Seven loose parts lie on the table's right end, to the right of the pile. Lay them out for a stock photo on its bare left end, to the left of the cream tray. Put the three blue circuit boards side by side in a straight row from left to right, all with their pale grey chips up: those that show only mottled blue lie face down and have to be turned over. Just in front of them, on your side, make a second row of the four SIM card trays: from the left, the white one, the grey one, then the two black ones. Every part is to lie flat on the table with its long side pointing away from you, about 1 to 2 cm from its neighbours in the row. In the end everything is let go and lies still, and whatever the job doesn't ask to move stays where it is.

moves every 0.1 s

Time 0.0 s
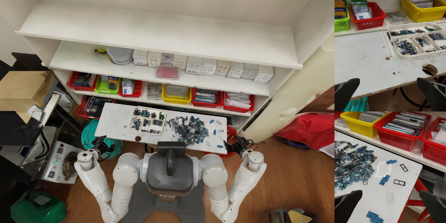C561 R611798361471558576592495539083e582779253 L411802360534557575591498460083e438778251

R499500502500498499500e503499500
R496502506500494497500e512496502
R491505511499488495500e524491504
R486509514498482493500e535486507
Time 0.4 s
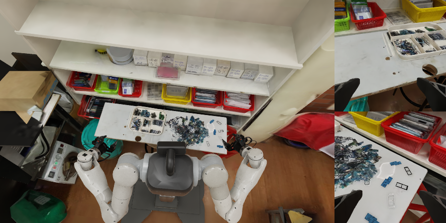C561 R608799364464560572586490551083e589776255 L411802360534557575591498460083e438778251

R483513515497477491500e543480512
R481518513496474491500e547475516
R480523509494472490500e549469521
R481528502492471489500e548464525
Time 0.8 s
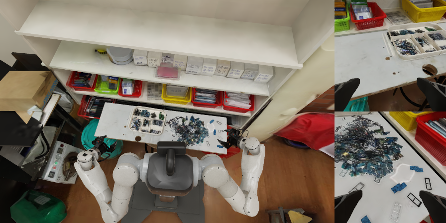C561 R600806369450570551557483580083e608765262 L411802360534557575591498460083e438778251

R485530496491471489500e544461529
R491532489490472490500e538460533
R497531484490474490500e532460534
R503528482490477491500e525462534
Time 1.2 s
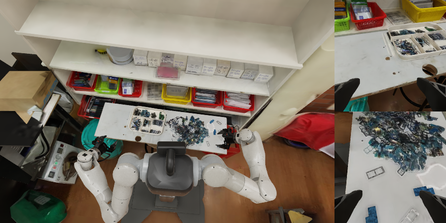C561 R596818365447582519518489598083e623749276 L411802360534557575591498460083e438778251

R508523481490480492500e519466533
R511518483491484493500e513471528
R510513486493489494500e508479521
R507508491496494496500e504487512
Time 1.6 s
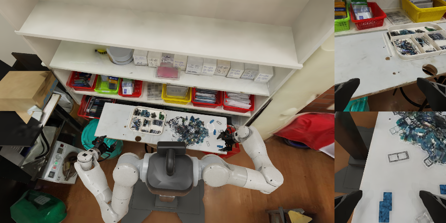C561 R600824359453588500497499600083e629738286 L411802360534557575591498460083e438778251

R503504496498498499500e501495505
R501501499
hold
hold
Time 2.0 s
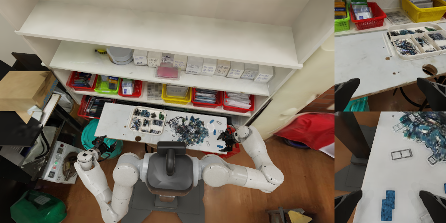C561 R600824359453588498496500600083e629737287 L411802360534557575591498460083e438778251

hold
R500501499500500500460
R500503499500500500460
R501504499500501500463
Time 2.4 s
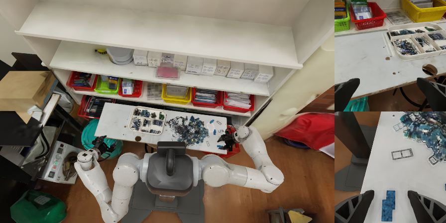C561 R600825358453588498496500600045e629737287 L411802360534557575591498460083e438778251

R501504499500501500482
R501504500500501500493
R501503499
R500503500
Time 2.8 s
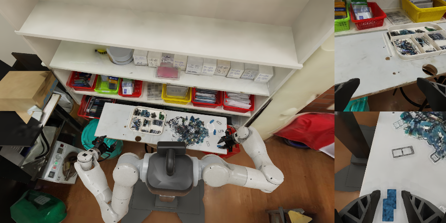C561 R601826358453588498497500600033e629737287 L411802360534557575591498460083e438778251

R500503500
R500504500500501500500
R500504501
R500503500
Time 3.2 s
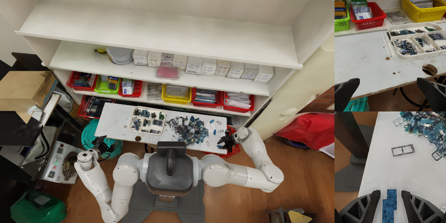C561 R601828358453588499498500600033e629737288 L411802360534557575591498460083e438778251

R501502500
R500503500
R500503501
R500503501
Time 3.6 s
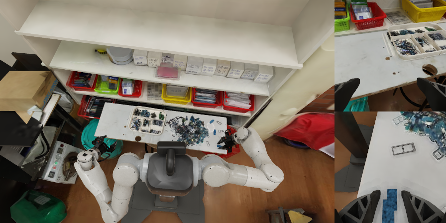C561 R601829358453588499498500600033e629736288 L411802360534557575591498460083e438778251

R500503500
R500503500
R500503500
R501503500
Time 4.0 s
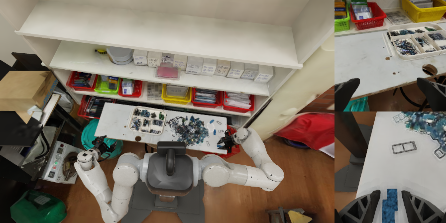C561 R601830358453588499498500600033e629736289 L411802360534557575591498460083e438778251

R500503501
R500500500
R500500500
hold
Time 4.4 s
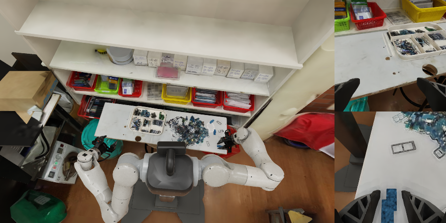C561 R601830358453588499498500600033e629736289 L411802360534557575591498460083e438778251

hold
hold
R500501500
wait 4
R500501500500500500478
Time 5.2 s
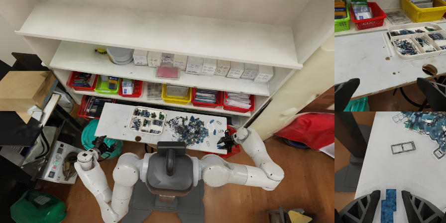C561 R601830358453588499498500600028e630735290 L411802360534557575591498460083e438778251

R500501500500500500478
R500501500500500500487
R501501500500500500493
R501501499500500500493
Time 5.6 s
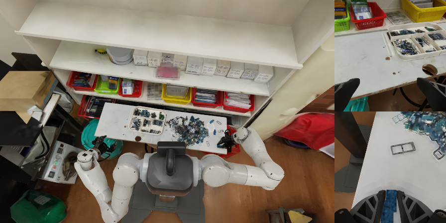C561 R601830358453588499498500600018e630735290 L411802360534557575591498460083e438778251

R501501499500500500493
R501495499
R501489500
R499476501
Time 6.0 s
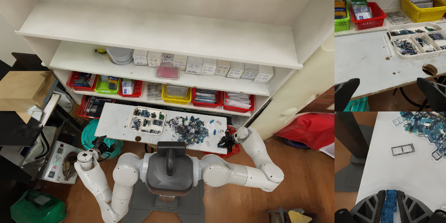C561 R601827358453588498498501600018e629737288 L411802360534557575591498460083e438778251

R500465501
R500477503
R500493502
hold
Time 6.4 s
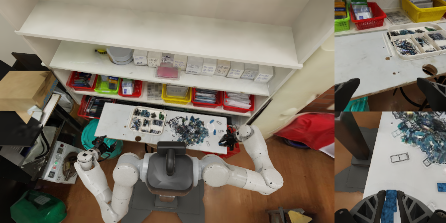C561 R601819358453588499498500600018e628739284 L411802360534557575591498460083e438778251

hold
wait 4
R497500501e500500500
R491499502500501503490e500501501
R482497505501502507490e500502501
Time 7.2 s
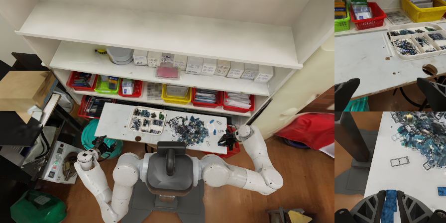C561 R598819359450586499499500600018e628740284 L411802360534557575591498460083e438778251

R473495508502504510490e499504501
R465492509502505513490e499505502
R459489510501505516490e499506503
R455486512500506518490e499508505
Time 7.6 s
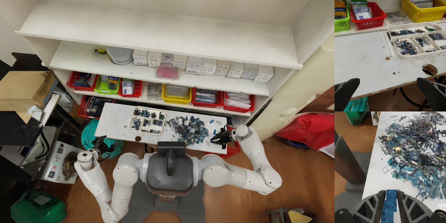C561 R583815363433574505507499600018e628742285 L411802360534557575591498460083e438778251

R451482514500507520490e498509505
R449477515499508521490e498509505
R449473516497509522490e498509506
R450470517496510523490e498509507
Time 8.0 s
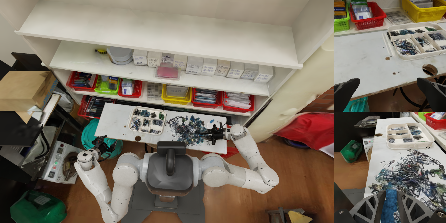C561 R561804370414549514520507598018e627746287 L411802360534557575591498460083e438778251

R452468517495510524490e498509508
R456467517492510524490e498510509
R459467517490510524490e497510511
R462467516488509523490e497509511
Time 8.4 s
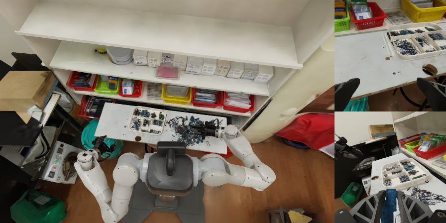C561 R543790377405518525529528591018e626750291 L411802360534557575591498460083e438778251

R466470515486508522490e497508512
R469473516485508521490e497507513
R472478514483507519490e497506514
R474482512481505518490e497505514
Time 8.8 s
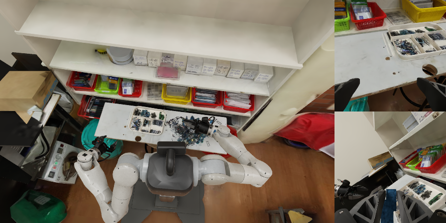C561 R531779384406495535526558577018e625753296 L411802360534557575591498460083e438778251

R475486510480504516490e497505514
R476491508480503514490e497504514
R477495505480501512490e497503514
R478498504480500510490e498502514
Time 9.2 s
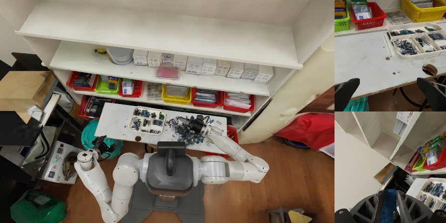C561 R522775388410488542514583554018e624754302 L411802360534557575591498460083e438778251

R480500502482500509490e498501513
R481503499483499507490e498500512
R483505497483499505490e498500510
R485505497485499504490e499499509
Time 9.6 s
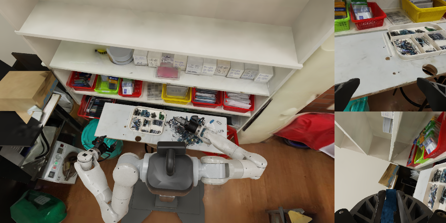C561 R514776387411490545504595530018e623754306 L411802360534557575591498460083e438778251

R487505496488498504490e498500509
R489504496491498503490e499500507
R492504497493499501490e499499505
R496502498496499500490e500499503
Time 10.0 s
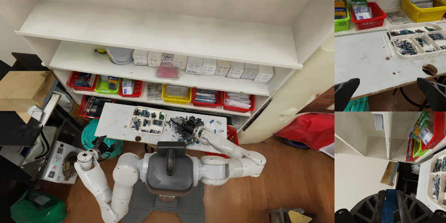C561 R511778386410492544500598518018e622754309 L411802360534557575591498460083e438778251

Re500500501
hold
hold
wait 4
L503499502501501499500e500500500
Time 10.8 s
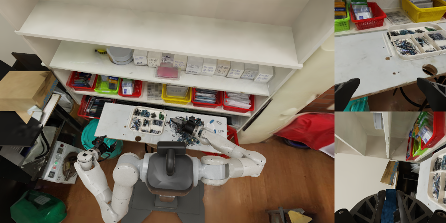C561 R510778386410493544500598518018e622754309 L412801361535557575591498459083e438778251

L512497508503502497500e499500501
L524495516505504495500e499501501
L537491523508506492500e498501502
L548485527511507488500e497501503
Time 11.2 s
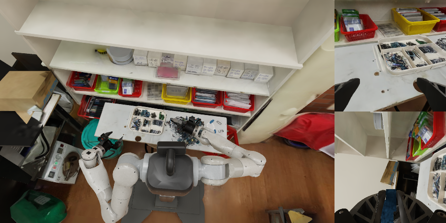C561 R510778386410493544500598517018e622754309 L424798368544545577588492454083e438779252

L556481528511507485500e497501503
L562478527511506482500e497501504
L565474524510506478500e497502504
L566471519508505475500e496502504
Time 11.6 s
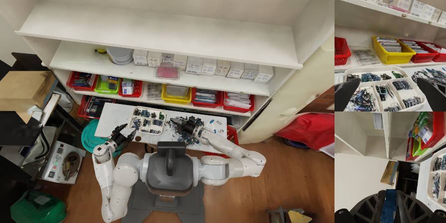C561 R510778386410493544500598517018e622754309 L449788379560517578579475445083e437779253

L564470516506504472500e496501504
L561472511502503470500e496501504
L556475508497502469500e497501504
L553479504493502469500e497501504
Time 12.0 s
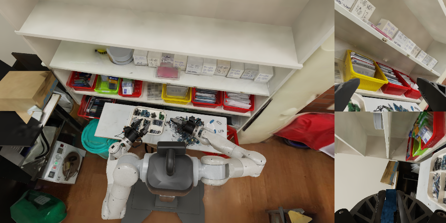C561 R510778386410493544500598517018e622754309 L474777384562488577559442444083e435780255

L549486501490502469500e497501503
L545493498486503471500e497501503
L543499495483503474500e497500503
L541503493483504477500e497500502
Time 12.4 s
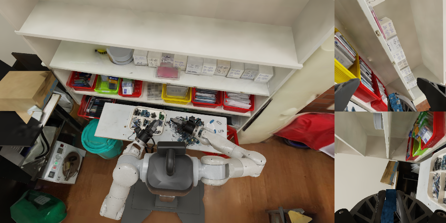C561 R510778386410493544500598517018e622754309 L492775383558480579526412459083e434780255

L538506490483505480500e498500502
L533508489483504483500e498500501
L529507489486504487500e498500501
L522506490490504491500e498500501
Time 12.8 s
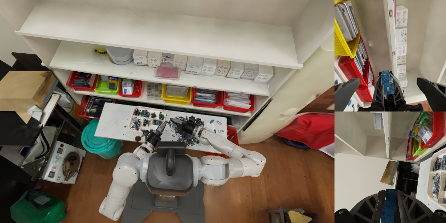C561 R510778386410493544500598517018e622754309 L505779379558485580503402480083e433780256

L513503494494503495500e499500501
L505500498498501498500e499500501
L501499500
hold
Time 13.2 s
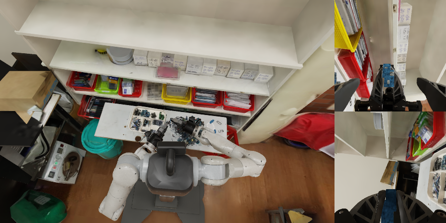C561 R510778386410493544500598517018e622754309 L507779378559486580500401483083e433780256

hold
hold
L502500501500500500460
L503500502500500500460
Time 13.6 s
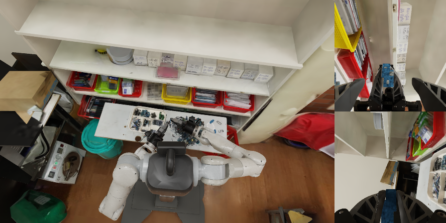C561 R510778386410493544500598517018e622754309 L508779378559486579499401483059e433780257

L503501502500500500466
L503501502500500500484
L503501502500500500494
L503500503
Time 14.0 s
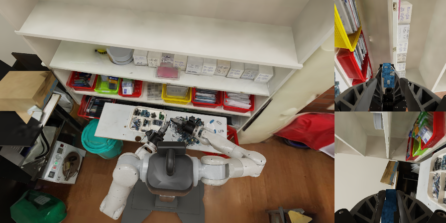C561 R510778386410493544500598517018e622754309 L509779379559486579499401483034e434781258

L503500503
L503500503
L503501502
L503500502
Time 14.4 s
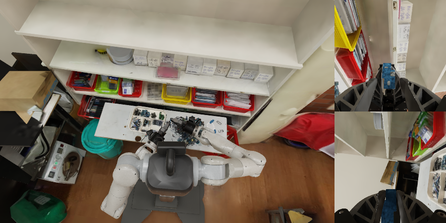C561 R510778386410493544500598517018e622754309 L510779380559486579499401483034e435782259

L503500503501500501500
L503500503
L502500501
hold
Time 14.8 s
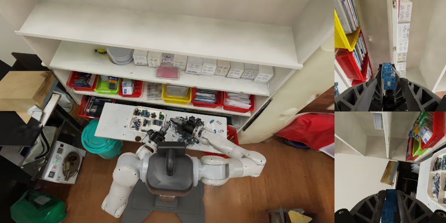C561 R510778386410493544500598517018e622754309 L511779380560486579500402482034e435783259

hold
hold
L500500500500499500477
L500500500500499500477
L500500500500500500488
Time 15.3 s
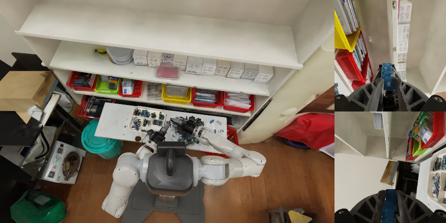C561 R510778386410493544500598517018e622754309 L511779380559486580500402482017e436783259

L500500500500500500495
L500500500500500500495
L500500500500500500495
L500500500500500500505
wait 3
R500500500500500500514
R500500500500500500513
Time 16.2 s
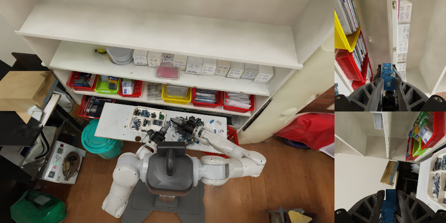C561 R510778386410493544500598517025e622754309 L511779380559486580500402482017e436783259

R500501500500500500508
hold
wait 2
R503500499
R505500498
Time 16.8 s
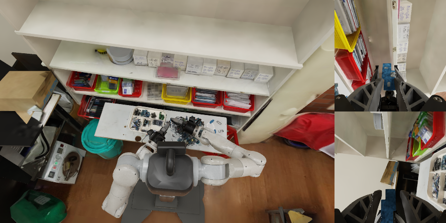C561 R511778386410493544500598517029e623753308 L511779380559486580500402482017e436783259

R505500498
R511490497
R517480495
R511485497
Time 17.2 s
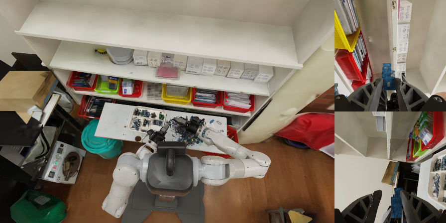C561 R516774385410493544501599517029e625748306 L511779380559486580500402482017e436783259

R502495498
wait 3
L500501501e500500501
L498501503502500503500e500501502
L495503506506500507500e499503505
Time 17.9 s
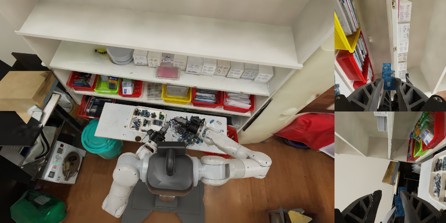C561 R516773384410493544500598517029e626747306 L511779381559485579503402479017e436783260

L491504510509500511500e499504507
L489508513510501514500e499505510
L486510516511501517500e498506512
L482513519512500520500e498506513
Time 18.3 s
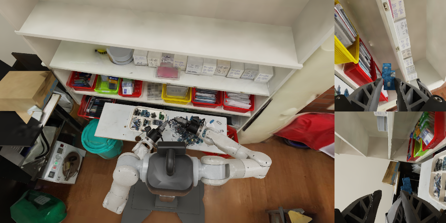C561 R516773384410493544500598517029e626747306 L506783386564487576525410464017e435786264

L478516521512500522500e498506515
L474521523511501524500e497506516
L468524525510500526500e497506518
L461527528508499527500e497506519
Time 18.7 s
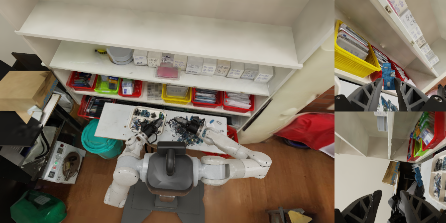C561 R516773384410493544500598517029e626747306 L494792396567500574554432451017e435788271

L455530529505499527500e497506520
L447531530503497527500e497505521
L440530529501496527500e497504520
L434529527498495525500e497504521
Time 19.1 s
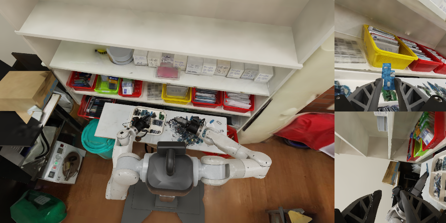C561 R516773384410493544500598517029e626747306 L472805408560524577578462451017e434790279

L428527524496493523500e497503521
L425525520494492521500e497502520
L423522516493491519500e497502520
L424518511492490516500e497501518
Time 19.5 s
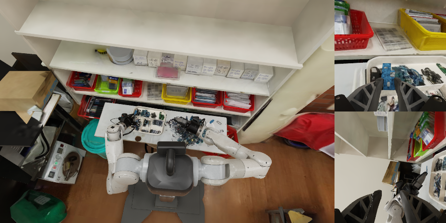C561 R516773384410493544500598517029e626747306 L440816415539547579592484464017e433792287

L427516505491489513500e497500517
L432513501492489511500e497500515
L439510498492489509500e498500514
L447508495492490507500e498499513
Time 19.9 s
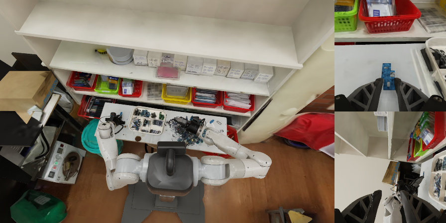C561 R516773384410493544500598517029e626747306 L413822415518562576598496480017e432792293

L455506495494492505500e498499511
L464504495495493503500e498499509
L475503495496494502500e499499506
L485501497498497501500e499500503
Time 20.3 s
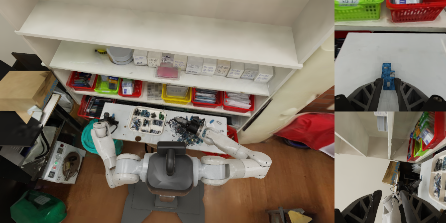C561 R516773384410493544500598517029e626747306 L400824413508568573599500489017e432791297

L494500499e499500501
L498499501
L499498501
L498498500
L498499500
L499499501
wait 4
L499501500
L500502500
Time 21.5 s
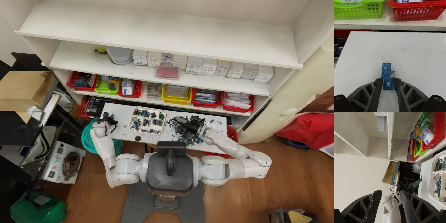C561 R516773384410493544500598517029e626747306 L399825413508568573599500490017e431791297

L500503500
L500504499
L501505499
L501505499
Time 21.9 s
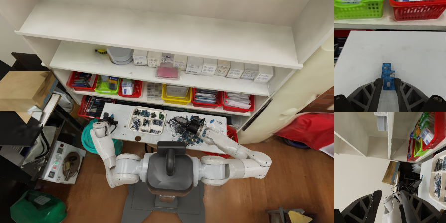C561 R516773384410493544500598517029e626747306 L399826413507568573599500490017e432791297

L501505499500499500500
L501505499e507503501
L501505499
L501503500
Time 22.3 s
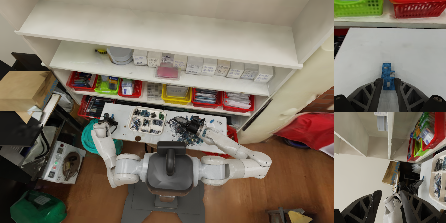C561 R516773384410493544500598517029e626747306 L399827412507568573600500491017e433792297

L500504499
L500504499
L500504499
L500505499
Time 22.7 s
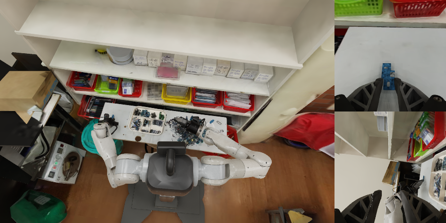C561 R516773384410493544500598517029e626747306 L399828413507568573600500491017e434792297

L500505499
L500505499
L500504499
L500505499
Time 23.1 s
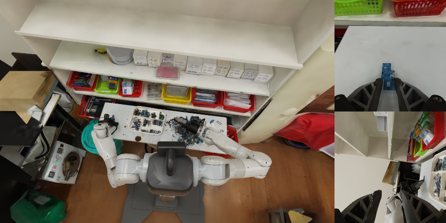C561 R516773384410493544500598517029e626747306 L399829413507568573600500490017e434792297

L500500500
L500500500
hold
hold
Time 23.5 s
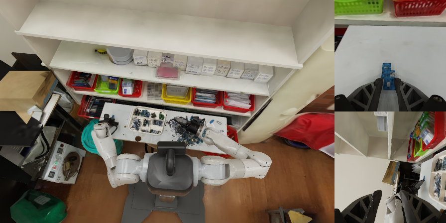C561 R516773384410493544500598517029e626747306 L399829413507568573600500491017e434792298

hold
L500501500500500501514
L500501500500500500509
hold
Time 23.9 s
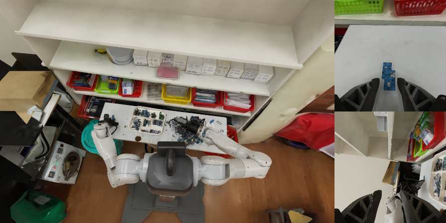C561 R516773384410493544500598517029e626747306 L399830413506568573600500491026e434792298

hold
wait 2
L501493500
L501487500
L499478500
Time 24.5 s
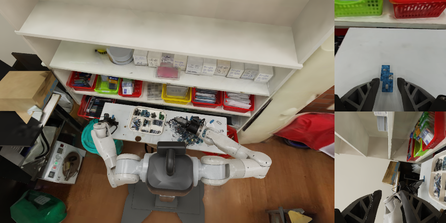C561 R516773384410493544500598517029e626747306 L399826413507568573600499491026e433792298

L499472500
L498469500
L499469500
L499481501
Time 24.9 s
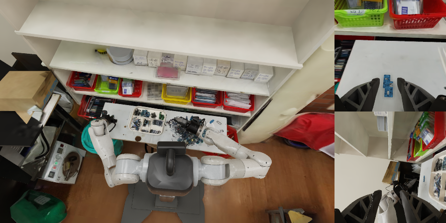C561 R516773384410493544500598517029e626747306 L399815412507568573600500491026e430791298

L499493501
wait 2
R500502500e500500499
R501509500499500495500e500501498
R504520500499499489500e501501495
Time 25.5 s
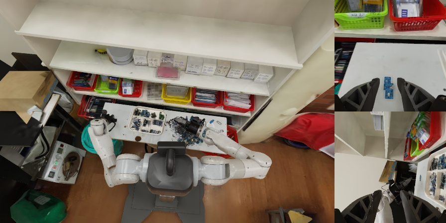C561 R517776384410498543506598517029e626748305 L399814413507568573600500491026e430791298

R508527500499499485500e501501494
R514536502498500481500e501500492
R521543503498500476500e501500491
R531548504498501472500e501500489
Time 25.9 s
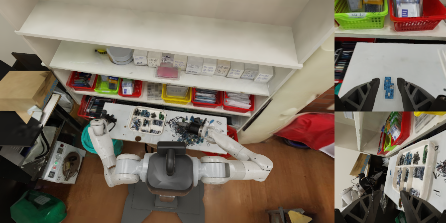C561 R523793384414528542537592514029e626747302 L399814413507568573600500491026e430790298

R543550506498502470500e502499488
R554550507498503468500e502498488
R565546508499504466500e502497488
R574539508499505465500e502496488
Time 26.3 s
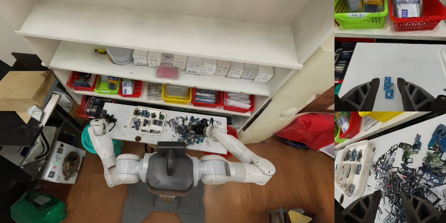C561 R548814387440567543577563510029e627747297 L399814413507568573600500491026e430790298

R580531507499506466500e502495489
R581521507500506468500e502495490
R579512505500506470500e502495491
R572504504500505473500e501495493
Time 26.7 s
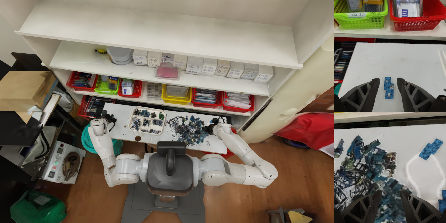C561 R581822389481587546598521502029e628745293 L399814413507568573600500491026e430790298

R560499503500504478500e501496494
R545496502501504484500e501497496
R527497501501503490500e501498497
R510499500500501496500e500499499
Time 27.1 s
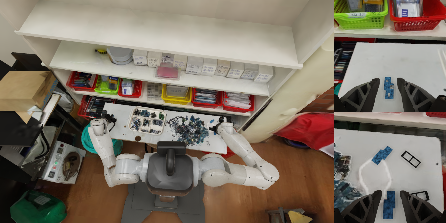C561 R597821390501588547600500498029e628743291 L399814413507568573600500491026e430790298

hold
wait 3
R501501500
R500502499
R500504499
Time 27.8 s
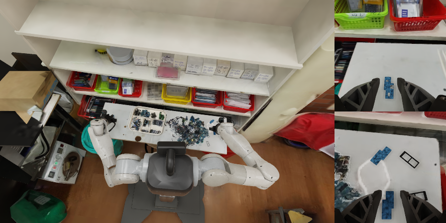C561 R598821390501588547600499498029e628743292 L399814413507568573600500491026e430790298

R500504499
R499503499e502494503
R499503500e502493504
R500504499
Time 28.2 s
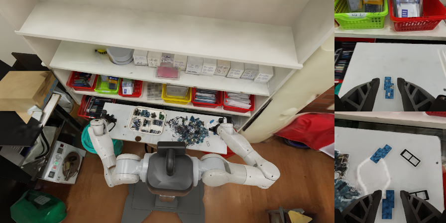C561 R597823389501588547600500498029e628742292 L399814413507568573600500491026e430790298

R500504499
R500504500
R500504500
R499504499
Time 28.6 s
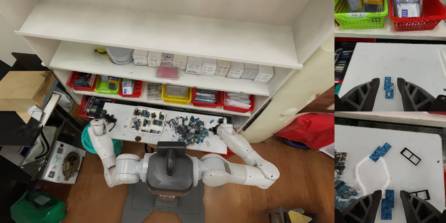C561 R598824389501588547600499498029e628743292 L399814413507568573600500491026e430790298

R499504499
R499504499
R500504500
R500504500
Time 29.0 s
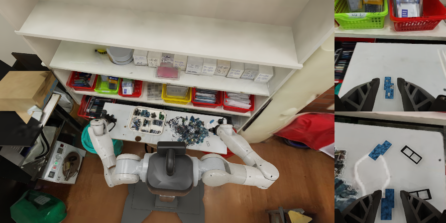C561 R598825389501588547600499498029e628744292 L399814413507568573600500491026e430790298

R499504499
R499504499
R499504500
R499504500
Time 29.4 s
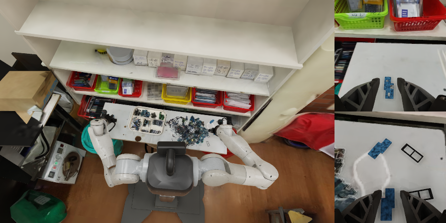C561 R598827389501588547600499498029e628745292 L399814413507568573600500491026e430790298

R499504499
R500504499
R500504500
R499505500
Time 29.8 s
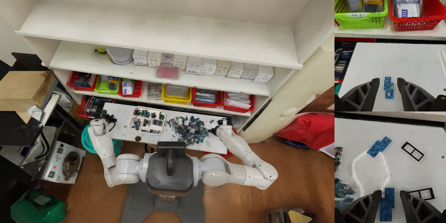C561 R598828389502588547600499498029e627745292 L399814413507568573600500491026e430790298

R499504500
R499504499
R499503499
R499503500
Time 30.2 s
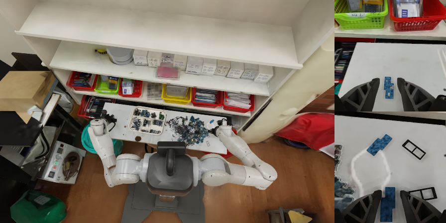C561 R597829389501588547600499498029e627746292 L399814413507568573600500491026e430790298

R500503500
R500504500
R499504500
R499503500
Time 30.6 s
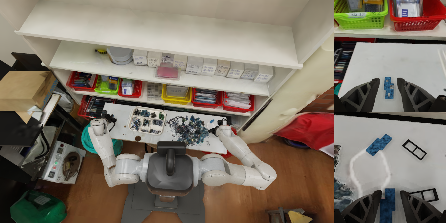C561 R598830389501588548600499498029e627747292 L399814413507568573600500491026e430790298

R499502499
R500502498
R500502498
R500502498
R500502498
R500502498
R500502498
R500502499499501500481
R500502499499501500481
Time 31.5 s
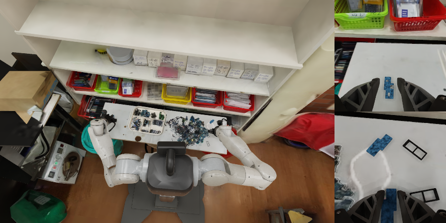C561 R597830389501588547600500498020e627748292 L399814413507568573600500491026e430790298

R500502499500500500489
R500502499500500500492
R500502498499500500493
R500502498499500500493
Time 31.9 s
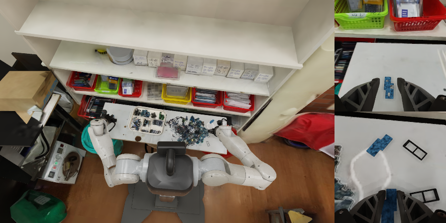C561 R597830389501588547600500498018e627747292 L399814413507568573600500491026e430790298

R500496499
R500490499
R501479501
R501472501
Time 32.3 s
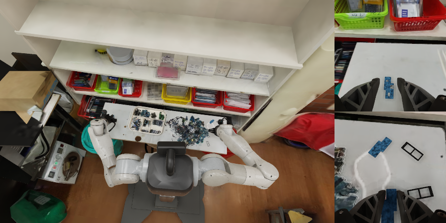C561 R597825388501589546600500497018e628743292 L399814413507568573600500491026e430790298

R500469502
R500470501
R500482501
R500495501
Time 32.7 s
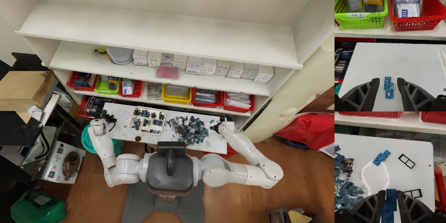C561 R598815389501588547600500498018e629737292 L399814413507568573600500491026e430790298

hold
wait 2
R496500501501500502490e500502499
R485503500500500507490e499504499
R471506499500499513490e499506500
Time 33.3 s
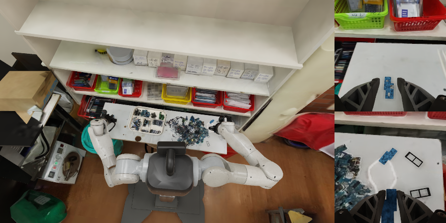C561 R593817388494588547600507498018e629738292 L399814413507568573600500491026e430790298

R457507499500499518490e498508501
R446506498500499523490e498511502
R436500500501498527490e497513503
R429493500501497530490e496515505
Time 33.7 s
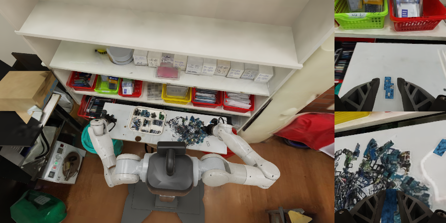C561 R568818388462580546590543501018e628743293 L399814413507568573600500491026e430790298

R425484501502497533490e496515508
R426476501503497533490e495515510
R429468501503497533490e495515512
R434462501504497533490e494514515
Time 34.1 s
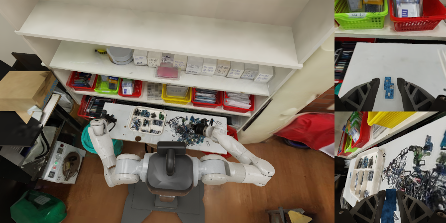C561 R537806388426548547558581507018e626749297 L399814413507568573600500491026e430790298

R442459500504497531490e494513517
R451458498503497528490e494511517
R460459498504497525490e494508518
R468463498504498522490e495506518
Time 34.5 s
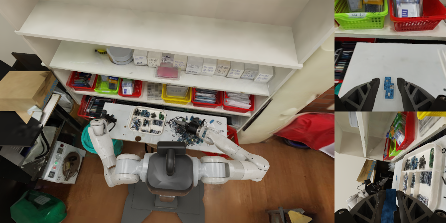C561 R517788387412512546520597514018e624753304 L399814413507568573600500491026e430790298

R476469498503498518490e495505516
R482474497503498514490e496503513
R489481498502499510490e497502510
R494490499501499506490e498501506
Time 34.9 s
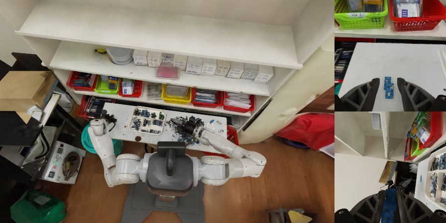C561 R511779386410493544501599517018e623754308 L399814413507568573600500491026e430790298

R497496501e499500503
R499499501
hold
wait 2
L503500500501501500500e501500499
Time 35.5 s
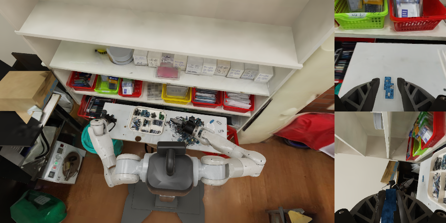C561 R510778386410492544500598517018e622754309 L399814413507568573600500491026e430791298

L510500502502503500500e501500497
L519500504503505499500e501501495
L530499505504507497500e501501493
L540498504505509496500e501501490
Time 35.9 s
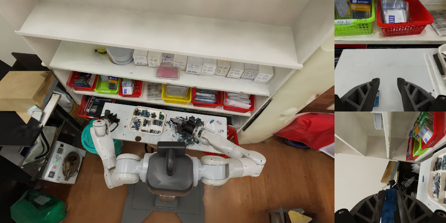C561 R510778386410492544500598517018e622754309 L408813414515563576598498482026e430791295

L549498503506511495500e501501488
L556497501506512494500e501500486
L562495498507512491500e502500484
L568492495508512489500e502500482
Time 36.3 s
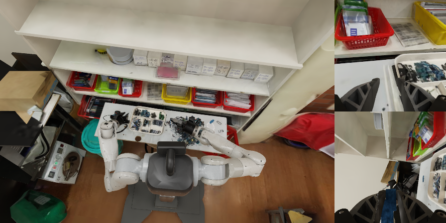C561 R510778386410492544500598517018e622754309 L433811415535552578593489465026e430791289

L572490490507512487500e502499481
L575487485507511484500e502498480
L573483481506510481500e502497479
L571481476504509478500e502497479
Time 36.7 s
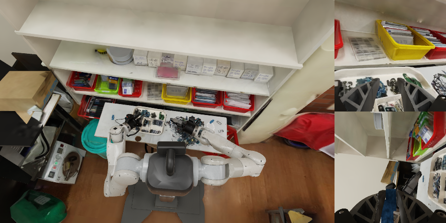C561 R510778386410492544500598517018e622754309 L464804408559532575581470449026e431790281

L567477474503506477500e502496478
L561476472501504475500e503495478
L555474470499504474500e503494478
L547474471496502474500e502494479
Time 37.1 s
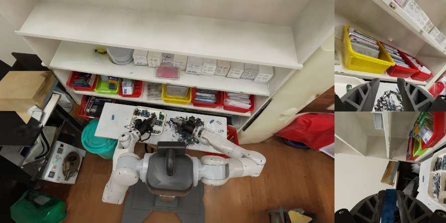C561 R510778386410492544500598517018e622754309 L488793396570506571561443445026e431787272

L539475473493500473500e502493479
L533477474491499473500e502492480
L526481476489498475500e502492481
L521484479488498477500e502492482
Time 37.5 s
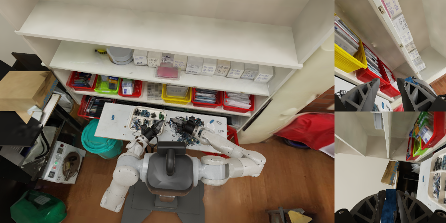C561 R510778386410492544500598517018e622754309 L500784386567490573534416457026e432784264

L517487482487498478500e502492484
L514491484487497480500e502493486
L511494486488497483500e502493487
L509496488489498486500e502494490
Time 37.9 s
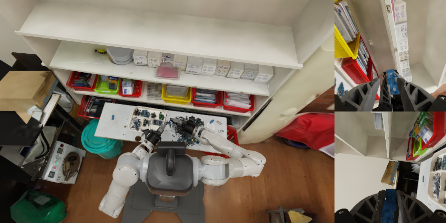C561 R510778386410492544500598517018e622754309 L506780380561486578510404475026e432781259

L507498491491499489500e501496492
L505499494493499492500e501497495
L503500497495499495500e501498497
L501499498e501499498
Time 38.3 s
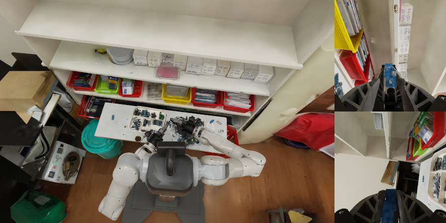C561 R510778386410492544500598517018e622754309 L507780378559487580501401484026e433780257

L500500499
hold
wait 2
L501500502500500500508
L503499502501500500508
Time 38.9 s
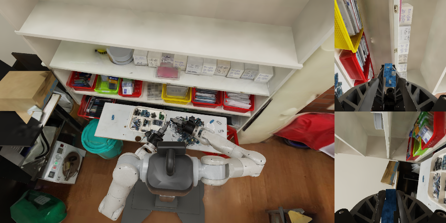C561 R510778386410492544500598517018e622754309 L507780378558487580501401484031e433780257

L504499502
L503500503
L503500503
L503499503
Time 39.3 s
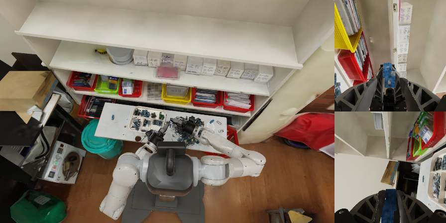C561 R510778386410492544500598517018e622754309 L509779379558486580500401483033e434781258

L502500502
L502500502
L503500502
L504499503
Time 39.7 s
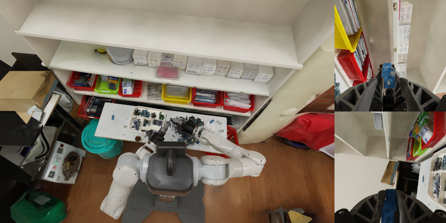C561 R510778386410492544500598517018e622754309 L510779379558486580500401483033e434782258

L503500503
L503500503
L503500503501500500500
L502500502
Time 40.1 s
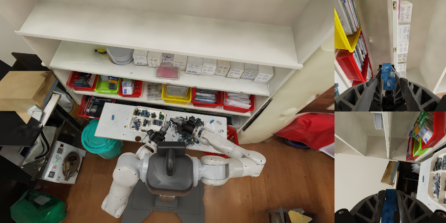C561 R510778386410492544500598517018e622754309 L511779380559486580500402482033e435783259

hold
hold
hold
hold
L500500500500500500478
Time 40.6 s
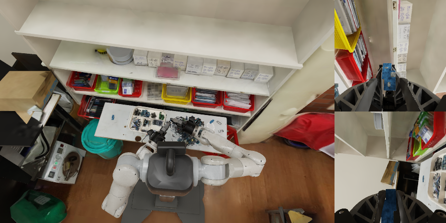C561 R510778386410492544500598517018e622754309 L511779381559486580500402482028e435783260

L500500500500500500478
L500500500500500500488
L500500500500500500495
L500500500500500500495
L500500500500500500495
L500500500500500500505
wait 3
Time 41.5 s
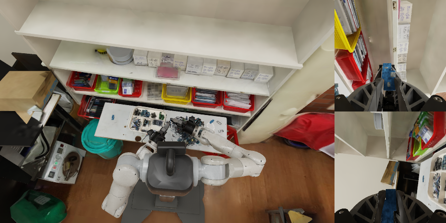C561 R510778386410492544500598517018e622754309 L511779381559486580500402482017e435783260

R500500500500500500514
R500500500500500500513
R500500500500500500509
hold
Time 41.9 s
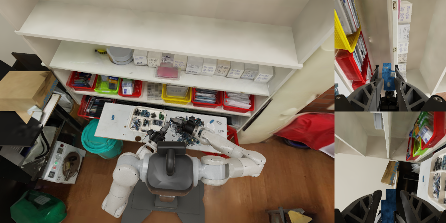C561 R510778386410492544500598518029e622754309 L511779381558486580500402482017e435783260

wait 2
R503500499
R506500498
R506501498
R511491496
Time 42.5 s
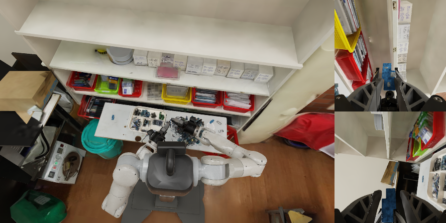C561 R513777385410492544500598517029e623752308 L511779381558486580500402482017e435783260

R518481495
R512486497
R502496498
hold
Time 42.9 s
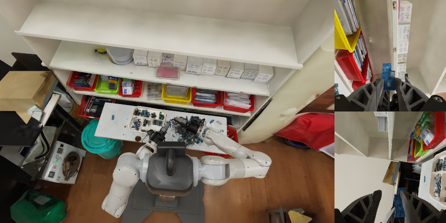C561 R516773384410492544500598518029e626747306 L511779381558486580500402482017e435783260

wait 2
L500500501501500501500e500500501
L498500503503500504500e500501502
L496501505506500507500e500502504
L493502508509501510500e500504506
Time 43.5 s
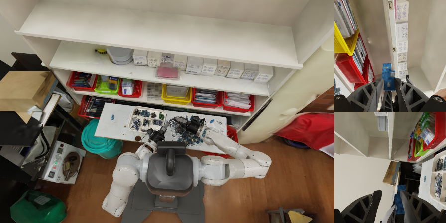C561 R516773384410492544500598518030e626747306 L510779382560485578508403475017e435784261

L491504511510501514500e500505509
L488506514511501517500e500506510
L486508516512501519500e500506512
L483513519512501521500e500507514
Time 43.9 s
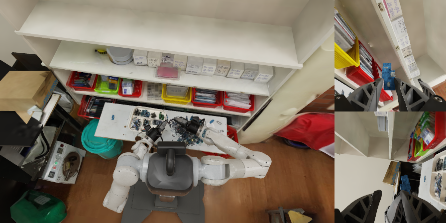C561 R516773384410492544500598517030e626747306 L505782387566488575531414459017e435786265

L479517521511501523500e501507515
L473521523510500525500e501507516
L467525525508500526500e500507517
L461528527506499527500e500507518
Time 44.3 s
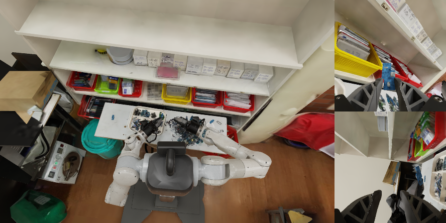C561 R516773384410492544500598517030e626747306 L494792397568504573560439448017e435789272

L453530529503497527500e500506519
L446531528500496526500e500506519
L439530527498495525500e500505519
L434528524496493523500e500504519
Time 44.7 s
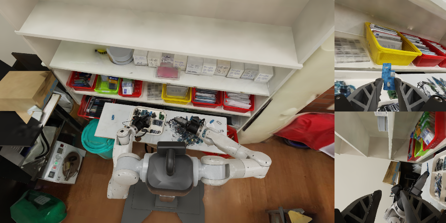C561 R516773384410492544500598517030e626747306 L471806408557530576581467452017e435791280

L430525521494491521500e500504518
L428523516493490519500e501503518
L427520512492489516500e500503517
L430518507491488514500e500502516
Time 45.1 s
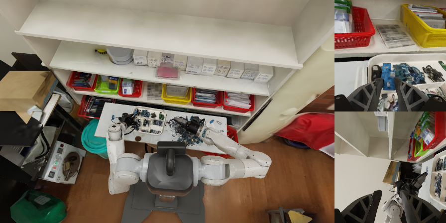C561 R516773384410492544500598517030e626747306 L441815414534552578594488467017e435792287

L434514502491488512500e500501515
L441511498492488509500e500501513
L447509496493489506500e500501512
L456508495493491505500e500501511
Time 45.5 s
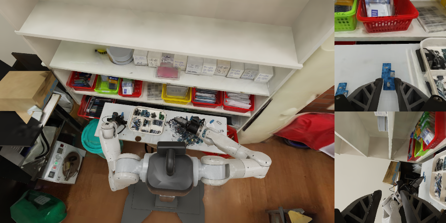C561 R516773384410492544500598517030e626747306 L417820413514564575599498483017e435793292

L464506495495492504500e500500509
L475503496497494502500e500500505
L486503496497496501500e500500503
L494501499e500500502
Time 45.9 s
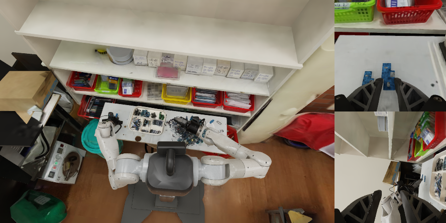C561 R516773384410492544500598517030e626747306 L408822412507568573600501490017e435793295

L498500500
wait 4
L499501499
L499503499
L500504500
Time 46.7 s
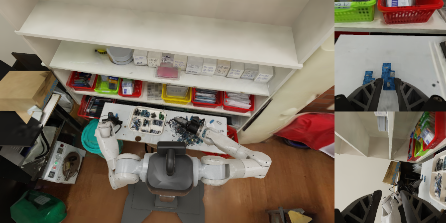C561 R516773384410492544500598517030e626747306 L408822412507568573600500491017e436793295

L500505500
L500504500
L500504499
L500505499
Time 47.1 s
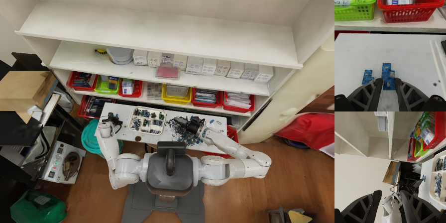C561 R516773384410492544500598517030e626747306 L408824412507568573600500491017e436793295

L500505499500499500500e509503502
L500504499e509503502
L501502501
L499503501
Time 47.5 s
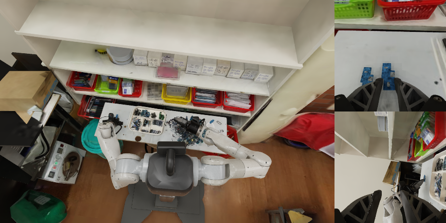C561 R516773384410492544500598517030e626747306 L408825412506569573600500491017e438794295

L499504500
L499504500
L500504500
L500503500
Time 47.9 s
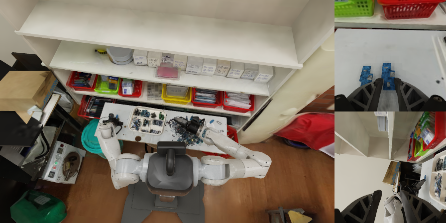C561 R516773384410492544500598517030e626747306 L408827412506568573600500492017e439794295

L500503500
L500504500e508502503
L500504500e509502503
L500503501
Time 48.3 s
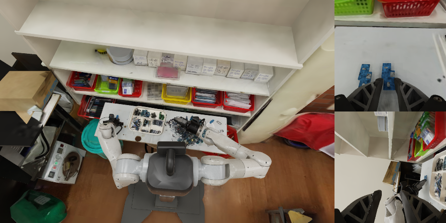C561 R516773384410492544500598517030e626747306 L408828412506569573600500492017e441795296

L499503500
L500503500
L499502500
hold
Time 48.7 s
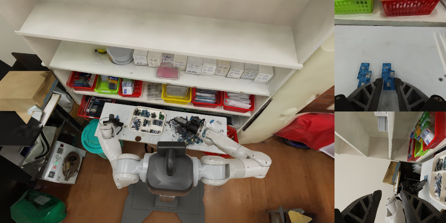C561 R516773384410492544500598517030e626747306 L408829412506569573600500491017e441795296

hold
hold
hold
L500500500500499500514
L500500500500499500509
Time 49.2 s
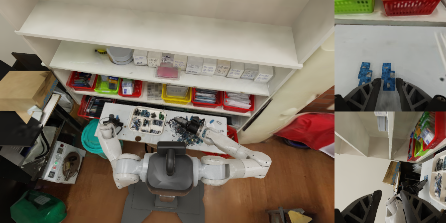C561 R516773384410492544500598517030e626747306 L408829412506569573600500492024e442795296

hold
hold
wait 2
L500494500
L500488500
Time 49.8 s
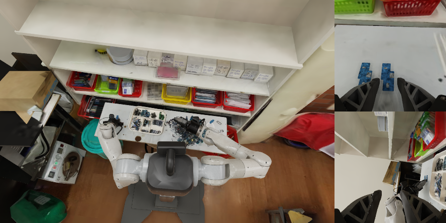C561 R516773384410492544500598517030e626747306 L408828412505569572600500493026e441795296

L500478501
L499472501
L500469501
L500470501
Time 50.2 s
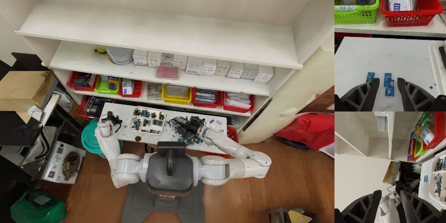C561 R516773384410492544500598517030e626747306 L407817412505569572600500493026e439794297

L501482501e499499505
L501494501e504501503
hold
hold
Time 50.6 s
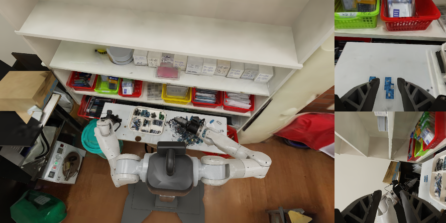C561 R516773384410492544500598517030e626747306 L408814412505569573600500493026e438794298

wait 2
R500501502500500499500e500499500
R500506505499501497500e500499502
R499514509497502494500e499499505
R499521513496503491500e498500508
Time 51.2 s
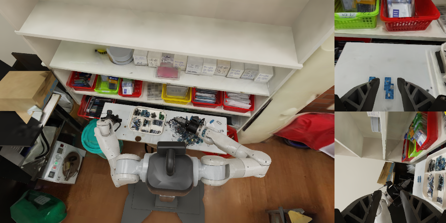C561 R516778387411500546507599514030e625747308 L408814412505569573600500492026e438794298

R500526517495504489500e498499511
R502531520494504486500e497498514
R505535521493504484500e497497516
R510537523493505482500e496495518
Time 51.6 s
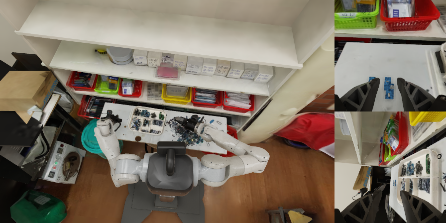C561 R518793395417524550530595503030e624746313 L408814412505569573600500492026e438794298

R515540523492506480500e496492519
R521540523492507478500e496490520
R529539522491507476500e496488521
R537535521491507475500e495485520
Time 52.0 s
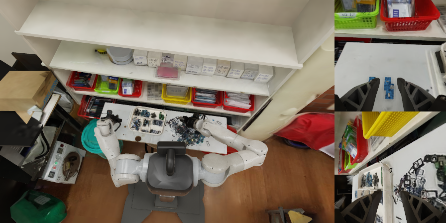C561 R529811403437557552560579485030e623742321 L408814412505569573600500492026e438794298

R545530521492508475500e495482520
R552525519493510474500e495480519
R559518517493510474500e495478517
R563509514493511475500e496477514
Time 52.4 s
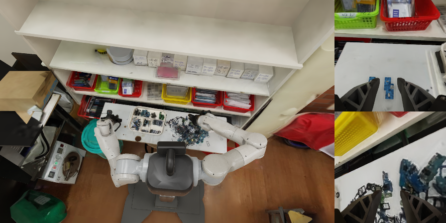C561 R553822409471582549581548466030e621734328 L408814412505568573600500492026e438794298

R567501513494512475500e496476512
R565495509494512477500e496477510
R563489507495512479500e496478508
R558485504496511481500e497479505
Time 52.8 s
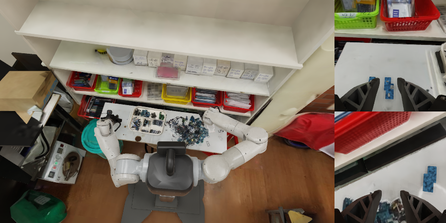C561 R580820412509590543584516448030e619725332 L408814412505568573600500492026e438794298

R550483502497510484500e497481504
R540483500497509488500e498484502
R529486500498506491500e498489501
R517491501500503495500e499493500
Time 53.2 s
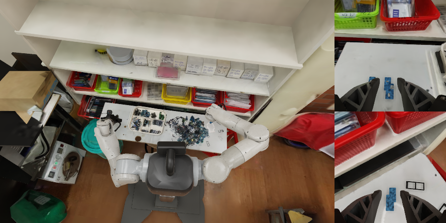C561 R595814411528589537579501439030e619719333 L408814412505568573600500492026e438794298

R506497501e500497500
hold
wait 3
R500501500
R500502500
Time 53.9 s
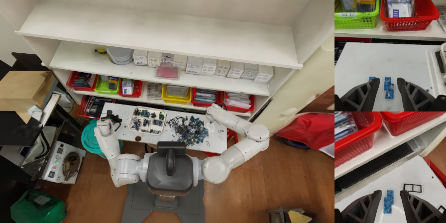C561 R596814411529588537579500438030e619719333 L408814412505568573600500492026e438794298

R500503500
R500503500
R500504500
R500504500
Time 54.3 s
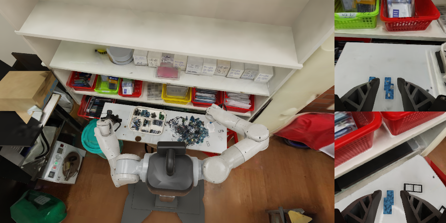C561 R596815411529588537579500438030e618719333 L408814412505568573600500492026e438794298

R500504499
R500504500
R500504500
R500504500
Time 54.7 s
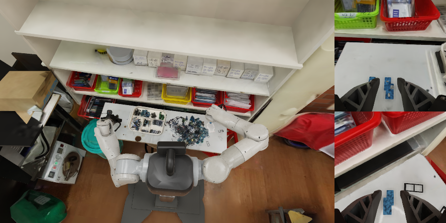C561 R596816411529588537579500438030e618720334 L408814412505568573600500492026e438794298

R500503500
R500503500
R500504500
R500504499
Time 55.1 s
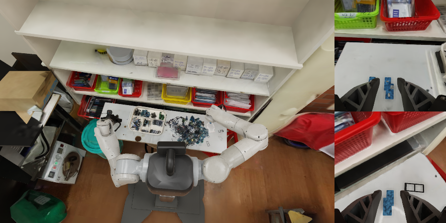C561 R596818411529588537579500438030e618720334 L408814412505568573600500492026e438794298

R500504499
R500504500
R500504500
R500503500
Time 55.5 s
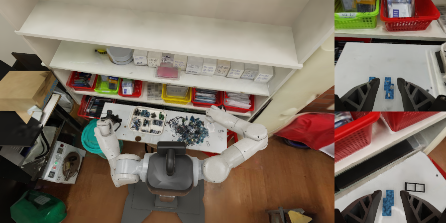C561 R596819411529588537579500438030e618720334 L408814412505568573600500492026e438794298

R500503500
R500504500
R500504500
R500504499
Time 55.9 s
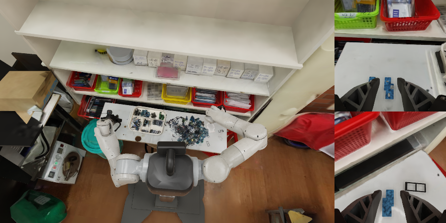C561 R596820411529588537579500438030e617721335 L408814412505568573600500492026e438794298

R500504500
R500504500
R500503500
R500503499
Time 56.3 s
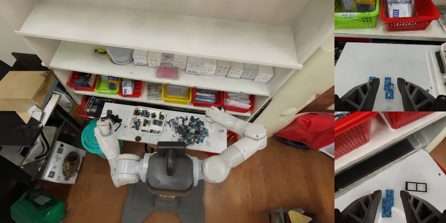C561 R596821411529588537579500438030e617721335 L408814412505568573600500492026e438794298

R500504500
R499504500
R500504500
R500504499
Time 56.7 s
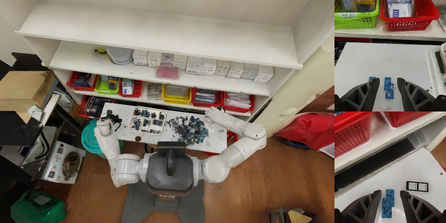C561 R596823411529588537579500438030e617722336 L408814412505568573600500492026e438794298

R500504499
R499503500
R500503500
R500504500
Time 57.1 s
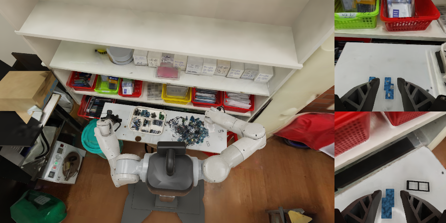C561 R596824411529588537579500438030e617722336 L408814412505568573600500492026e438794298

R500504500
R500504500
R500504500
R500504499
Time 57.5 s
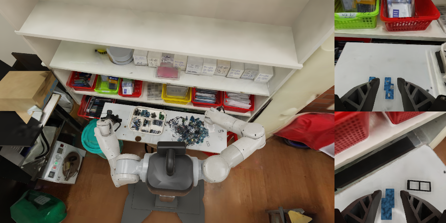C561 R596825411529588537579500438030e616723337 L408814412505568573600500492026e438794298

R500503500
R500503500
R500504500
R500504500
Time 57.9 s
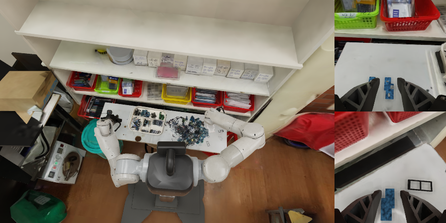C561 R596826411529588537579500438030e616723337 L408814412505568573600500492026e438794298

R500504499
R500504499
R500504500
R500503500
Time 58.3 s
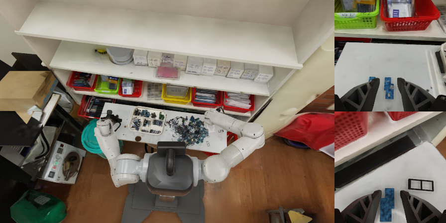C561 R596828411529588537579500438030e616724337 L408814412505568573600500492026e438794298

R500503500
R500504500
R500504500
R500503499
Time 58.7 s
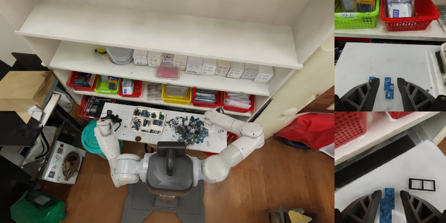C561 R596829411529588537579500438030e615724338 L408814412505568573600500492026e438794298

R500503500
R500504500
R500504500
R500503500
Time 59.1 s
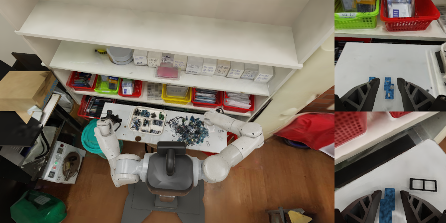C561 R596830411529588537579500438030e615725338 L408814412505568573600500492026e438794298

R500502499
R500502499
R500502498
R500502498
R499502499
R499502499
R500502498
R500502498
R500502498499500500481
R500502498499500500481
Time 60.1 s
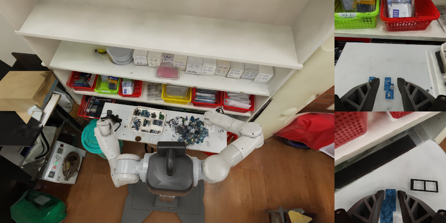C561 R596830411529588538579501438020e615725338 L408814412505568573600500492026e438794298

R500502498499501500489
R500502498499501500493
R500502498499500500493
R500502498500500500493
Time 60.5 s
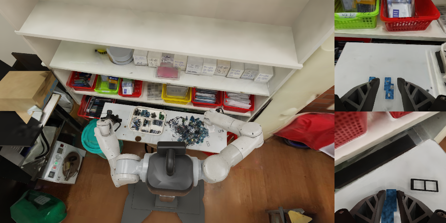C561 R596830411529588537578500438018e615724338 L408814412505568573600500492026e438794298

R500496498
R500490498
R501476500
R500465500
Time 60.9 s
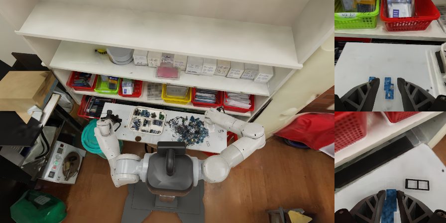C561 R596824410530588536578499438018e617722336 L408814412505568573600500492026e438794298

R499459502
R498459503
R498476503
R498492502
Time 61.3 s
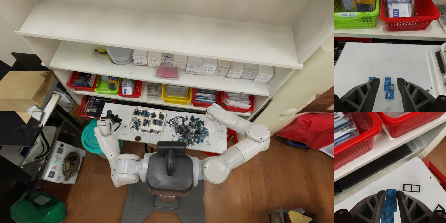C561 R596812411529588537578500438018e619718332 L408814412505568573600500492026e438794298

hold
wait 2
R497501500500499501490e500501500
R489504502500497503490e500504500
R476509504502494507490e500508501
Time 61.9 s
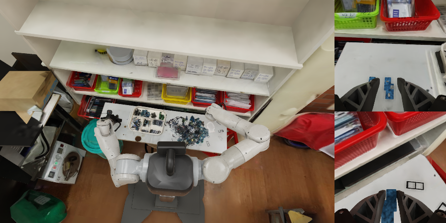C561 R592813412525589539580504440018e619719332 L408814412505568573600500492026e438794298

R464514505503491510490e501512500
R453517503503489513490e501516500
R443516501504488517490e501519499
R437514498505487519490e502522497
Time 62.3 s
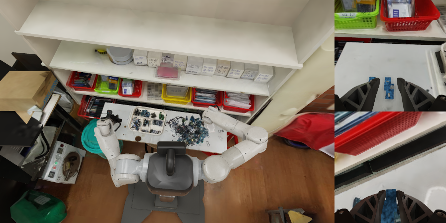C561 R571818414499588547586525455018e619726332 L408814412505568573600500492026e438794298

R432510495506487521490e502524496
R429505490506487524490e502525494
R429498487506487525490e502526491
R433490484507488526490e502527489
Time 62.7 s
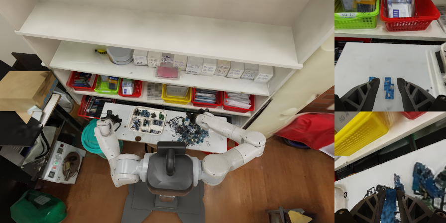C561 R541818411459575552578558476018e620736329 L408814412505568573600500492026e438794298

R437482481507489527490e502526486
R446476478507490526490e502524485
R453470478507491526490e502522483
R462467477507492525490e502520482
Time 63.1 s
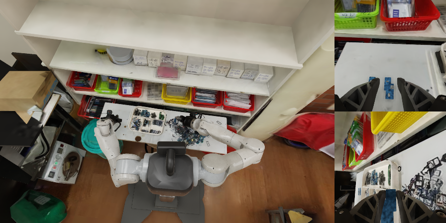C561 R519806402427546551551586495018e621746323 L408814412505568573600500492026e438794298

R471464477508493524490e502518481
R479463477507494522490e502515480
R487465478506496520490e502513481
R492466480506496519490e502510482
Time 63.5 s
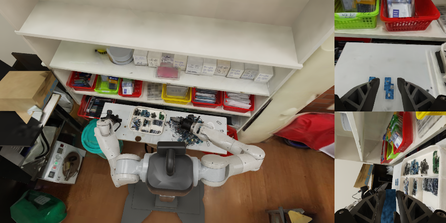C561 R510790393413514547521597509018e622751315 L408814412505568573600500492026e438794298

R497471481506496516490e502508484
R500475484505498513490e502506485
R501480486503498510490e502504488
R502485489502498508490e501503491
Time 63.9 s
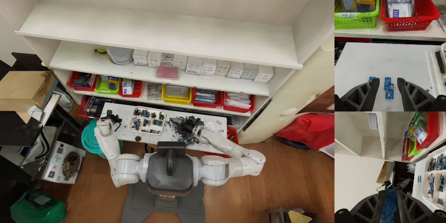C561 R510779387410495544503599516018e622754310 L408814412505568573600500492026e438794298

R502491494502499505490e501501495
R501497498e500500498
hold
hold
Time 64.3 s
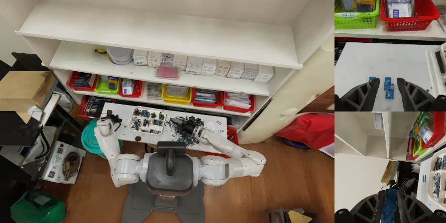C561 R510778386410492543500598517018e622754309 L408814412505568573600500492026e438794298

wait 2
L502500500501501500500e500500499
L508499501502502499500e500500497
L516499502502504498500e500500495
L525498504503507498500e499500494
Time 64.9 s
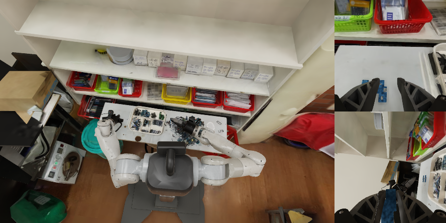C561 R510778386410492543500598518018e622754309 L413813413510566574599498488026e438794297

L532496505505509498500e499500491
L540495504506510497500e499500488
L547494502507511495500e499499486
L553492500508512493500e498499485
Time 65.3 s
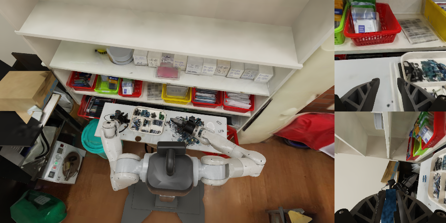C561 R510778386410492543500598518018e622754309 L430810415526557578596494472026e438794292

L558490496508513491500e498498484
L562488493508513489500e498498483
L564486489507512487500e497497482
L565484484507511485500e497496481
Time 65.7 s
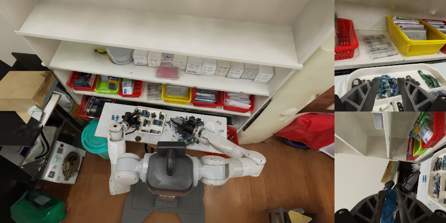C561 R510778386410492543500598518018e622754309 L457804411549540577587481454026e437793285

L565481480506510483500e498496480
L562479477504509480500e498495480
L558476475503507478500e497494480
L552476472501505477500e498493479
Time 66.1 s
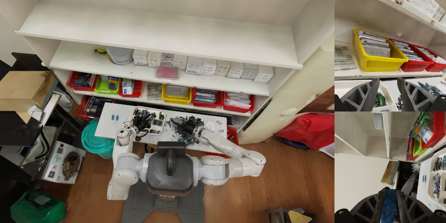C561 R510778386410492543500598518018e622754309 L482794402567517572571459443026e435790277

L547475471499504475500e498493479
L540476473496503475500e498492481
L533478474494502475500e497492482
L527479476492500475500e497491482
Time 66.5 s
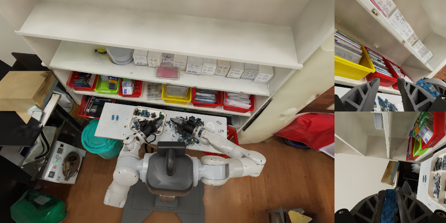C561 R510778386410492543500598518018e622754309 L498784391571494570549432445026e434787268

L522484478489499476500e498491482
L517487480488498477500e498491483
L513491483487498479500e498491485
L511495485487499481500e498492487
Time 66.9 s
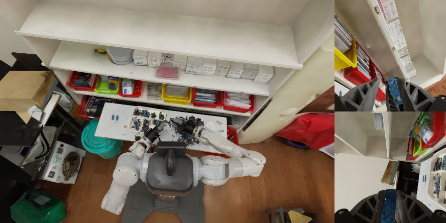C561 R510778386410492543500598518018e622754309 L504779384565484575523411461026e434784262

L509497487487498483500e499492488
L508500488487498485500e499493489
L507501489489499488500e499494491
L505502492491499491500e499495493
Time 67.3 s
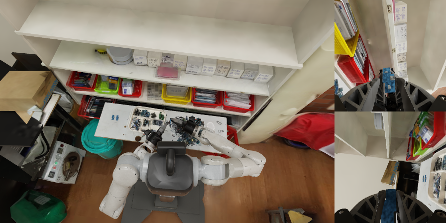C561 R510778386410492543500598518018e622754309 L507779379560485579505403478026e433781258

L503501494493499493500e499496495
L502501496496500496500e499498497
L502501498e500499499
hold
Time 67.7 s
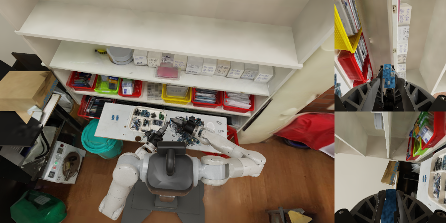C561 R510778386410492543500598518018e622754309 L507779378559486580500402483026e433780257

hold
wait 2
L501500500500500500508
L502500501500500500508
L503500503
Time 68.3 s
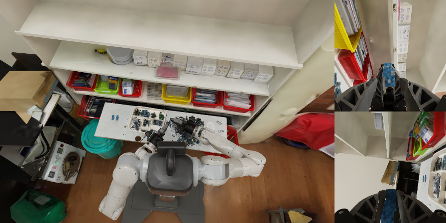C561 R510778386410492543500598518018e622754309 L508779378559486580500401483033e433780257

L503499503
L503499503
L503500503
L502500503
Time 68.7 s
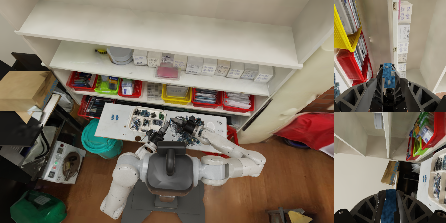C561 R510778386410492543500598518018e622754309 L509779379559486580500401483033e434782258

L503500503501500500500
L503499503
L503499503
L503499503
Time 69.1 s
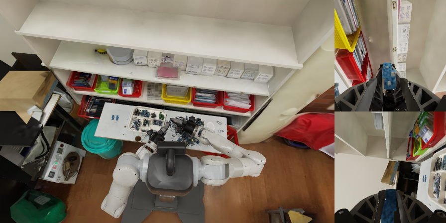C561 R510778386410492543500598518018e622754309 L511779380559486579500402482033e435783259

L503499502
hold
hold
hold
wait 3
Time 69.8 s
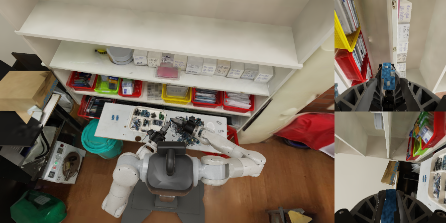C561 R510778386410492543500598518018e622754309 L511779380559485580500402482033e435783260

L500500501501500500478
L500500500501500500478
L500500500500500500488
L500500500500500500494
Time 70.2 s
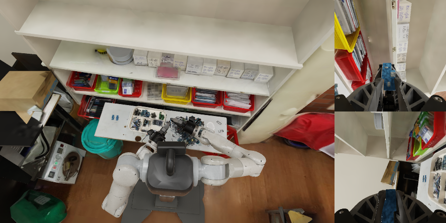C561 R510778386410492543500598518018e622754309 L511779381559485579500402481017e435783260

L500500500500500499494
L500500500500500499494
L500500500500500500505
hold
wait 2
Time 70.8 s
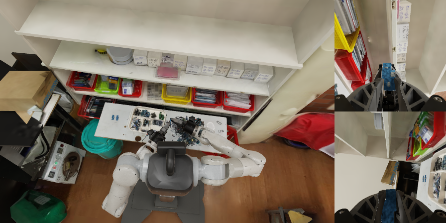C561 R510778386410492543500598518018e622754309 L511779381559485579500402481017e436783260

R499500500500500500514
R500500500500500500513
R500500500500500500509
hold
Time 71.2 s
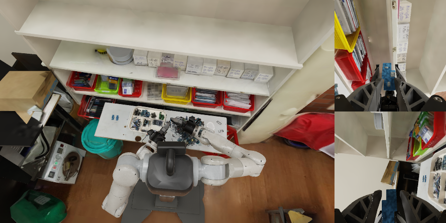C561 R510778386410492543500598518029e622754309 L511779381559485580500402481017e436783260

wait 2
R503500499
R506501498
R505501498
R511491497
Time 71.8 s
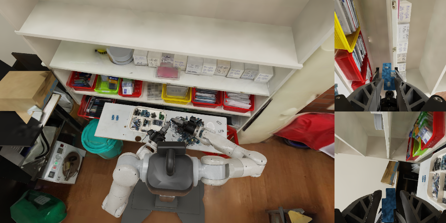C561 R513778385410492543500598517029e623752308 L511779381559485580500402481017e436783260

R517481495
R511486497
R502495498
hold
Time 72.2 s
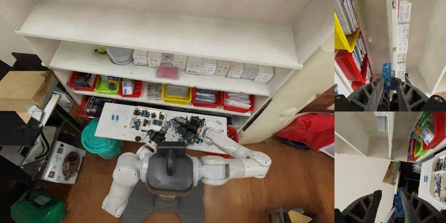C561 R516773384410492543500598518029e626748306 L511779381559485580500402481017e436783260

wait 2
L499501500501500501500e500500500
L498502502503501505500e499501502
L496507505505502510500e498503506
L494511509508503515500e497504509
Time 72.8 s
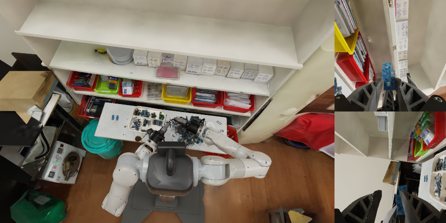C561 R516773384410492543500598518029e626748306 L510780382562486577510404475017e435784261

L491516512510504520500e497505512
L486521516510504524500e496506514
L480527519510503527500e495506516
L472532523509503529500e495505517
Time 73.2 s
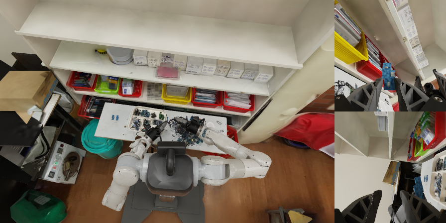C561 R516773384410492543500598518029e626748306 L504790388570499571541419459017e433786267

L462537526506502531500e494505518
L450539529503499533500e494505519
L440538531501497533500e494504519
L430535531499496531500e494504521
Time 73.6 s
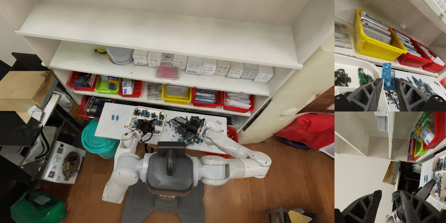C561 R516773384410492543500598518029e626748306 L482806400563529572574450456017e431788275

L421532529496493530500e494503520
L415527526494490528500e495502519
L414520520493489524500e495502518
L415514514493488521500e495501516
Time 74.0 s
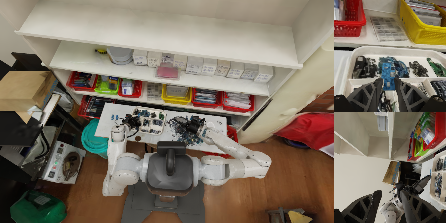C561 R516773384410492543500598518029e626748306 L447816410535556575594481471017e429789283

L420509509493487518500e495500514
L431504504494488514500e496500513
L443502501495490510500e497500510
L458501499496492507500e498500508
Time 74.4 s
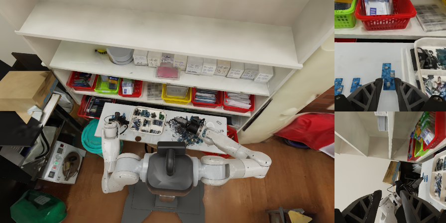C561 R516773384410492543500598518029e626748306 L421818411511567574599498487017e427789288

L475501499497495504500e499500505
L490501499499498501500e499500502
L497501500
L498501499
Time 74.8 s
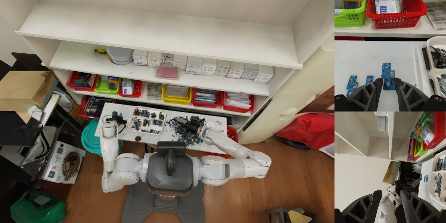C561 R516773384410492543500598518029e626748306 L416818411507568573599500490017e427789289

L499501499
L499501499
L499502499
L499502499
L499502499
L499501499
L499501499
hold
L499501499
L499501499
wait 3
L500502500
L500504500
L500504500
L501505500
L501505500
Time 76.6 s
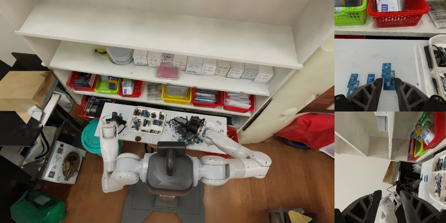C561 R516773384410492543500598518029e626748306 L416819411507568573600500490017e427789289

L501505500
L501505500
L502505500
L502504500
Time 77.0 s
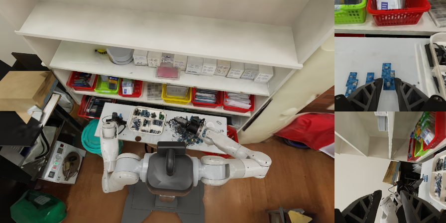C561 R516773384410492543500598518029e626748306 L416820411507568573600500490017e427789288

L502504500499499500500
L501505500e495497499
L502504501e494497498
L500505500
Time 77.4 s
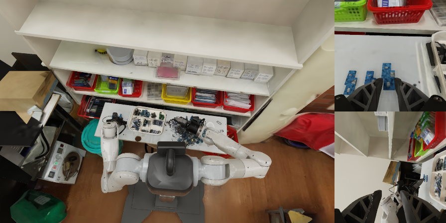C561 R516773384410492543500598518029e626748306 L416822411506569572600500491017e426789288

L501505500
L501503500
L501503500
L501504500
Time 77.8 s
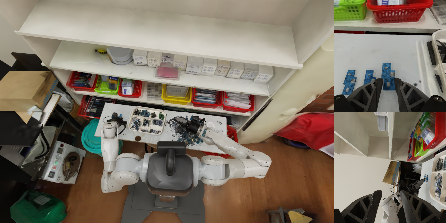C561 R516773384410492543500598518029e626748306 L416823411506569572600500491017e426789288

L502506500
L502506500
L502505500e495497498
L501503500e494497498
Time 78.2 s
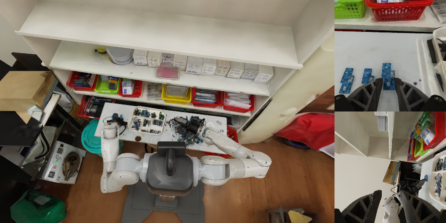C561 R516773384410492543500598518029e626748306 L416825411506569572600500491017e426788288

L500503500
L501504500
L501505500
L501505500
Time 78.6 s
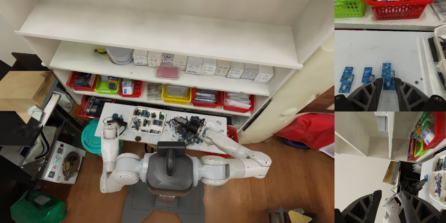C561 R516773384410492543500598518029e626748306 L416826411506569572600500491017e425788287

L501505500
L501504500
L502504500
L502505500e495497498
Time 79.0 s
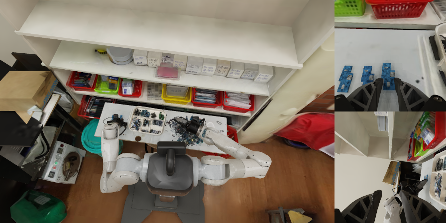C561 R516773384410492543500598518029e626748306 L416827411506569573600500491017e425788287

L502505500e494496498
L500504500
L501504500
L501503500
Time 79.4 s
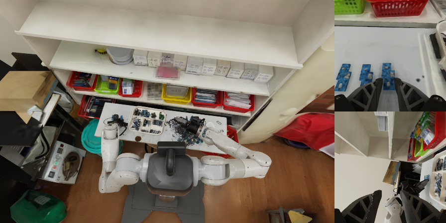C561 R516773384410492543500598518029e626748306 L416828411506569572600500491017e424787287

L501503500
L501502500
hold
hold
hold
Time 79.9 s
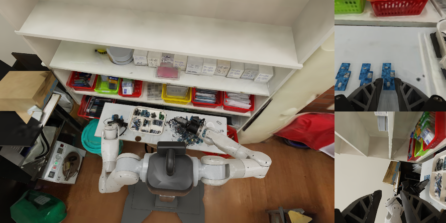C561 R516773384410492543500598518029e626748306 L416829411506569572600500491017e424787287

L501501500500500500514
L501501500500500500510
L501500500
hold
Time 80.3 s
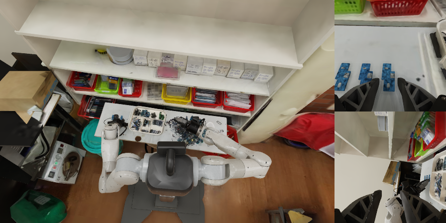C561 R516773384410492543500598518029e626748306 L416829411506569572600500491027e424787287

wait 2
L500495500
L500488500
L500478501
L500471502
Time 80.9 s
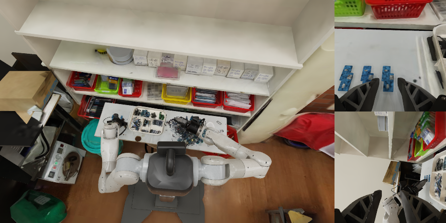C561 R516773384410492543500598518029e626748306 L416824411506570572600500491027e423787287

L500467503
L499467502
L499480502e491495501
L500492502e494496499
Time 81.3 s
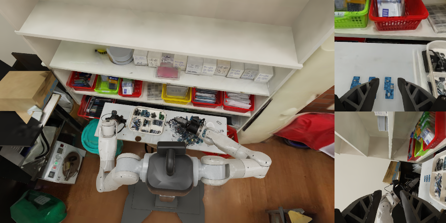C561 R516773384410492543500598518029e626747306 L416814411506569572600500492027e421785288

hold
hold
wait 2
R501502499500500498500e501498500
R502506497502498495500e502494500
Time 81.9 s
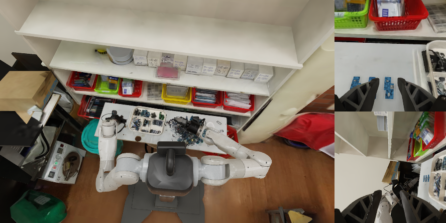C561 R516774384410494543502598518029e626746306 L416814411506569572600500491027e420785288

R504512494506496490500e503490501
R509520493508495485500e504486501
R515526492509493481500e505482500
R523532493510493477500e505479498
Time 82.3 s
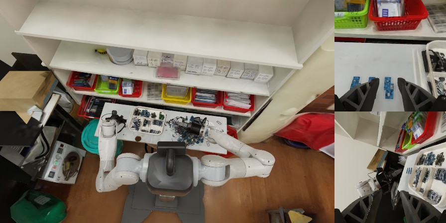C561 R521783380407511534522592531029e628740306 L416814411506569572600500491027e420785288

R533537496511493474500e505478495
R544540497511494472500e505477491
R555540499510495471500e505477487
R565539500509496470500e504479483
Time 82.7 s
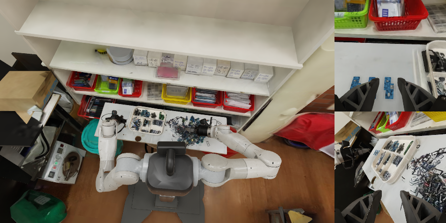C561 R541800378415544529553570548029e630731301 L416814411506569572600500491027e420785288

R572536503509498469500e503482480
R578533502508500470500e502485477
R579529499506500472500e501490475
R578526497505501474500e500496474
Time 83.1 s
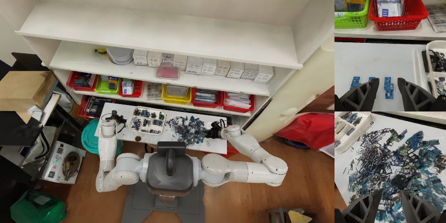C561 R573814377441573534575535556029e630726292 L416814411506569572600500491027e420785288

R573520497505503477500e499502474
R566517496503504480500e498505475
R556514495502503483500e497507480
R546512495502503486500e497507483
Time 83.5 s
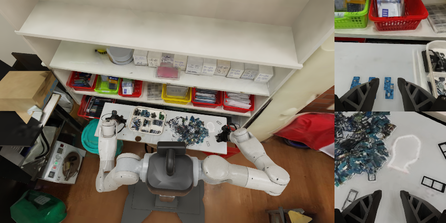C561 R599822374466586539584509554029e629727283 L416814411506569572600500491027e420785288

R536510494501502489500e497507486
R526507495501502492500e498506490
R514504498501501496500e499503494
R506502499e500501498
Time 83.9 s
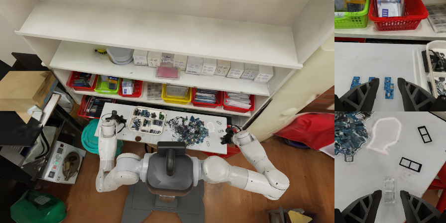C561 R608824373475588540585500552029e629729279 L416814411506569572600500491027e420785288

hold
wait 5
R500501500
R500503500
R500504499
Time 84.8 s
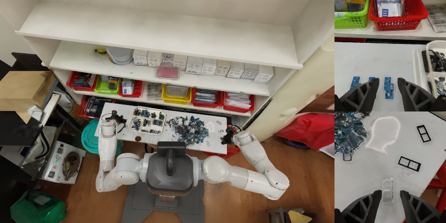C561 R609825373475588540585500552029e629729279 L416814411506569572600500491027e420785288

R499504499
R499504500
R499504500
R500504499
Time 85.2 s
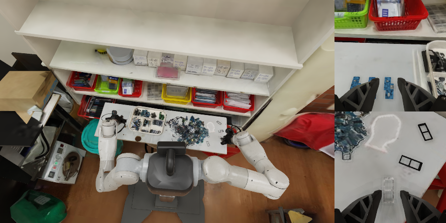C561 R609826373475588540585500552029e629729280 L416814411506569572600500491027e420785288

R500504499
R500504500
R500504500
R500504499
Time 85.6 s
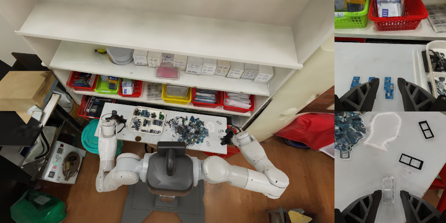C561 R609827372475588540585500552029e629729281 L416814411506569572600500491027e420785288

R499504499
R499504500
R500504500
R500503499
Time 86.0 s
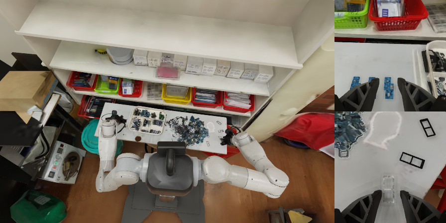C561 R609829372475588540585500552029e629729281 L416814411506569572600500491027e420785288

R500503499
R499504500
R499504500
R500504500
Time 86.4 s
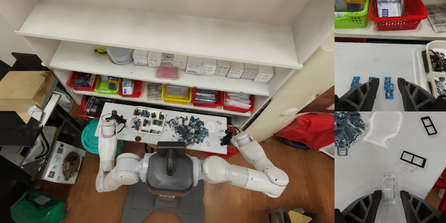C561 R609830372475588541585500552029e629729282 L416814411506569572600500491027e420785288

R500502500
hold
R500502499
R500502499
hold
R500501499
R500501499
R500502499
R500502499
R500501499499500499480
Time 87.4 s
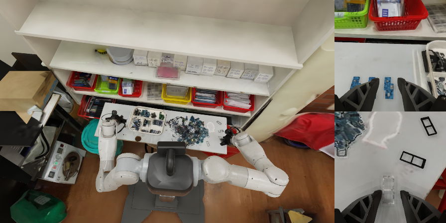C561 R609830373475588541585500552025e629729282 L416814411506569572600500491027e420785288

R500501498499500499480
R501502499500500499489
R501501499500501500495
R500501499499501500495
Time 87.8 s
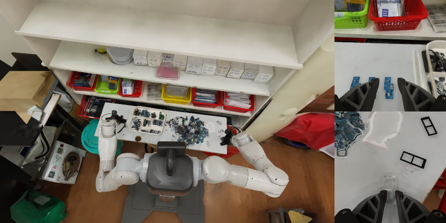C561 R609830373475588541585500552015e629729282 L416814411506569572600500491027e420785288

R500502499499500500495
R500496499500500499504
R500489499
R499475501
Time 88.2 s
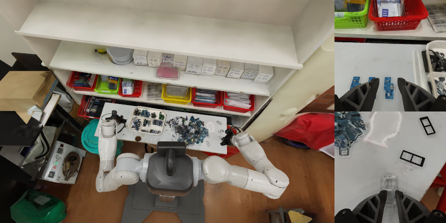C561 R609827372476589540586500552015e629729280 L416814411506569572600500491027e420785288

R499464503
R499476504
R499491503
hold
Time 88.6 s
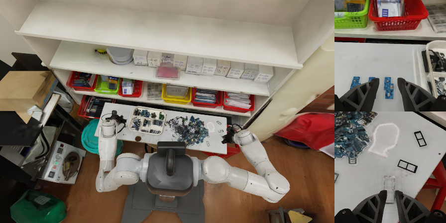C561 R609820372476588540586500552015e628729276 L416814411506569572600500491027e420785288

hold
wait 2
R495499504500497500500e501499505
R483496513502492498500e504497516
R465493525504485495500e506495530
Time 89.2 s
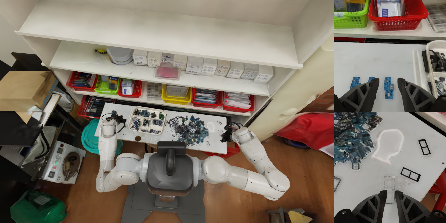C561 R604818376475588540581497558015e629728281 L416814411506569572600500491027e420785288

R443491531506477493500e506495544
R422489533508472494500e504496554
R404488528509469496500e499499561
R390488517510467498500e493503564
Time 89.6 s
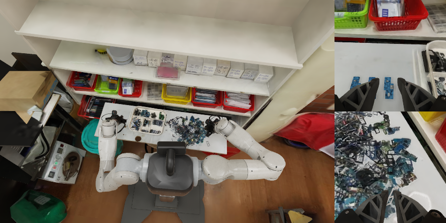C561 R570813389466586539550482584010e629728303 L416814411506569572600500491027e420785288

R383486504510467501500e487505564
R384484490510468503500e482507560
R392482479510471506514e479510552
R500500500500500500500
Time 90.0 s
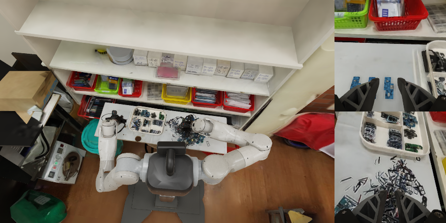C561 R531808386449579533517472594018e623730325 L416814411506569572600500491027e420785288

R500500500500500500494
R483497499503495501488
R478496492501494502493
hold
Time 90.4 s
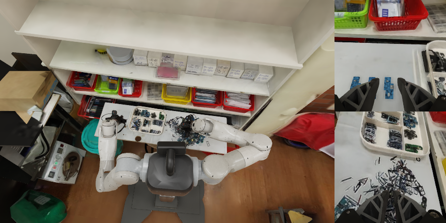C561 R529807386448579533515470594009e624730324 L416814411506569572600500491027e420785288

hold
hold
R510504503498505500500e502501496
R536513510492516501500e507502485
R569524515486529502500e511502471
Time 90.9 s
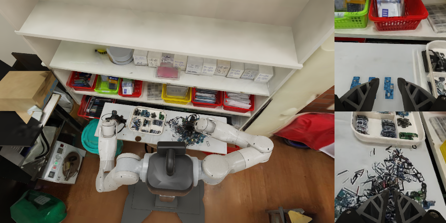C561 R539811388452581534530479593009e625730320 L416814411506569572600500491027e420785288

R592530513483538502500e513500463
R599530503483539502500e511498461
R588524496486533501500e508496466
R558515494491522500500e504497479
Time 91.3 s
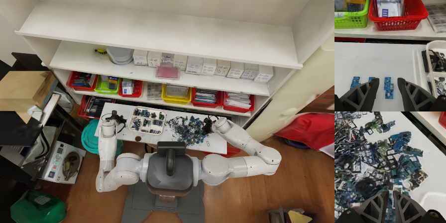C561 R574821389468588535572499569009e629730306 L416814411506569572600500491027e420785288

R524506497497509500500e501499492
R505501499
hold
hold
hold
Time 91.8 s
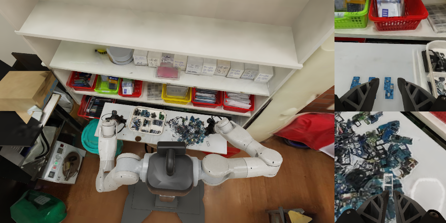C561 R578822389469588536576500565009e630729304 L416814411506569572600500491027e420785288

R499502501500500500519
R499503501500500500519
R498503501500500500511
R499503500
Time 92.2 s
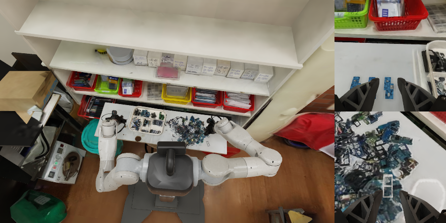C561 R578822389469588536576500565027e629729305 L416814411506569572600500491027e420785288

R498504500
R498504501
R498504501
R499504500
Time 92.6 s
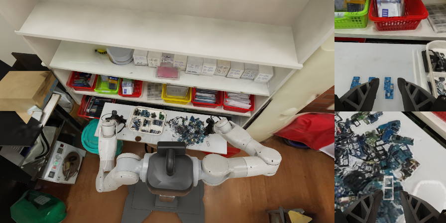C561 R577824389469588536576500565027e629730306 L416814411506569572600500491027e420785288

R499504500
R498504500
R498504500
R499504500
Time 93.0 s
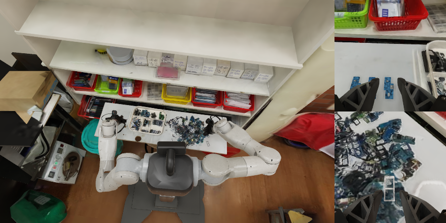C561 R576825389469588536576500565027e629730307 L416814411506569572600500491027e420785288

R499504500
R499504500
R500504500
R500504500
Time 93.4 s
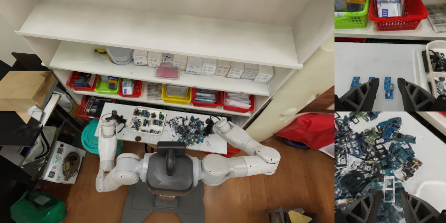C561 R576826390469588536576500565027e629731307 L416814411506569572600500491027e420785288

R500504499
R500504499
R500504500
R500504500
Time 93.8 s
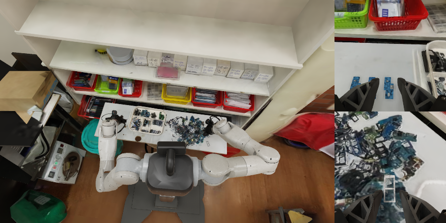C561 R576827389469588536576500565027e629731308 L416814411506569572600500491027e420785288

R500504500
R500505500
R500504500
R500500500
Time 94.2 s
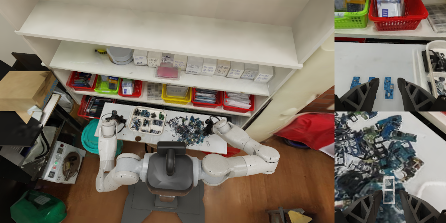C561 R576828390469588536576500565027e629731308 L416814411506569572600500491027e420785288

R500500500
hold
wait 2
R500502500
hold
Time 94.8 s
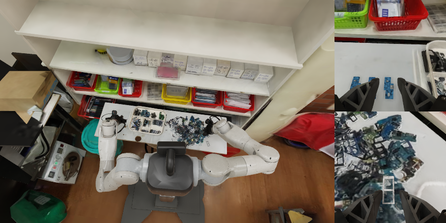C561 R576828390469588536576500565027e629731308 L416814411506569572600500491027e420785288

hold
hold
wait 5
R500501499500500500482
R500501499500500500482
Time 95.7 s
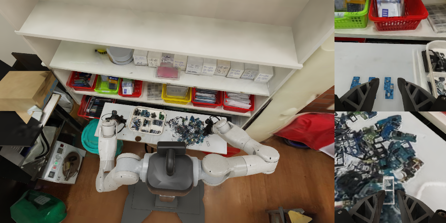C561 R576828390469588536576500565017e629731309 L416814411506569572600500491027e420785288

R500501499500500500490
R500501499500500500495
R500501499500500500495
R500501499500500500495
R500495499500500500504
R500489499
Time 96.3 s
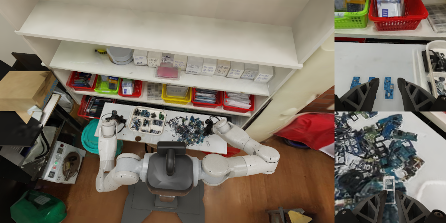C561 R576827390469588536576500565015e629731308 L416814411506569572600500491027e420785288

R500474501
R500463502
R499474504
R499490503
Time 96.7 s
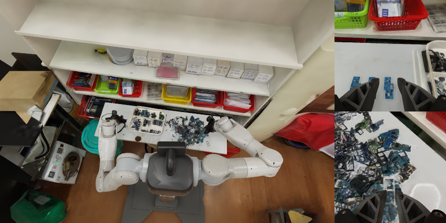C561 R576818390469588536576500565015e629729305 L416814411506569572600500491027e420785288

R499498501
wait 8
R485498502502495500500e499501506
R445493505508480499500e495505523
R399485501515463499500e489509543
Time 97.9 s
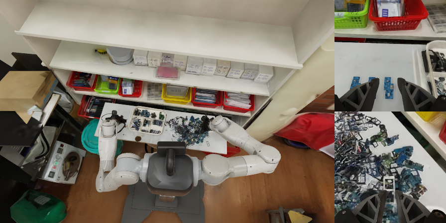C561 R561815392463585537561492579015e628730311 L416814411506569572600500491027e420785288

R370476487519454501500e482509555
R369471471520453502500e476507556
R390473460518458503500e475504548
R432481467512473502500e483502530
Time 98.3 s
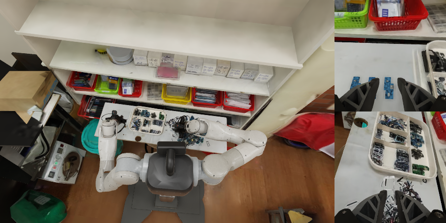C561 R513804381440575529506468594015e620733331 L416814411506569572600500491027e420785288

R475493484504490501500e493500511
R496499496
hold
hold
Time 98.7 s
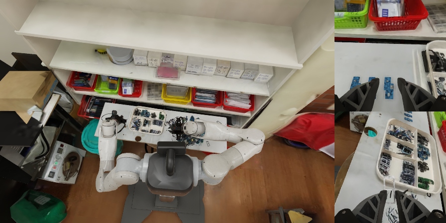C561 R509803379438574527501466594015e618732333 L416814411506569572600500491027e420785289

hold
L508495504502503501500e500500501
L533483513505512502500e496498506
L566468520509523504500e490494514
L593459517513533507500e486491519
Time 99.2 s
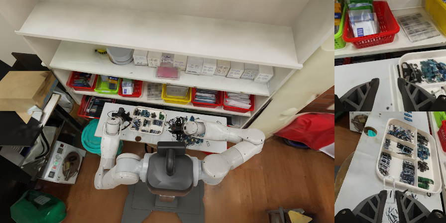C561 R509803379438574527501466594015e618732333 L436805417522562575594506468027e417783292

L613460502513541509500e484488522
L619467479511546510500e482485524
L613478457509548512500e482482523
L596493439506547514500e482481521
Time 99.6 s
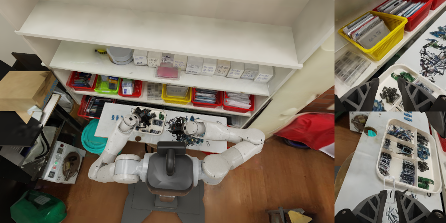C561 R509803379438574527501466594015e618732333 L483795404559559555550527418027e410777301

L573504430504543514500e484482517
L549511432502536513500e487483513
L530512445501527511500e490487510
L514507467501516507500e494492506
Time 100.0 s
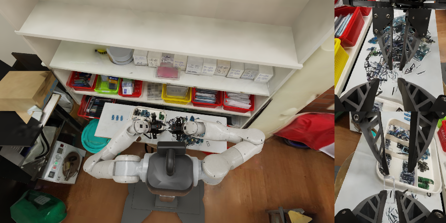C561 R509803379438574527501466594015e618732333 L502799379567569527502534406027e405771307

L505502487500506502500e498497502
L501500498
hold
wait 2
L501502500500500500507
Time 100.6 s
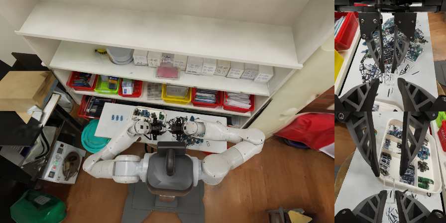C561 R509803379438574527501466594015e618732333 L503799378567570524499534406028e405770307

L501503501500500500507
L502503501
L502503502
L502503502
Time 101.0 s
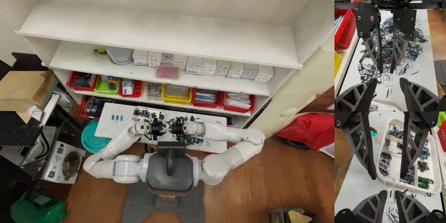C561 R509803379438574527501466594015e618732333 L503800378567570524499534406033e405771307

L501503502
L502503502501499500500
L502503502
L502504500
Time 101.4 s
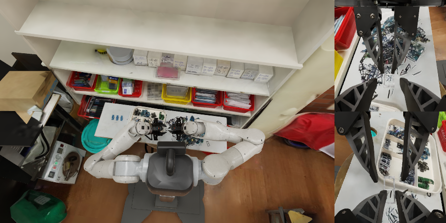C561 R509803379438574527501466594015e618732333 L504801378567570525500535406033e406771307

L502504501
L502504501500499499500
L501504502
L501503501
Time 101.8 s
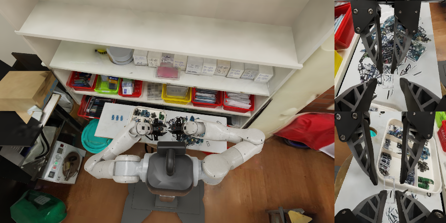C561 R509803379438574527501466594015e618732333 L504803379567569526500534406033e406772307

hold
hold
hold
hold
L500500500500500500477
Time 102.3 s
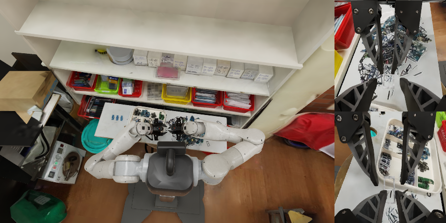C561 R509803379438574527501466594015e618732333 L505803379567569526501535406028e406772307

L500500500499500500476
L500500500499500500487
hold
hold
hold
L500500500500500500505
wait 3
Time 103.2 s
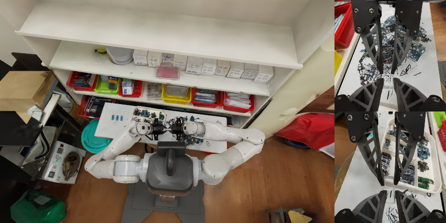C561 R509803379438574527501466594015e618732333 L505803379567569525501534406015e406772307

R500500500500500500516
R500500500500500500516
R500500500500500500510
hold
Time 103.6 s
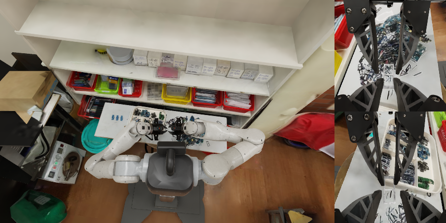C561 R509803379438574527501466594029e618732333 L505803379567569525501534406015e406772307

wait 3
R501497499
R503494498
R507478496
R509464495
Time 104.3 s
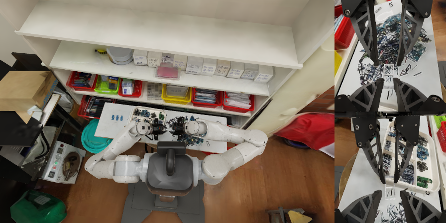C561 R512797377439574527501467594029e620731331 L505803379567569525501534406015e406772307

R504474499
R501491501
hold
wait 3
L497500504500498500500e500500498
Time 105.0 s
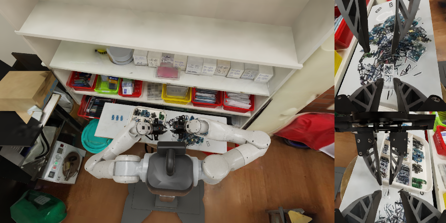C561 R512793377438574527501466594029e621729328 L504803379567569526501534406015e406772307

L490500514499492498500e501502495
L478500528497485494500e502505489
L463503539496479492500e503506484
L446507547495473491500e504507481
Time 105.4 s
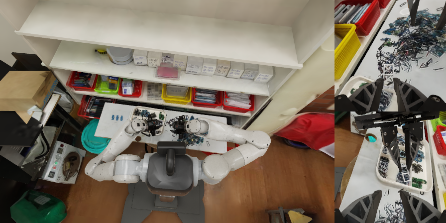C561 R512793377438574527501466594029e622729328 L493803392566564539527529408015e407774302

L430511547494468491500e505507477
L413517543493465491500e505507474
L398522534492463491500e505505472
L386527521492461492500e505503471
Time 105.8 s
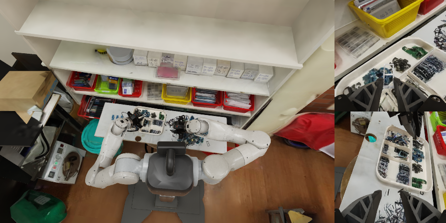C561 R512793377438574527501466594029e622729328 L455810409547562564573514433015e409777291

L382530506492462493500e505501470
L385530490492464494500e505500472
L393527479493468495500e504498474
L410523474494473496500e504498479
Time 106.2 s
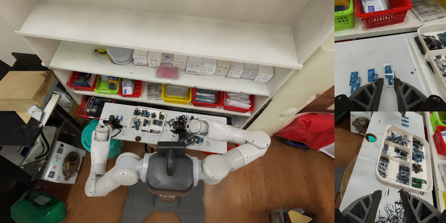C561 R512793377438574527501466594029e622729328 L409821405517566573597502475015e411776280

L431517475496479498500e503498484
L461510483498488499500e502498490
L485504492499496499500e501499496
L497500498
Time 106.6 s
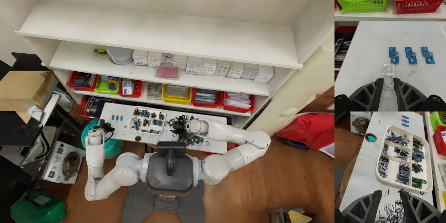C561 R512793377438574527501466594029e622729328 L395824399508568573599500490015e411776277

hold
hold
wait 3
L499502500
L500503500
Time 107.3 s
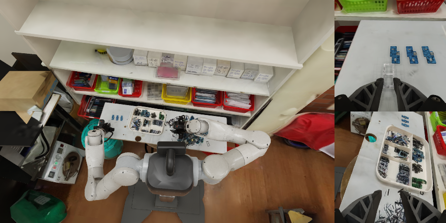C561 R512793377438574527501466594029e622729328 L394825399507568573600500490015e412776276

L501504500
L501504500
L500504500
L501503500
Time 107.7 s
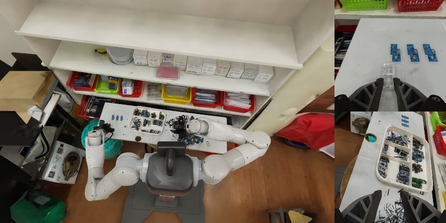C561 R512793377438574527501466594029e622729328 L394826399507568573600500490015e412776276

L502503500500501500500
L501503500
L501504500
L501504500
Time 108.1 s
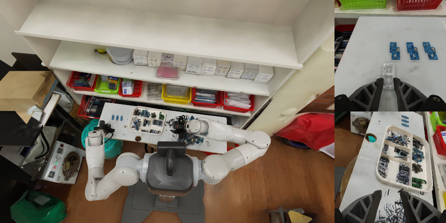C561 R512793377438574527501466594029e622729328 L395827399508568573599500490015e412776276

L501504500
L501502500
L501502500
L501503501
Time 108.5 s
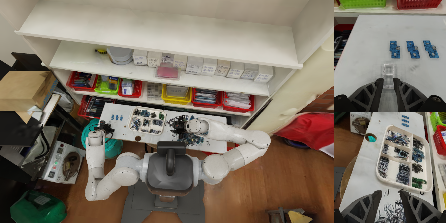C561 R512793377438574527501466594029e622729328 L395828399508568573599500490015e412776276

L501503500
L501502501
hold
hold
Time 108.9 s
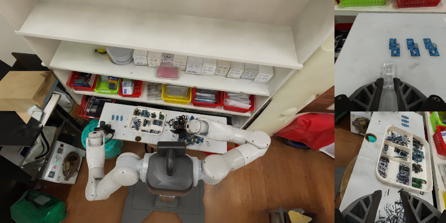C561 R512793377438574527501466594029e622729328 L395829398508568573599500489015e412776276

hold
hold
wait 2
L500500500500501500514
L500500500500501500510
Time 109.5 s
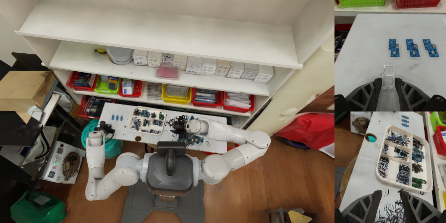C561 R512793377438574527501466594029e622729328 L395829399508568573599500489022e412776277

hold
hold
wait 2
L500494500
L500488500
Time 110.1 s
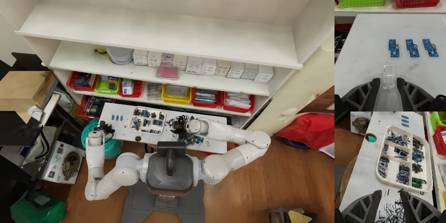C561 R512793377438574527501466594029e622729328 L395828399508568573599500489025e412776277

L500478500
L500472500
L500469501
L501469501
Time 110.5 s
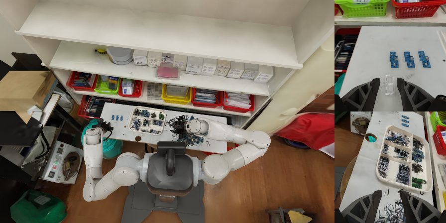C561 R512793377438574527501466594029e622729328 L395817399508568573599500489025e410774276

L501482500
L500494500
hold
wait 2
R505501502499502500500e501499498
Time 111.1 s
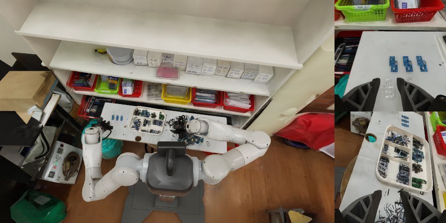C561 R513793377439574527501466594029e622728327 L395814399509568573599500488025e409774276

R519506507497510500500e506497489
R539512514495520500500e511496477
R558518516493529500500e515495465
R573522513491536500500e516496456
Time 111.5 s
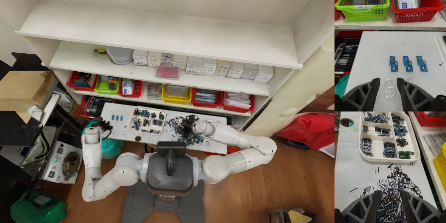C561 R532798383450576541534474590029e626727316 L395814399509568573599500489025e409773276

R583526503489540500500e514498449
R587530491487542500500e511501445
R583532477486541500500e506505445
R573533465485539501500e501507447
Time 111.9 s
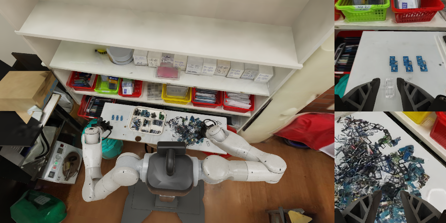C561 R567811378478585547581489557029e630728294 L395814399509568573599500489025e409773276

R556532457485534502500e497512451
R538526459487528503500e494514459
R523520465490520503500e494511470
R511512478494511501500e496506483
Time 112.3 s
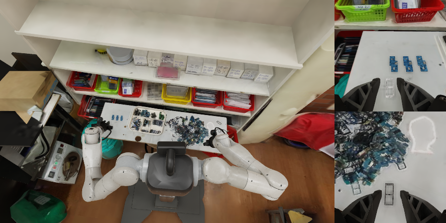C561 R582821362491592538597499525029e628732279 L395814399509568573599500489025e409773276

R503505491497504500500e498503495
hold
hold
hold
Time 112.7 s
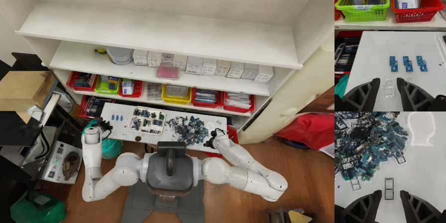C561 R582821361491593537597500523029e628733278 L395814399509568573599500489025e409773276

hold
R501502500
R501503500
R500503500
R499502500
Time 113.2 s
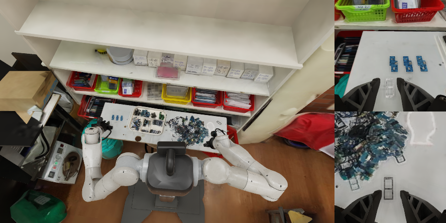C561 R583822361492593536597500523029e628732278 L395814399509568573599500489025e409773276

R500503500
R500504500
R500504499
R500504499
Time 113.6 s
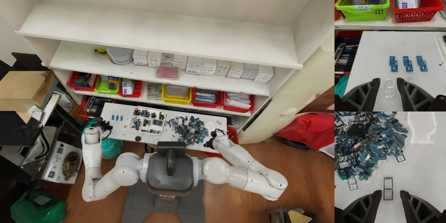C561 R583823361492593537597500523029e628732279 L395814399509568573599500489025e409773276

R499504499
R499504499
R500504499
R500504499
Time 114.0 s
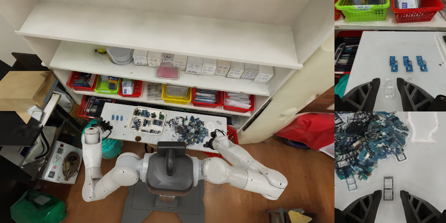C561 R583824361492593537597500523029e629732280 L395814399509568573599500489025e409773276

R499504499e502494505
R500504499e502494506
R501504500
R500503500
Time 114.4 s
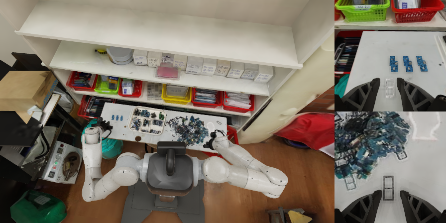C561 R583826361492593536597500523029e629731282 L395814399509568573599500489025e409773276

R499503500
R499504499
R500504499
R500504499
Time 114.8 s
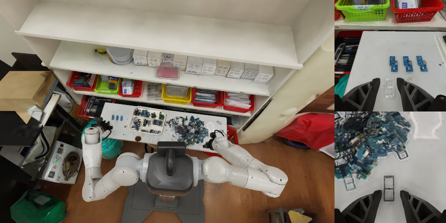C561 R583827361492593536597500523029e629730283 L395814399509568573599500489025e409773276

R500504500
R500503500
R500503499
R500504499
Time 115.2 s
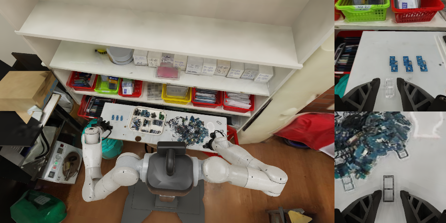C561 R583828361492593537597500523029e629730283 L395814399509568573599500489025e409773276

R499505499
R499503499
R500503499
R500503500
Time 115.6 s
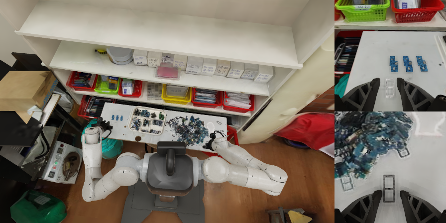C561 R583829360492593537597500523029e630730284 L395814399509568573599500489025e409773276

R500503500
R500503500
R500503499
hold
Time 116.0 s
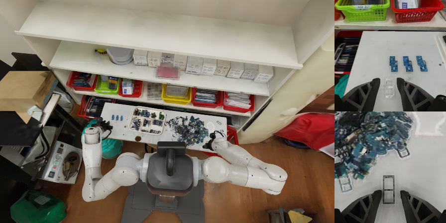C561 R583830361492593537597500523029e630730285 L395814399509568573599500489025e409773276

R500502499
R500502499
R500502498
R500500500
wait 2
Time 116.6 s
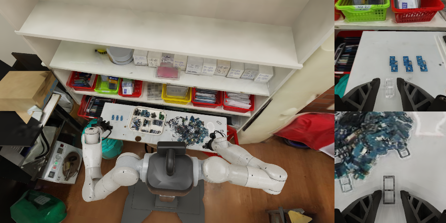C561 R583830361492593536597500523029e630730285 L395814399509568573599500489025e409773276

hold
hold
R500500500501500500480
R500500500501500500480
R500501499500500500489
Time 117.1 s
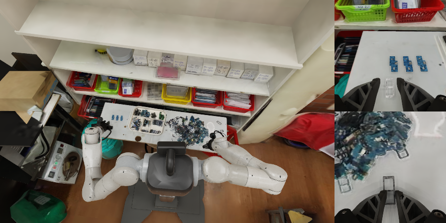C561 R583830361492592537597499523015e630730285 L395814399509568573599500489025e409773276

R499500499500500500495
R499500499500500500495
R499500499500500500495
R499495499500500500504
R499489499
R499474501
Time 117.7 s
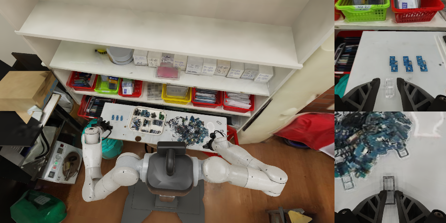C561 R583827360492593536597499523015e629730283 L395814399509568573599500489025e409773276

R499463502
R499475504
R499491504
R500499501
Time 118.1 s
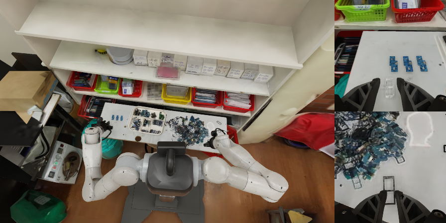C561 R583819360492593537597499523015e628731277 L395814399509568573599500489025e409773276

hold
R499498504501498500500e501499503
R495495513503494499500e503497511
R488492523506487497500e505494522
R478489533510481497500e506492532
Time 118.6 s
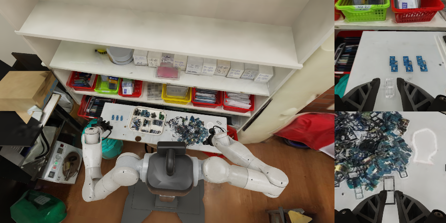C561 R579817368489590542593495536015e629730284 L395814399509568573599500489025e409773276

R467487537511475497500e505491541
R454485536511470497500e502493548
R439485533512467498500e498496553
R427486525511464500500e493499555
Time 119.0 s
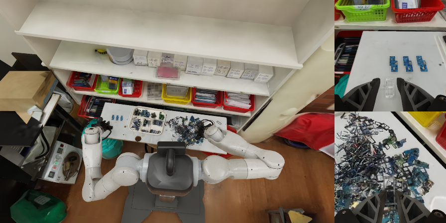C561 R557811382471583548567482572015e629728304 L395814399509568573599500489025e409773276

R421486514510463500500e489502554
R421486506510464501500e485506551
R423489494508465502500e482509546
R432491489507469501500e481510540
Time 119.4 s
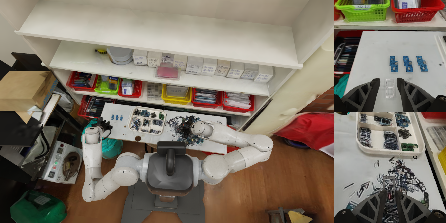C561 R525805383447577536522471593015e623730324 L395814399509568573599500489025e409773276

R443492486506475501500e482510533
R458494487504481502500e486508523
R475496492502489501500e491505513
R491498498501497500500e496503505
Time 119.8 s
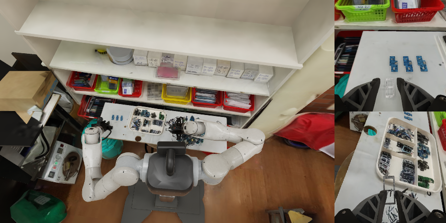C561 R510803379439574527501466594015e618732333 L395814399509568573599500489025e409773276

R498499499
hold
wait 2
L507499503500502501500e500501502
L526497509501507501500e500502506
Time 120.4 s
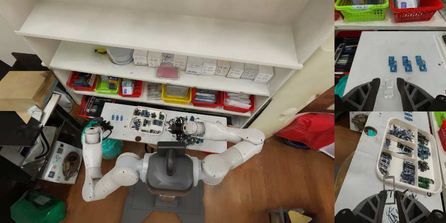C561 R509803379439574527501466594015e618733333 L397814399510568573599500486025e409774277

L552492517502515501500e500504512
L573488521504522502500e499505518
L591483520505527503500e499505523
L604481513505531505500e499505527
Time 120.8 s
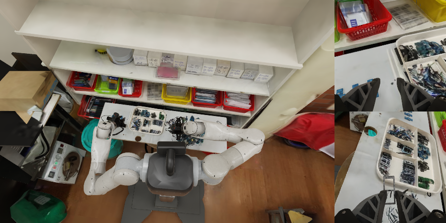C561 R509803379439574527501466594015e618733333 L430810406532566568589505454025e409776284

L610478503506534506500e498503529
L609478490506536507500e498501530
L603479478507536509500e498500531
L593481468507535510500e499498530
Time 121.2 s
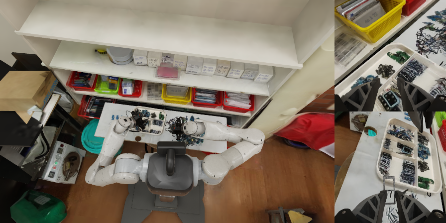C561 R509803379439574527501466594015e618733333 L474802400555566550553519417025e408776296

L580486461506533510500e499497528
L565489459506530510500e499495525
L550493459506526509500e498494521
L536496464505521508500e498494517
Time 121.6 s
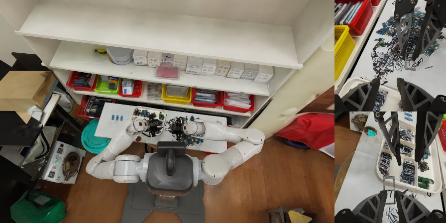C561 R509803379439574527501466594015e618733333 L499799383562572531512531406025e408774306

L523499473503515507500e499496513
L513498484502509504500e500498508
L505499494502503501500e500499502
hold
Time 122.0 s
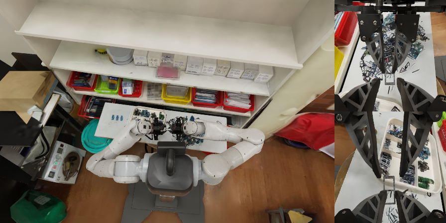C561 R509803379439574527501466594015e618733333 L503799378562574526500534406025e408773309

hold
hold
hold
L501501501500501500509
L501502501500501500509
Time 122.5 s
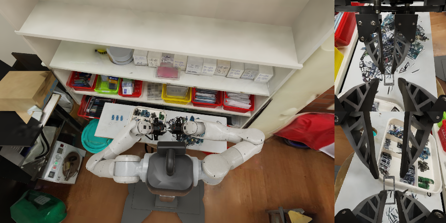C561 R509803379439574527501466594015e618733333 L503799378562574526499534406030e408773309

L501503502500500500505
L502504501
L502504501
L502504501
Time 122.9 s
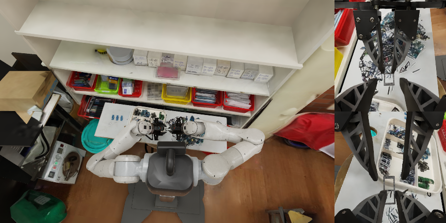C561 R509803379439574527501466594015e618733333 L504800378562574526499534406033e408774309

L502503502
L502503501
L502503502
L503504502
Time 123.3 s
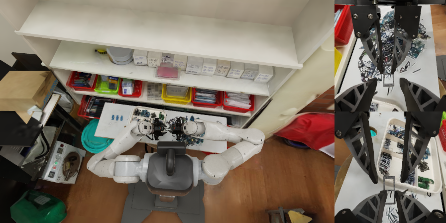C561 R509803379439574527501466594015e618733333 L504802378562574526499534406033e409774309

L502504502
L502502502
L502501501
hold
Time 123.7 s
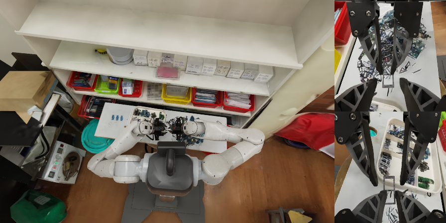C561 R509803379439574527501466594015e618733333 L505802379562574526499534406033e409775309

hold
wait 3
L500500500500500500477
L500500500500500500477
L500500500500500500488
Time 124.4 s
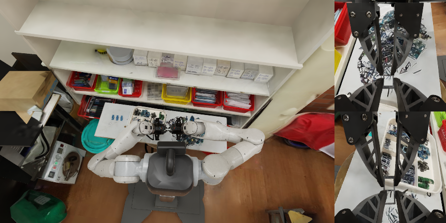C561 R509803379439574527501466594015e618733333 L505802379562574526499534406015e409775309

hold
hold
hold
L499500500500500500505
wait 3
R500500500500499500516
R500500500500499500516
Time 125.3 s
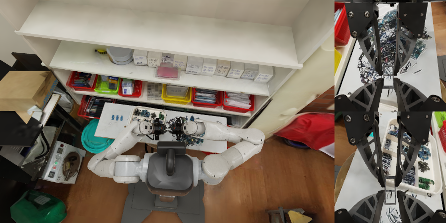C561 R509803379439574527500466594024e618733333 L505802379562574526499534406015e409775309

R500501501500500500510
hold
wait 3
R502497499
R504494497
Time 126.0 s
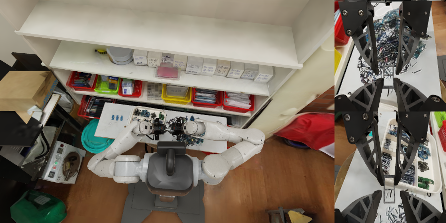C561 R510802379439574527500466594029e619732333 L505802379562574526499534406015e409775309

R507477495
R510463495
R505473499
R501491501
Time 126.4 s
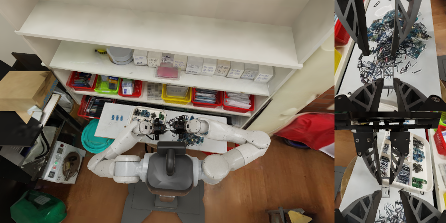C561 R512793377439574527500466594029e621729328 L505802379562574526499534406015e409775309

hold
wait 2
L499500504499498499500e501501500
L494499513499493496500e502504496
L485498526498486493500e504507489
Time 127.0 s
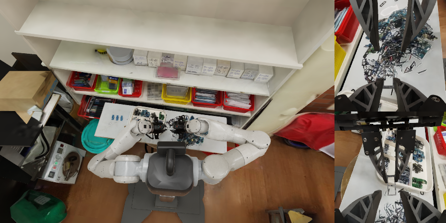C561 R512793377439574527500466594029e621729328 L503802383563571530507533406015e410776307

L473499536497480490500e506509484
L459502544496475488500e507510478
L442508545495470487500e508511474
L424515543494466487500e508510469
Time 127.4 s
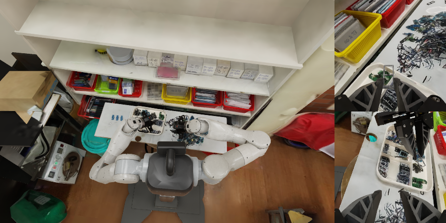C561 R512793377439574527500466594029e621729328 L483802401560562551549523416015e412779298

L407523534493463488500e509508467
L394529522493461490500e509506465
L388533507493462492500e509503465
L388535492493464493500e508501467
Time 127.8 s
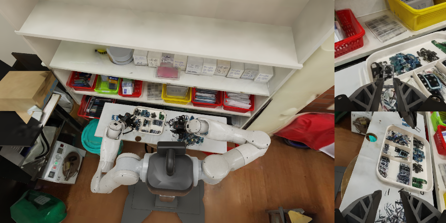C561 R512793377439574527500466594029e621729328 L438813409533560573588507454015e416781284

L395534479493467495500e507499470
L410529472493472496500e506498475
L433521474495479497500e505498481
L460513482497488499500e503499489
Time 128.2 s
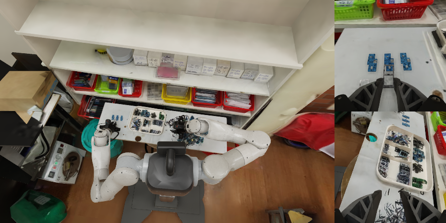C561 R512793377439574527500466594029e621729328 L404823400509565576599500488015e418781275

L486507492499496500500e502500495
L498503498
L501502499
L501502499
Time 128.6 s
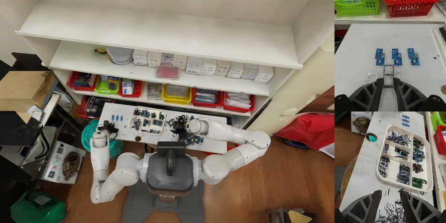C561 R512793377439574527500466594029e621729328 L402824399507565576600501490015e418780274

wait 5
L500502499
L500503499
L500504499
L500505500
L500505499
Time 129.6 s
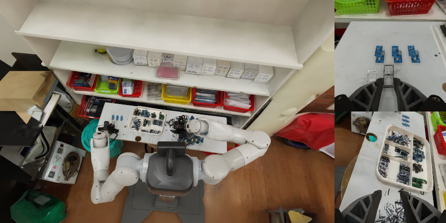C561 R512793377439574527500466594029e621729328 L402826398507565575600500490015e418781274

L500503500
L500503500
L500503500
L501503500
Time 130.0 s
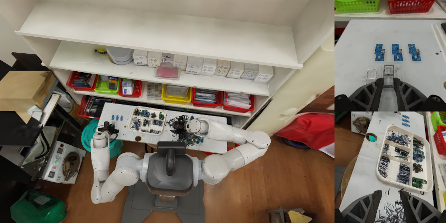C561 R512793377439574527500466594029e621729328 L402827398507565575600500490015e419781274

L501504500
L500504499
L500502500
L500503500
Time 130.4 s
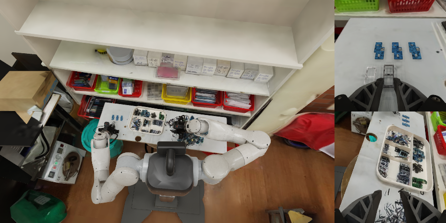C561 R512793377439574527500466594029e621729328 L402828398507565575600500490015e419781273

L500503500
L500503500
L501502501
hold
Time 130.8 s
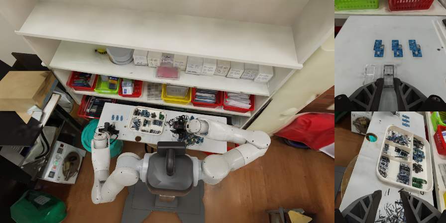C561 R512793377439574527500466594029e621729328 L402829398507565575600500490015e419781273

hold
hold
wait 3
L500500500500500500514
L500500500500500500510
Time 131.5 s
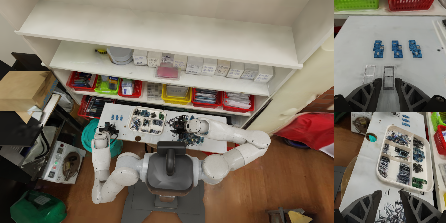C561 R512793377439574527500466594029e621729328 L402829398507565575600500490022e419781274

hold
hold
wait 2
L500494500
L500488500
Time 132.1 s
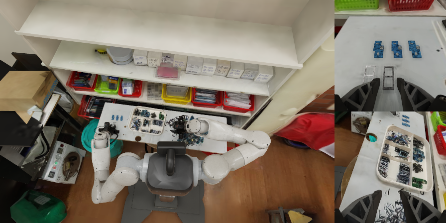C561 R512793377439574527500466594029e621729328 L402828398507565575600500490025e419781274

L499478500
L499472500
L500469500
L501469500
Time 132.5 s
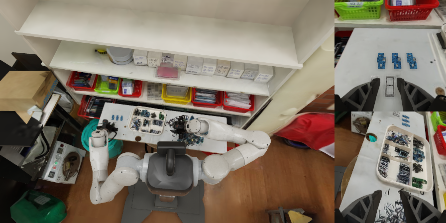C561 R512793377439574527500466594029e621729328 L402817398507566575600500491025e417780273

L501481500
L501493501
hold
hold
R502501503e501500499
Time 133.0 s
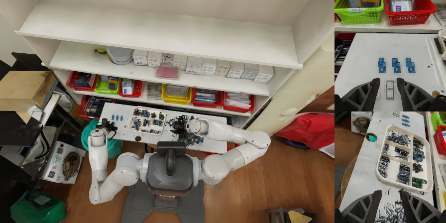C561 R513793377439574527500466594029e622729328 L402814398507565575600500491025e417779273

R508505511e501500498
R518511522499501500500e502500497
R530518530497502498500e502500496
R543524536497501497500e502500496
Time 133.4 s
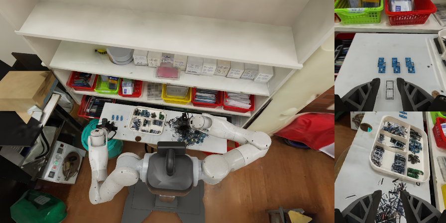C561 R521798386439575525499468595029e622729327 L402814398507565575600500490025e417779273

R556528538497500495500e503500495
R571532535496501493500e503500494
R582533529495500491500e503500494
R593535520493499489500e503501494
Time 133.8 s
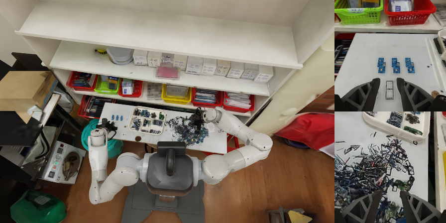C561 R551811398447583518493475597029e623729325 L402814398507565575600500490025e417779273

R599532510492499488500e503501494
R603530498491499487500e503500494
R600525489491499487500e503500494
R591518483491499487500e502500495
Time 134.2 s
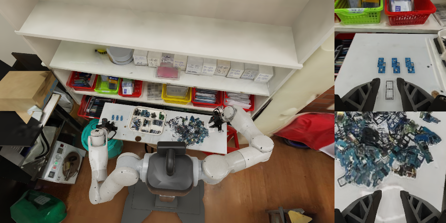C561 R592822396463593504486490598029e625729322 L402814398507565575600500490025e417779273

R577512480491499489500e502500496
R557507483493500492500e501501498
R535504489496500495500e501500498
R514503494e500500500
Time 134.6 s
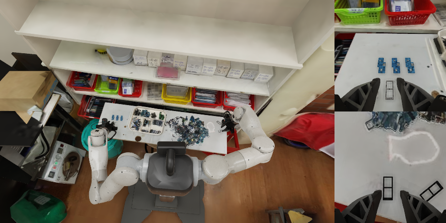C561 R612824390473596496484499599029e625729321 L402814398507565575600500490025e417779273

R503501498
hold
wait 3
R500502500
R500503500
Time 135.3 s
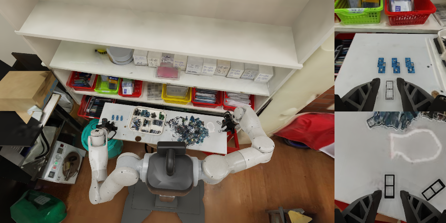C561 R612824390473596496484500599029e625729321 L402814398507565575600500490025e417779273

R500504500
R500504500
R499504500
R499505500
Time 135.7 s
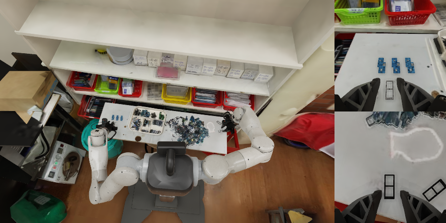C561 R612826390473596496484500599029e625729321 L402814398507565575600500490025e417779273

R499505499
R500504499
R500504500
R499505500
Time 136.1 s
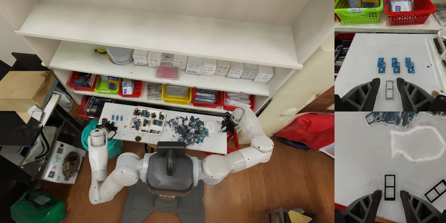C561 R612827389473596496484500599029e625729322 L402814398507565575600500490025e417779273

R499504500
R500504500
R500504500500501500500
R499504500
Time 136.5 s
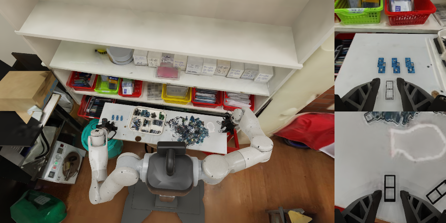C561 R612828389473596496485500599029e624730322 L402814398507565575600500490025e417779273

R499504500
R499504500
R500504500
R500504500
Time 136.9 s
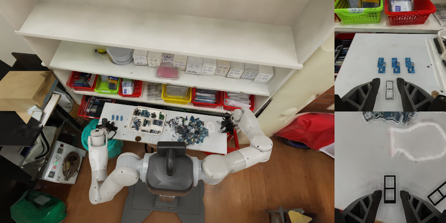C561 R612830389473596496485500599029e624730322 L402814398507565575600500490025e417779273

R500504500
R499503500
hold
hold
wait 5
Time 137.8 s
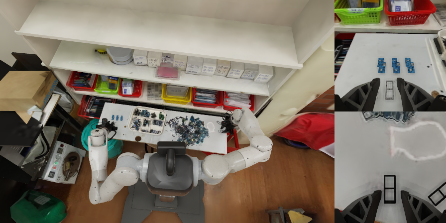C561 R612830389473596496485500599030e624730323 L402814398507565575600500490025e417779273

R499502500500500500480
R499502500500500500480
R499502500500500500488
R500502500500500500495
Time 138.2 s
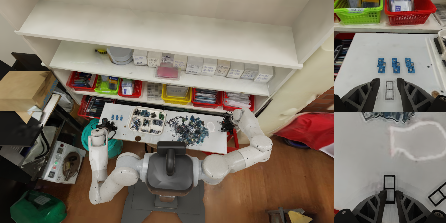C561 R612830389473596496485500599015e624730322 L402814398507565575600500490025e417779273

R500501500500500500495
R499502499500500500495
R499496499500500500504
R500490500
R500475501
R500463502
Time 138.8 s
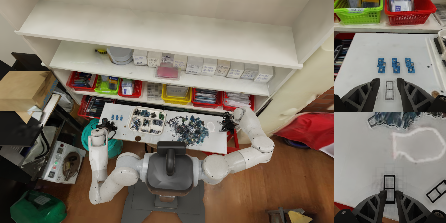C561 R612824388473596495485501599015e625729321 L402814398507565575600500490025e417779273

R499475503
R499492503
hold
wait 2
R494499503501500501500e499500502
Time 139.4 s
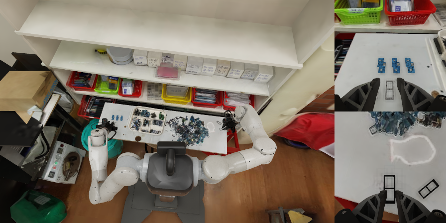C561 R611820389472596496485499599015e626727319 L402814398507565575600500490025e417779273

R475500510503500503500e498501504
R448500518506500507500e497502507
R423499522509500510500e496502510
R407496519510500511500e495503511
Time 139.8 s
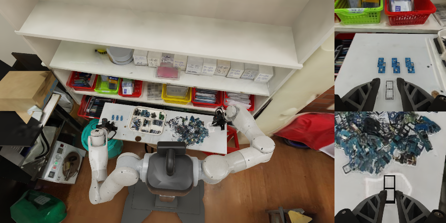C561 R588819398463592508489487599015e625728322 L402814398507565575600500490025e417779273

R396492511509500513500e494504513
R391488501509501513500e493504514
R394484490508501512500e493505514
R400481478506500512500e492506514
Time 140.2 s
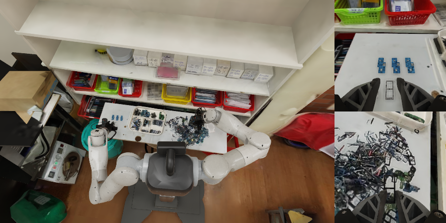C561 R545814398447582521496473596015e622730327 L402814398507565575600500490025e417779273

R411480469504500510500e492506513
R424480463503500507500e492506512
R438481462503500506500e493505511
R454483464503499504500e494504508
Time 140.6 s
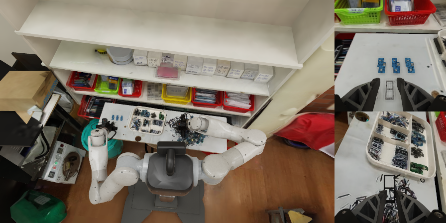C561 R516806385440576527501467594015e619732332 L402814398507565575600500490025e417779273

R469487471502498502500e496503506
R481492482e497502504
R492497493e499501502
R497499498
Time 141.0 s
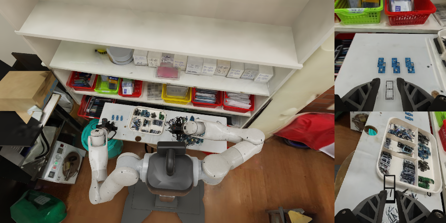C561 R510803379439575527500466594015e618733333 L402814398507565575600500490025e417779274

hold
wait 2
L506498503500502500500e500501502
L524494511501507500500e498501507
L550487520504515501500e496502514
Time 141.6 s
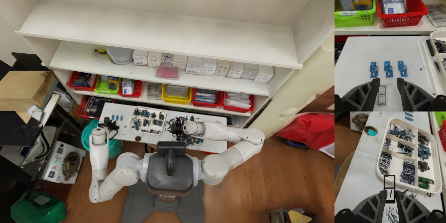C561 R509803379439574527500466594015e618733334 L410813401513565575598501483025e416779276

L573480525505522503500e495502521
L589475523506527504500e493502527
L600472515507532506500e492500530
L606473503507535507500e491498532
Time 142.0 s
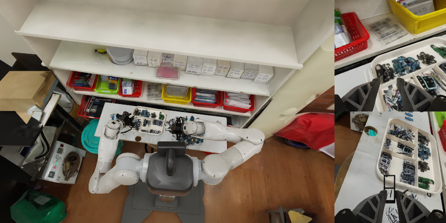C561 R509803379439574527500466594015e618733334 L448803408540561569582510444025e413779287

L605475490507536508500e491496534
L596480477507535510500e491493533
L585486466506534512500e491491531
L571492458505532513500e492490529
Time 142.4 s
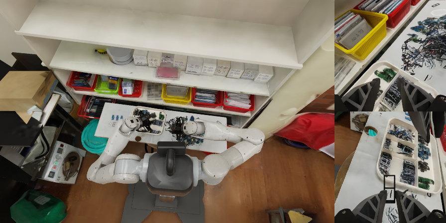C561 R509803379439574527500466594015e618733334 L486797396560564548541526413025e409777300

L555497456504529512500e493489525
L541501458503525511500e493489521
L528503465503520510500e494490517
L517503473502514507500e496492512
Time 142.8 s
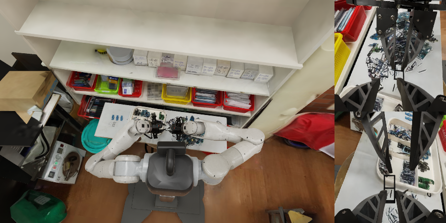C561 R509803379439574527500466594015e618733334 L502798380563572529506533406025e407772308

L509502484502508504500e497495506
L504501494501503502500e499498503
hold
hold
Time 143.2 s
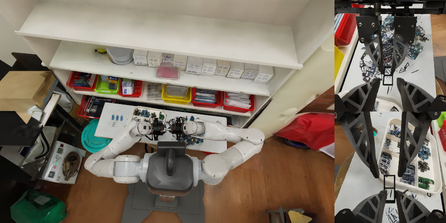C561 R509803379439574527500466594015e618733334 L503798377562574527501534406025e406771309

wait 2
L501501501500501500509
L501502502500500500509
L501503502500500500505
L501504502
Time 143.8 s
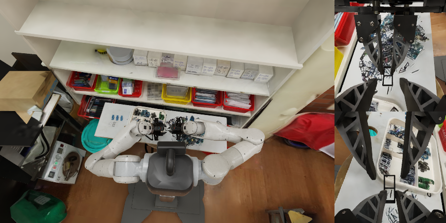C561 R509803379439574527500466594015e618733334 L504799377562574526500534406033e406772310

L502504502
L502503502
L502503502
L501503503
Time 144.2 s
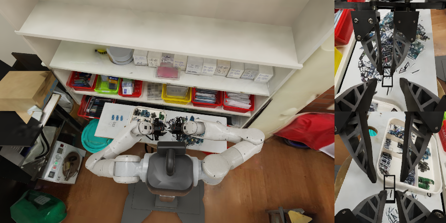C561 R509803379439574527500466594015e618733334 L504801378562574526500534406033e407772310

L501503503
L501503503
L502503502
L502503502
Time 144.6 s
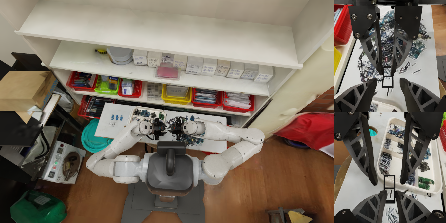C561 R509803379439574527500466594015e618733334 L505802378562574526500534406033e407773310

L501502501
hold
hold
hold
L500500501500500500477
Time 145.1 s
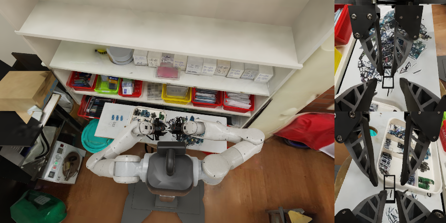C561 R509803379439574527500466594015e618733334 L505802379562574527500534406028e408773310

L500500501500500500477
L500500500500500500488
hold
hold
hold
L501500500500500500505
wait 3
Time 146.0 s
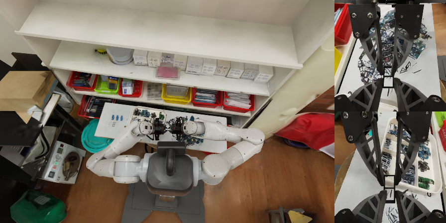C561 R509803379439575527500466594015e618733334 L505802379562574527500534406015e408773310

R500500500500500501516
R500500500500500501516
R501500500500501500510
hold
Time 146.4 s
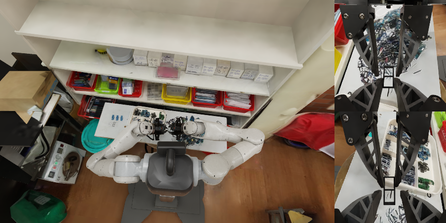C561 R509803379438574527500466594029e618733333 L505802379562574527500534406015e408773310

hold
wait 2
R503497500
R505494498
R508478496
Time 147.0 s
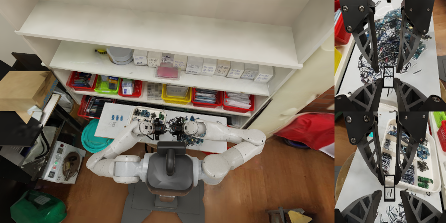C561 R511801378439574527501466594029e619732332 L505802379562574527500534406015e408773310

R510464495
R505474499
R501491501
hold
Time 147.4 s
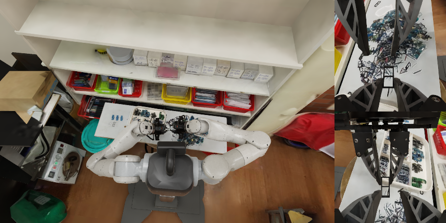C561 R513793377439574528501466594029e622729328 L505802379562574527500534406015e408773310

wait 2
L499499503500498499500e500501497
L497497511500495496500e502504494
L492495522500490492500e505509488
L484495531499484489500e508512483
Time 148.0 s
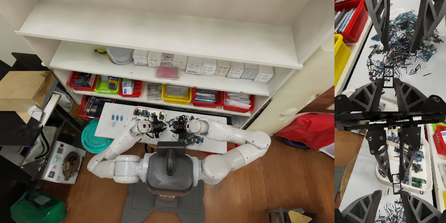C561 R513793377439574527501466594029e622729328 L503800385565568534513533407015e410776307

L474496538498479487500e510514478
L460500542498475485500e512515474
L444507542497471485500e513514468
L427515538495467486500e515513466
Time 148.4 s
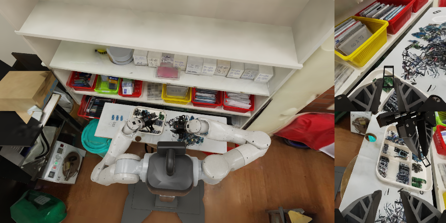C561 R513793377439574527501466594029e622729328 L484800403561556557554523419015e415781295

L413523530495465487500e515510464
L401531517494465489500e515507462
L395537501493465491500e515504462
L395538488493466493500e514501463
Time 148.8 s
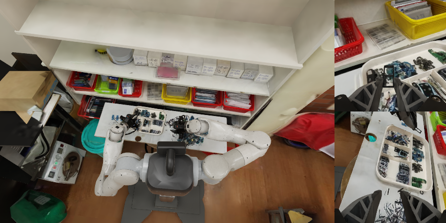C561 R513793377439574527501466594029e622729328 L443812409534553577590506456015e421784281

L404537477493470495500e513499467
L417532472494474497500e511497473
L437524473496481499500e508497479
L463514481497489500500e505497487
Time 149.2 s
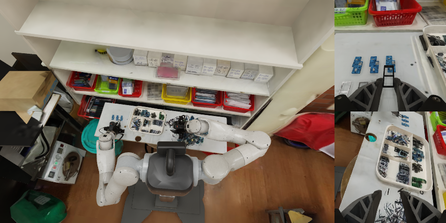C561 R513793377439574527501466594029e622729328 L412823399510558581599500488015e425784271

L486506492499495500500e502499495
L497502498
hold
hold
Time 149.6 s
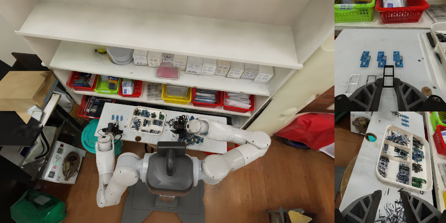C561 R513793377439574527501466594029e622729328 L410824398508558581600500490015e425783270

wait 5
L500501500
L500503500
L500504500
L501504500
L501504500
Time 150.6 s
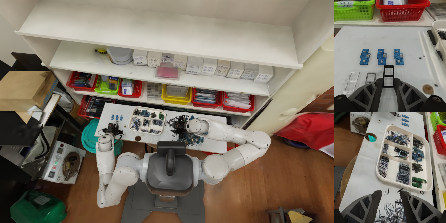C561 R513793377439574527501466594029e622729328 L410826397508558581600500491015e426783269

L500504500
L500504500
L501504500
L501504501
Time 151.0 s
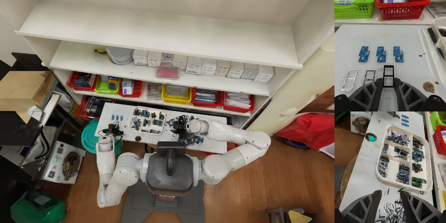C561 R513793377439574527501466594029e622729328 L410827397508559581600500491015e426784269

L500504501
L500503501
L500502501
L500502501
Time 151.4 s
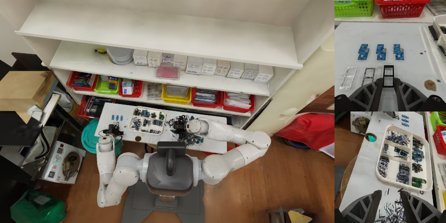C561 R513793377439574527501466594029e622729328 L410829397508559581600500491015e426784269

hold
hold
hold
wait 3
L500500500500500500514
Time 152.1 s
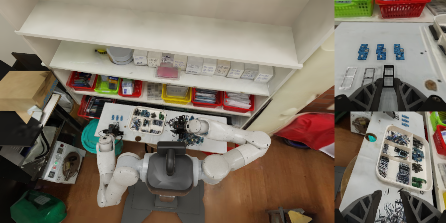C561 R513793377439574527501466594029e622729328 L410829397508559581600500491017e426784270

L500500500500500500509
hold
hold
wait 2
L500494500
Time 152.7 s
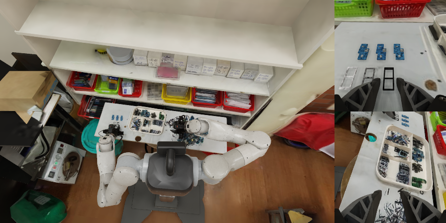C561 R513793377439574527501466594029e622729328 L410829397508559581600500491024e426784270

L500488500
L500478501
L500472500
L500469500
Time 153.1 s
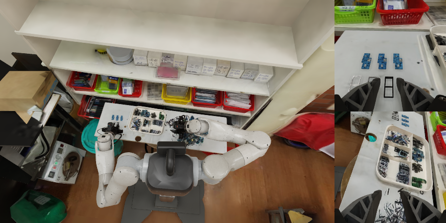C561 R513793377439574527501466594029e622729328 L410820398507559581600500491024e425783269

L500470500
L500482500
L500493500
hold
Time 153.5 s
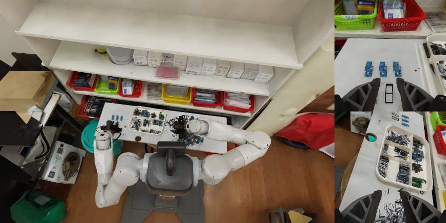C561 R513793377439574527501466594029e622729328 L410814398507558581600500491024e424783269

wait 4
R503501504e500501499
R510505516499503500500e501505498
R522509532497508500500e502510496
R535514544495512500500e502513493
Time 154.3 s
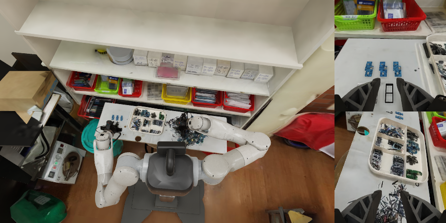C561 R519796386441575529507469595029e622731327 L410814398507559581600500491024e424783269

R550519552494516500500e503515490
R565524553493519500500e504517487
R580529549491520500500e504517484
R593533540489521499500e504516483
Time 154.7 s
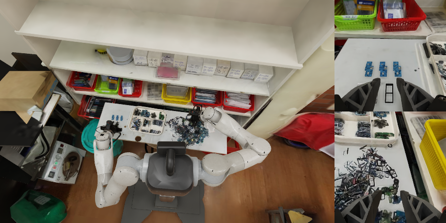C561 R548806406449579534531480593029e624738321 L410814398507559581600500491024e424783269

R602535529489523499500e504514482
R605534515489522499500e504511482
R602532501489520499500e504509483
R593527492490519499500e503507485
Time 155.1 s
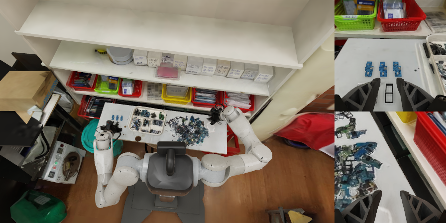C561 R589819410461585534557494582029e625742314 L410814398507559581600500491024e424783269

R578522486491516499500e502505487
R558516486493512500500e502503491
R535509491496507500500e501501495
R514504496e501501497
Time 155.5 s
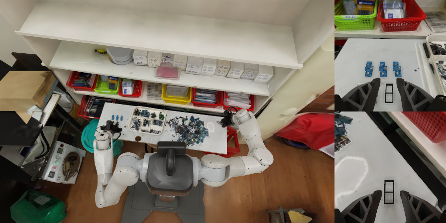C561 R610824406466588532568500573029e626743311 L410814398507559581600500491024e424783269

R502501500
hold
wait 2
R499501500
R500503499
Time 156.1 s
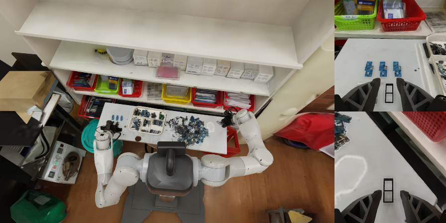C561 R610825405466588532569500573029e626743311 L410814398507559581600500491024e424783269

R500503499
R500503500
R500503500
R500504500
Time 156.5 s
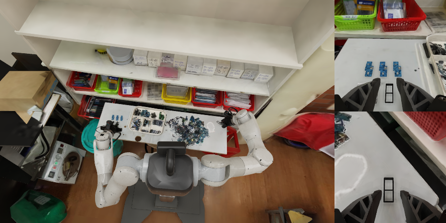C561 R610826405466588532569500573029e626744311 L410814398507559581600500491024e424783269

R500504499
R499505499
R499505499
R500505499
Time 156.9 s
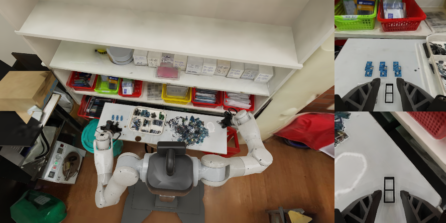C561 R610827405466588532569500573029e626744311 L410814398507559581600500491024e424783269

R500504499
R500504499
R499504500
R500504500
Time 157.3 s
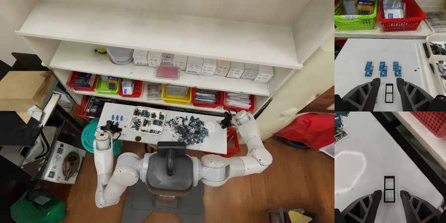C561 R610828405466588532569500573029e625745311 L410814398507559581600500491024e424783269

R500504500
R500504500
R500504499
R500504499
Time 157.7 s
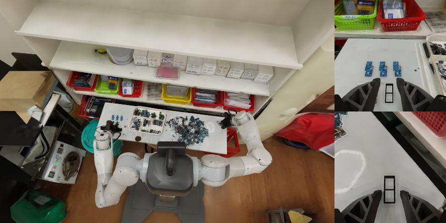C561 R610829405466588532569500573029e625745311 L410814398507559581600500491024e424783269

R500504500
R500503500
hold
hold
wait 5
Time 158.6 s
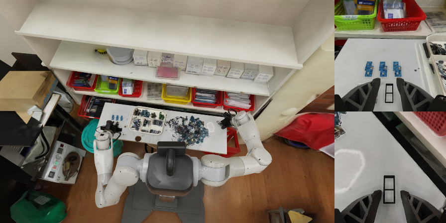C561 R610830405466588532569500573030e625745311 L410814398507559581600500491024e424782269

R500501499500500500479
R500501499500500500479
R500501499500500500489
R501501499500500500495
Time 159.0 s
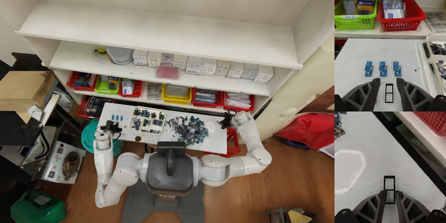C561 R610830405465588532568500573015e625745311 L410814398507559581600500491024e424782269

R501501499500500500495
R501501499500500500495
R501495499500500499504
R501489499
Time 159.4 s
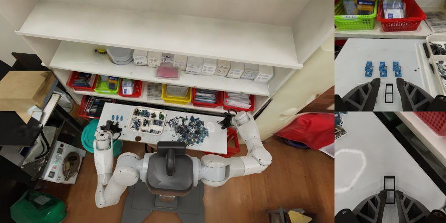C561 R610829404466588532568500573015e626744311 L410814398507559581600500491024e424782269

R500474500
R500462502
R500473503
R499489503
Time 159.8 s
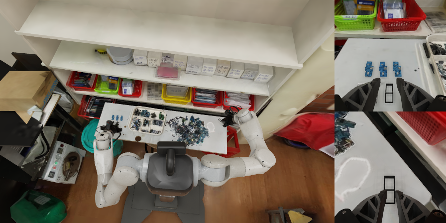C561 R610820405466588532569499573015e627741309 L410814398507559581600500491024e424782269

R499497501
R499498501
R499498500
R499498500
R500498501
hold
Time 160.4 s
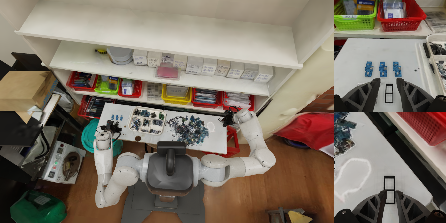C561 R610820405466588532568500573015e627741309 L410814398507559581600500491024e424782269

hold
R499498501
R499498501
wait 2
R492499502501498500500e499501502
R470499507503494500500e498502506
R441499512505489500500e496503512
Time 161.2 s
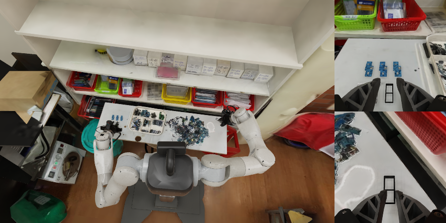C561 R602819407465588533564497576015e626741311 L410814398507559581600500491024e424782269

R413496511508483500500e495503517
R393490505510479501500e493502521
R381485494511476501500e492499525
R378480480513475501500e491496527
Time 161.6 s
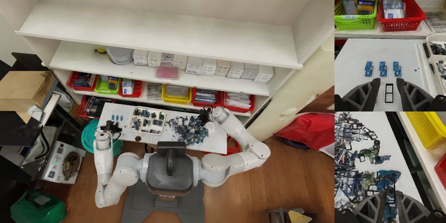C561 R558815408454582534539484591015e623741320 L410814398507559581600500491024e424782269

R384477464513475502500e491492526
R397476451511476502500e491489525
R416478445509478501500e491487523
R437482446508482501500e492487519
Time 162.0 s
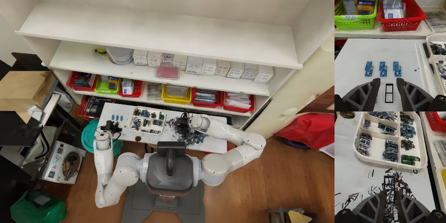C561 R518806389442576531510469595015e620738329 L410814397507559581600500491024e424782269

R457487455505487501500e494489513
R477492471502492501500e496493508
R492497489501497500500e499496503
R499500498
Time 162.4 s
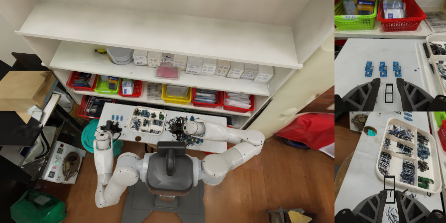C561 R510803379439574527501466594015e618735332 L410814397507559581600500491024e424783269

hold
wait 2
L507498504500502500500e499500503
L527491513502509501500e496501509
L554481523505517502500e492502517
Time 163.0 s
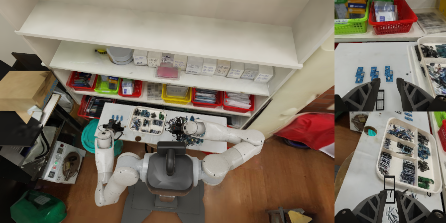C561 R509803379439574527501466594015e618735333 L418812401514557581598501482024e423783272

L577472527507524503500e489502524
L594467523508531505500e486501531
L604466512509535507500e484498535
L606470497508537508500e484495536
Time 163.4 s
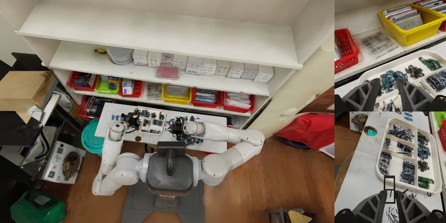C561 R509803379439574527501466594015e618735333 L458800407546552572579513440024e417782285

L601476482507538511500e484492537
L589484469506537513500e483489536
L574494459505536514500e484486533
L555502455504532514500e486485528
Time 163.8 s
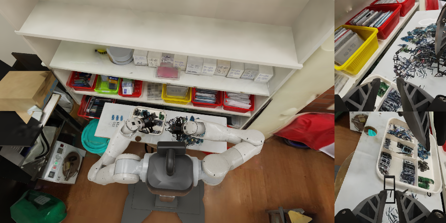C561 R509803379439574527501466594015e618735333 L493795393568559544533529410024e410777299

L539507457503527514500e488485523
L525509462502522513500e490487519
L514508471501516509500e493489513
L507505484501509505500e496493507
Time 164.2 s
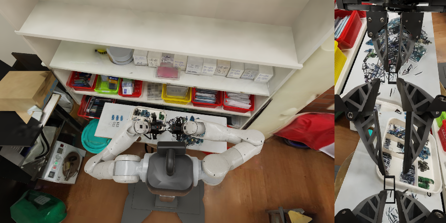C561 R509803379439574527501466594015e618735333 L502799379568569526501534406024e406772305

L502502494501503502500e498497503
L501500499
hold
hold
hold
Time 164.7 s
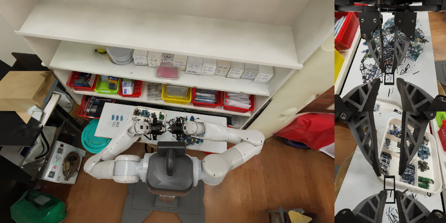C561 R509803379439574527501466594015e618735333 L503799378567570525500534406024e406772306

L501502500500500500510
L502503501500500500510
L502503502500500500505
L502503502
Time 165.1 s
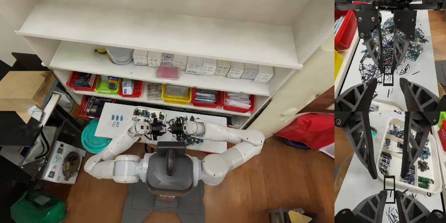C561 R509803379439574527501466594015e618735333 L503800378567570525499534406033e406772306

L502503502
L502503501
L501502501
L501502501
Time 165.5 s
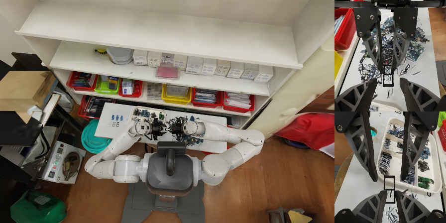C561 R509803379439574527501466594015e618735333 L504801378567570525499534406033e407773306

L502503502
L502503502
L502503502
L502503502
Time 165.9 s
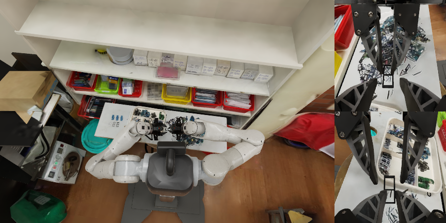C561 R509803379439574527501466594015e618735333 L504802379567570525499534406033e407773307

L502503502
L501502502
hold
hold
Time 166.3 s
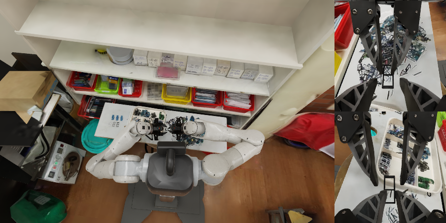C561 R509803379439574527501466594015e618735333 L505803379567570525499534406033e408774307

hold
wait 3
L500500500500500500477
L500500500500500500477
L500500500500500500488
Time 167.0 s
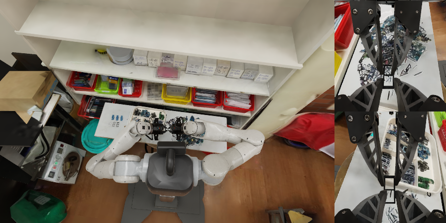C561 R509803379439574527501466594015e618735333 L505803379567570525499534406015e408774307

hold
hold
hold
L500500500500500500505
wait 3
R500500500500500500516
R500500500500500500516
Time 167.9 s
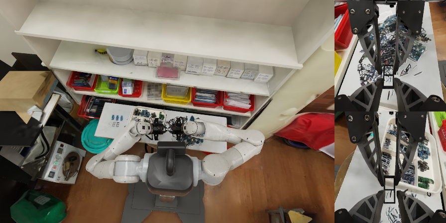C561 R509803379439574527501466594024e618735333 L505803379567570525499534406015e408774307

R500500500500500500510
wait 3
R500500500
R501496499
R503493497
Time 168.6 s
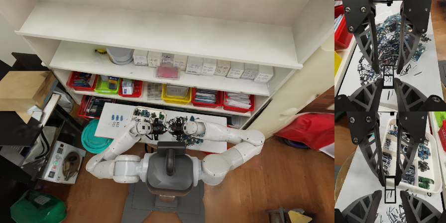C561 R510802378439574527501466594029e619734332 L505803379567570525499534406015e408774307

R507478496
R509464495
R505473499
R501490502
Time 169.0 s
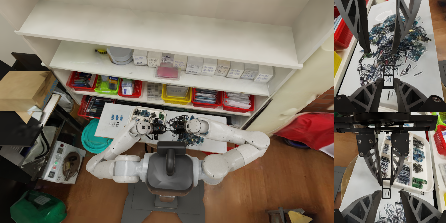C561 R512793377439574527501466594029e621731328 L505803379567570525499534406015e408774307

hold
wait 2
L499498504500497499500e501502498
L495494516499491495500e504506494
L485491530498482490500e507510486
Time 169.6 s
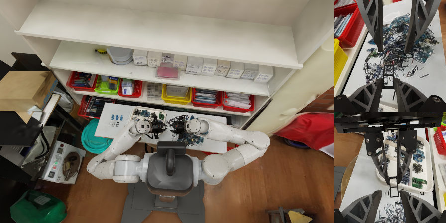C561 R512793377439574527501466594029e621731328 L503801384568566531511534406015e409776305

L470492543497473487500e510513479
L451497548495466485500e513515473
L429506547493460486500e515515467
L408518537491457488500e516512463
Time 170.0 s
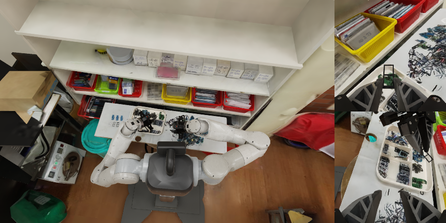C561 R512793377439574527501466594029e621730328 L479800404556556561563520425015e415781293

L394529521489457489500e516509461
L387539502488458492500e516506460
L389542484487461495500e515502463
L403540471488467497500e513500468
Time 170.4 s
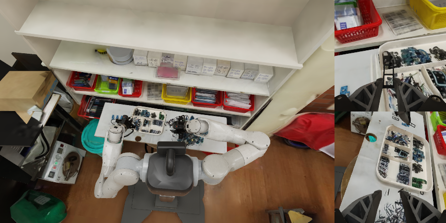C561 R512793377439574527501466594029e622730328 L434815404520563575596503472015e421784279

L426531470491475498500e510498475
L457520478494485499500e506498485
L483508490497494500500e502499494
L497502497
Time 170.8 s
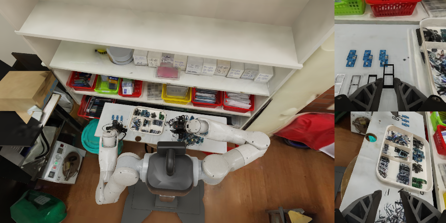C561 R512793377439574527501466594029e622730328 L418822397507568573600500490015e423783272

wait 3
L500502499
L500503499
L500504499
L501504500
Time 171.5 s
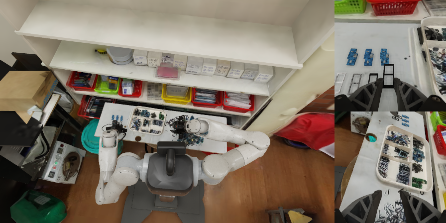C561 R512793377439574527501466594029e622730328 L417823397507568573600500491015e423783272

L501505500e494496498
L501505500e493495498
L501505499
L502505499
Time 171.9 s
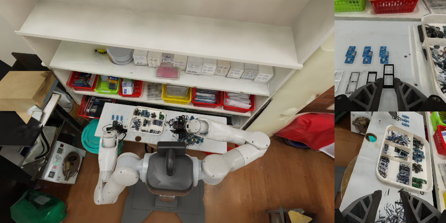C561 R512793377439574527501466594029e622730328 L418824397507568573600500491015e422782272

L501503499
L500503499
L500504500
L501505500e493495499
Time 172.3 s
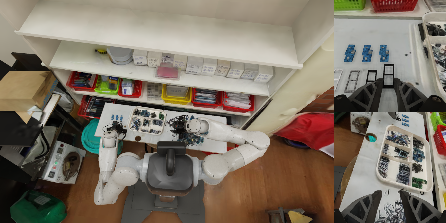C561 R512793377439574527501466594029e622730328 L418825397507568573600500491015e422782272

L501505500e492494499
L501505499
L501504499
L501503500
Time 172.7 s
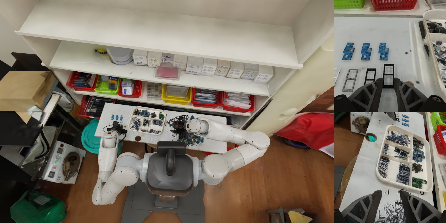C561 R512793377439574527501466594029e622730328 L418827397507568573600500491015e420781272

L501504500
L501504500
L501503500
L501503500e494495500
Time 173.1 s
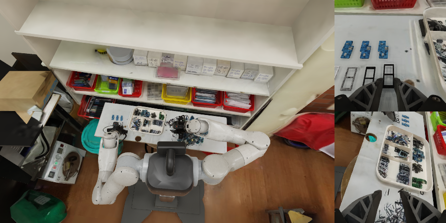C561 R512793377439574527501466594029e622730328 L418828397507568573600500491015e420781272

L501503500e493495500
L500503499
L501502499
hold
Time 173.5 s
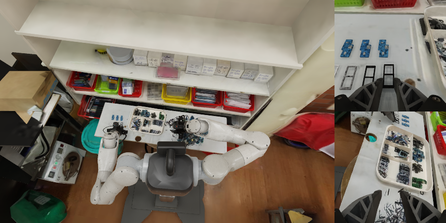C561 R512793377439574527501466594029e622730328 L418829397506568573600500491015e419780271

hold
hold
L501501500500500500514
L501500500500500500510
hold
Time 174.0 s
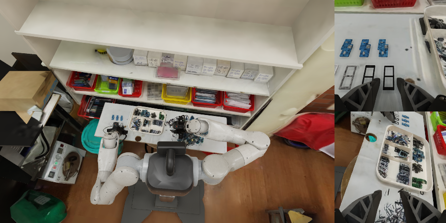C561 R512793377439574527501466594029e622730328 L418829396506568573600500491025e418780271

hold
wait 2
L500494501
L500488501
L496479492
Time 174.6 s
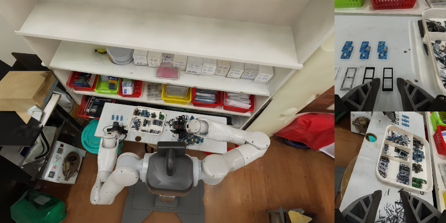C561 R512793377439574527501466594029e622730328 L418826396507568573600500491025e418779270

L493473483
L493472479
L494471480e491480479
L494471480e491478479
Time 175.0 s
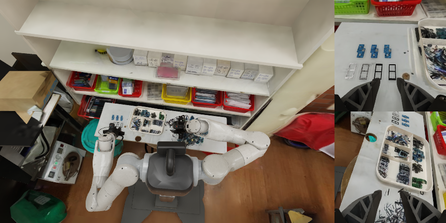C561 R512793377439574527501466594029e622730328 L415815387507568573600499491025e416773263

L492472479
L496484488
L499495497
hold
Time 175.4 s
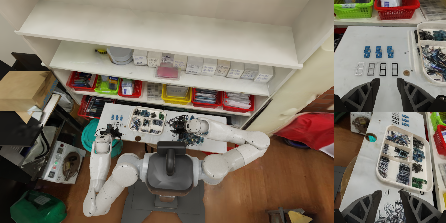C561 R512793377439574527501466594029e622730328 L413809383506568573600500491025e416769258

hold
hold
hold
hold
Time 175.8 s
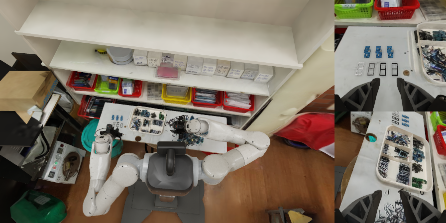C561 R512793377439574527501466594029e622730328 L413809383507568573600500491025e416769258

hold
hold
hold
hold
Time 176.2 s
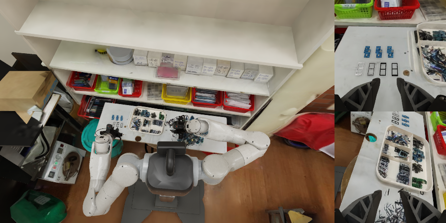C561 R512793377439574527501466594029e622730328 L413809383507568573600500491025e416769258

hold
hold
hold
hold
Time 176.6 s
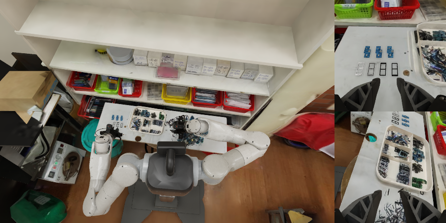C561 R512793377439574527501466594029e622730328 L413809383507568573600500491025e416769258

done
